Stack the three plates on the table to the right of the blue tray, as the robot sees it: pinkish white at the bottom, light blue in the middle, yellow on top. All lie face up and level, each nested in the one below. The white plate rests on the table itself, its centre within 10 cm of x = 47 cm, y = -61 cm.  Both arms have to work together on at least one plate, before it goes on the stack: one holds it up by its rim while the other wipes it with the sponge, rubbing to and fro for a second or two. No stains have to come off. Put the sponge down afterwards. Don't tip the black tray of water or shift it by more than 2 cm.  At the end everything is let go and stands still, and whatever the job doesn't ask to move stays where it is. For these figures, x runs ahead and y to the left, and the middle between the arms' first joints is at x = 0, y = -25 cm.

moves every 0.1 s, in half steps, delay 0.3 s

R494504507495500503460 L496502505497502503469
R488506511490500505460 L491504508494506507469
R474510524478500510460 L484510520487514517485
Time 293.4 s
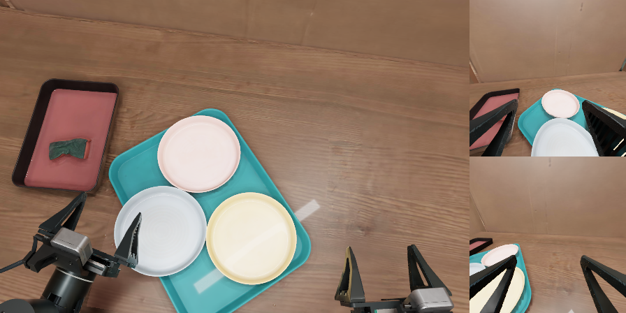C568 R553633264494500600600506506094 L450634281535501594593504465094

R469502535473504515472 L486504525486524527500
R466490544469508520484 L492496527485536535500
R469486549470514523500 L496486526489544538500
R466484551470516524500 L495482530492548541500
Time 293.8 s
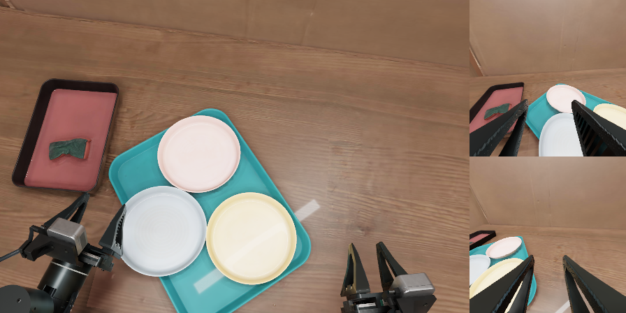C568 R547641268488516598599509510030 L443640285532515594595503468063

R464484552469514526500 L493484531492548541500
R463484554469514528500 L487486536496548543500
R457490554467512528500 L480484540497546545500
R450490556467510528500 L475484543499544546500
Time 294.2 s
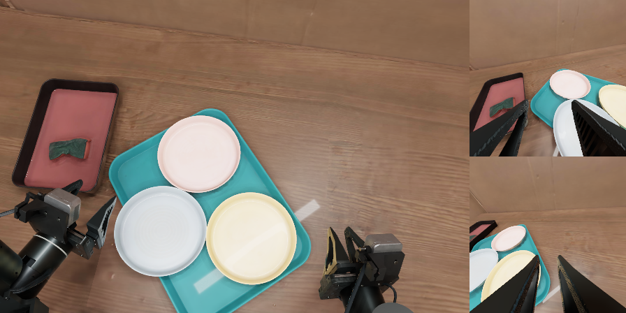C568 R539645275488540591598519505027 L439643290542537583587508452063

R446490557466508530500 L469486547501542546500
R441490558466506530500 L464488550501540546500
R437492557466504532500 L459494553499538548500
R433492557466504532500 L455500553497536547500
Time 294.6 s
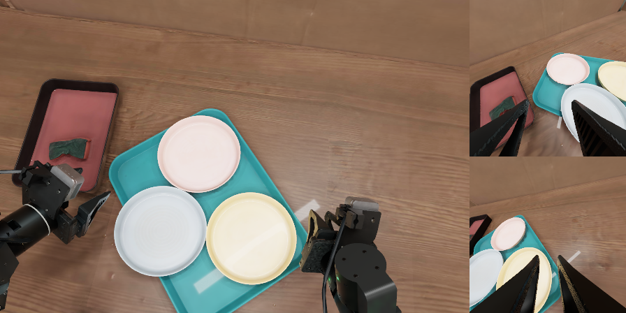C568 R533649282488561578596527494027 L436646295550557566574512434063

R429496556465504534500 L453504553494534548500
R429496556465502534500 L452506550490534547500
R430498554463502533500 L456508552488536547500
R429498556462502530500 L458512552487536544500
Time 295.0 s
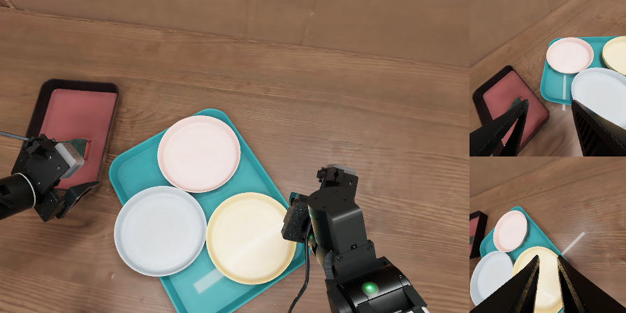C568 R525653290482577561592535483027 L429647302547572551559517421063

R429498558462502530500 L458514552487536544500
R428504560462504530500 L456516550485534544500
R431510559462504530500 L456516550483534543500
R436526554469504528500 L457516546484532541500
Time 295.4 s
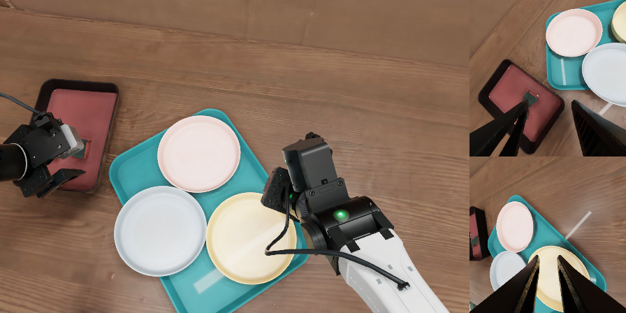C568 R515657298474588540588539473027 L423650308539586534543516411063

R440538549474504526500 L460516544487530538500
R449540537479504521500 L466512538488526532500
R460534528487504515500 L465518540484528533500
R469528520493502510500 L462526543481530536500
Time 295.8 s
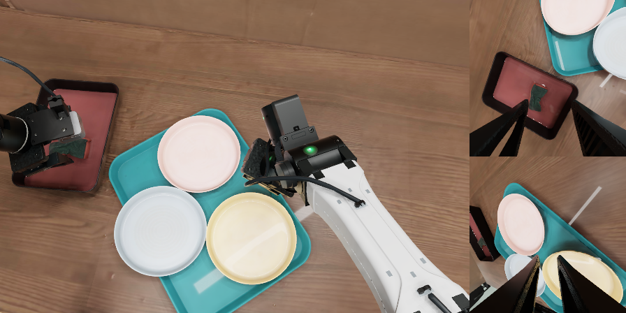C568 R505664305464591522583542464027 L416652314525595519527512404063

R478510519500502508500 L465542542484528533500
R482496520504502507500 L472548531486524527500
R485488516505502506500 L477542522487520521500
R488488513 L484532520491516518500
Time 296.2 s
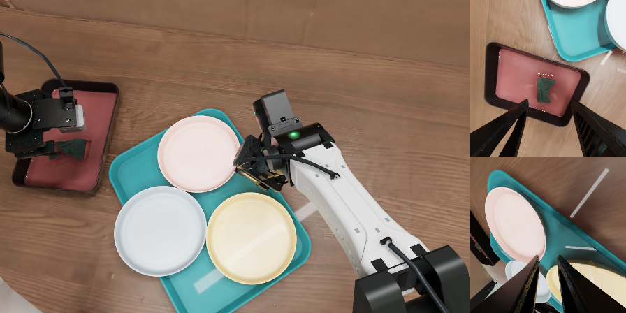C568 R502672307461591515581542459027 L411656320512599507514505401063

R488488513 L488526519494514515500
R488488513 L495516515497512510500
R488488513 L499516512498510506500
R488488513 L500518513499508504500
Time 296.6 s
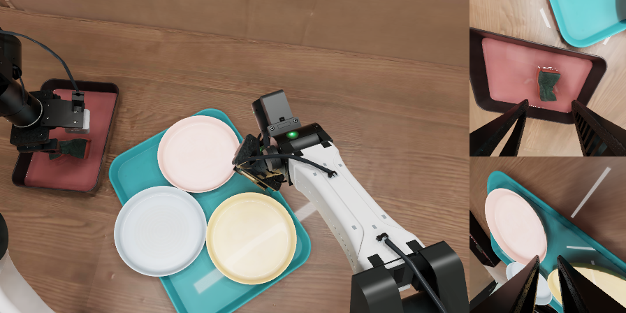C568 R501672308460590516580543458027 L408662322503600500508500400063

R488488513 L503522511498508501500
R489490509 L503528511498508501500
R492494506 L504528514499508502500
R495498503 L505524512499508502500
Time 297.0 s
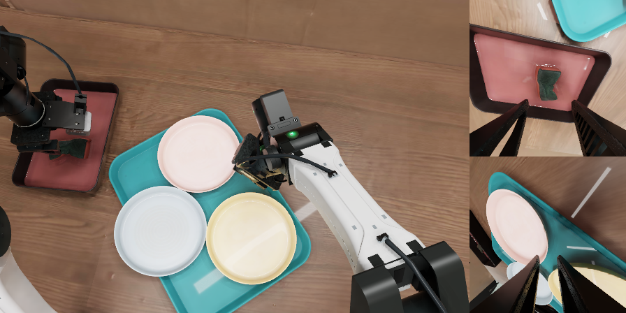C568 R501671309460590517580543458027 L407664322501600498507498400063

L507522506498508501500
L508522502496508501500
L508522502496506499500
L508520502496506499500
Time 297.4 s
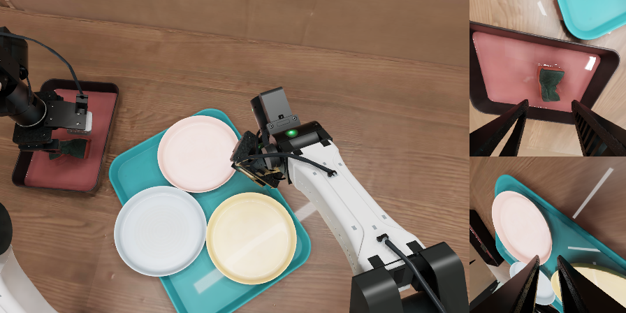C568 R500670309459590517580544459027 L406665323500600500506500400063

L508520502496506499500
L508520502496506499500
L508520502496506499500
L508520502496506499500
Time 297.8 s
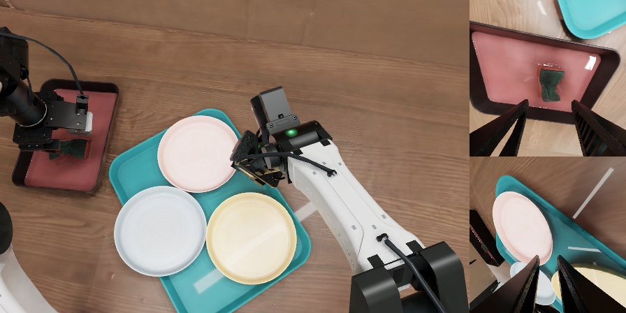C568 R500670309459589517579545459027 L406665323500600500506500400063

L508516502498506499500
L506508502
hold
hold
hold
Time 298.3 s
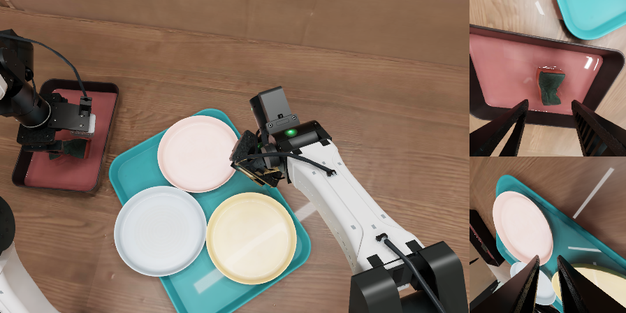C568 R500670309459589517579545459027 L407667323500600498504498400063

hold
hold
hold
hold
R499504502 L499504502
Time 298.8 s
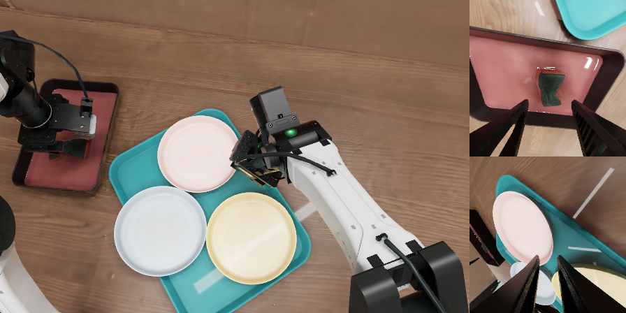C568 R500670309459589517579545459027 L407668323500600498503498400063

R501508504504500501500 L499508502
R500516506505500504500 L500522500
R501526502503500503500 L502534499
R503542490 L503544497
R505552483492500498500 L504546495
R506546479491500495500 L502536494
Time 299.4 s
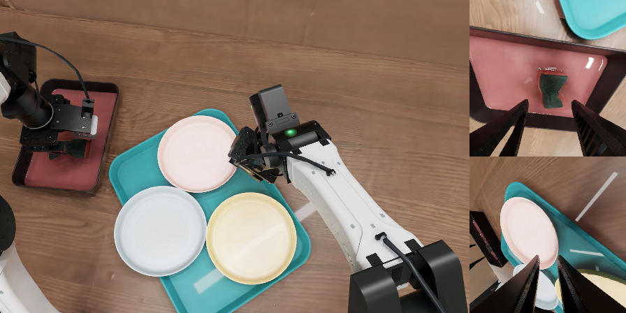C568 R498669313456587523578549462027 L407670324500600500503500400063

R504542480493500496500 L502530494
R503536482495500496500 L501528498
R505538483493500496500 L501528498
R508538479491502495500 L502524494496502499500
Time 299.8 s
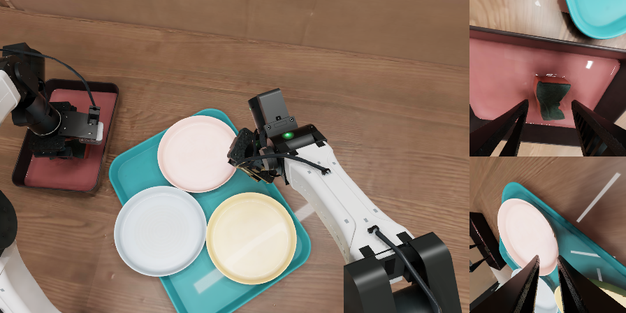C568 R497673313456587523578550462027 L408676324500600499503499400063

R507538483493502496500 L501520496
R506536485495502496500 L501516498
R507540483493500496500 L501516498
R508538479491500495500 L501514496
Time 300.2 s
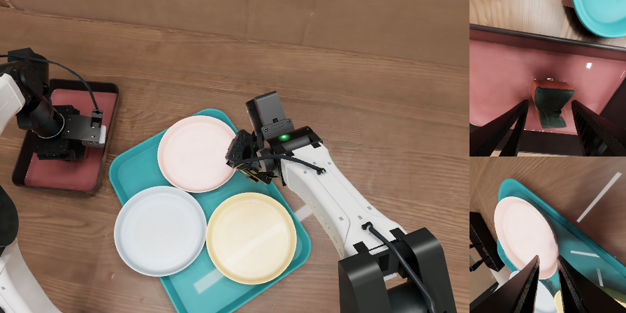C568 R497675314456587523578550462027 L408679324500600499502499400063

R508540479491500495500 L501510496
R508544479491500495500 L501508498
R508544479491500495500 L501506498
R511542476490500493500 L501506498
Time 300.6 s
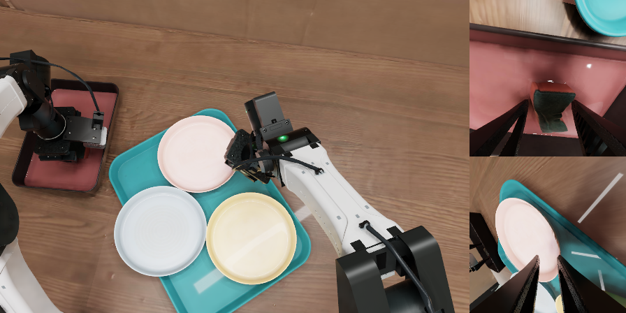C568 R496675314455586524578551463027 L408680323500600499502499400063

R513538477490502493500 L501506498
R514532479492502493500 L500506500
R516528480492502493500 L501506498
R516528480492502493500 L500506500
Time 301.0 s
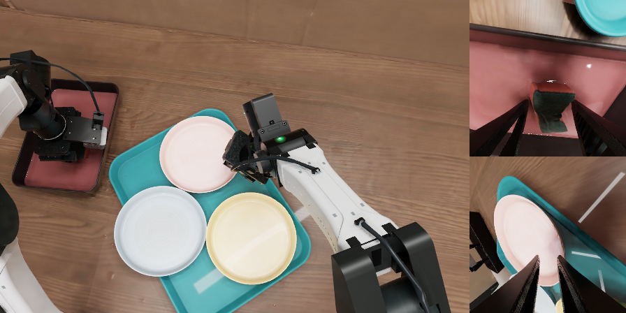C568 R495677314455586523578551463027 L408680323500600499502499400063

R516528480493502494500
R516528480493502494500
R516528480492502493500
R516526480492502493500
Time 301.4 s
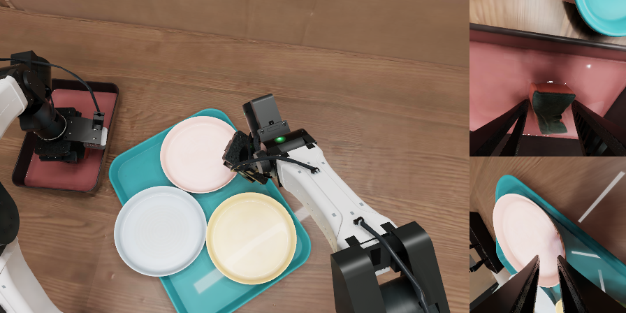C568 R495677314455586523578551463027 L408681323500600498502498400063

R516526480493502494500
R516526480493502494500
R516526480492502493500
R516526480492502493500
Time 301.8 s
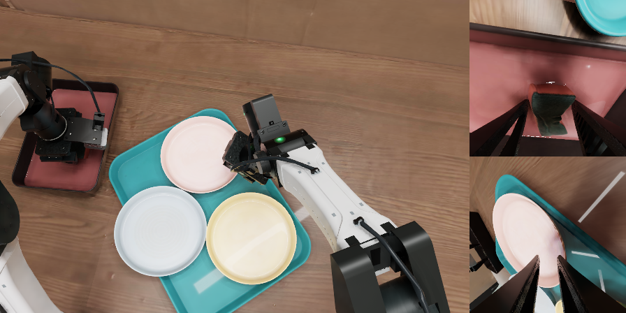C568 R495678314455586523578551463027 L408681323500600498502498400063

R516526482493502494500
R516526482493502494500
R516526482493502494500
R513518483493502494508
R513510485495502494508
R509490492501502498500
R506470500504502499500
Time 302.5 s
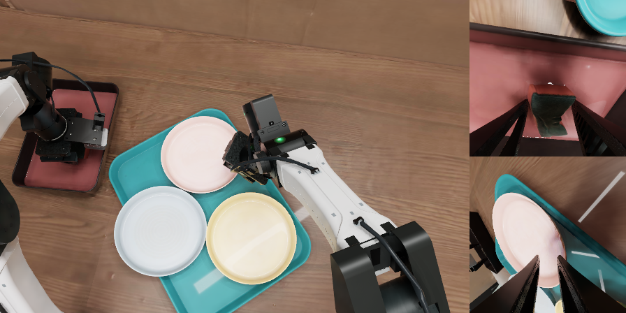C568 R495678314454586523578551463030 L408682323500600498502498400063

R510448503508502500500
R513426504510502501500
R529418492506502500500
R543416490506502500500
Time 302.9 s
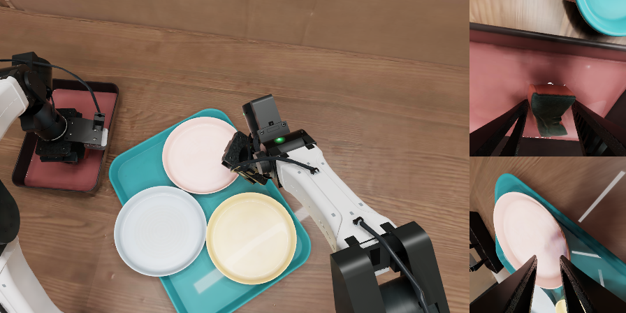C568 R495678314454586522578551463034 L408682323500600498502498400063

R545422488506500500500
R543450488502500499500
R536476485501498496500
R528490483501498498500
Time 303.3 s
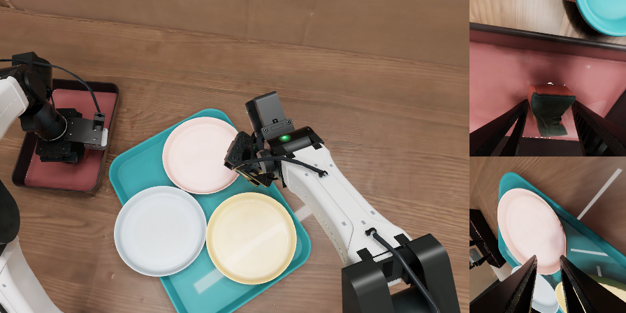C568 R498671311456587521578549461034 L408681323500600498502498400063

R526494483499498498500
R523498484
R517500486
R512504489
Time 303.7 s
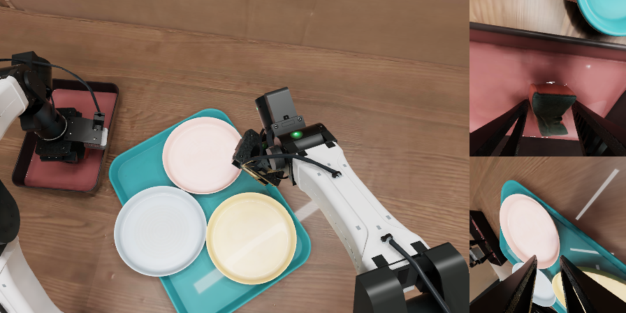C568 R501670310456588520578548460034 L408681323500600498502498400063

R510510488
R509512490
R512512487
R513512485
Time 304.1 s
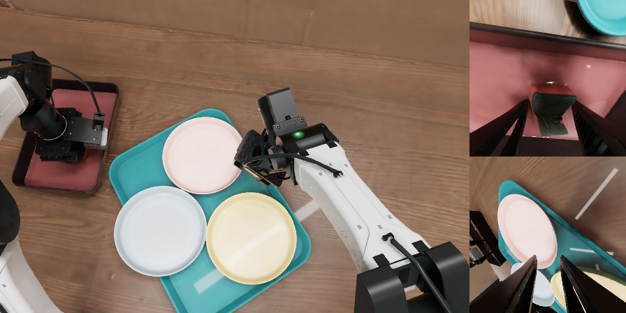C568 R501670311456588520578548460034 L408681323500600498502498400063

R513512485
R513512485
R515512486
R515512486
R513512485
R513512485
R513512485
R515512486
R515512486
R510506488
R509504490
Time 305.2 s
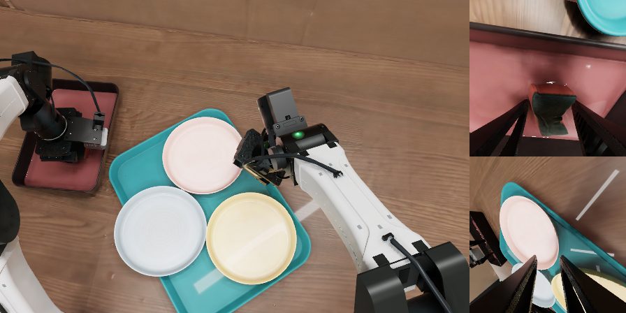C568 R501671310456588520578548460034 L408681323500600498502498400063

R509504490
R509504490
R509502492
R509502492
R507498496
R507498496
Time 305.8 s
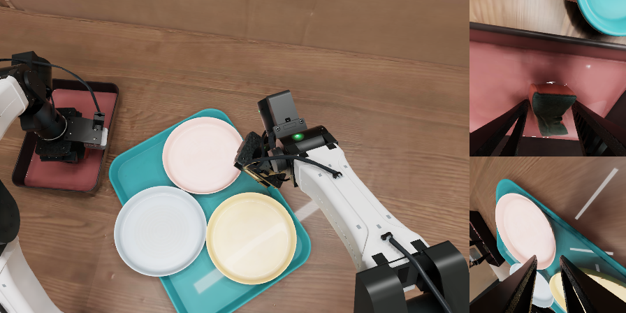C568 R502672310457588519578547460034 L408681323500600498502498400063

R507498496
R507498496
R507498496
R507496496
R506494500
R504492501
R504490501
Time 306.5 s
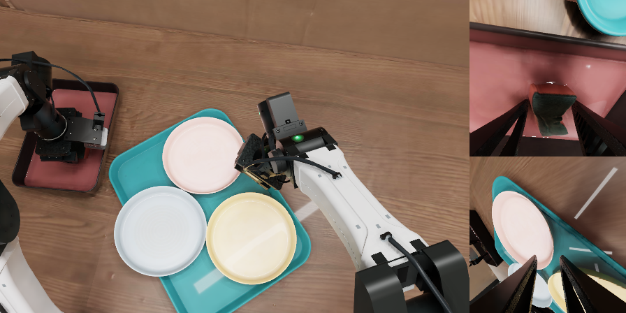C568 R502673309457588518579547460034 L408681323500600498502498400063

R506494502
R508498500
R513506500504502499500
R515512500
R508516500502504499500
R503514505
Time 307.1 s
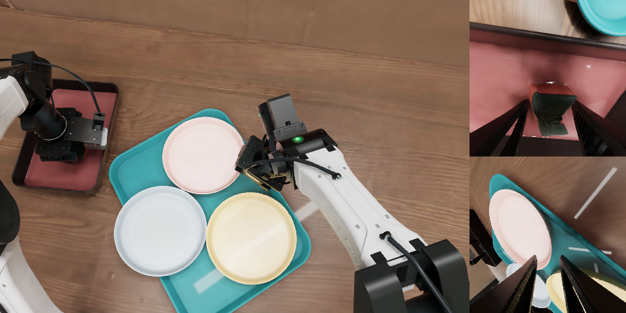C568 R502674309457588519579547460034 L408681323500600498502498400063

R498516508
R496522505
R497526503
R496532501497504497500
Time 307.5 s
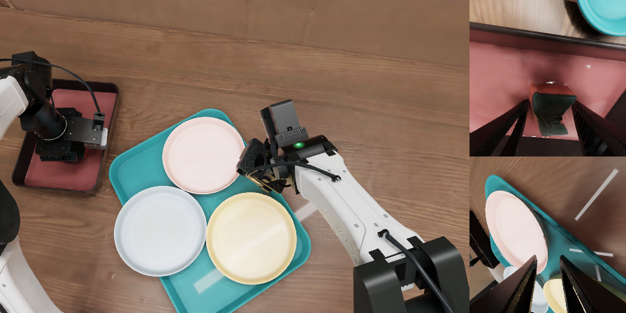C568 R502676309456587521578549461034 L408681323500600498502498400063

R493534502495504496500
R492532500495504496500
R492530498495504496500
R491522502497504497500
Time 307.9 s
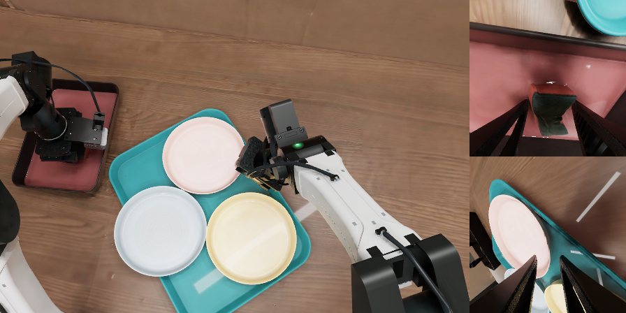C568 R502677311455587523578550462034 L408681323500600498502498400063

R494518500495504496500
R496518499495504496500
R498516501497502497500
R498512501
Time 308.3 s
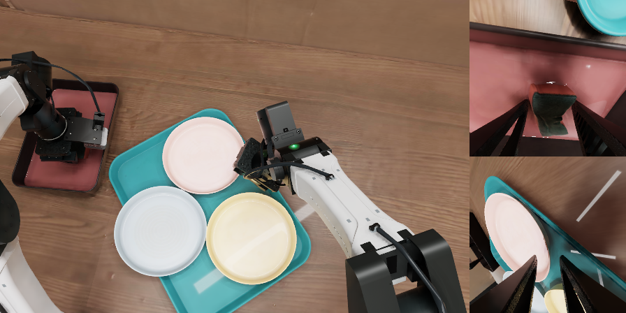C568 R501679311456587522578550461034 L408681323500600498502498400063

R498512501
R498512501
R498512501
R498512501
R498512501
R498510501
R499504504
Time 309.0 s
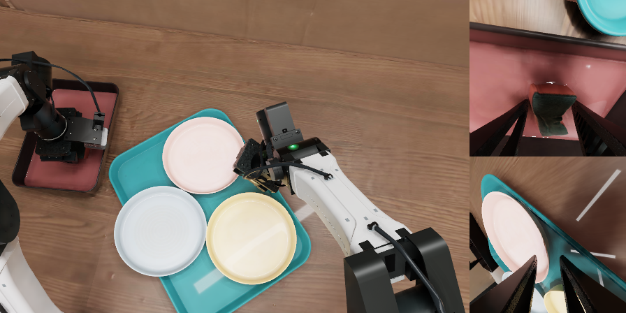C568 R501679310456587521578549461034 L408681323500600498502498400063

R498498506
R498496506
R498496506
R498496506
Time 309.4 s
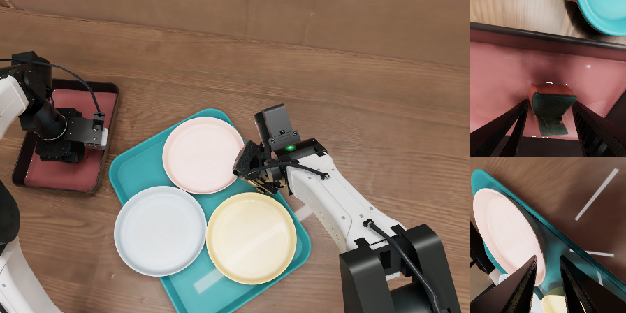C568 R501681310457588520578548460034 L408681323500600498502498400063

R498496506
R498496506
R498496506
R498496506
R499496504
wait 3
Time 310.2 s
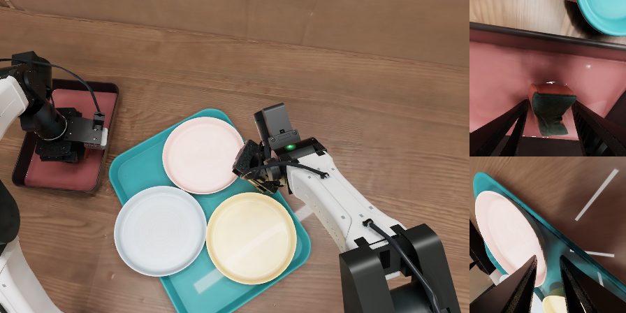C568 R501681311457588521578548460034 L408681323500600498502498400063

R500500500500500500466 L500500500500500500460
R500500500500500500466 L500500500500500500460
R500500500500500500489 L501500498500500500476
L500504494498500501479
L500504494498500501480
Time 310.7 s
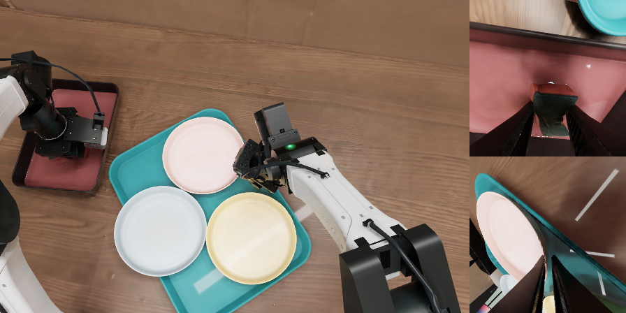C568 R500680311457588521578548460003 L408681324500600499502499400040

L500504494498500501480
R501496504 L499500498499500502490
R498490508502502501498 L499498502
R495484515506502502498 L498494506504500501490
R493476523508500502498 L496490513
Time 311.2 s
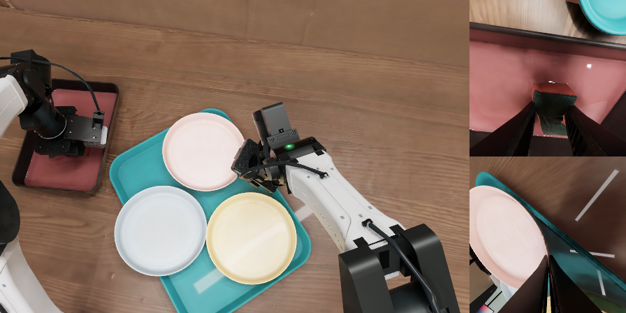C568 R500681311457588521578548460003 L408681324500600499502499400040

R494464521508500502498 L497476510
R495456515506500502498 L497460510
R498430506 L499424504503500503482
R498400506505500504498 L499388504504500501484
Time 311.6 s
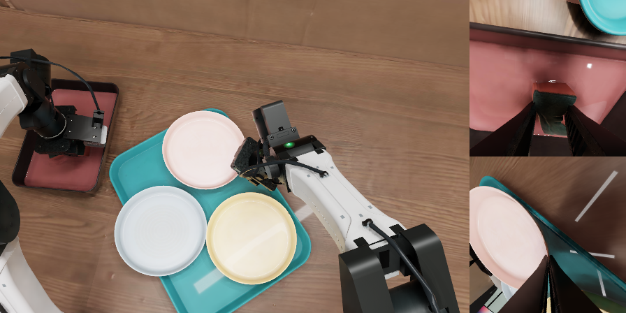C568 R500679313457588523578548460003 L408680325500600500502500400037

R498370501511498505498 L510358507510494503484
R502346494517498507498 L524342509515486505484
R507368475519496508498 L548364500515476505490
R512402458517494507498 L564390494515468505490
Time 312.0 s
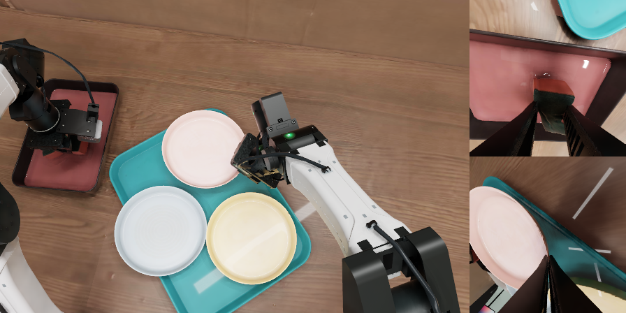C568 R501674310460590517579543457003 L408669323501600494501494400035

R519446435509492505498 L571416485512462501490
R524484419503490503498 L573432480510458501490
R524498418501488502498 L574440474508454500490
R521494421503488505498 L574446468506454500490
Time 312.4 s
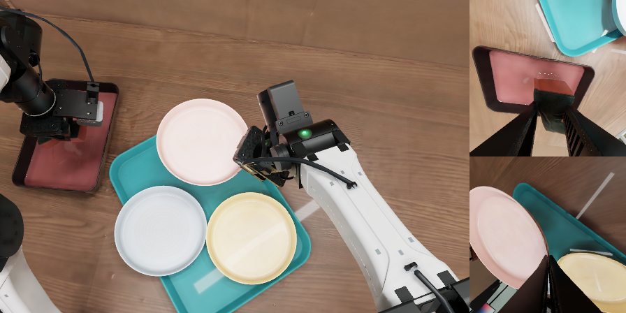C568 R503659305458588521579547460003 L418654323500600497510497401035

R514486439507490506498 L575452464504452499490
R510484453507492506498 L576456462504452499490
R507486462505492506498 L571456463502452499490
R504486472505492506498 L571456463502452499490
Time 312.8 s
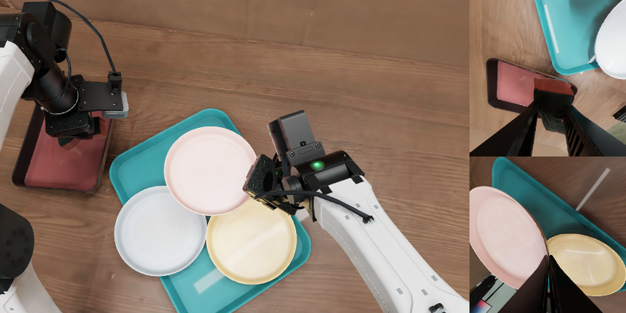C568 R507662292459590517581544461003 L431649320500600499528499404035

R501482484507494506498 L573456463504450499490
R499480489507496506498 L572454467506452500490
R498478491506496508498 L575454466506452500490
R498478491506496508498 L574456468506450500490
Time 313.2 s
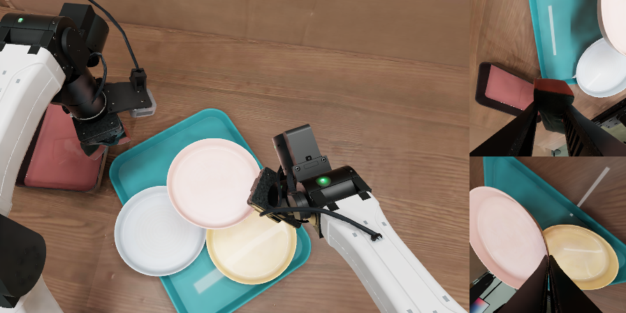C568 R508663289459590516582544462003 L444646315499600497545498411035

R498478491507496506498 L571456473509450498490
R498478491507496506498 L572458475511450499490
R500478492507496506498 L572462473511450499490
R500478492507496506498 L572466473509452498490
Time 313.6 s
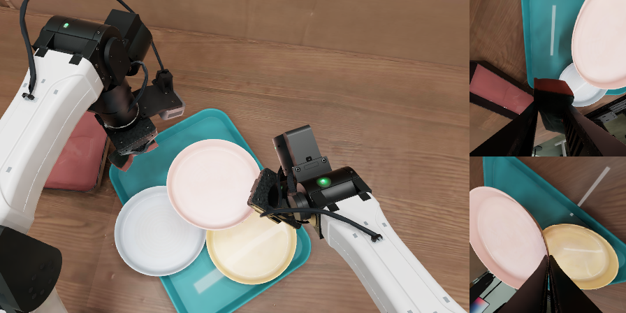C568 R508663289459590516582544462003 L457644310498600495561497421034

R500478492507496506498 L572470473509450498490
R500478492507496506498 L574474474509450498490
R500478492507496506498 L572480475507452498490
R497482495507496506498 L562496481504456499490
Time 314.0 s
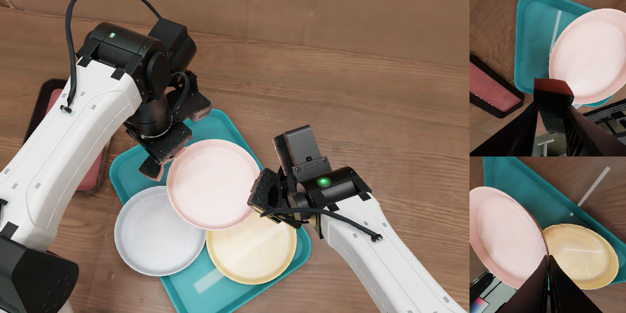C568 R508663289459590516582544462003 L470642306498600497574499433034

R499492498503498505498 L548512485502460501490
L536522490500466500490
L529522492500472500490
L521522492500478500486
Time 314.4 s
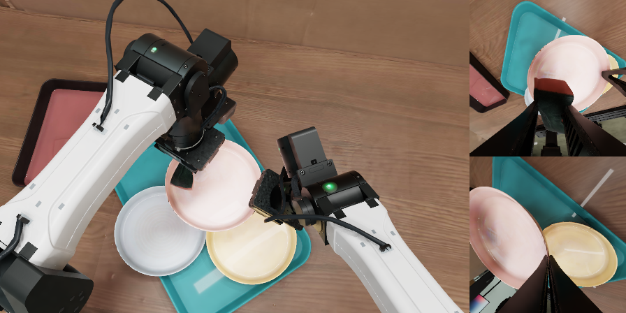C568 R508660288457588518581547465003 L481641301498600498585501447034

L515522492499482502486
L509524492498486501487
L504524495498490501490
L501524496498492501490
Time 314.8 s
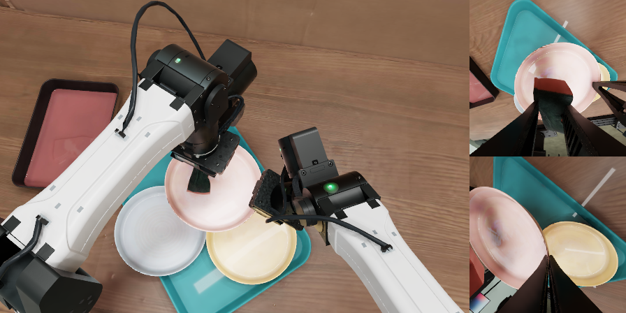C568 R508660288456588518581547465003 L486644301499600500590501456033

L499524496
L499526496
L500520494
L500512494
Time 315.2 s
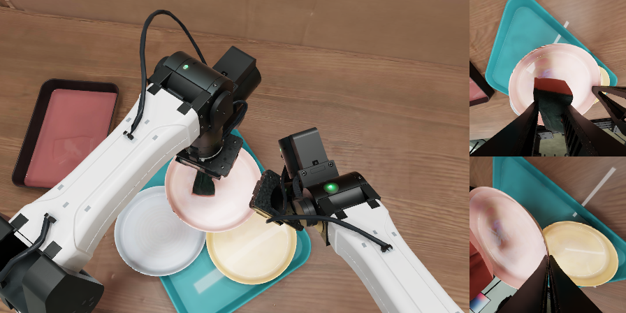C568 R508661288456588518581547465003 L487647301499600499591501459033

L501506496
L501506496
L501506496
L501506496
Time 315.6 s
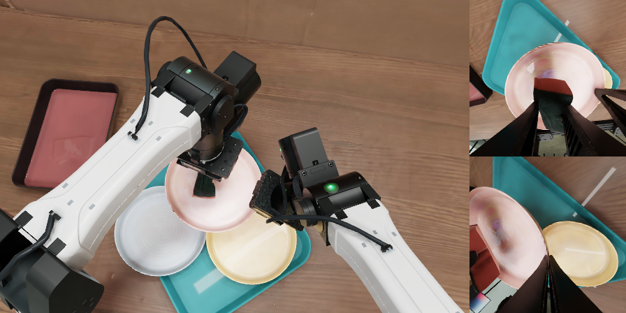C568 R508661288456588518581547465003 L487648300499600499591501459033

L501506496
L499506496
L499504496
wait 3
L501508498501500502490
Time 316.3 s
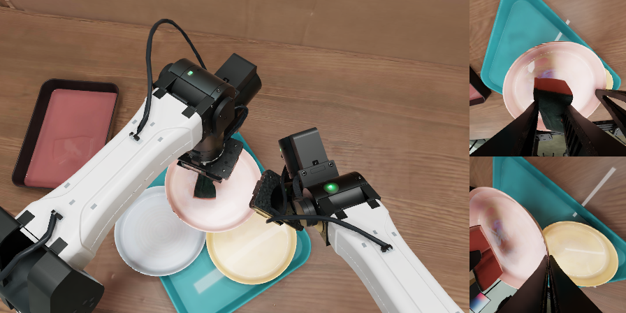C568 R508661288456588518581547465003 L487649300498600498592501460033

L501516496
L501530496500500506490
L499540496499500510490
L499540498501498511490
L499540498500498513490
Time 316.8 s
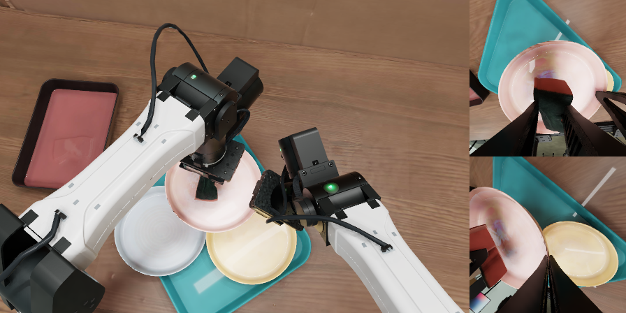C568 R508661288456588518581547465003 L488652299498600498592501460033

R495494503 L505532524499498510490
R493492502 L513526550498498508490
R491490502 L509520547500500506490
R484488499500496508498 L500514535
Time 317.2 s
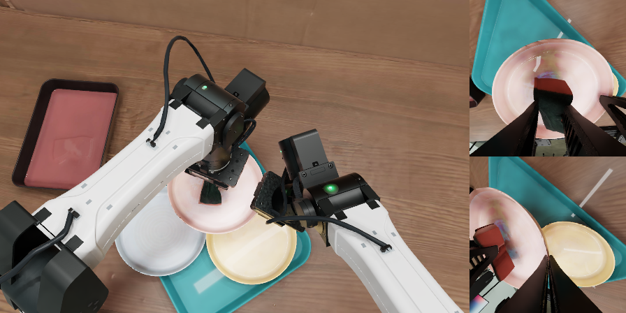C568 R509662287458589518582545465003 L489656299496600498592503460033

R476486495499494510498 L480508498504500507490
R476486495499494510498 L469506472504500507490
R476486497500494513498 L456504450502500507490
R477484501502494513498 L448498435502498509490
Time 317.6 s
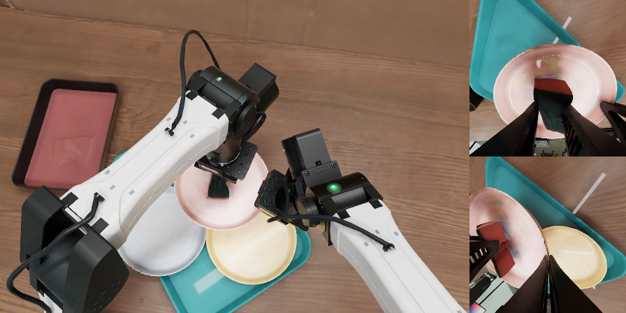C568 R512662289461590519582543462003 L492657302496600497592503460033

R483482509503498511498 L460496453500500508490
R489480516503504509498 L471498471500500508490
R491480516504504507498 L492504514500498508490
R491480516504504507498 L503504540500498506490
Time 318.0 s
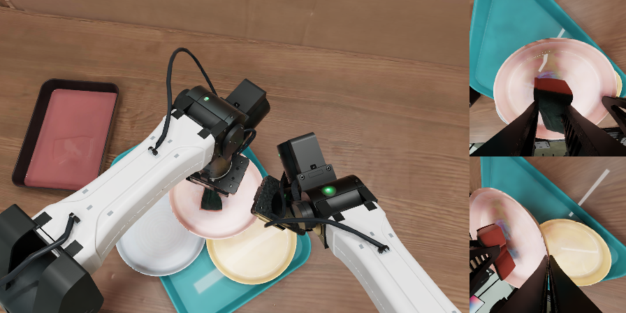C568 R509663285459590515583544466003 L488657294496600499591503460033

R493480517504506507498 L514506567500498506490
R492482514505504506498 L520508581
R485480510504500507498 L510506564
R481480507502498509498 L496504543
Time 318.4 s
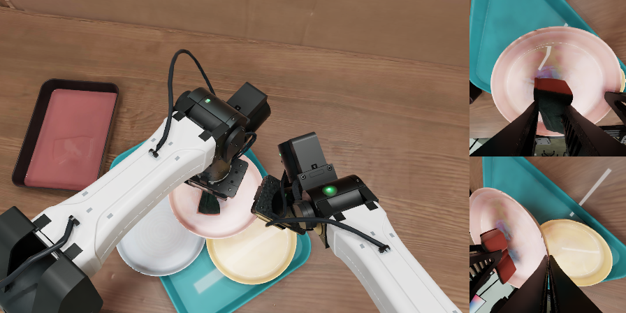C568 R510663286459590516583544465003 L489658296494600497591504460033

R476480503501496511498 L476498503
R476478503501496511498 L464498475
R476480503501496511498 L455496449
R479478508503496509498 L449492433500500506490
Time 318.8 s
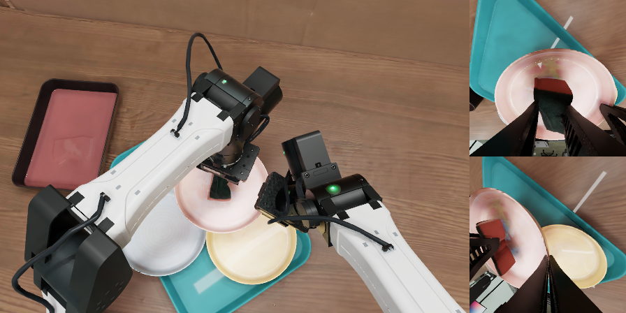C568 R511663288461590518582543463003 L493658302494600497592504460032

R485478514506500508498 L460494453500500506490
R492480519506504508498 L472498469498500508490
R501482525505508504498 L490506505496500507490
R503482526505510504498 L503508532494500507490
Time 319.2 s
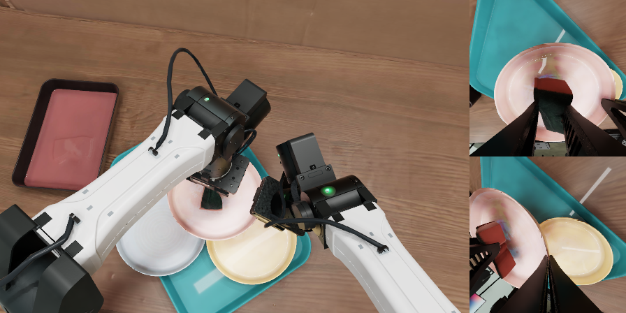C568 R508663284457589514583545467003 L488657295496600501592504461032

R503482526505510504498 L515510556494500507490
R501482523505510504498 L522510573
R493482517505504504498 L512506558
R485480510504500507498 L498502541
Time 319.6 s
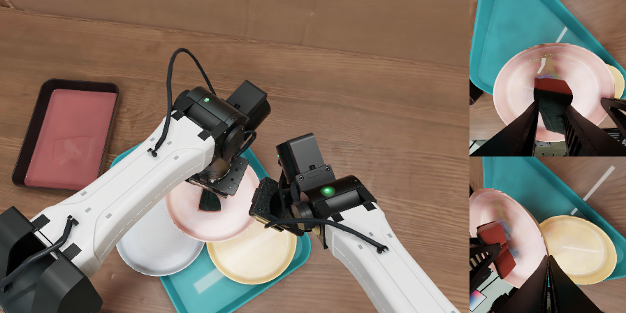C568 R509663286458589515583545466003 L489658298494600498592505460032

R481480507503498509498 L475498499
R479480506503498509498 L463498470
R479480506502498509498 L465478471
R481478509503498509498 L472456483499502502490
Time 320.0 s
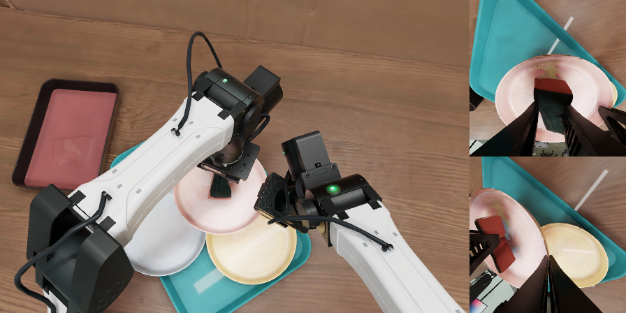C568 R511663287460590517582544463003 L493658302494600497592504461032

R488480513505500506498 L482422499501502498490
R492482514505502504498 L489386509504502493490
R495484515506502502498 L476376518510502486490
R496484513 L456388516511502484490
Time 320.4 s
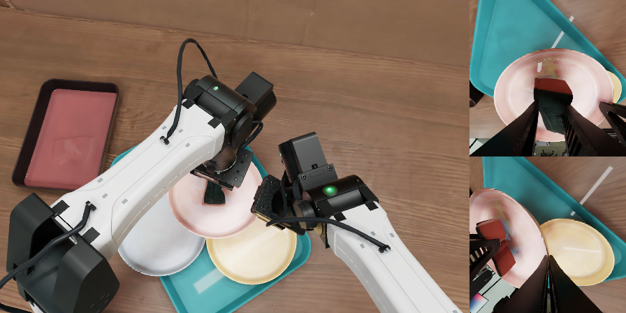C568 R508663286457589515582546465003 L489655297492600495592506460032

R496484513 L434426504505502489490
R496484513 L437444500509502490490
R496484513 L446460492509504492490
R496484513 L453476490506504495490
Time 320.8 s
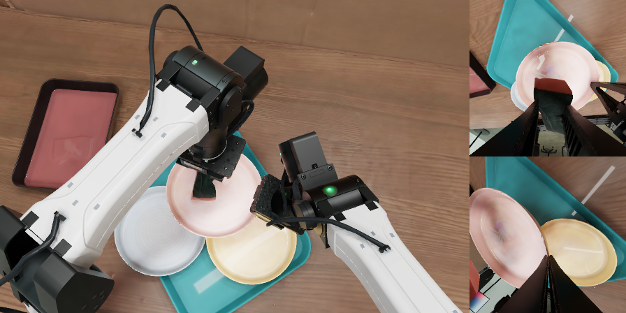C568 R508663286456589516582546465003 L484642299495600496592503462032

R496484513 L460482494504504495490
R497486512 L466482496504504495490
R498490508 L470480497506504495490
R501494504 L473478498507504496490
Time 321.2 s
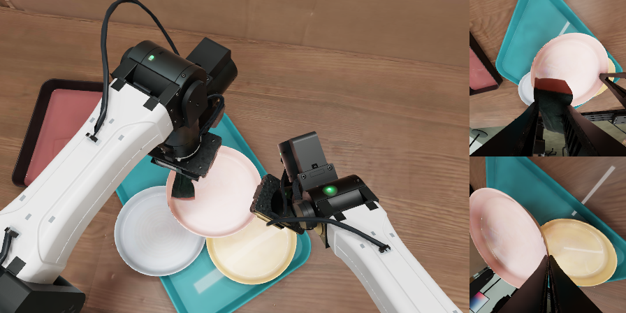C568 R508662287456588516581547466003 L477640297496600496592502462032

R501494504 L473478498507504496490
R499494504 L471478500507502496490
R499494504 L473478500507502496490
R501496504 L479478502506502495490
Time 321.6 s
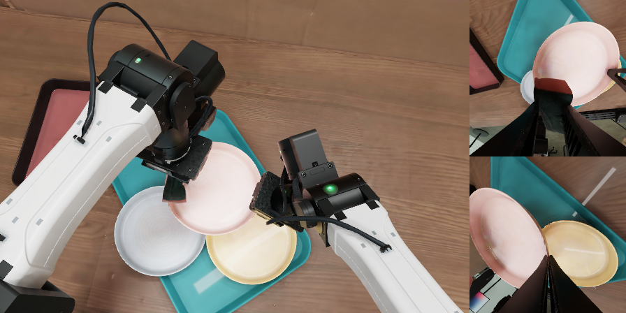C568 R508661287456588517581547466003 L474640296496600496592502461032

R501496502 L485478502506502495490
R499496502 L487480502506502495490
R499496502 L489480501507502496490
R501496502 L487480500506502495490
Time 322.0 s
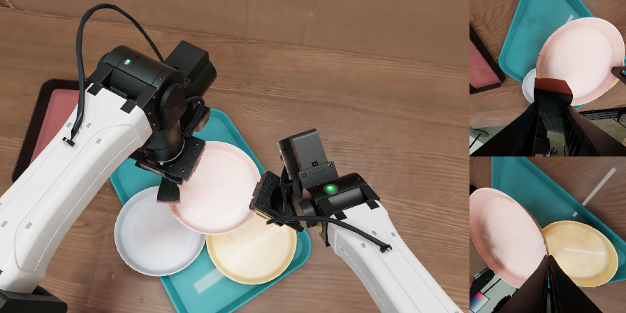C568 R508661287456588517581547466003 L472640296497600496592502461032

R501496502 L487478500506502495490
R499496502 L489478501507502496490
R501496502 L489478501507502496490
R501496502 L489478501507502496490
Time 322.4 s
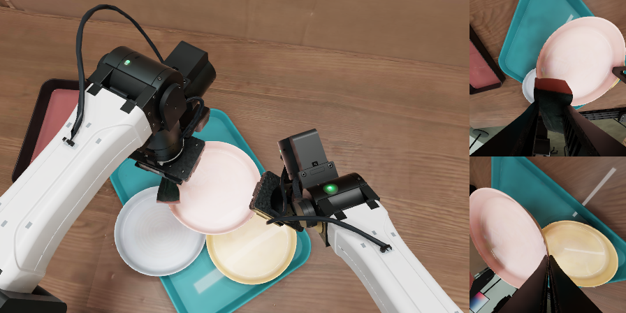C568 R508661287456588517581547466003 L472640296497600496592501461032

R499496502 L489476501507502496490
R501496502 L489478503506502495490
R501496502 L489478501506502495490
R501496502 L489478503507502496490
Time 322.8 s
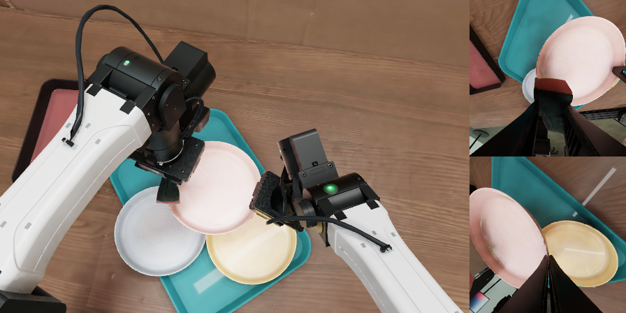C568 R508661287456588517581547466003 L472640296497600496592501460032

R515496505501506498498 L477478506507506496490
R532496505501508498498 L467478511506512495490
R560498507501514498498 L449478518506520495490
R580502503499516496498 L439478524506530495490
R589510495495516494498 L434480526507536496490
R590520485492514493498 L434482524507540496490
R591526483490512493498 L434486524507542498490
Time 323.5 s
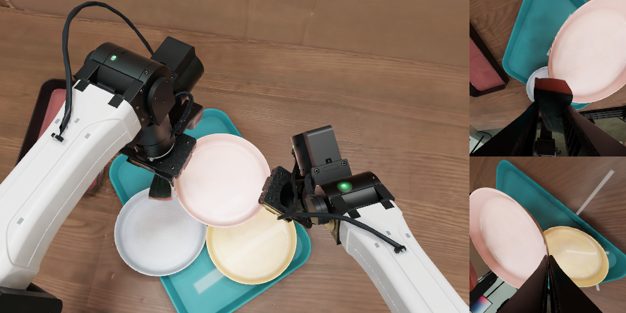C568 R515658291457587524578549461003 L467640299497600496590501456032

R591526483492512493498 L432488524505542497490
R564524479493508494498 L447488518505534497490
R563522479492508493498 L449494518505534497490
R571522479491508495498 L448500522505536497490
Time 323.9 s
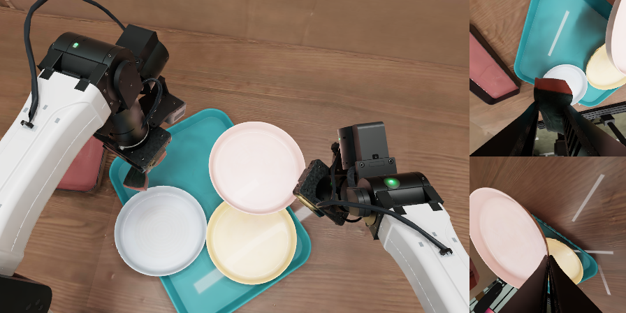C568 R531658293461588528574547452003 L457641303498600496581499442032

R586524484492512493498 L437506523504538499490
R567522486493508496498 L449506518502532499490
R561520485491506495498 L449510516500534500490
R567520486491508495498 L446514520500536500490
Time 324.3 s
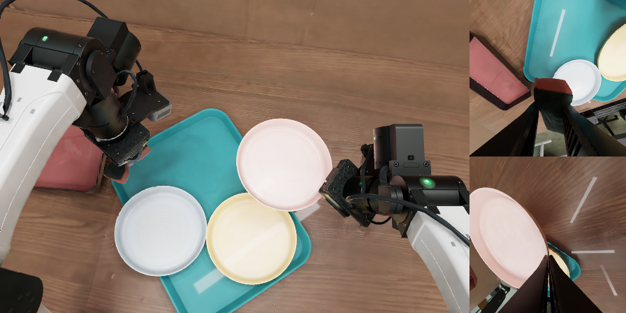C568 R543658293465589530570546445003 L449641306499600498572499431032

R583518493493512494498 L436520525500538500490
R565516498495508494498 L448518520500532500490
R563518500493508496498 L449518518498534499490
R569522499491508495498 L446520520498536499490
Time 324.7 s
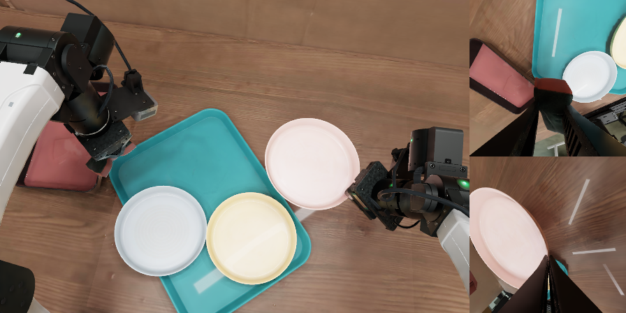C568 R555658292469590532566545439003 L442643310499600499562500421032

R585526500491512495498 L436522525500538500490
R567528499490508497498 L448514522502532501490
R566528496488508497498 L450510523502534501490
R570528498488510497498 L446510526502536501490
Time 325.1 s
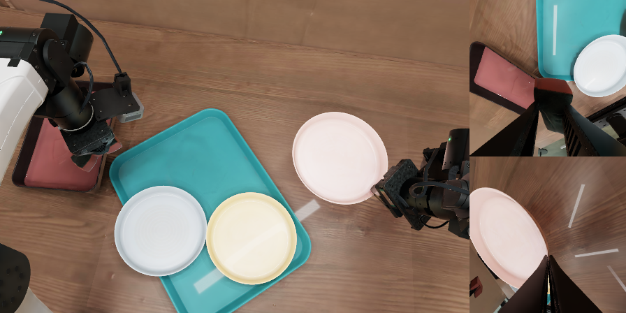C568 R567657294473590535561544435003 L434647312499600497550498413032

R584528500491512495498 L436512533504538499490
R566528496491510495498 L445506530504532499490
R566530494488508497498 L446504528506534500490
R572530496488510497498 L445506532506536500490
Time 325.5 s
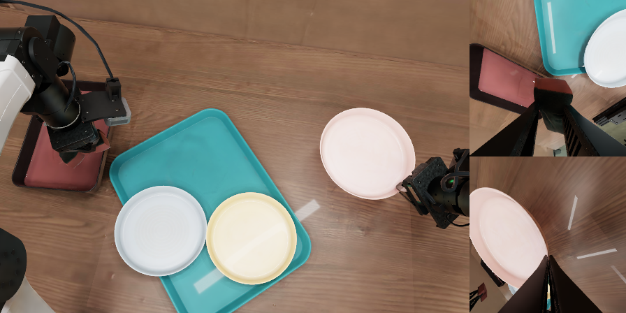C568 R579657295477590537556543430003 L427651315500600496537496407032

R585530500488514497498 L435510535506538500490
R566530494488510497498 L445508530504530501490
R564540496488508499498 L448522527504530501490
R568550497490510499498 L448534528504532501490
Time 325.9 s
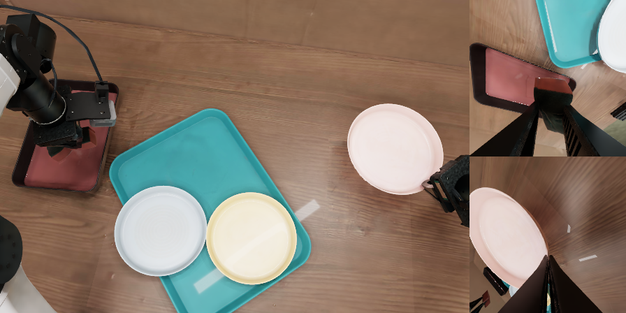C568 R591657296482591539551542425003 L419654318500600496523496403032

R572558496490512499498 L444542527504532501490
R556576494488508499498 L453556517502526501490
R538584497490504499498 L466560509502520501490
R522584496489502501498 L478556496498514499490
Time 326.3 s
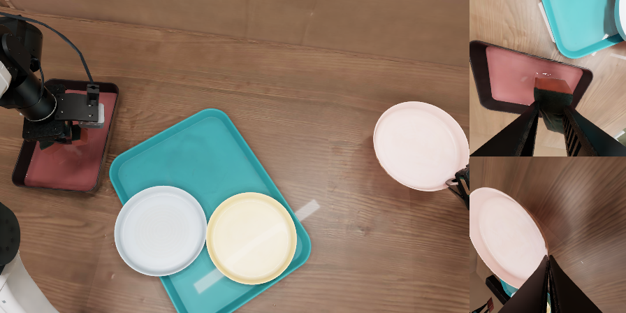C568 R603660296486591539545541421003 L413660322500600497510497401032

R508582488489500503498 L484554489494508500490
R499580481487500502498 L484546491496506501490
R493582475486498504498 L485540494
R490582472483498508498 L486534492
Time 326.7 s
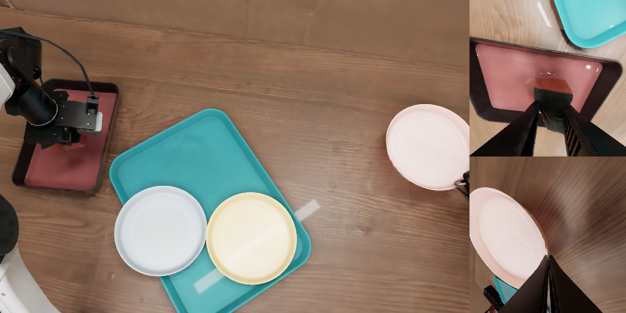C568 R609666299490591541544541420003 L410669324500600500503500400032

R488580471483498508498 L486530492
R490574472484498506498 L486524492
R488570471486498506498 L485522494
R487570473486498506498 L485524494
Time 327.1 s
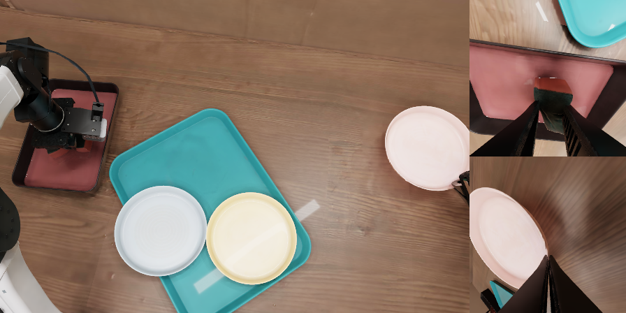C568 R609670299490590541544541420003 L410674324500600500502500400032

R488572471484498506498 L483526493
R488570471483498508498 L484522491
R488564471484500506498 L484516491
R487558473486498506498 L486510492
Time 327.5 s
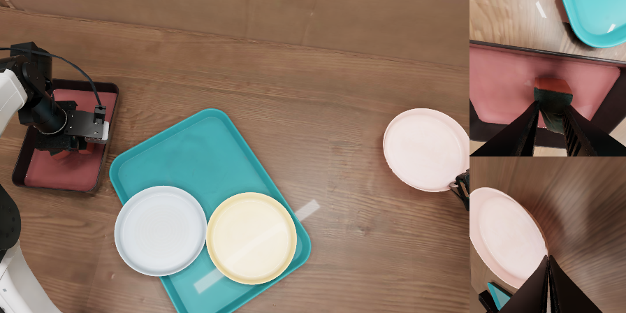C568 R609672300490590542544541421003 L410677324500600500502500400032

R488554471486498506498 L486508492
R488554471486498506498 L484508491
R487554473486498506498 L483508493
R487554473486498506498 L485508494
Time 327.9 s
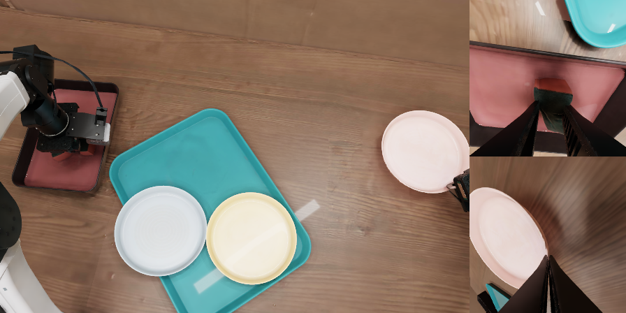C568 R609674299490591541544541420003 L411677324500600500502500400032

R487554473486500506498 L483508493
R487554473486498506498 L483508493
R488554471486498506498 L483508493
R488554471486498506498 L485508494
R485554473486498506498 L485508494
R485554473486498506498 L485506494
R487554473486500506498 L487506494
R487552473486498506498 L487506494
R487552473486500506498 L487506494
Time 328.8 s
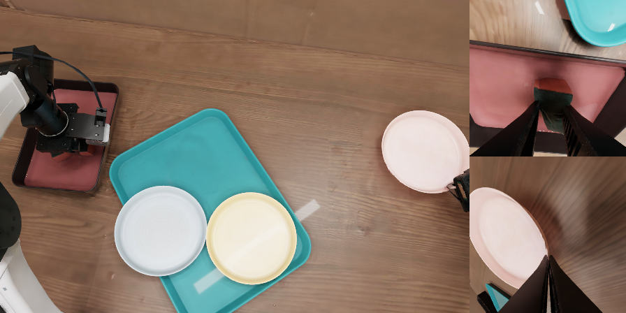C568 R609674299490591541544541420003 L410678324500600499501499400032

R487552473486500506498 L487506494
R487552473486498506498 L487506494
R485552473486498506498 L487506494
R487552473486500506498 L489506495
R487552473486500506498 L493506496
R487552473486498506498 L495506496
R485552473486498506498 L497504497
R487552473486500506498 L499504498
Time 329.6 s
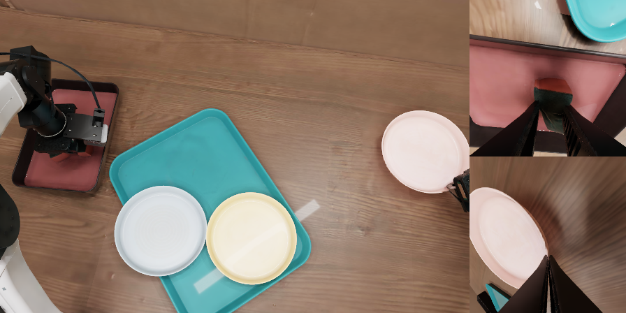C568 R609674299490591541544541420003 L409678324500600499501499400032

R487552473486498506498 L499504498
R487552473486498506498 L499504498
R487552473486500506498 L499504498
R487552473486500506498 L501510496498498499495
R485552473486498506498 L501510496
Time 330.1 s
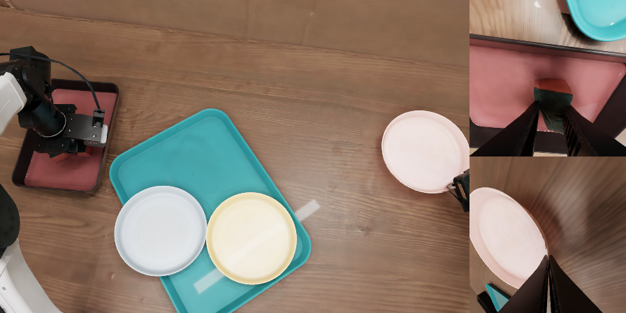C568 R609674299490591541544541420003 L409677324500600499501499400024

R487552473486498506498 L501510496
R500500500500500500498 L500500500500500500500
L500500500500500500506
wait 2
R494526486491500503498 L500502500
R487550473484498506498 L500504500
R487550473484498506498 L500504500
R484558470481498507498 L500508500
R481568465479498506498 L500512500498498499500
R480574461477498508498 L500516500
R479576458475498507498 L500520500
R477576458476498510498 L500522500
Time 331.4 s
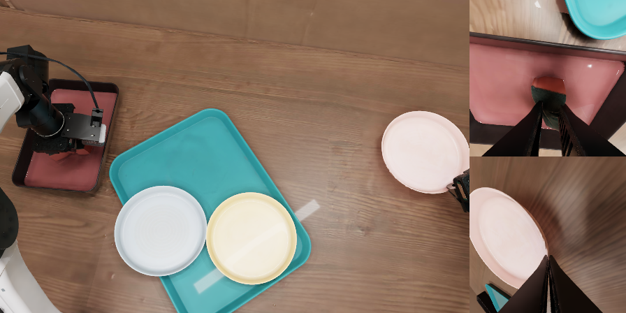C568 R609675299490591540544541420003 L409677324500600500500500400022

R477574458476498510498 L501522498496496499500
R475568459477496508498 L501522498
R476564462479496508498 L500522500
R478558462481496507498 L500522500
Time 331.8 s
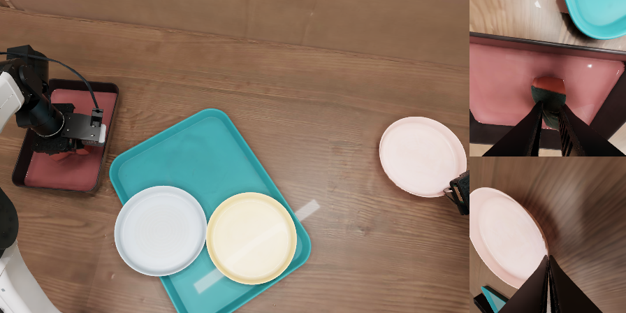C568 R609678298489592537544538418003 L409677324500600500500500400022

R479556465481496507498 L500522500
R482546470486498506498 L500522500
R484536477488498505498 L500522500
R483532478490498505498 L500522500
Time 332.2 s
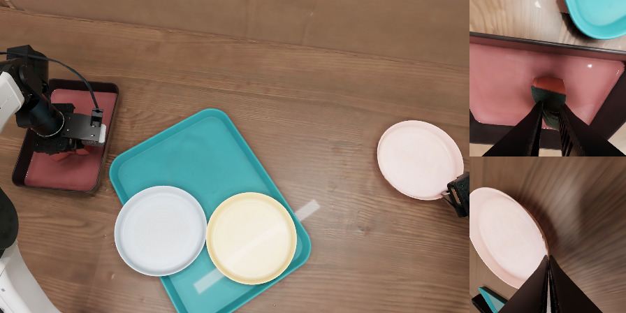C568 R609680297489593536544537418003 L409677324500600500500500400022

R485526481491498503498 L500522500
R486522483493498504498 L500522500
R489516488495498503498 L500522500
R490512491 L500522500
R490510491 L500522500
R490510491 L500522500
R490510491 L500522500
R490510491 L500522500
R490510491 L500522500
R492508493 L500522500
R493508494 L500522500
R495508494 L500522500
R497508495 L500522500
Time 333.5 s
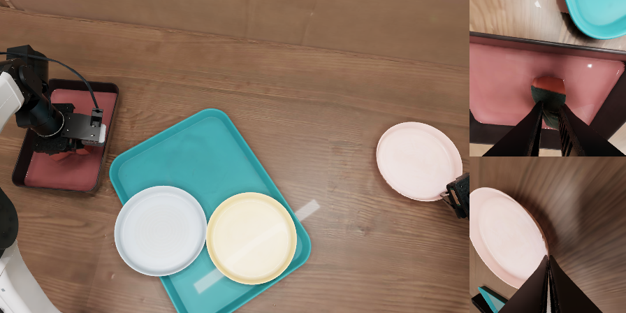C568 R608680296488593535543536418003 L409677324500600500500500400021

R497508495 L500522500
R497508495 L500522500
R497508495 L500522500
R497508495 L501522498
R495508496 L500522500
R497508497 L500522500
R497508495 L500522500
R497508495 L500522500
R500504500500500500536 L500522500496498499536
R501500502502500499536 L500522500496498499535
R507496506502500499521 L501518504498498499518
R509490511505500497500 L502500509
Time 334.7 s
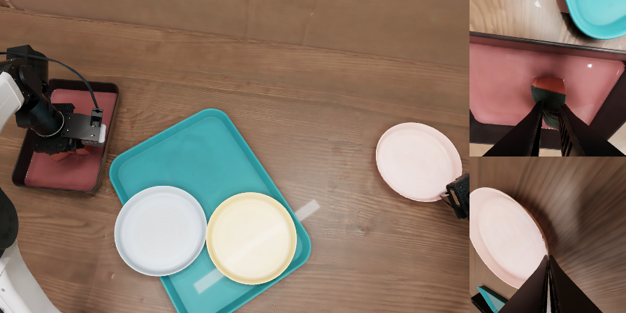C568 R608680296488593535544536418017 L408677324500600499501499400038

R508474509 L501484517508498500500
R509460505 L500478523510498501500
R511432499 L500472521510498501500
R516406496506500495500 L501464519508498500500
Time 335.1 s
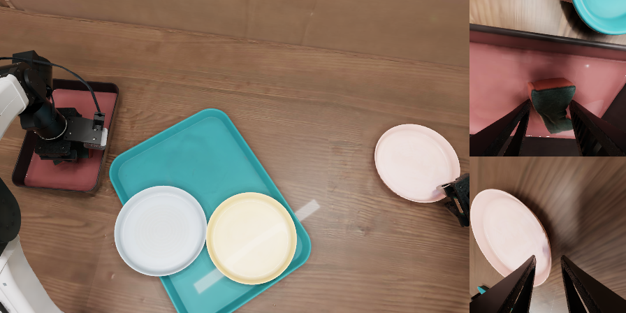C568 R608680296488593535544536418038 L408681323500600496501496400056

R521390498510500493500 L501460519508498500500
R495386490510498493500 L500434521510498501500
R461390478507496496500 L501414517508498500500
R435422479505496497500 L501404519512498501500
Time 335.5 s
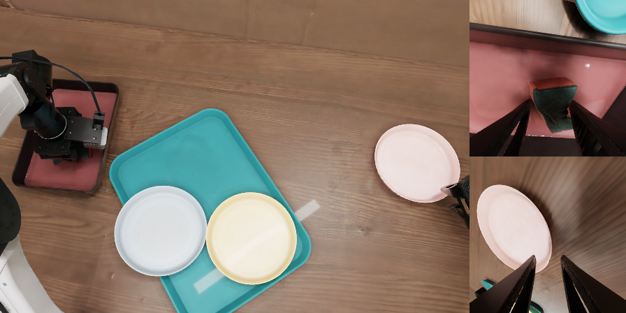C568 R608670294486594533544535417038 L408680324500600497501497400056

R423456484504496499500 L501402523514498502500
R409494477499496504500 L501400519514498502500
R431512480494500507500 L502408521516498503500
R433510480496502505500 L504412514516498503500
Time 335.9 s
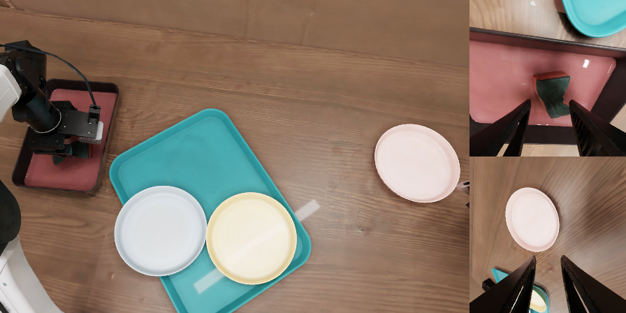C568 R601655290488592536547537420038 L408674323500600494501494400056

R429504479496502505500 L506412502514498502500
R414502475496500505500 L507404498516498503500
R437500481 L505410504518498503500
R437504481497504503500 L509424492516498503500
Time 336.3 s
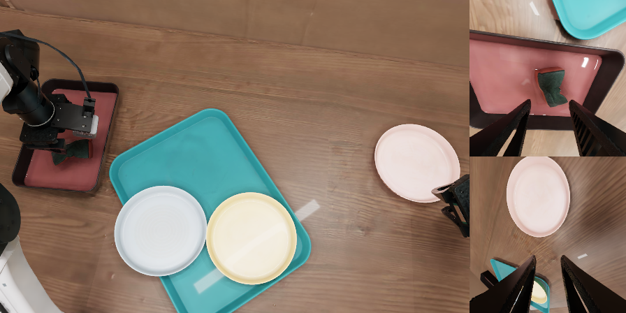C568 R588656287484593533549537421038 L408668322501600493501493400056

R431508478495504503500 L513440479514498502500
R416508473493502504500 L516450461510498501500
R440506478495504503500 L513458469510498501500
R444506479496504501500 L512464481510498501500
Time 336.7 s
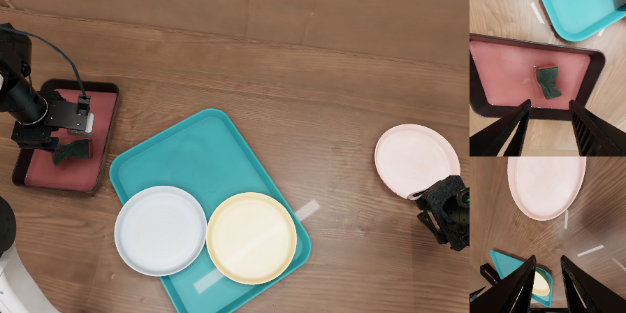C568 R576656284481593532550537422038 L409662320500600494501494400056

R436510475495504503500 L510468486510498501500
R421510472493502502500 L510470486510498501500
R442508477494506500500 L509468492510498501500
R444508479496506501500 L507464498512498501500
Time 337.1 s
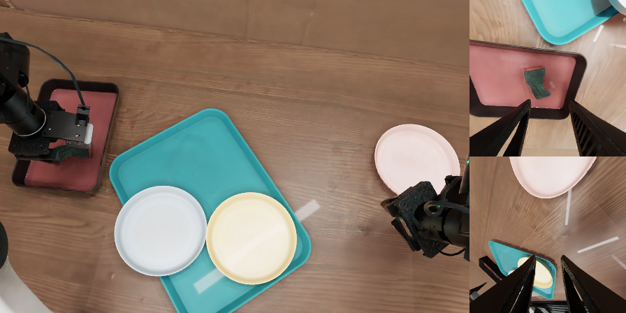C568 R564655281478593530552537423038 L410661314500600493501493400056

R440510476494506500500 L505464504512498501500
R425512472493504502500 L505464504512498501500
R446510478494508500500 L505464506512498501500
R449512477494508500500 L505464506512498501500
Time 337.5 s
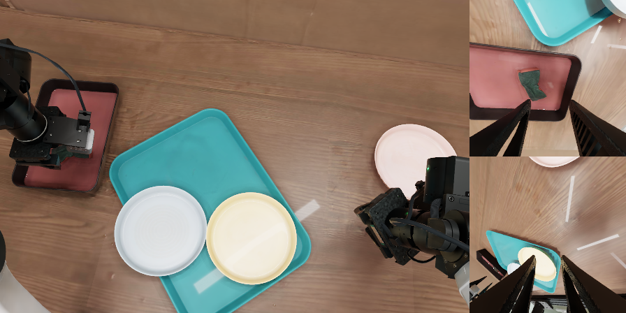C568 R552655278475593528554537424038 L410662312501600493501493400056

R442512477494508498500 L505464506512498501500
R427512472494506500500 L505464506512498501500
R448510478494508498500 L505464506512498501500
R450512477494508498500 L505470506510498501500
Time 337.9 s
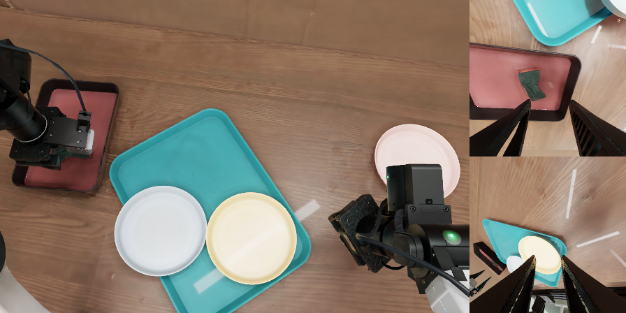C568 R540655275473593526555537425038 L410662312501600493501493400056

R444514477494508498500 L505484504506498500500
R431512473494506500500 L505496504
R454512480494508498500 L506500502
R453512482494510498500 L506500502
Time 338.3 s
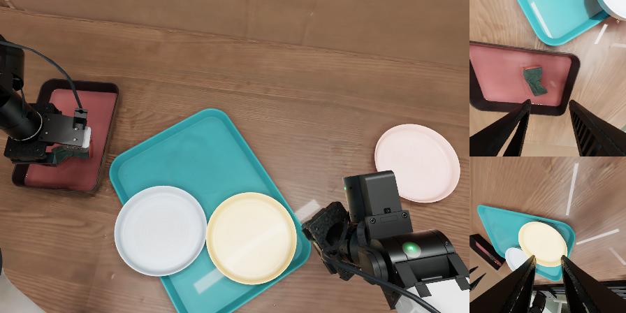C568 R528655271471593523557536426038 L410657313499600498501498400056

R445510482496508499500 L506500502
R429510479496506499500 L504500501
R450510487497508497500 L504500501
R450512492497510497500 L506500502
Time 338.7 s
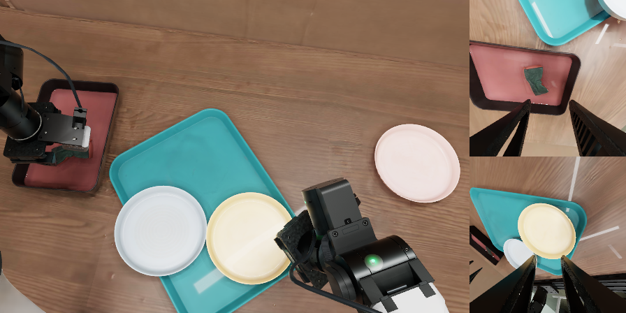C568 R517655267469593521558536427038 L410657313499600498501498400056

R441510495497508497500 L506500502
R423506494496506499500 L506500502
R443502502498508499500 L506500502
R441502503500508500500 L506500502
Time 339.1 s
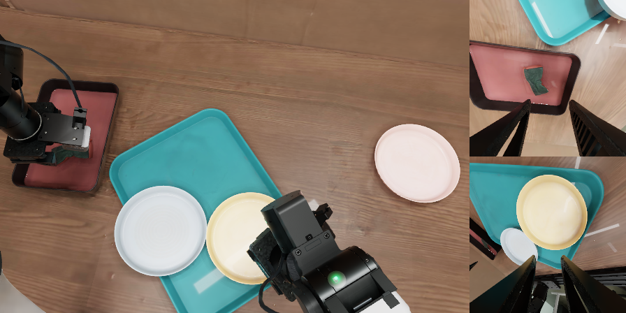C568 R507656263468593518559534427038 L410657313499600498501498400056

R435504502500508500500 L504500501
R418506497 L504500501
R442506500500508500500 L504500501
R452520507501508498500 L504500501
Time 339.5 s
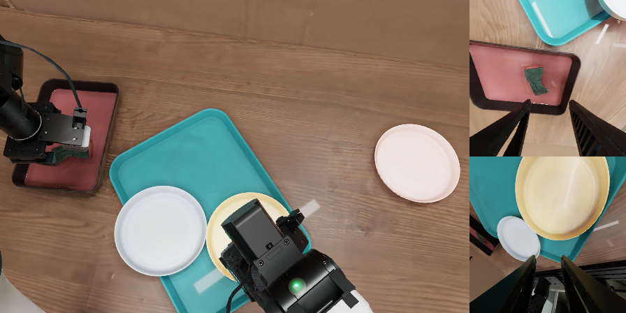C568 R495656260466593516560534428038 L410657313499600498501498400056

R459530513502508499500 L504500501
R457536512501506496500
R466534509501506496500
R472528510503508497500
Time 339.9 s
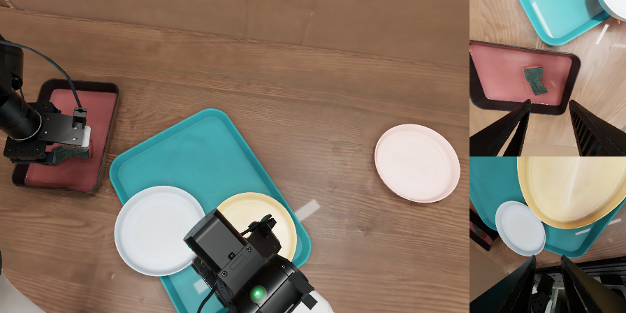C568 R486658259465592515560535428038 L410657313499600498502498400056

R476522512502506499500
R484522512501506496500
R488524513501506496500
R486522513503506497500
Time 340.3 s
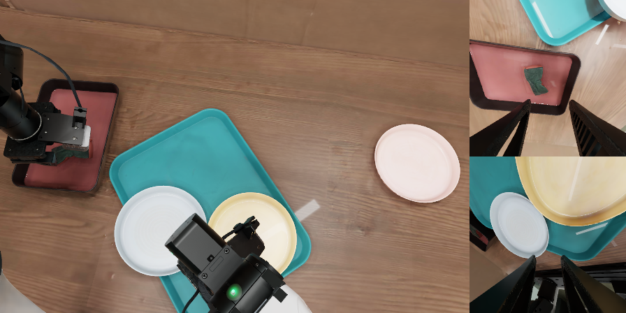C568 R481662258464592514560534428038 L410657313499600498502498400056

R486522513503506497500
R490526512503506497500
R493524510503506497500
R498520508502504494500
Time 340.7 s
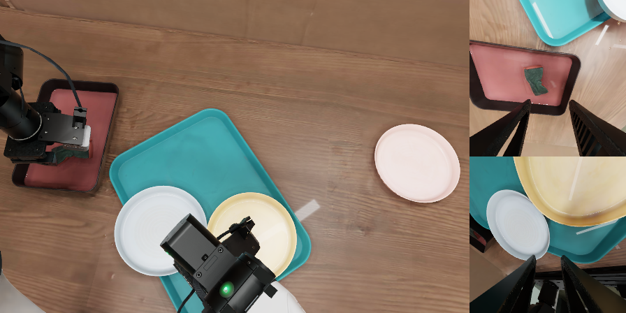C568 R479664259464592514560534428038 L410657313500600498502498400056

R503520505500504494500
R503520505500504494500
R503518505500504494500
R503518505500504494500
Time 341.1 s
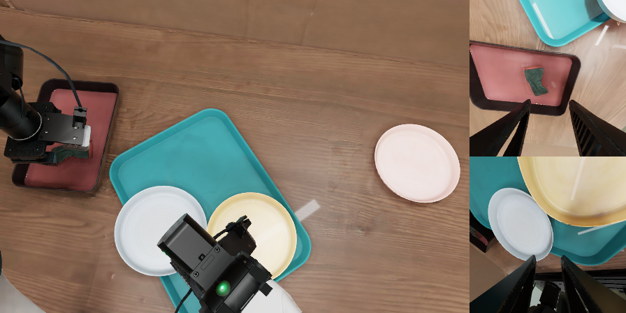C568 R478665260464592515559535428038 L410657313500600498502498400056

R503516505500504494500
R503516505502504494500
R503516505502504494500
R503516505502504494500
R503516505502504494500
R503516505502504494500
R501514504499504496500
R501510502
R499504502
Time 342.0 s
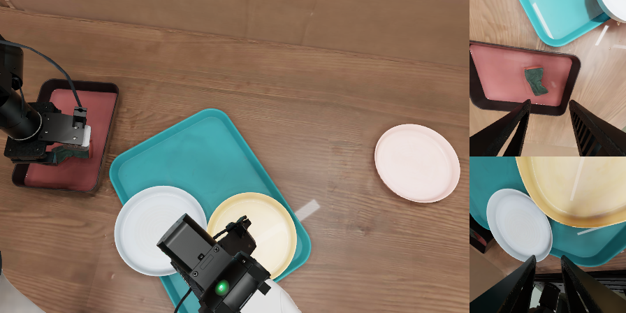C568 R478665260465592516559535428038 L410657313500600498502498400056

hold
hold
R500504500
R500508500502502501500
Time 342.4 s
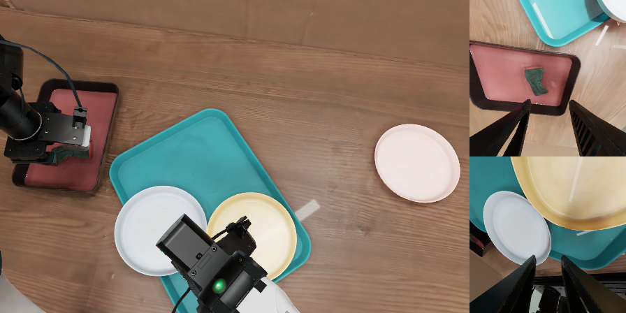C568 R479667260466593515559534427038 L410657313500600498502498400056

R501520498504502501500
R506536493504502501500
R512548487
R512550487
R509538490
R507536492
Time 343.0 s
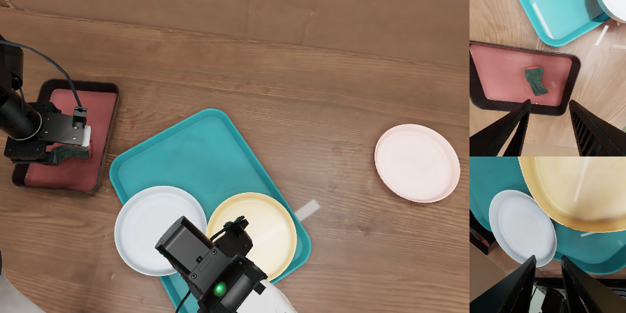C568 R477669261463591520557539428038 L410657313500600498502498400056

R504532495
R504532495
R506532493
R504528495
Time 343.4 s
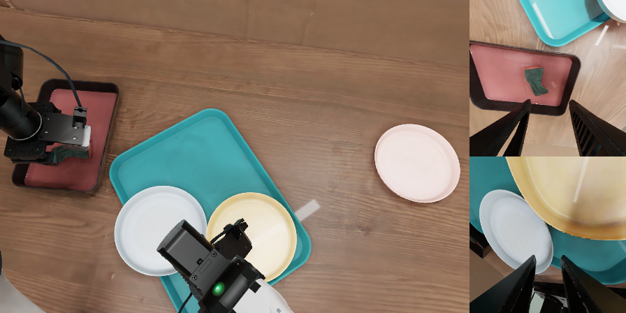C568 R476673262463591520557539428038 L410657313500600498502498400056

R504528495
R506524493
R506520493
R504518495
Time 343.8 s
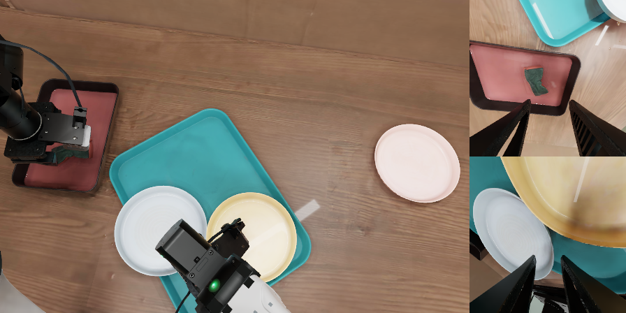C568 R475676262464591519557538427038 L410657313500600498502498400056

R506516495
R506514493
R506508493
R506508493
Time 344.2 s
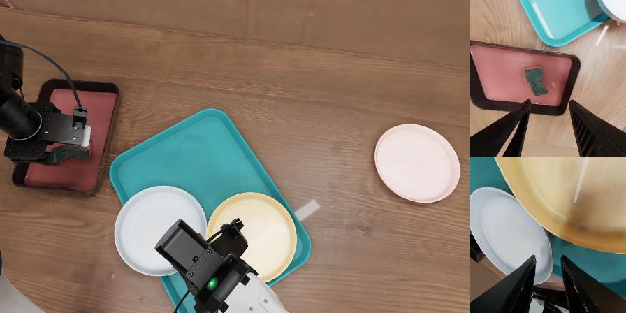C568 R475678262464591519557537427038 L410657313500600498502498400056

R506508493
R506508493
R506508495
R506508495
R506508495
R506508495
R506508495
R506508495
R505506497
R502504499
hold
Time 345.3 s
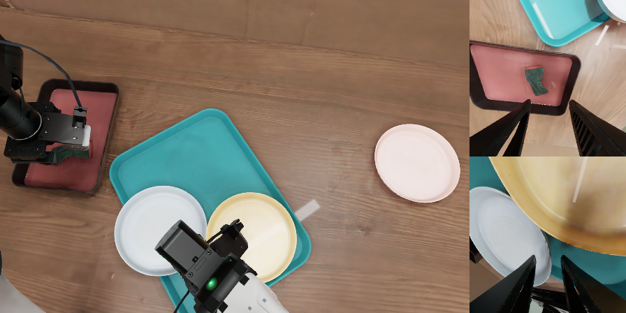C568 R475678262465592518558537427038 L410657313500600498502498400056

hold
R502500499500500500463
R502500499500500500463
R500500500500500500487
hold
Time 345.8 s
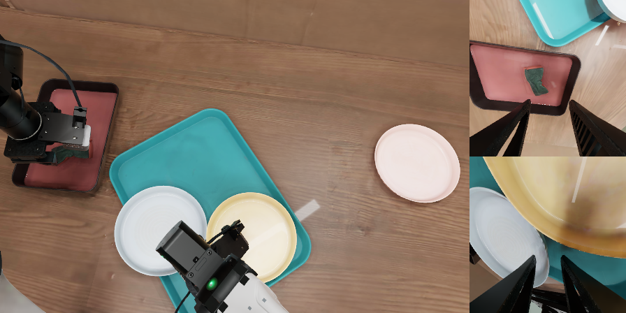C568 R476679262465592518558536427014 L410657313500600498502498400056

hold
hold
hold
hold
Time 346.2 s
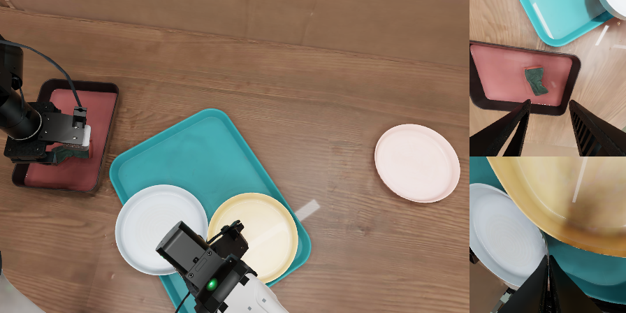C568 R475679262465592519558537427004 L410657313500600498502498400056

R499494504501500502498
R494488507
R488482513505500506498
R480472519506500508498
R478458519506500508498
R478442519506500508498
R473400521506500508498
R468360524509500511498
R495344538514504515498
R530344548518506518498
R559386549515508513498
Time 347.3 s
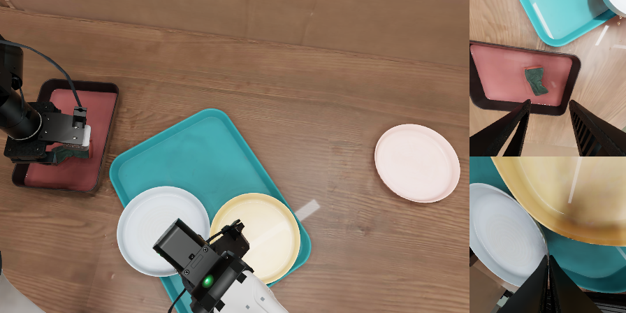C568 R476674261470594514559530425004 L410657313500600498502498400056

R569422548514506510498
R568448537512502508498
R553462520508498507498
R559470513505498504498
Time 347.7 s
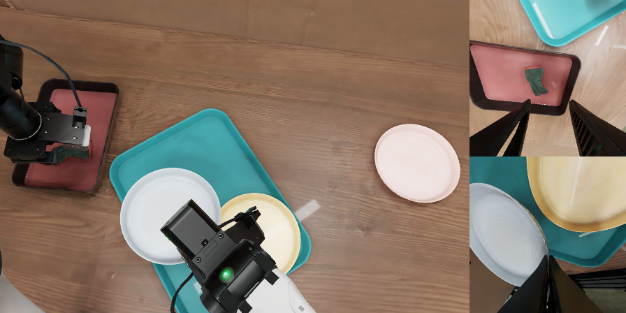C568 R485659267469593521553535423004 L410657313500600498502498400056

R564472515505498504498
R578472517505500504498
R558470515507498504498
R557470513507496504498
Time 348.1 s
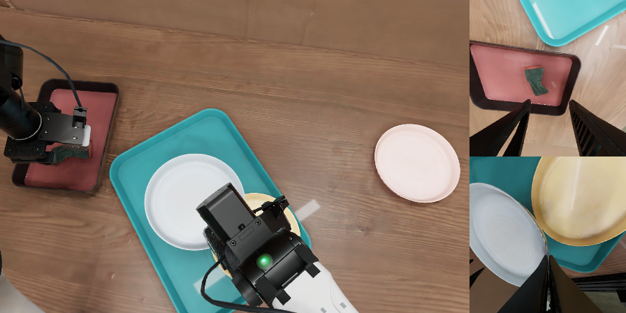C568 R496658271471593522551535421004 L410657313500600498502498400056

R561472514507496504498
R577472516507500504498
R557472513509498505498
R555472512509496505498
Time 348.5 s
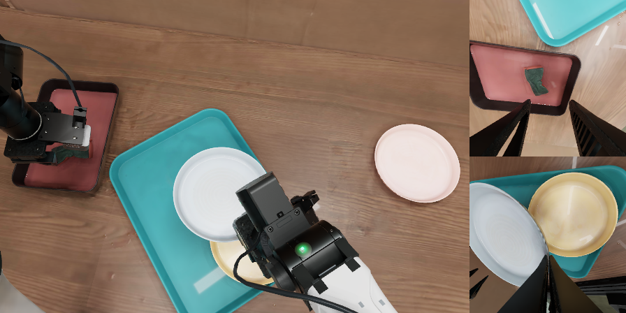C568 R508658273473594523548534419004 L410657313500600498502498400056

R561474512507496504498
R577474516508498502498
R555474512508496502498
R552474513510494503498
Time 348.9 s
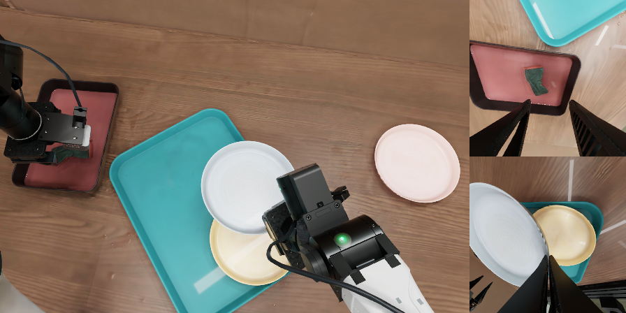C568 R520657276475594524545533417004 L410657313500600498502498400056

R560472516510496503498
R575472520510498503498
R552472515510496503498
R551470519510494503498
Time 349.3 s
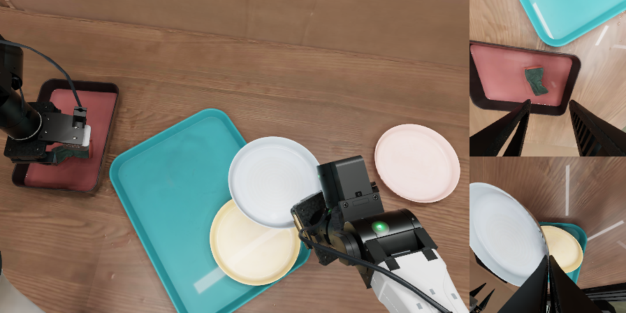C568 R532658278478594524542532415004 L410657313500600498502498400056

R557468525510496503498
R574466532512500503498
R550466536514496502498
R551468534512496501498
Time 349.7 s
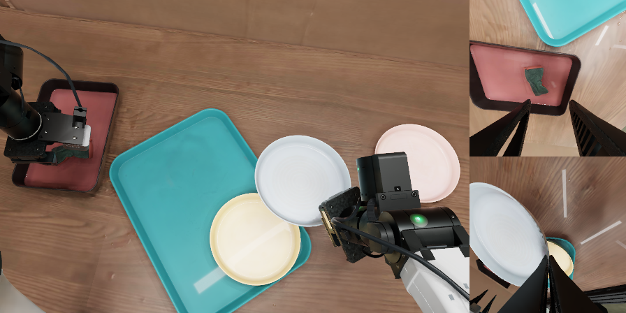C568 R543658279480595523540530413004 L410657313500600498502498400056

R559470534512496503498
R576470539512500501498
R553470532512496501498
R552468534512496501498
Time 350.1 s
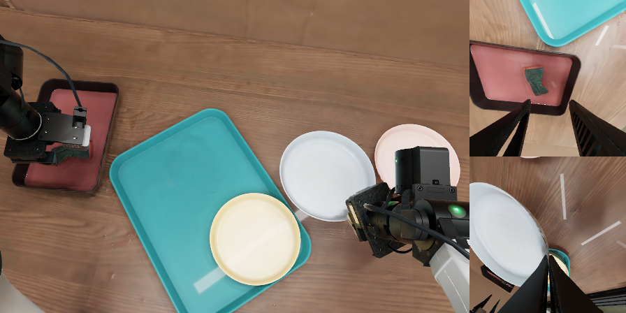C568 R554657281481595524537530412004 L410657313500600498502498400056

R560466536512496501498
R579466542513500500498
R558468536513498500498
R556468535513498500498
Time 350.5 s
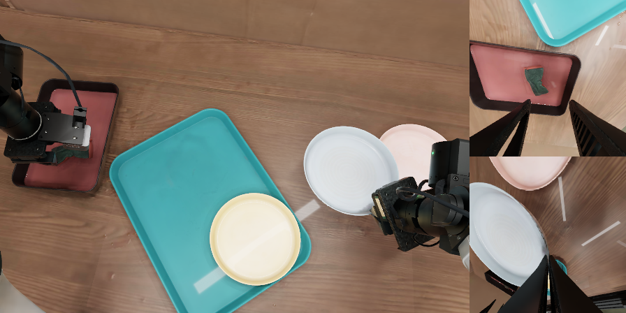C568 R565657284483595525534529411004 L410657313500600498502498400056

R564466538513498500498
R582466541515500500498
R561468535513498500498
R559468534513498500498
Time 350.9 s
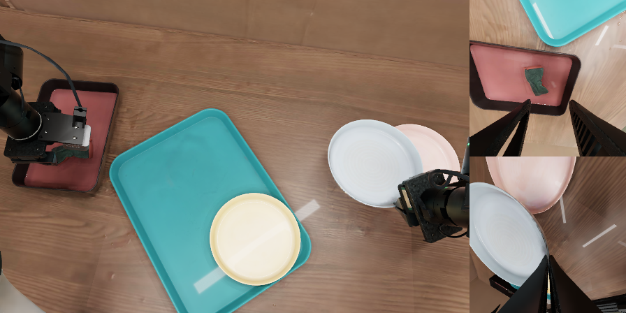C568 R576657287485596525531529410004 L410657313500600498502498400056

R565466536513498498498
R582466541513502498498
R564470531513500498498
R564480531513500498498
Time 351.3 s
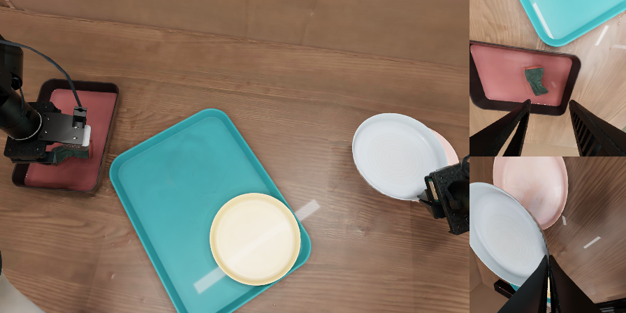C568 R587656291486595526529529409004 L410657313500600498502498400056

R566488530513500498498
R574494530513502498498
R553490524511500497498
R529496521513496498498
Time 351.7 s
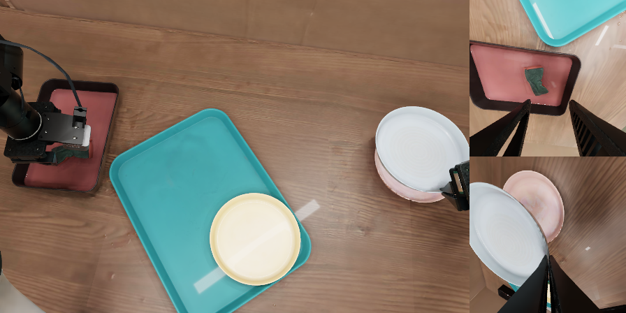C568 R598657293488595527526530408004 L410657313500600498502498400056

R517500520514494496498
R513508514513496498498
R504520501508496502498
R503518497505498504498
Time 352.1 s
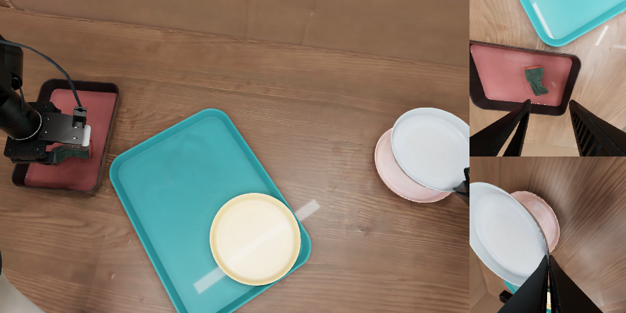C568 R604659295491595530525531408004 L410657313500600498502498400056

R502512501505498504498
R501510502506496502498
R501512502506496502498
R500512500506496502498
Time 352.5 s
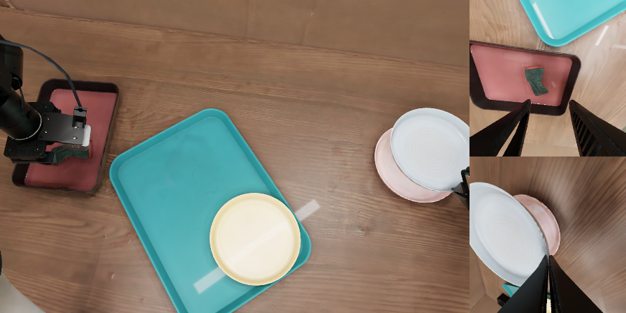C568 R605663294491595530525531408004 L410657313500600498502498400056

R500510500505498504498
R500504500505498504498
R503498505508498502498
R503494505508498502498
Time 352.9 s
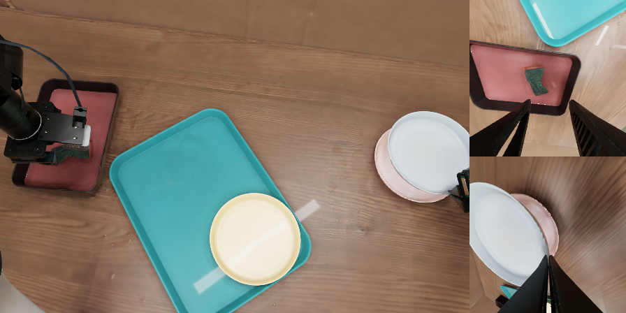C568 R604666294491595530525531408004 L410657313500600498502498400056

R503492505506498502498
R503492505506498502498
R502490507508498502498
R503490505508498502498
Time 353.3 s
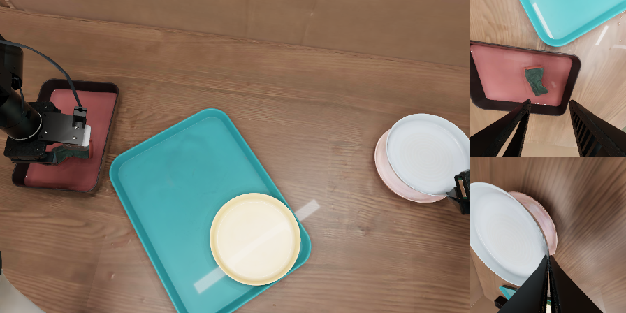C568 R604667294491595530525531408004 L410657313500600498502498400056

R503490505506498502498
R502490507508498502498
R504490507508498502498
R502490507508498502498
R504490507508498502498
R502490507508498502498
R502494507506498502498
R500496506506498502498
R498506506506498500498
R494514507505498497498
R493518504
R497516503
R496516505
R498516506
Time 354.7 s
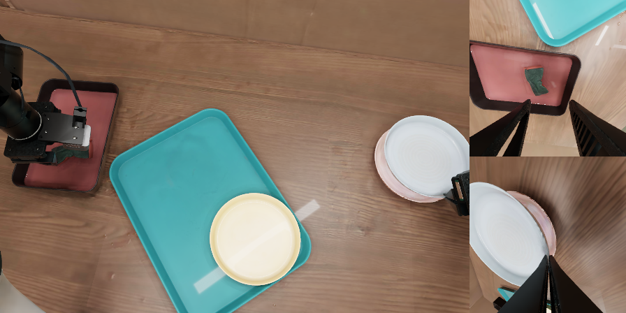C568 R604670293491595530525532409004 L410657313500600498502498400056

R496512505
R498512508
R498510508
R498510508
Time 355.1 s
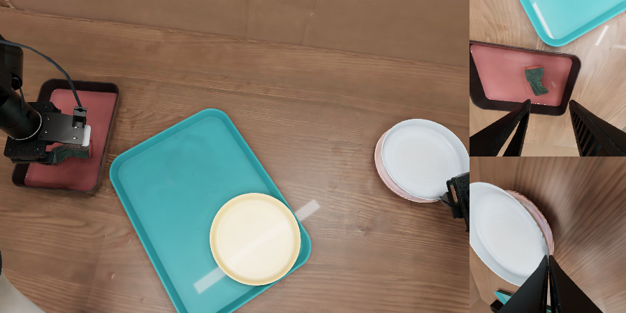C568 R604673293492595531525532409004 L410657313500600498502498400056

R496508505
R496506507
R498502508
R498500508
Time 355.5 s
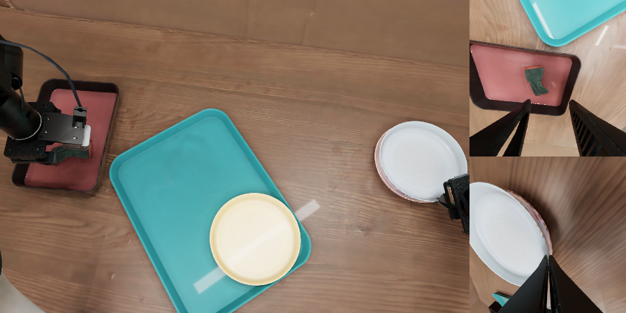C568 R604676293492595531526532409004 L410657313500600498502498400056

R498498508
R498496508
R498496508
R498496508
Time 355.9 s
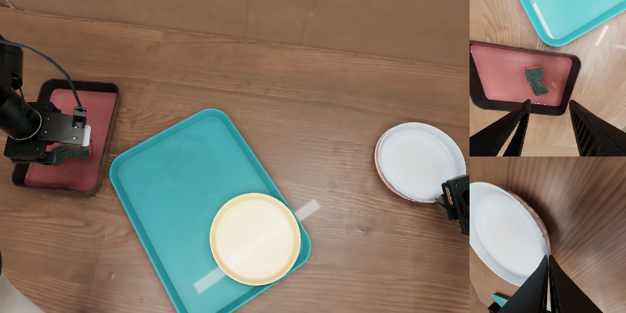C568 R604676293492595531526532409004 L410657313500600498502498400056

R498496508
R498496508
R498496508
R498496508
R498496508
R498498506
R499498504
R499498504
R499498504
R499498504
R499498504
R499498504
R499498504
R499498504
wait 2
R501494504502498501531
R503490509504498499531
R507486512505500497519
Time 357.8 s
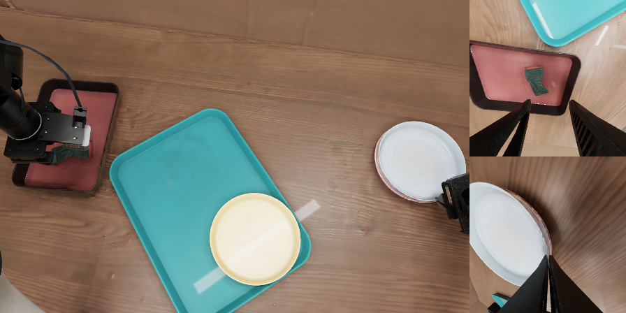C568 R604676294492595531526532409004 L410657313500600498502498400056

R511480518506500495500
R511466512506500495500
R512450508506500495500
R512410495
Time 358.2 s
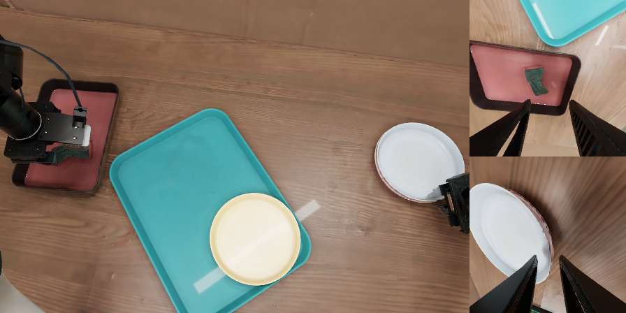C568 R604676294492594532526533409033 L410657313500600498502498400056

R514370489506498493500
R494362492510488486500
R476374497514478479500
R462406489509474478500
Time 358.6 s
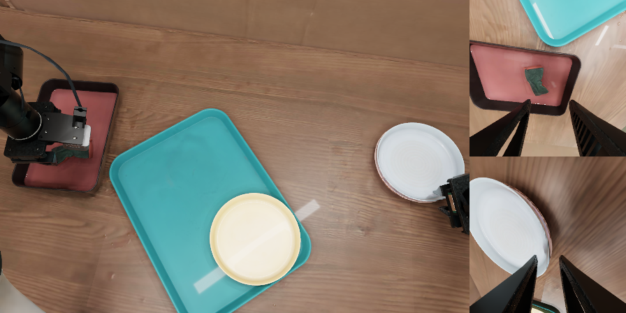C568 R601672291488596526525529407033 L410657313500600498502498400056

R442442485502470478500
R432468476496468478500
R432484468494470479500
R433488466492468477500
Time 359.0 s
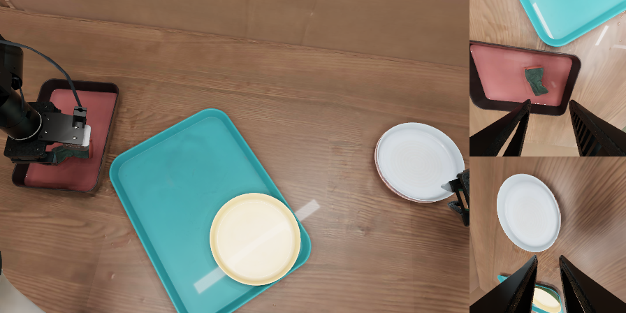C568 R595657292491595531537532413033 L410657313500600498502498400056

R435486466493468475500
R438484469495470476500
R439484467494470477500
R437486465494470477500
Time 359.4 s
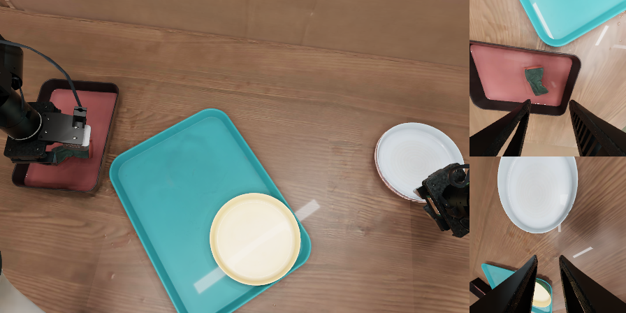C568 R581657288493596526554525420033 L410657313500600498502498400056

R441488466494470477500
R441488466495470476500
R441488466495470476500
R445488467495472476500
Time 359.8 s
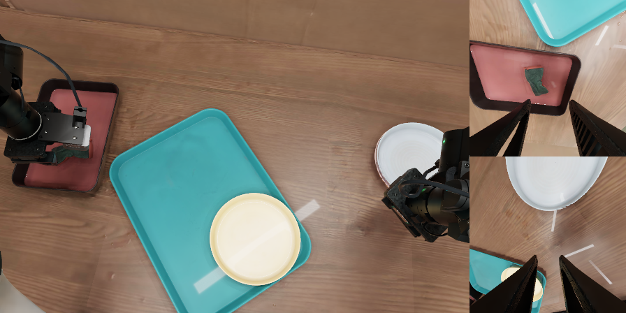C568 R567657285496598521569518430033 L410657313500600498502498400056

R444488469497472476500
R444488469497472476500
R448488470496476478500
R448488472496476478500
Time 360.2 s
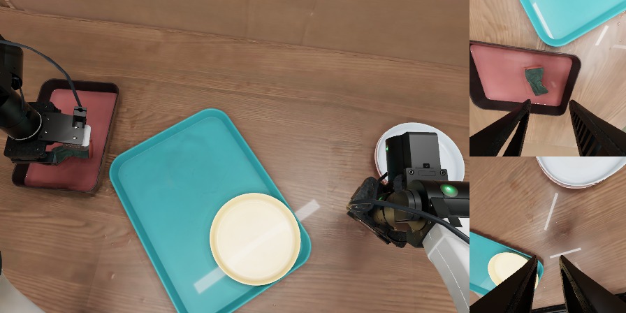C568 R554658281500599517582510443033 L410657313500600498502498400056

R445488473497476476500
R450488479498478479500
R448488485500478479500
R445488488500476477500
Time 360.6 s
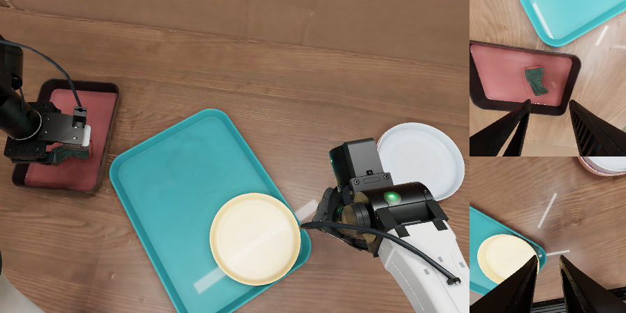C568 R541658277506599514591500459033 L410657313500600498502498400056

R445486494500476479500
R442484498502476480500
R439484501502476480500
R442484500503476482500
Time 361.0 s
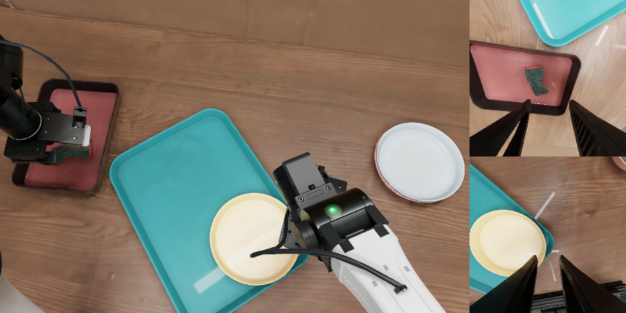C568 R529659271512599510597491476033 L410657313500600498502498400056

R439484501503476482500
R438482498504474480500
R439484503505474483500
R437484502503474482500
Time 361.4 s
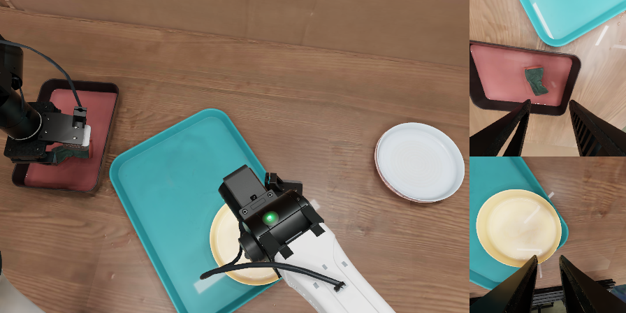C568 R517659269518598509598483492033 L410657313500600498502498400056

R435484502503472482500
R437484502505474485500
R435486502503472484500
R433486501503470482500
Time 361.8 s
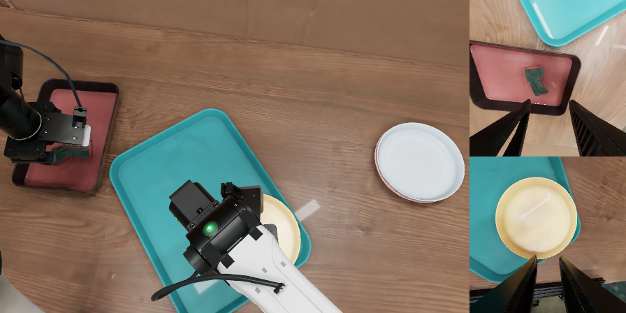C568 R504659266524597510596475509033 L410657313500600498502498400056

R434488504503470484500
R448504506502472486500
R466516511503476488500
R480520513503480488500
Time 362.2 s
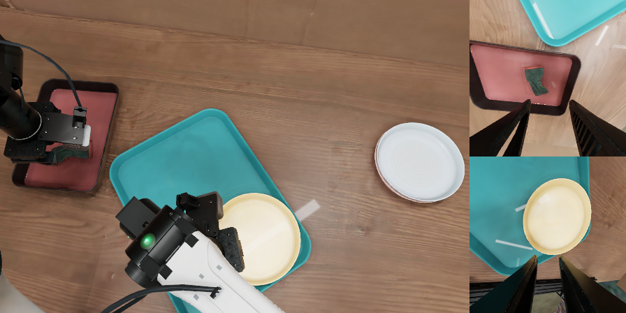C568 R491660263530595511592468524033 L410657313500600498502498400056

R481516513505482491500
R481510515506484493500
R487500517507486496500
R492500519507490496500
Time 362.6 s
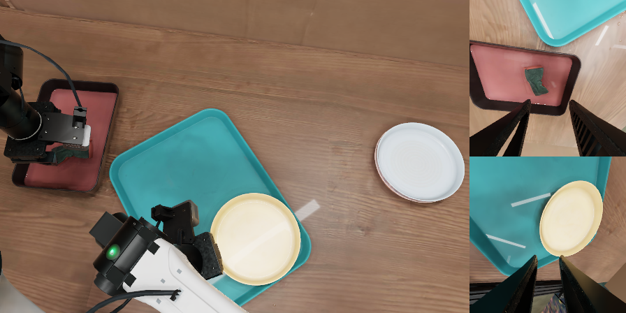C568 R487665261534593511587464533033 L410657313500600498502498400056

R498500520507492498500
R500506521507494498500
R505508518506494495500
R512512516504494493500
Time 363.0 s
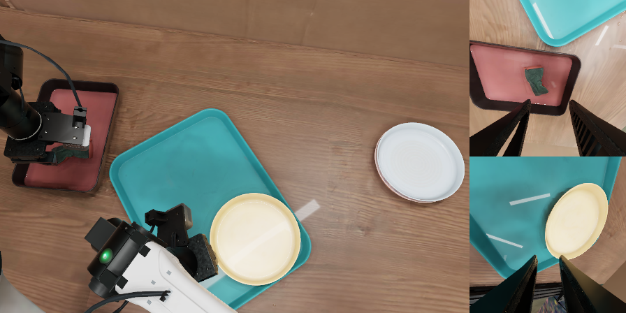C568 R485667262534593513586464536033 L410657313500600498502498400056

R515512513504496493500
R517508511503496490500
R518504509503496490500
R516502511502496492500
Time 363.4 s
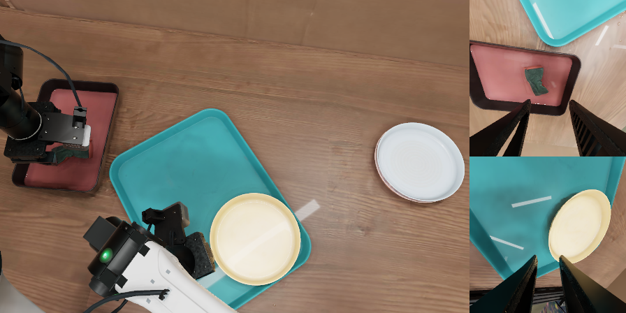C568 R484668263532594514586465536033 L410657313500600498502498400056

R516500511504496493500
R516500511504496493500
R516500511504496493500
R516498511504496493500
R516496511504496493500
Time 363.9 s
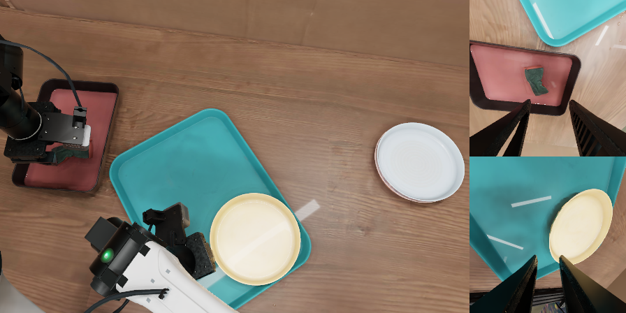C568 R484669263533593514586464537033 L410657313500600498502498400056

R516498511502496492500
R516498511502496492500
R516496511504498493500
R513498512504498493500
R513498512504498493500
R513502512504496495500
R514506515504496495500
R519514514502498494500
R521522513501498496500
R524528511
R528528512499498496500
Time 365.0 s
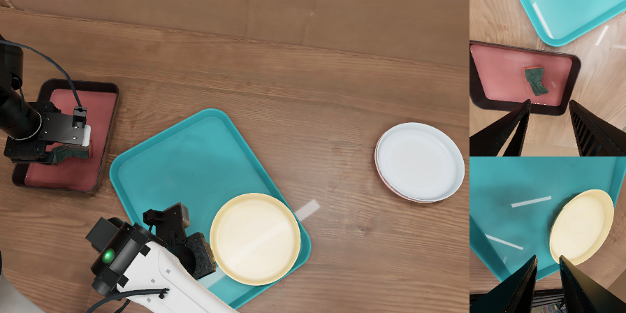C568 R484670263532594515586465537033 L410657313500600498502498400056

R524516511
R522512511500498494500
R520512510
R520516510
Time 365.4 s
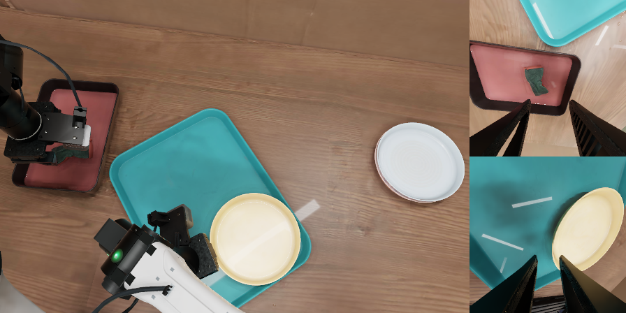C568 R485675263531594515586465537033 L410657313500600498502498400056

R522518511500498494500
R522520509500498494500
R521518508500498494500
R521516508500498494500
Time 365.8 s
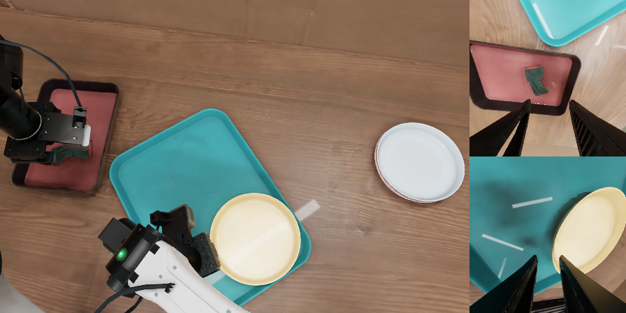C568 R485677264531594515586466537033 L410657313500600498502498400056

R519512508500498494500
R519508508500498494500
R519506508500498494500
R518506509500498494500
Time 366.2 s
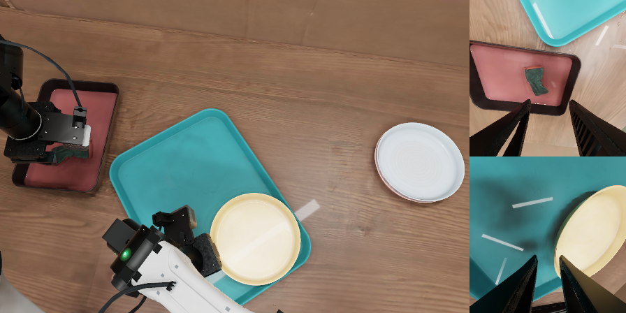C568 R486679264531594515586466538033 L410657313500600498502498400056

R518504509500500494500
R518504509500500494500
R516504509500500494500
R516502509500498494500
R516502509
R514500508
R516500509
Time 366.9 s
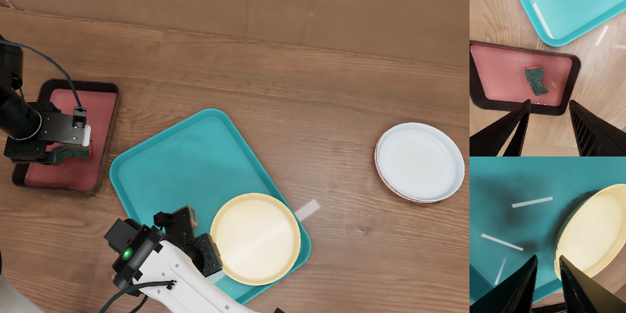C568 R486680264531594515586466538033 L410657313500600498502498400056

R516500509
R516500509
R516500509
R516500509
R514500508
R509500505
R507502504
R504502501
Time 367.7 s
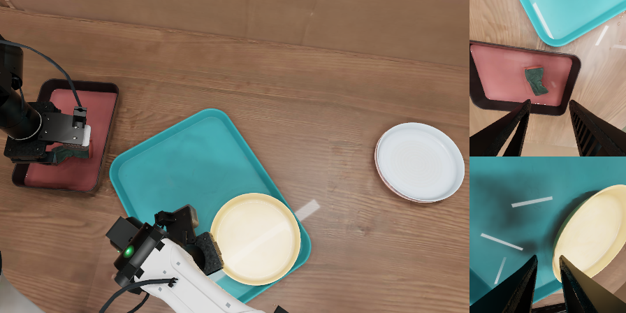C568 R487679265531594514586465538033 L410657313500600498502498400056

R504502501
R504502501
hold
hold
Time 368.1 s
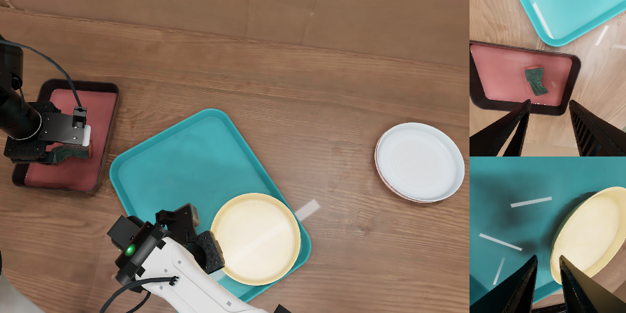C568 R487680265532594515585465539033 L410657313500600498502498400056

hold
R502500501501502498467
R502500501500502500467
R500500500502502501490
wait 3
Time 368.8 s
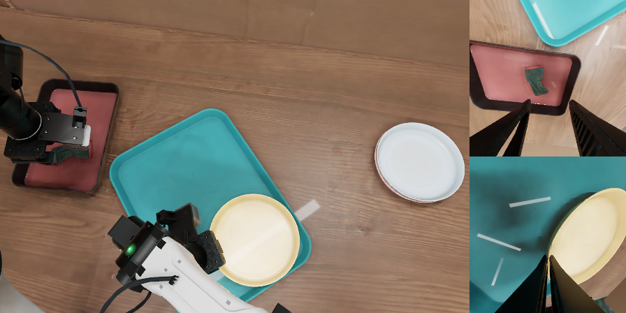C568 R488680265533593516585463539006 L410657313500600498502498400056

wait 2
R496496501
R491492503501500504496
R483488509504500507496
R477482514505500510496
R478468512504500507496
R475452514504500507496
R468414516505500510496
R466384517505500510496
R482366526507500512496
R498362535510500515496
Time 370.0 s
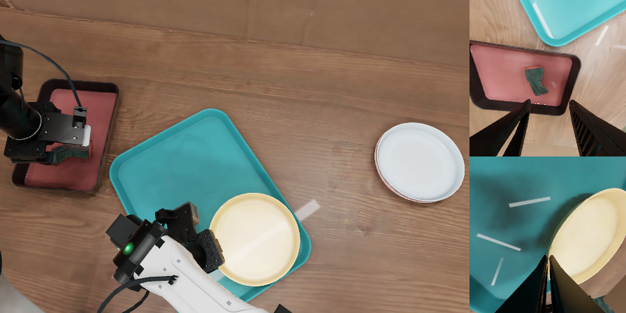C568 R487676266534593515584463539006 L410657313500600498502498400056

R530392540509498513496
R549416548511496514496
R563434548509494511496
R549454531507492506496
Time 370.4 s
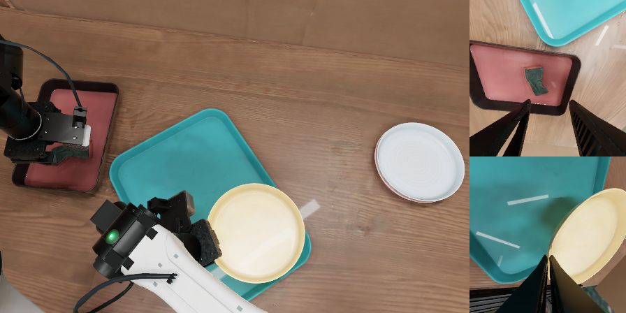C568 R489661268535593514585462538006 L410657313500600498502498400056

R552462528506490502496
R559466532506488502496
R573462536508488502496
R555458533510490503496
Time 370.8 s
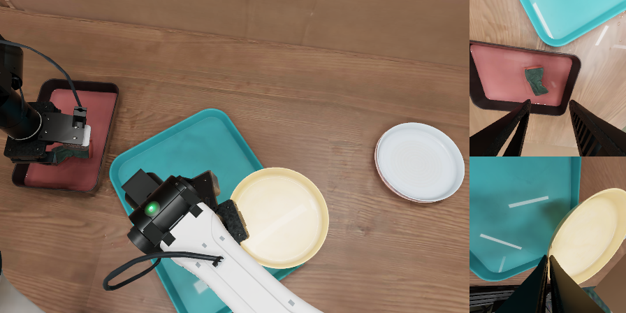C568 R499657274533593513586464536006 L410657313500600498502498400056

R556458531510488503496
R561462533508488502496
R575462535506488502496
R558462530508490500496
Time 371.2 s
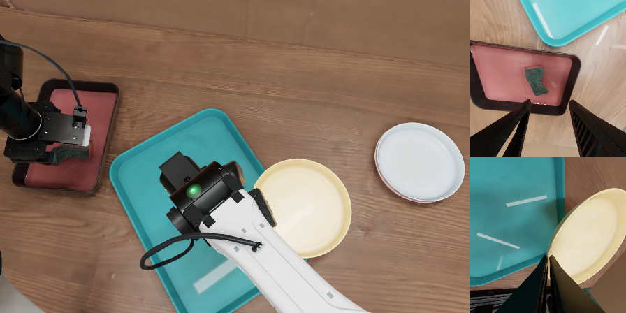C568 R509656278533593514585464538006 L410657313500600498502498400056

R556462529508488500496
R559464532508488500496
R575464537508488500496
R556464529508490500496
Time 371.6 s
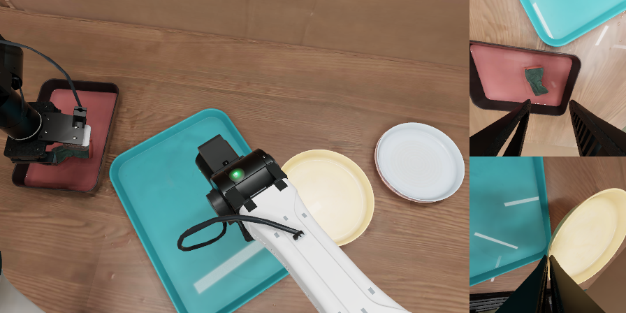C568 R520656282533593514585464539006 L410657313500600498502498400056

R557462527506488500496
R562462531508488500496
R575462535508488500496
R555464525506490500496
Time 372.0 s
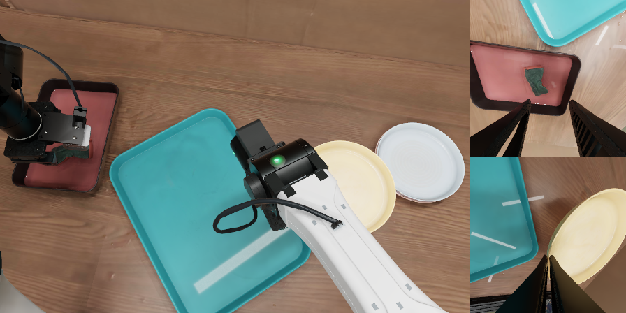C568 R530655287533593514584464540006 L410657313500600498502498400056

R553464526506488500496
R558464530508488500496
R573464536508488500496
R581462536506490500496
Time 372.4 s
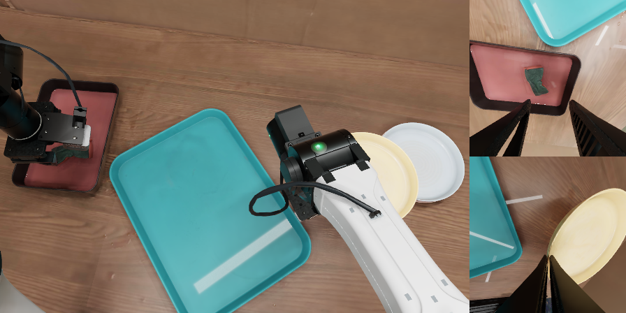C568 R541655291533593513584464541006 L410657313500600498502498400056

R579462538506488500496
R573460542508486500496
R571458550510486503496
R570458554510486503496
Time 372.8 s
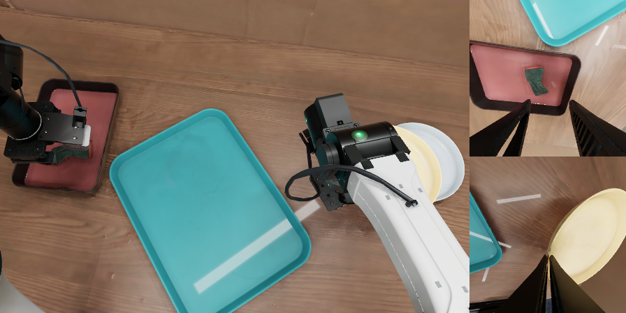C568 R555655294534593512583464542006 L410657313500600498502498400056

R570462558510486503496
R570484554508486502496
R567498549506486502496
R559502540506486502496
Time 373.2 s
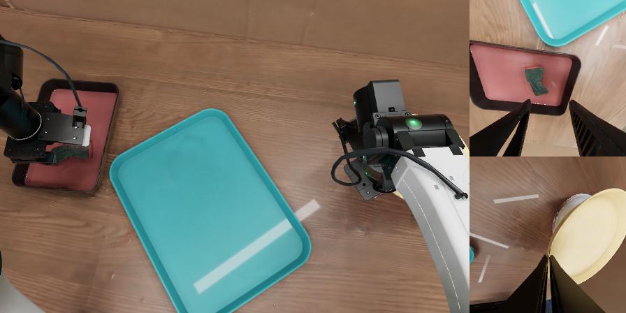C568 R568652300534593514583464542006 L410657313500600498502498400056

R535508529506486500496
R515510521508488500496
R502518507504490501496
R499520498499492502496
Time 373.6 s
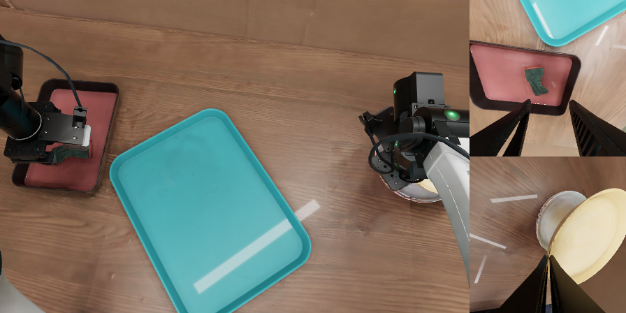C568 R579655304533593516582463544006 L410657313500600498502498400056

R499512502501494502496
R501506504503496503496
R501506504503496503496
R499506502504496501496
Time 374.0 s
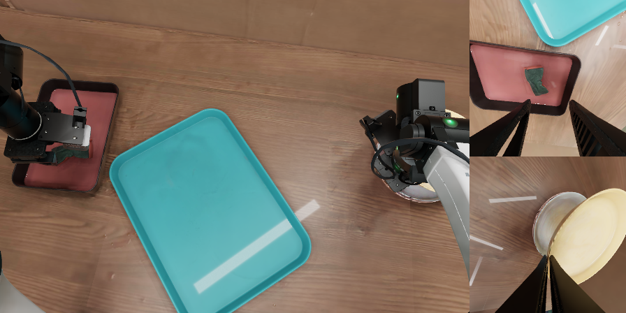C568 R580660304533593517581463546006 L410657313500600498502498400056

R499506502504496501496
R499504502
R498494506506496502496
R498488508506496502496
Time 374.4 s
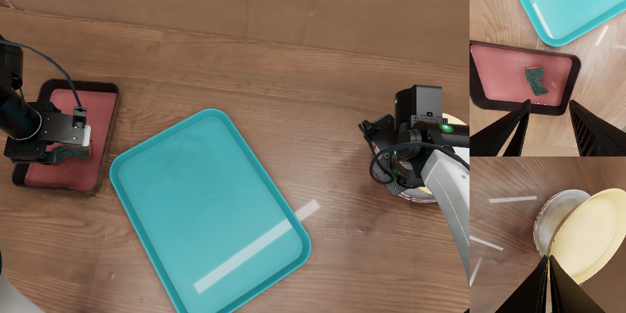C568 R580663303533593517581463546006 L410657313500600498502498400056

R499484510506496502496
R499482512506496502496
R499482510506496502496
R499482512506496502496
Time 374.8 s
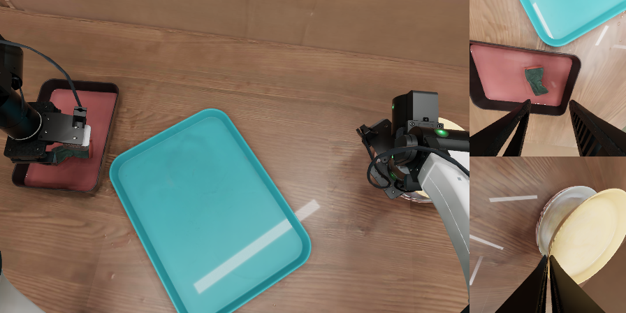C568 R580665303533593516581463546006 L410657313500600498502498400056

R499482512506496502496
R499482510506496502496
R499482512506496502496
R499482512506496502496
R499482512506496502496
R499482512506496502496
R499482512506496502496
R499482510506498502496
R501482511506498500496
R501482511506498500496
R501482511506500500496
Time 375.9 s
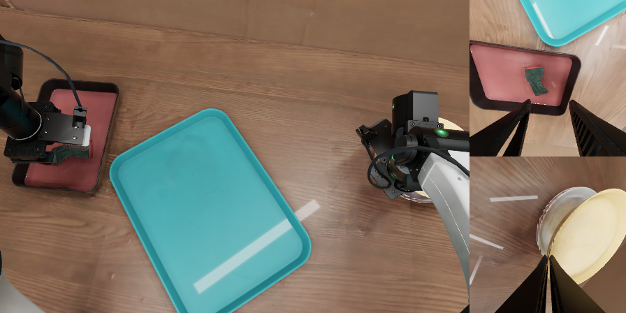C568 R580665303532593516580464547006 L410657313500600498502498400056

R501484511506500500496
R500486513506500500496
R500494513506500500496
R498502514507500498496
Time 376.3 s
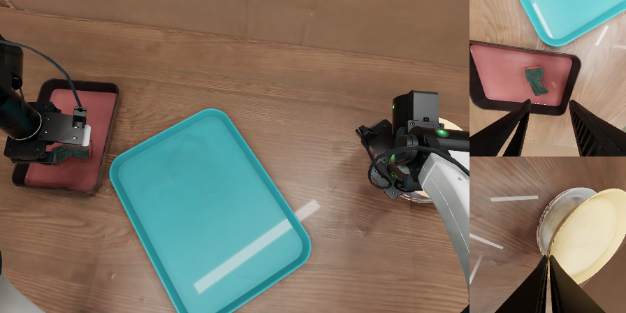C568 R580665303532593517580464548006 L410657313500600498502498400056

R497510512
R497520503
R497528495
R498532493
R498528493
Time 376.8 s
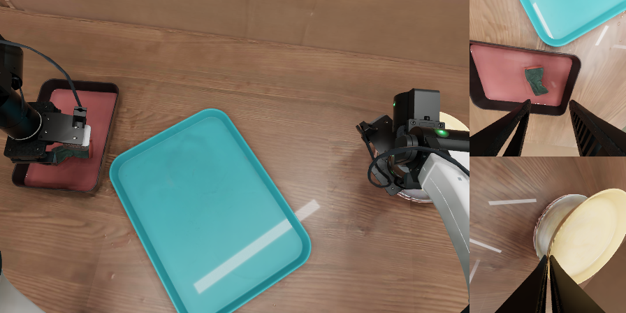C568 R580665305532592521580462546006 L410657313500600498502498400056

R498530493
R498532493
R498530493
R496528493494500500496
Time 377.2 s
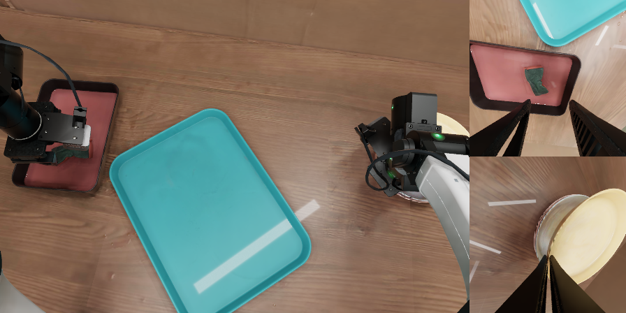C568 R580667305532592522580461546006 L410657313500600498502498400056

R496524493
R497522495
R497520495
R495518494
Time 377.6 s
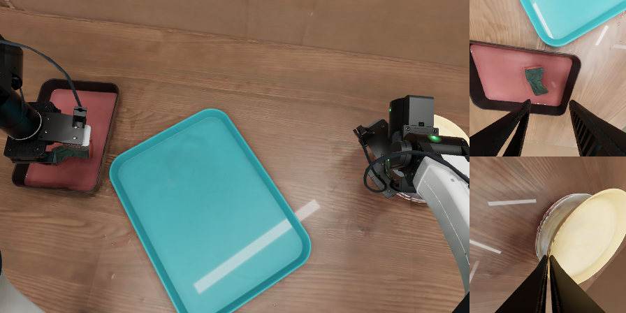C568 R580669305532592521580462546006 L410657313500600498502498400056

R495518494
R495516494
R497516495
R497516495
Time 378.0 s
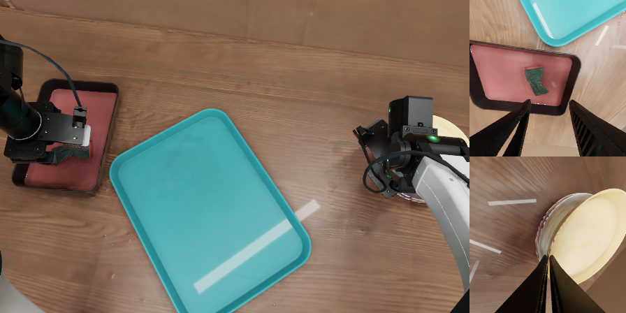C568 R580670305532592521580462546006 L410657313500600498502498400056

R495516494
R495516494
R495516494
R497516495
R497516495
R498516493
R497512495
R497512495
R499510498
R499510496
R499510498
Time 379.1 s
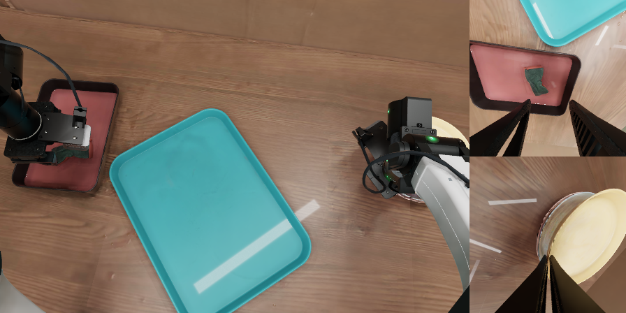C568 R580670305532593520580462547006 L410657313500600498502498400056

R497510497
R497510497
R499510498
R499510496
R499510496
R499510498
R497514497
R494520498
R493522496496502499496
R493524494494502498496
R495520496
R495516496
R496510499
R496504499
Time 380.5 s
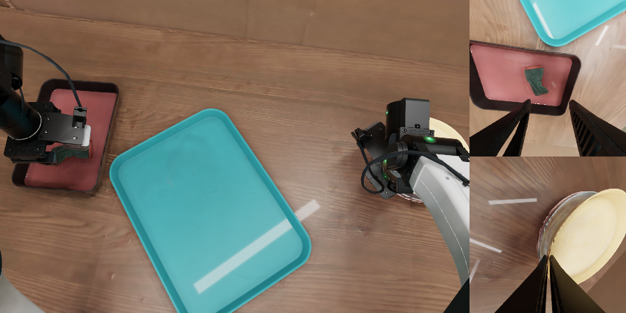C568 R580672305532593519580463547006 L410657313500600498502498400056

R496504499
R496504499
R498504499
R498504499
R498504499
R498504499
R498504499
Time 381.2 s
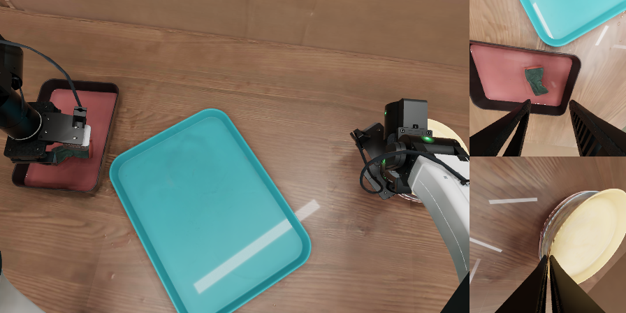C568 R579673305532593519580463547006 L410657313500600498502498400056

R498504499
hold
hold
hold
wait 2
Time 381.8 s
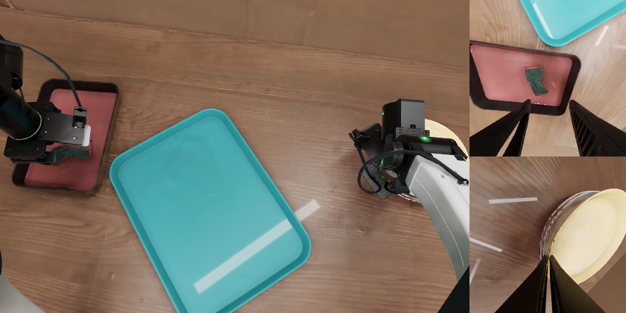C568 R579673305532593518580463547006 L410657313500600498502498400056

hold
hold
R501496504502498501532
R502492509504498501532
R500486513506498502520
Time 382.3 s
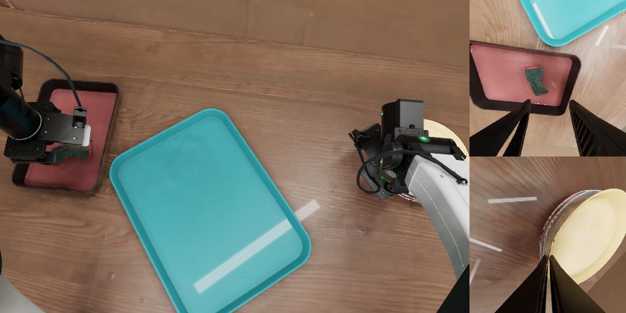C568 R579673305533593518580462546006 L410657313500600498502498400056

R501482519508498500500
R499468516508498500500
R495456515508498500500
R489420509508498500500
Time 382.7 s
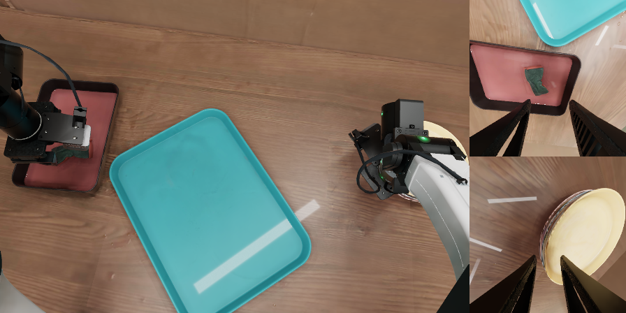C568 R579673305533593518580462546036 L410657313500600498502498400056

R482388505508498500500
R476368491515500500500
R473358478521500500500
R476396460518502501500
R484438456516502503500
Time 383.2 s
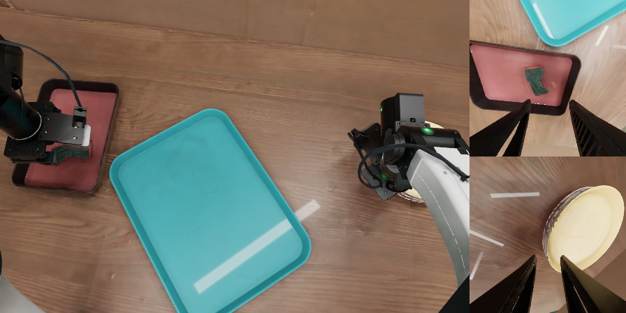C568 R577665302533593514580465549036 L410657313500600498502498400056

R488478449508502502500
R489496451
R490494464
R492486477508500502500
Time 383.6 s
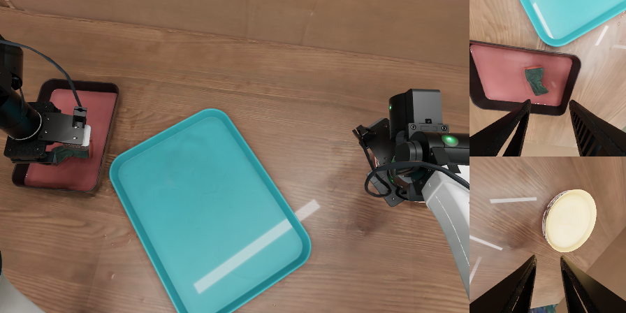C568 R574653295533593518580462547036 L410657313500600498502498400056

R495486480506500500500
R495488482506500502500
R495492482
R495492482506500502500
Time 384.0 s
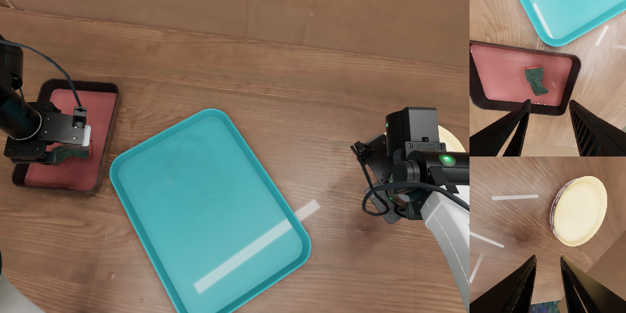C568 R573654290533593517580463547036 L410657313500600498502498400056

R493490481506500502500
R493490481506500502500
R495488488508500502500
R498488493508500502500
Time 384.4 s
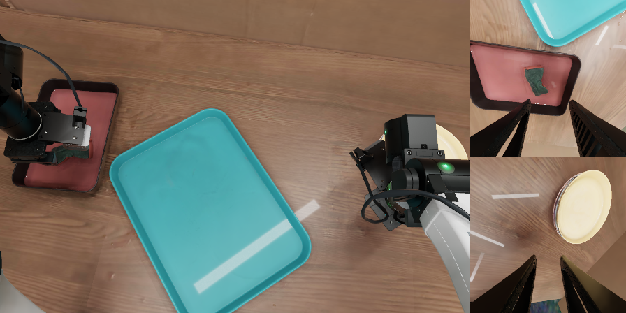C568 R572655287533593516580464548036 L410657313500600498502498400056

R497488495508500502500
R497488495506500502500
R497488497506500502500
R499486498508500502500
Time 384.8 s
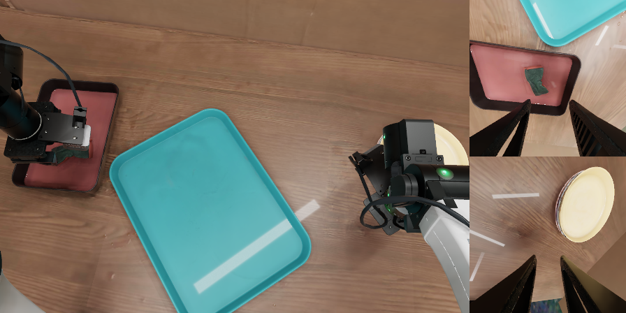C568 R572655286533593516580464548036 L410657313500600498502498400056

R499486498508500502500
R497486497506500502500
R497486497506500502500
R499486498508500502500
R499486498508500502500
R499486498508500502500
R497486497506500502500
R497486497506500502500
R499490498
R499492498
R499492498
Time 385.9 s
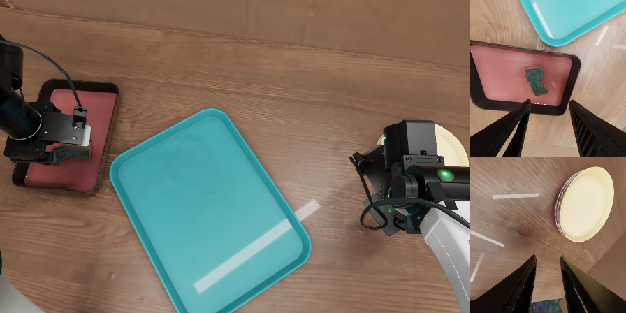C568 R572655286533593517580463547036 L410657313500600498502498400056

R499492498
R497492497
R499492498
R499494498
R497496497
R499496498
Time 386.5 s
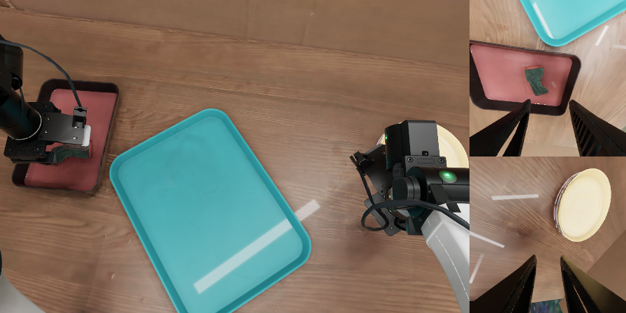C568 R572654286533593517580463547036 L410657313500600498502498400056

done
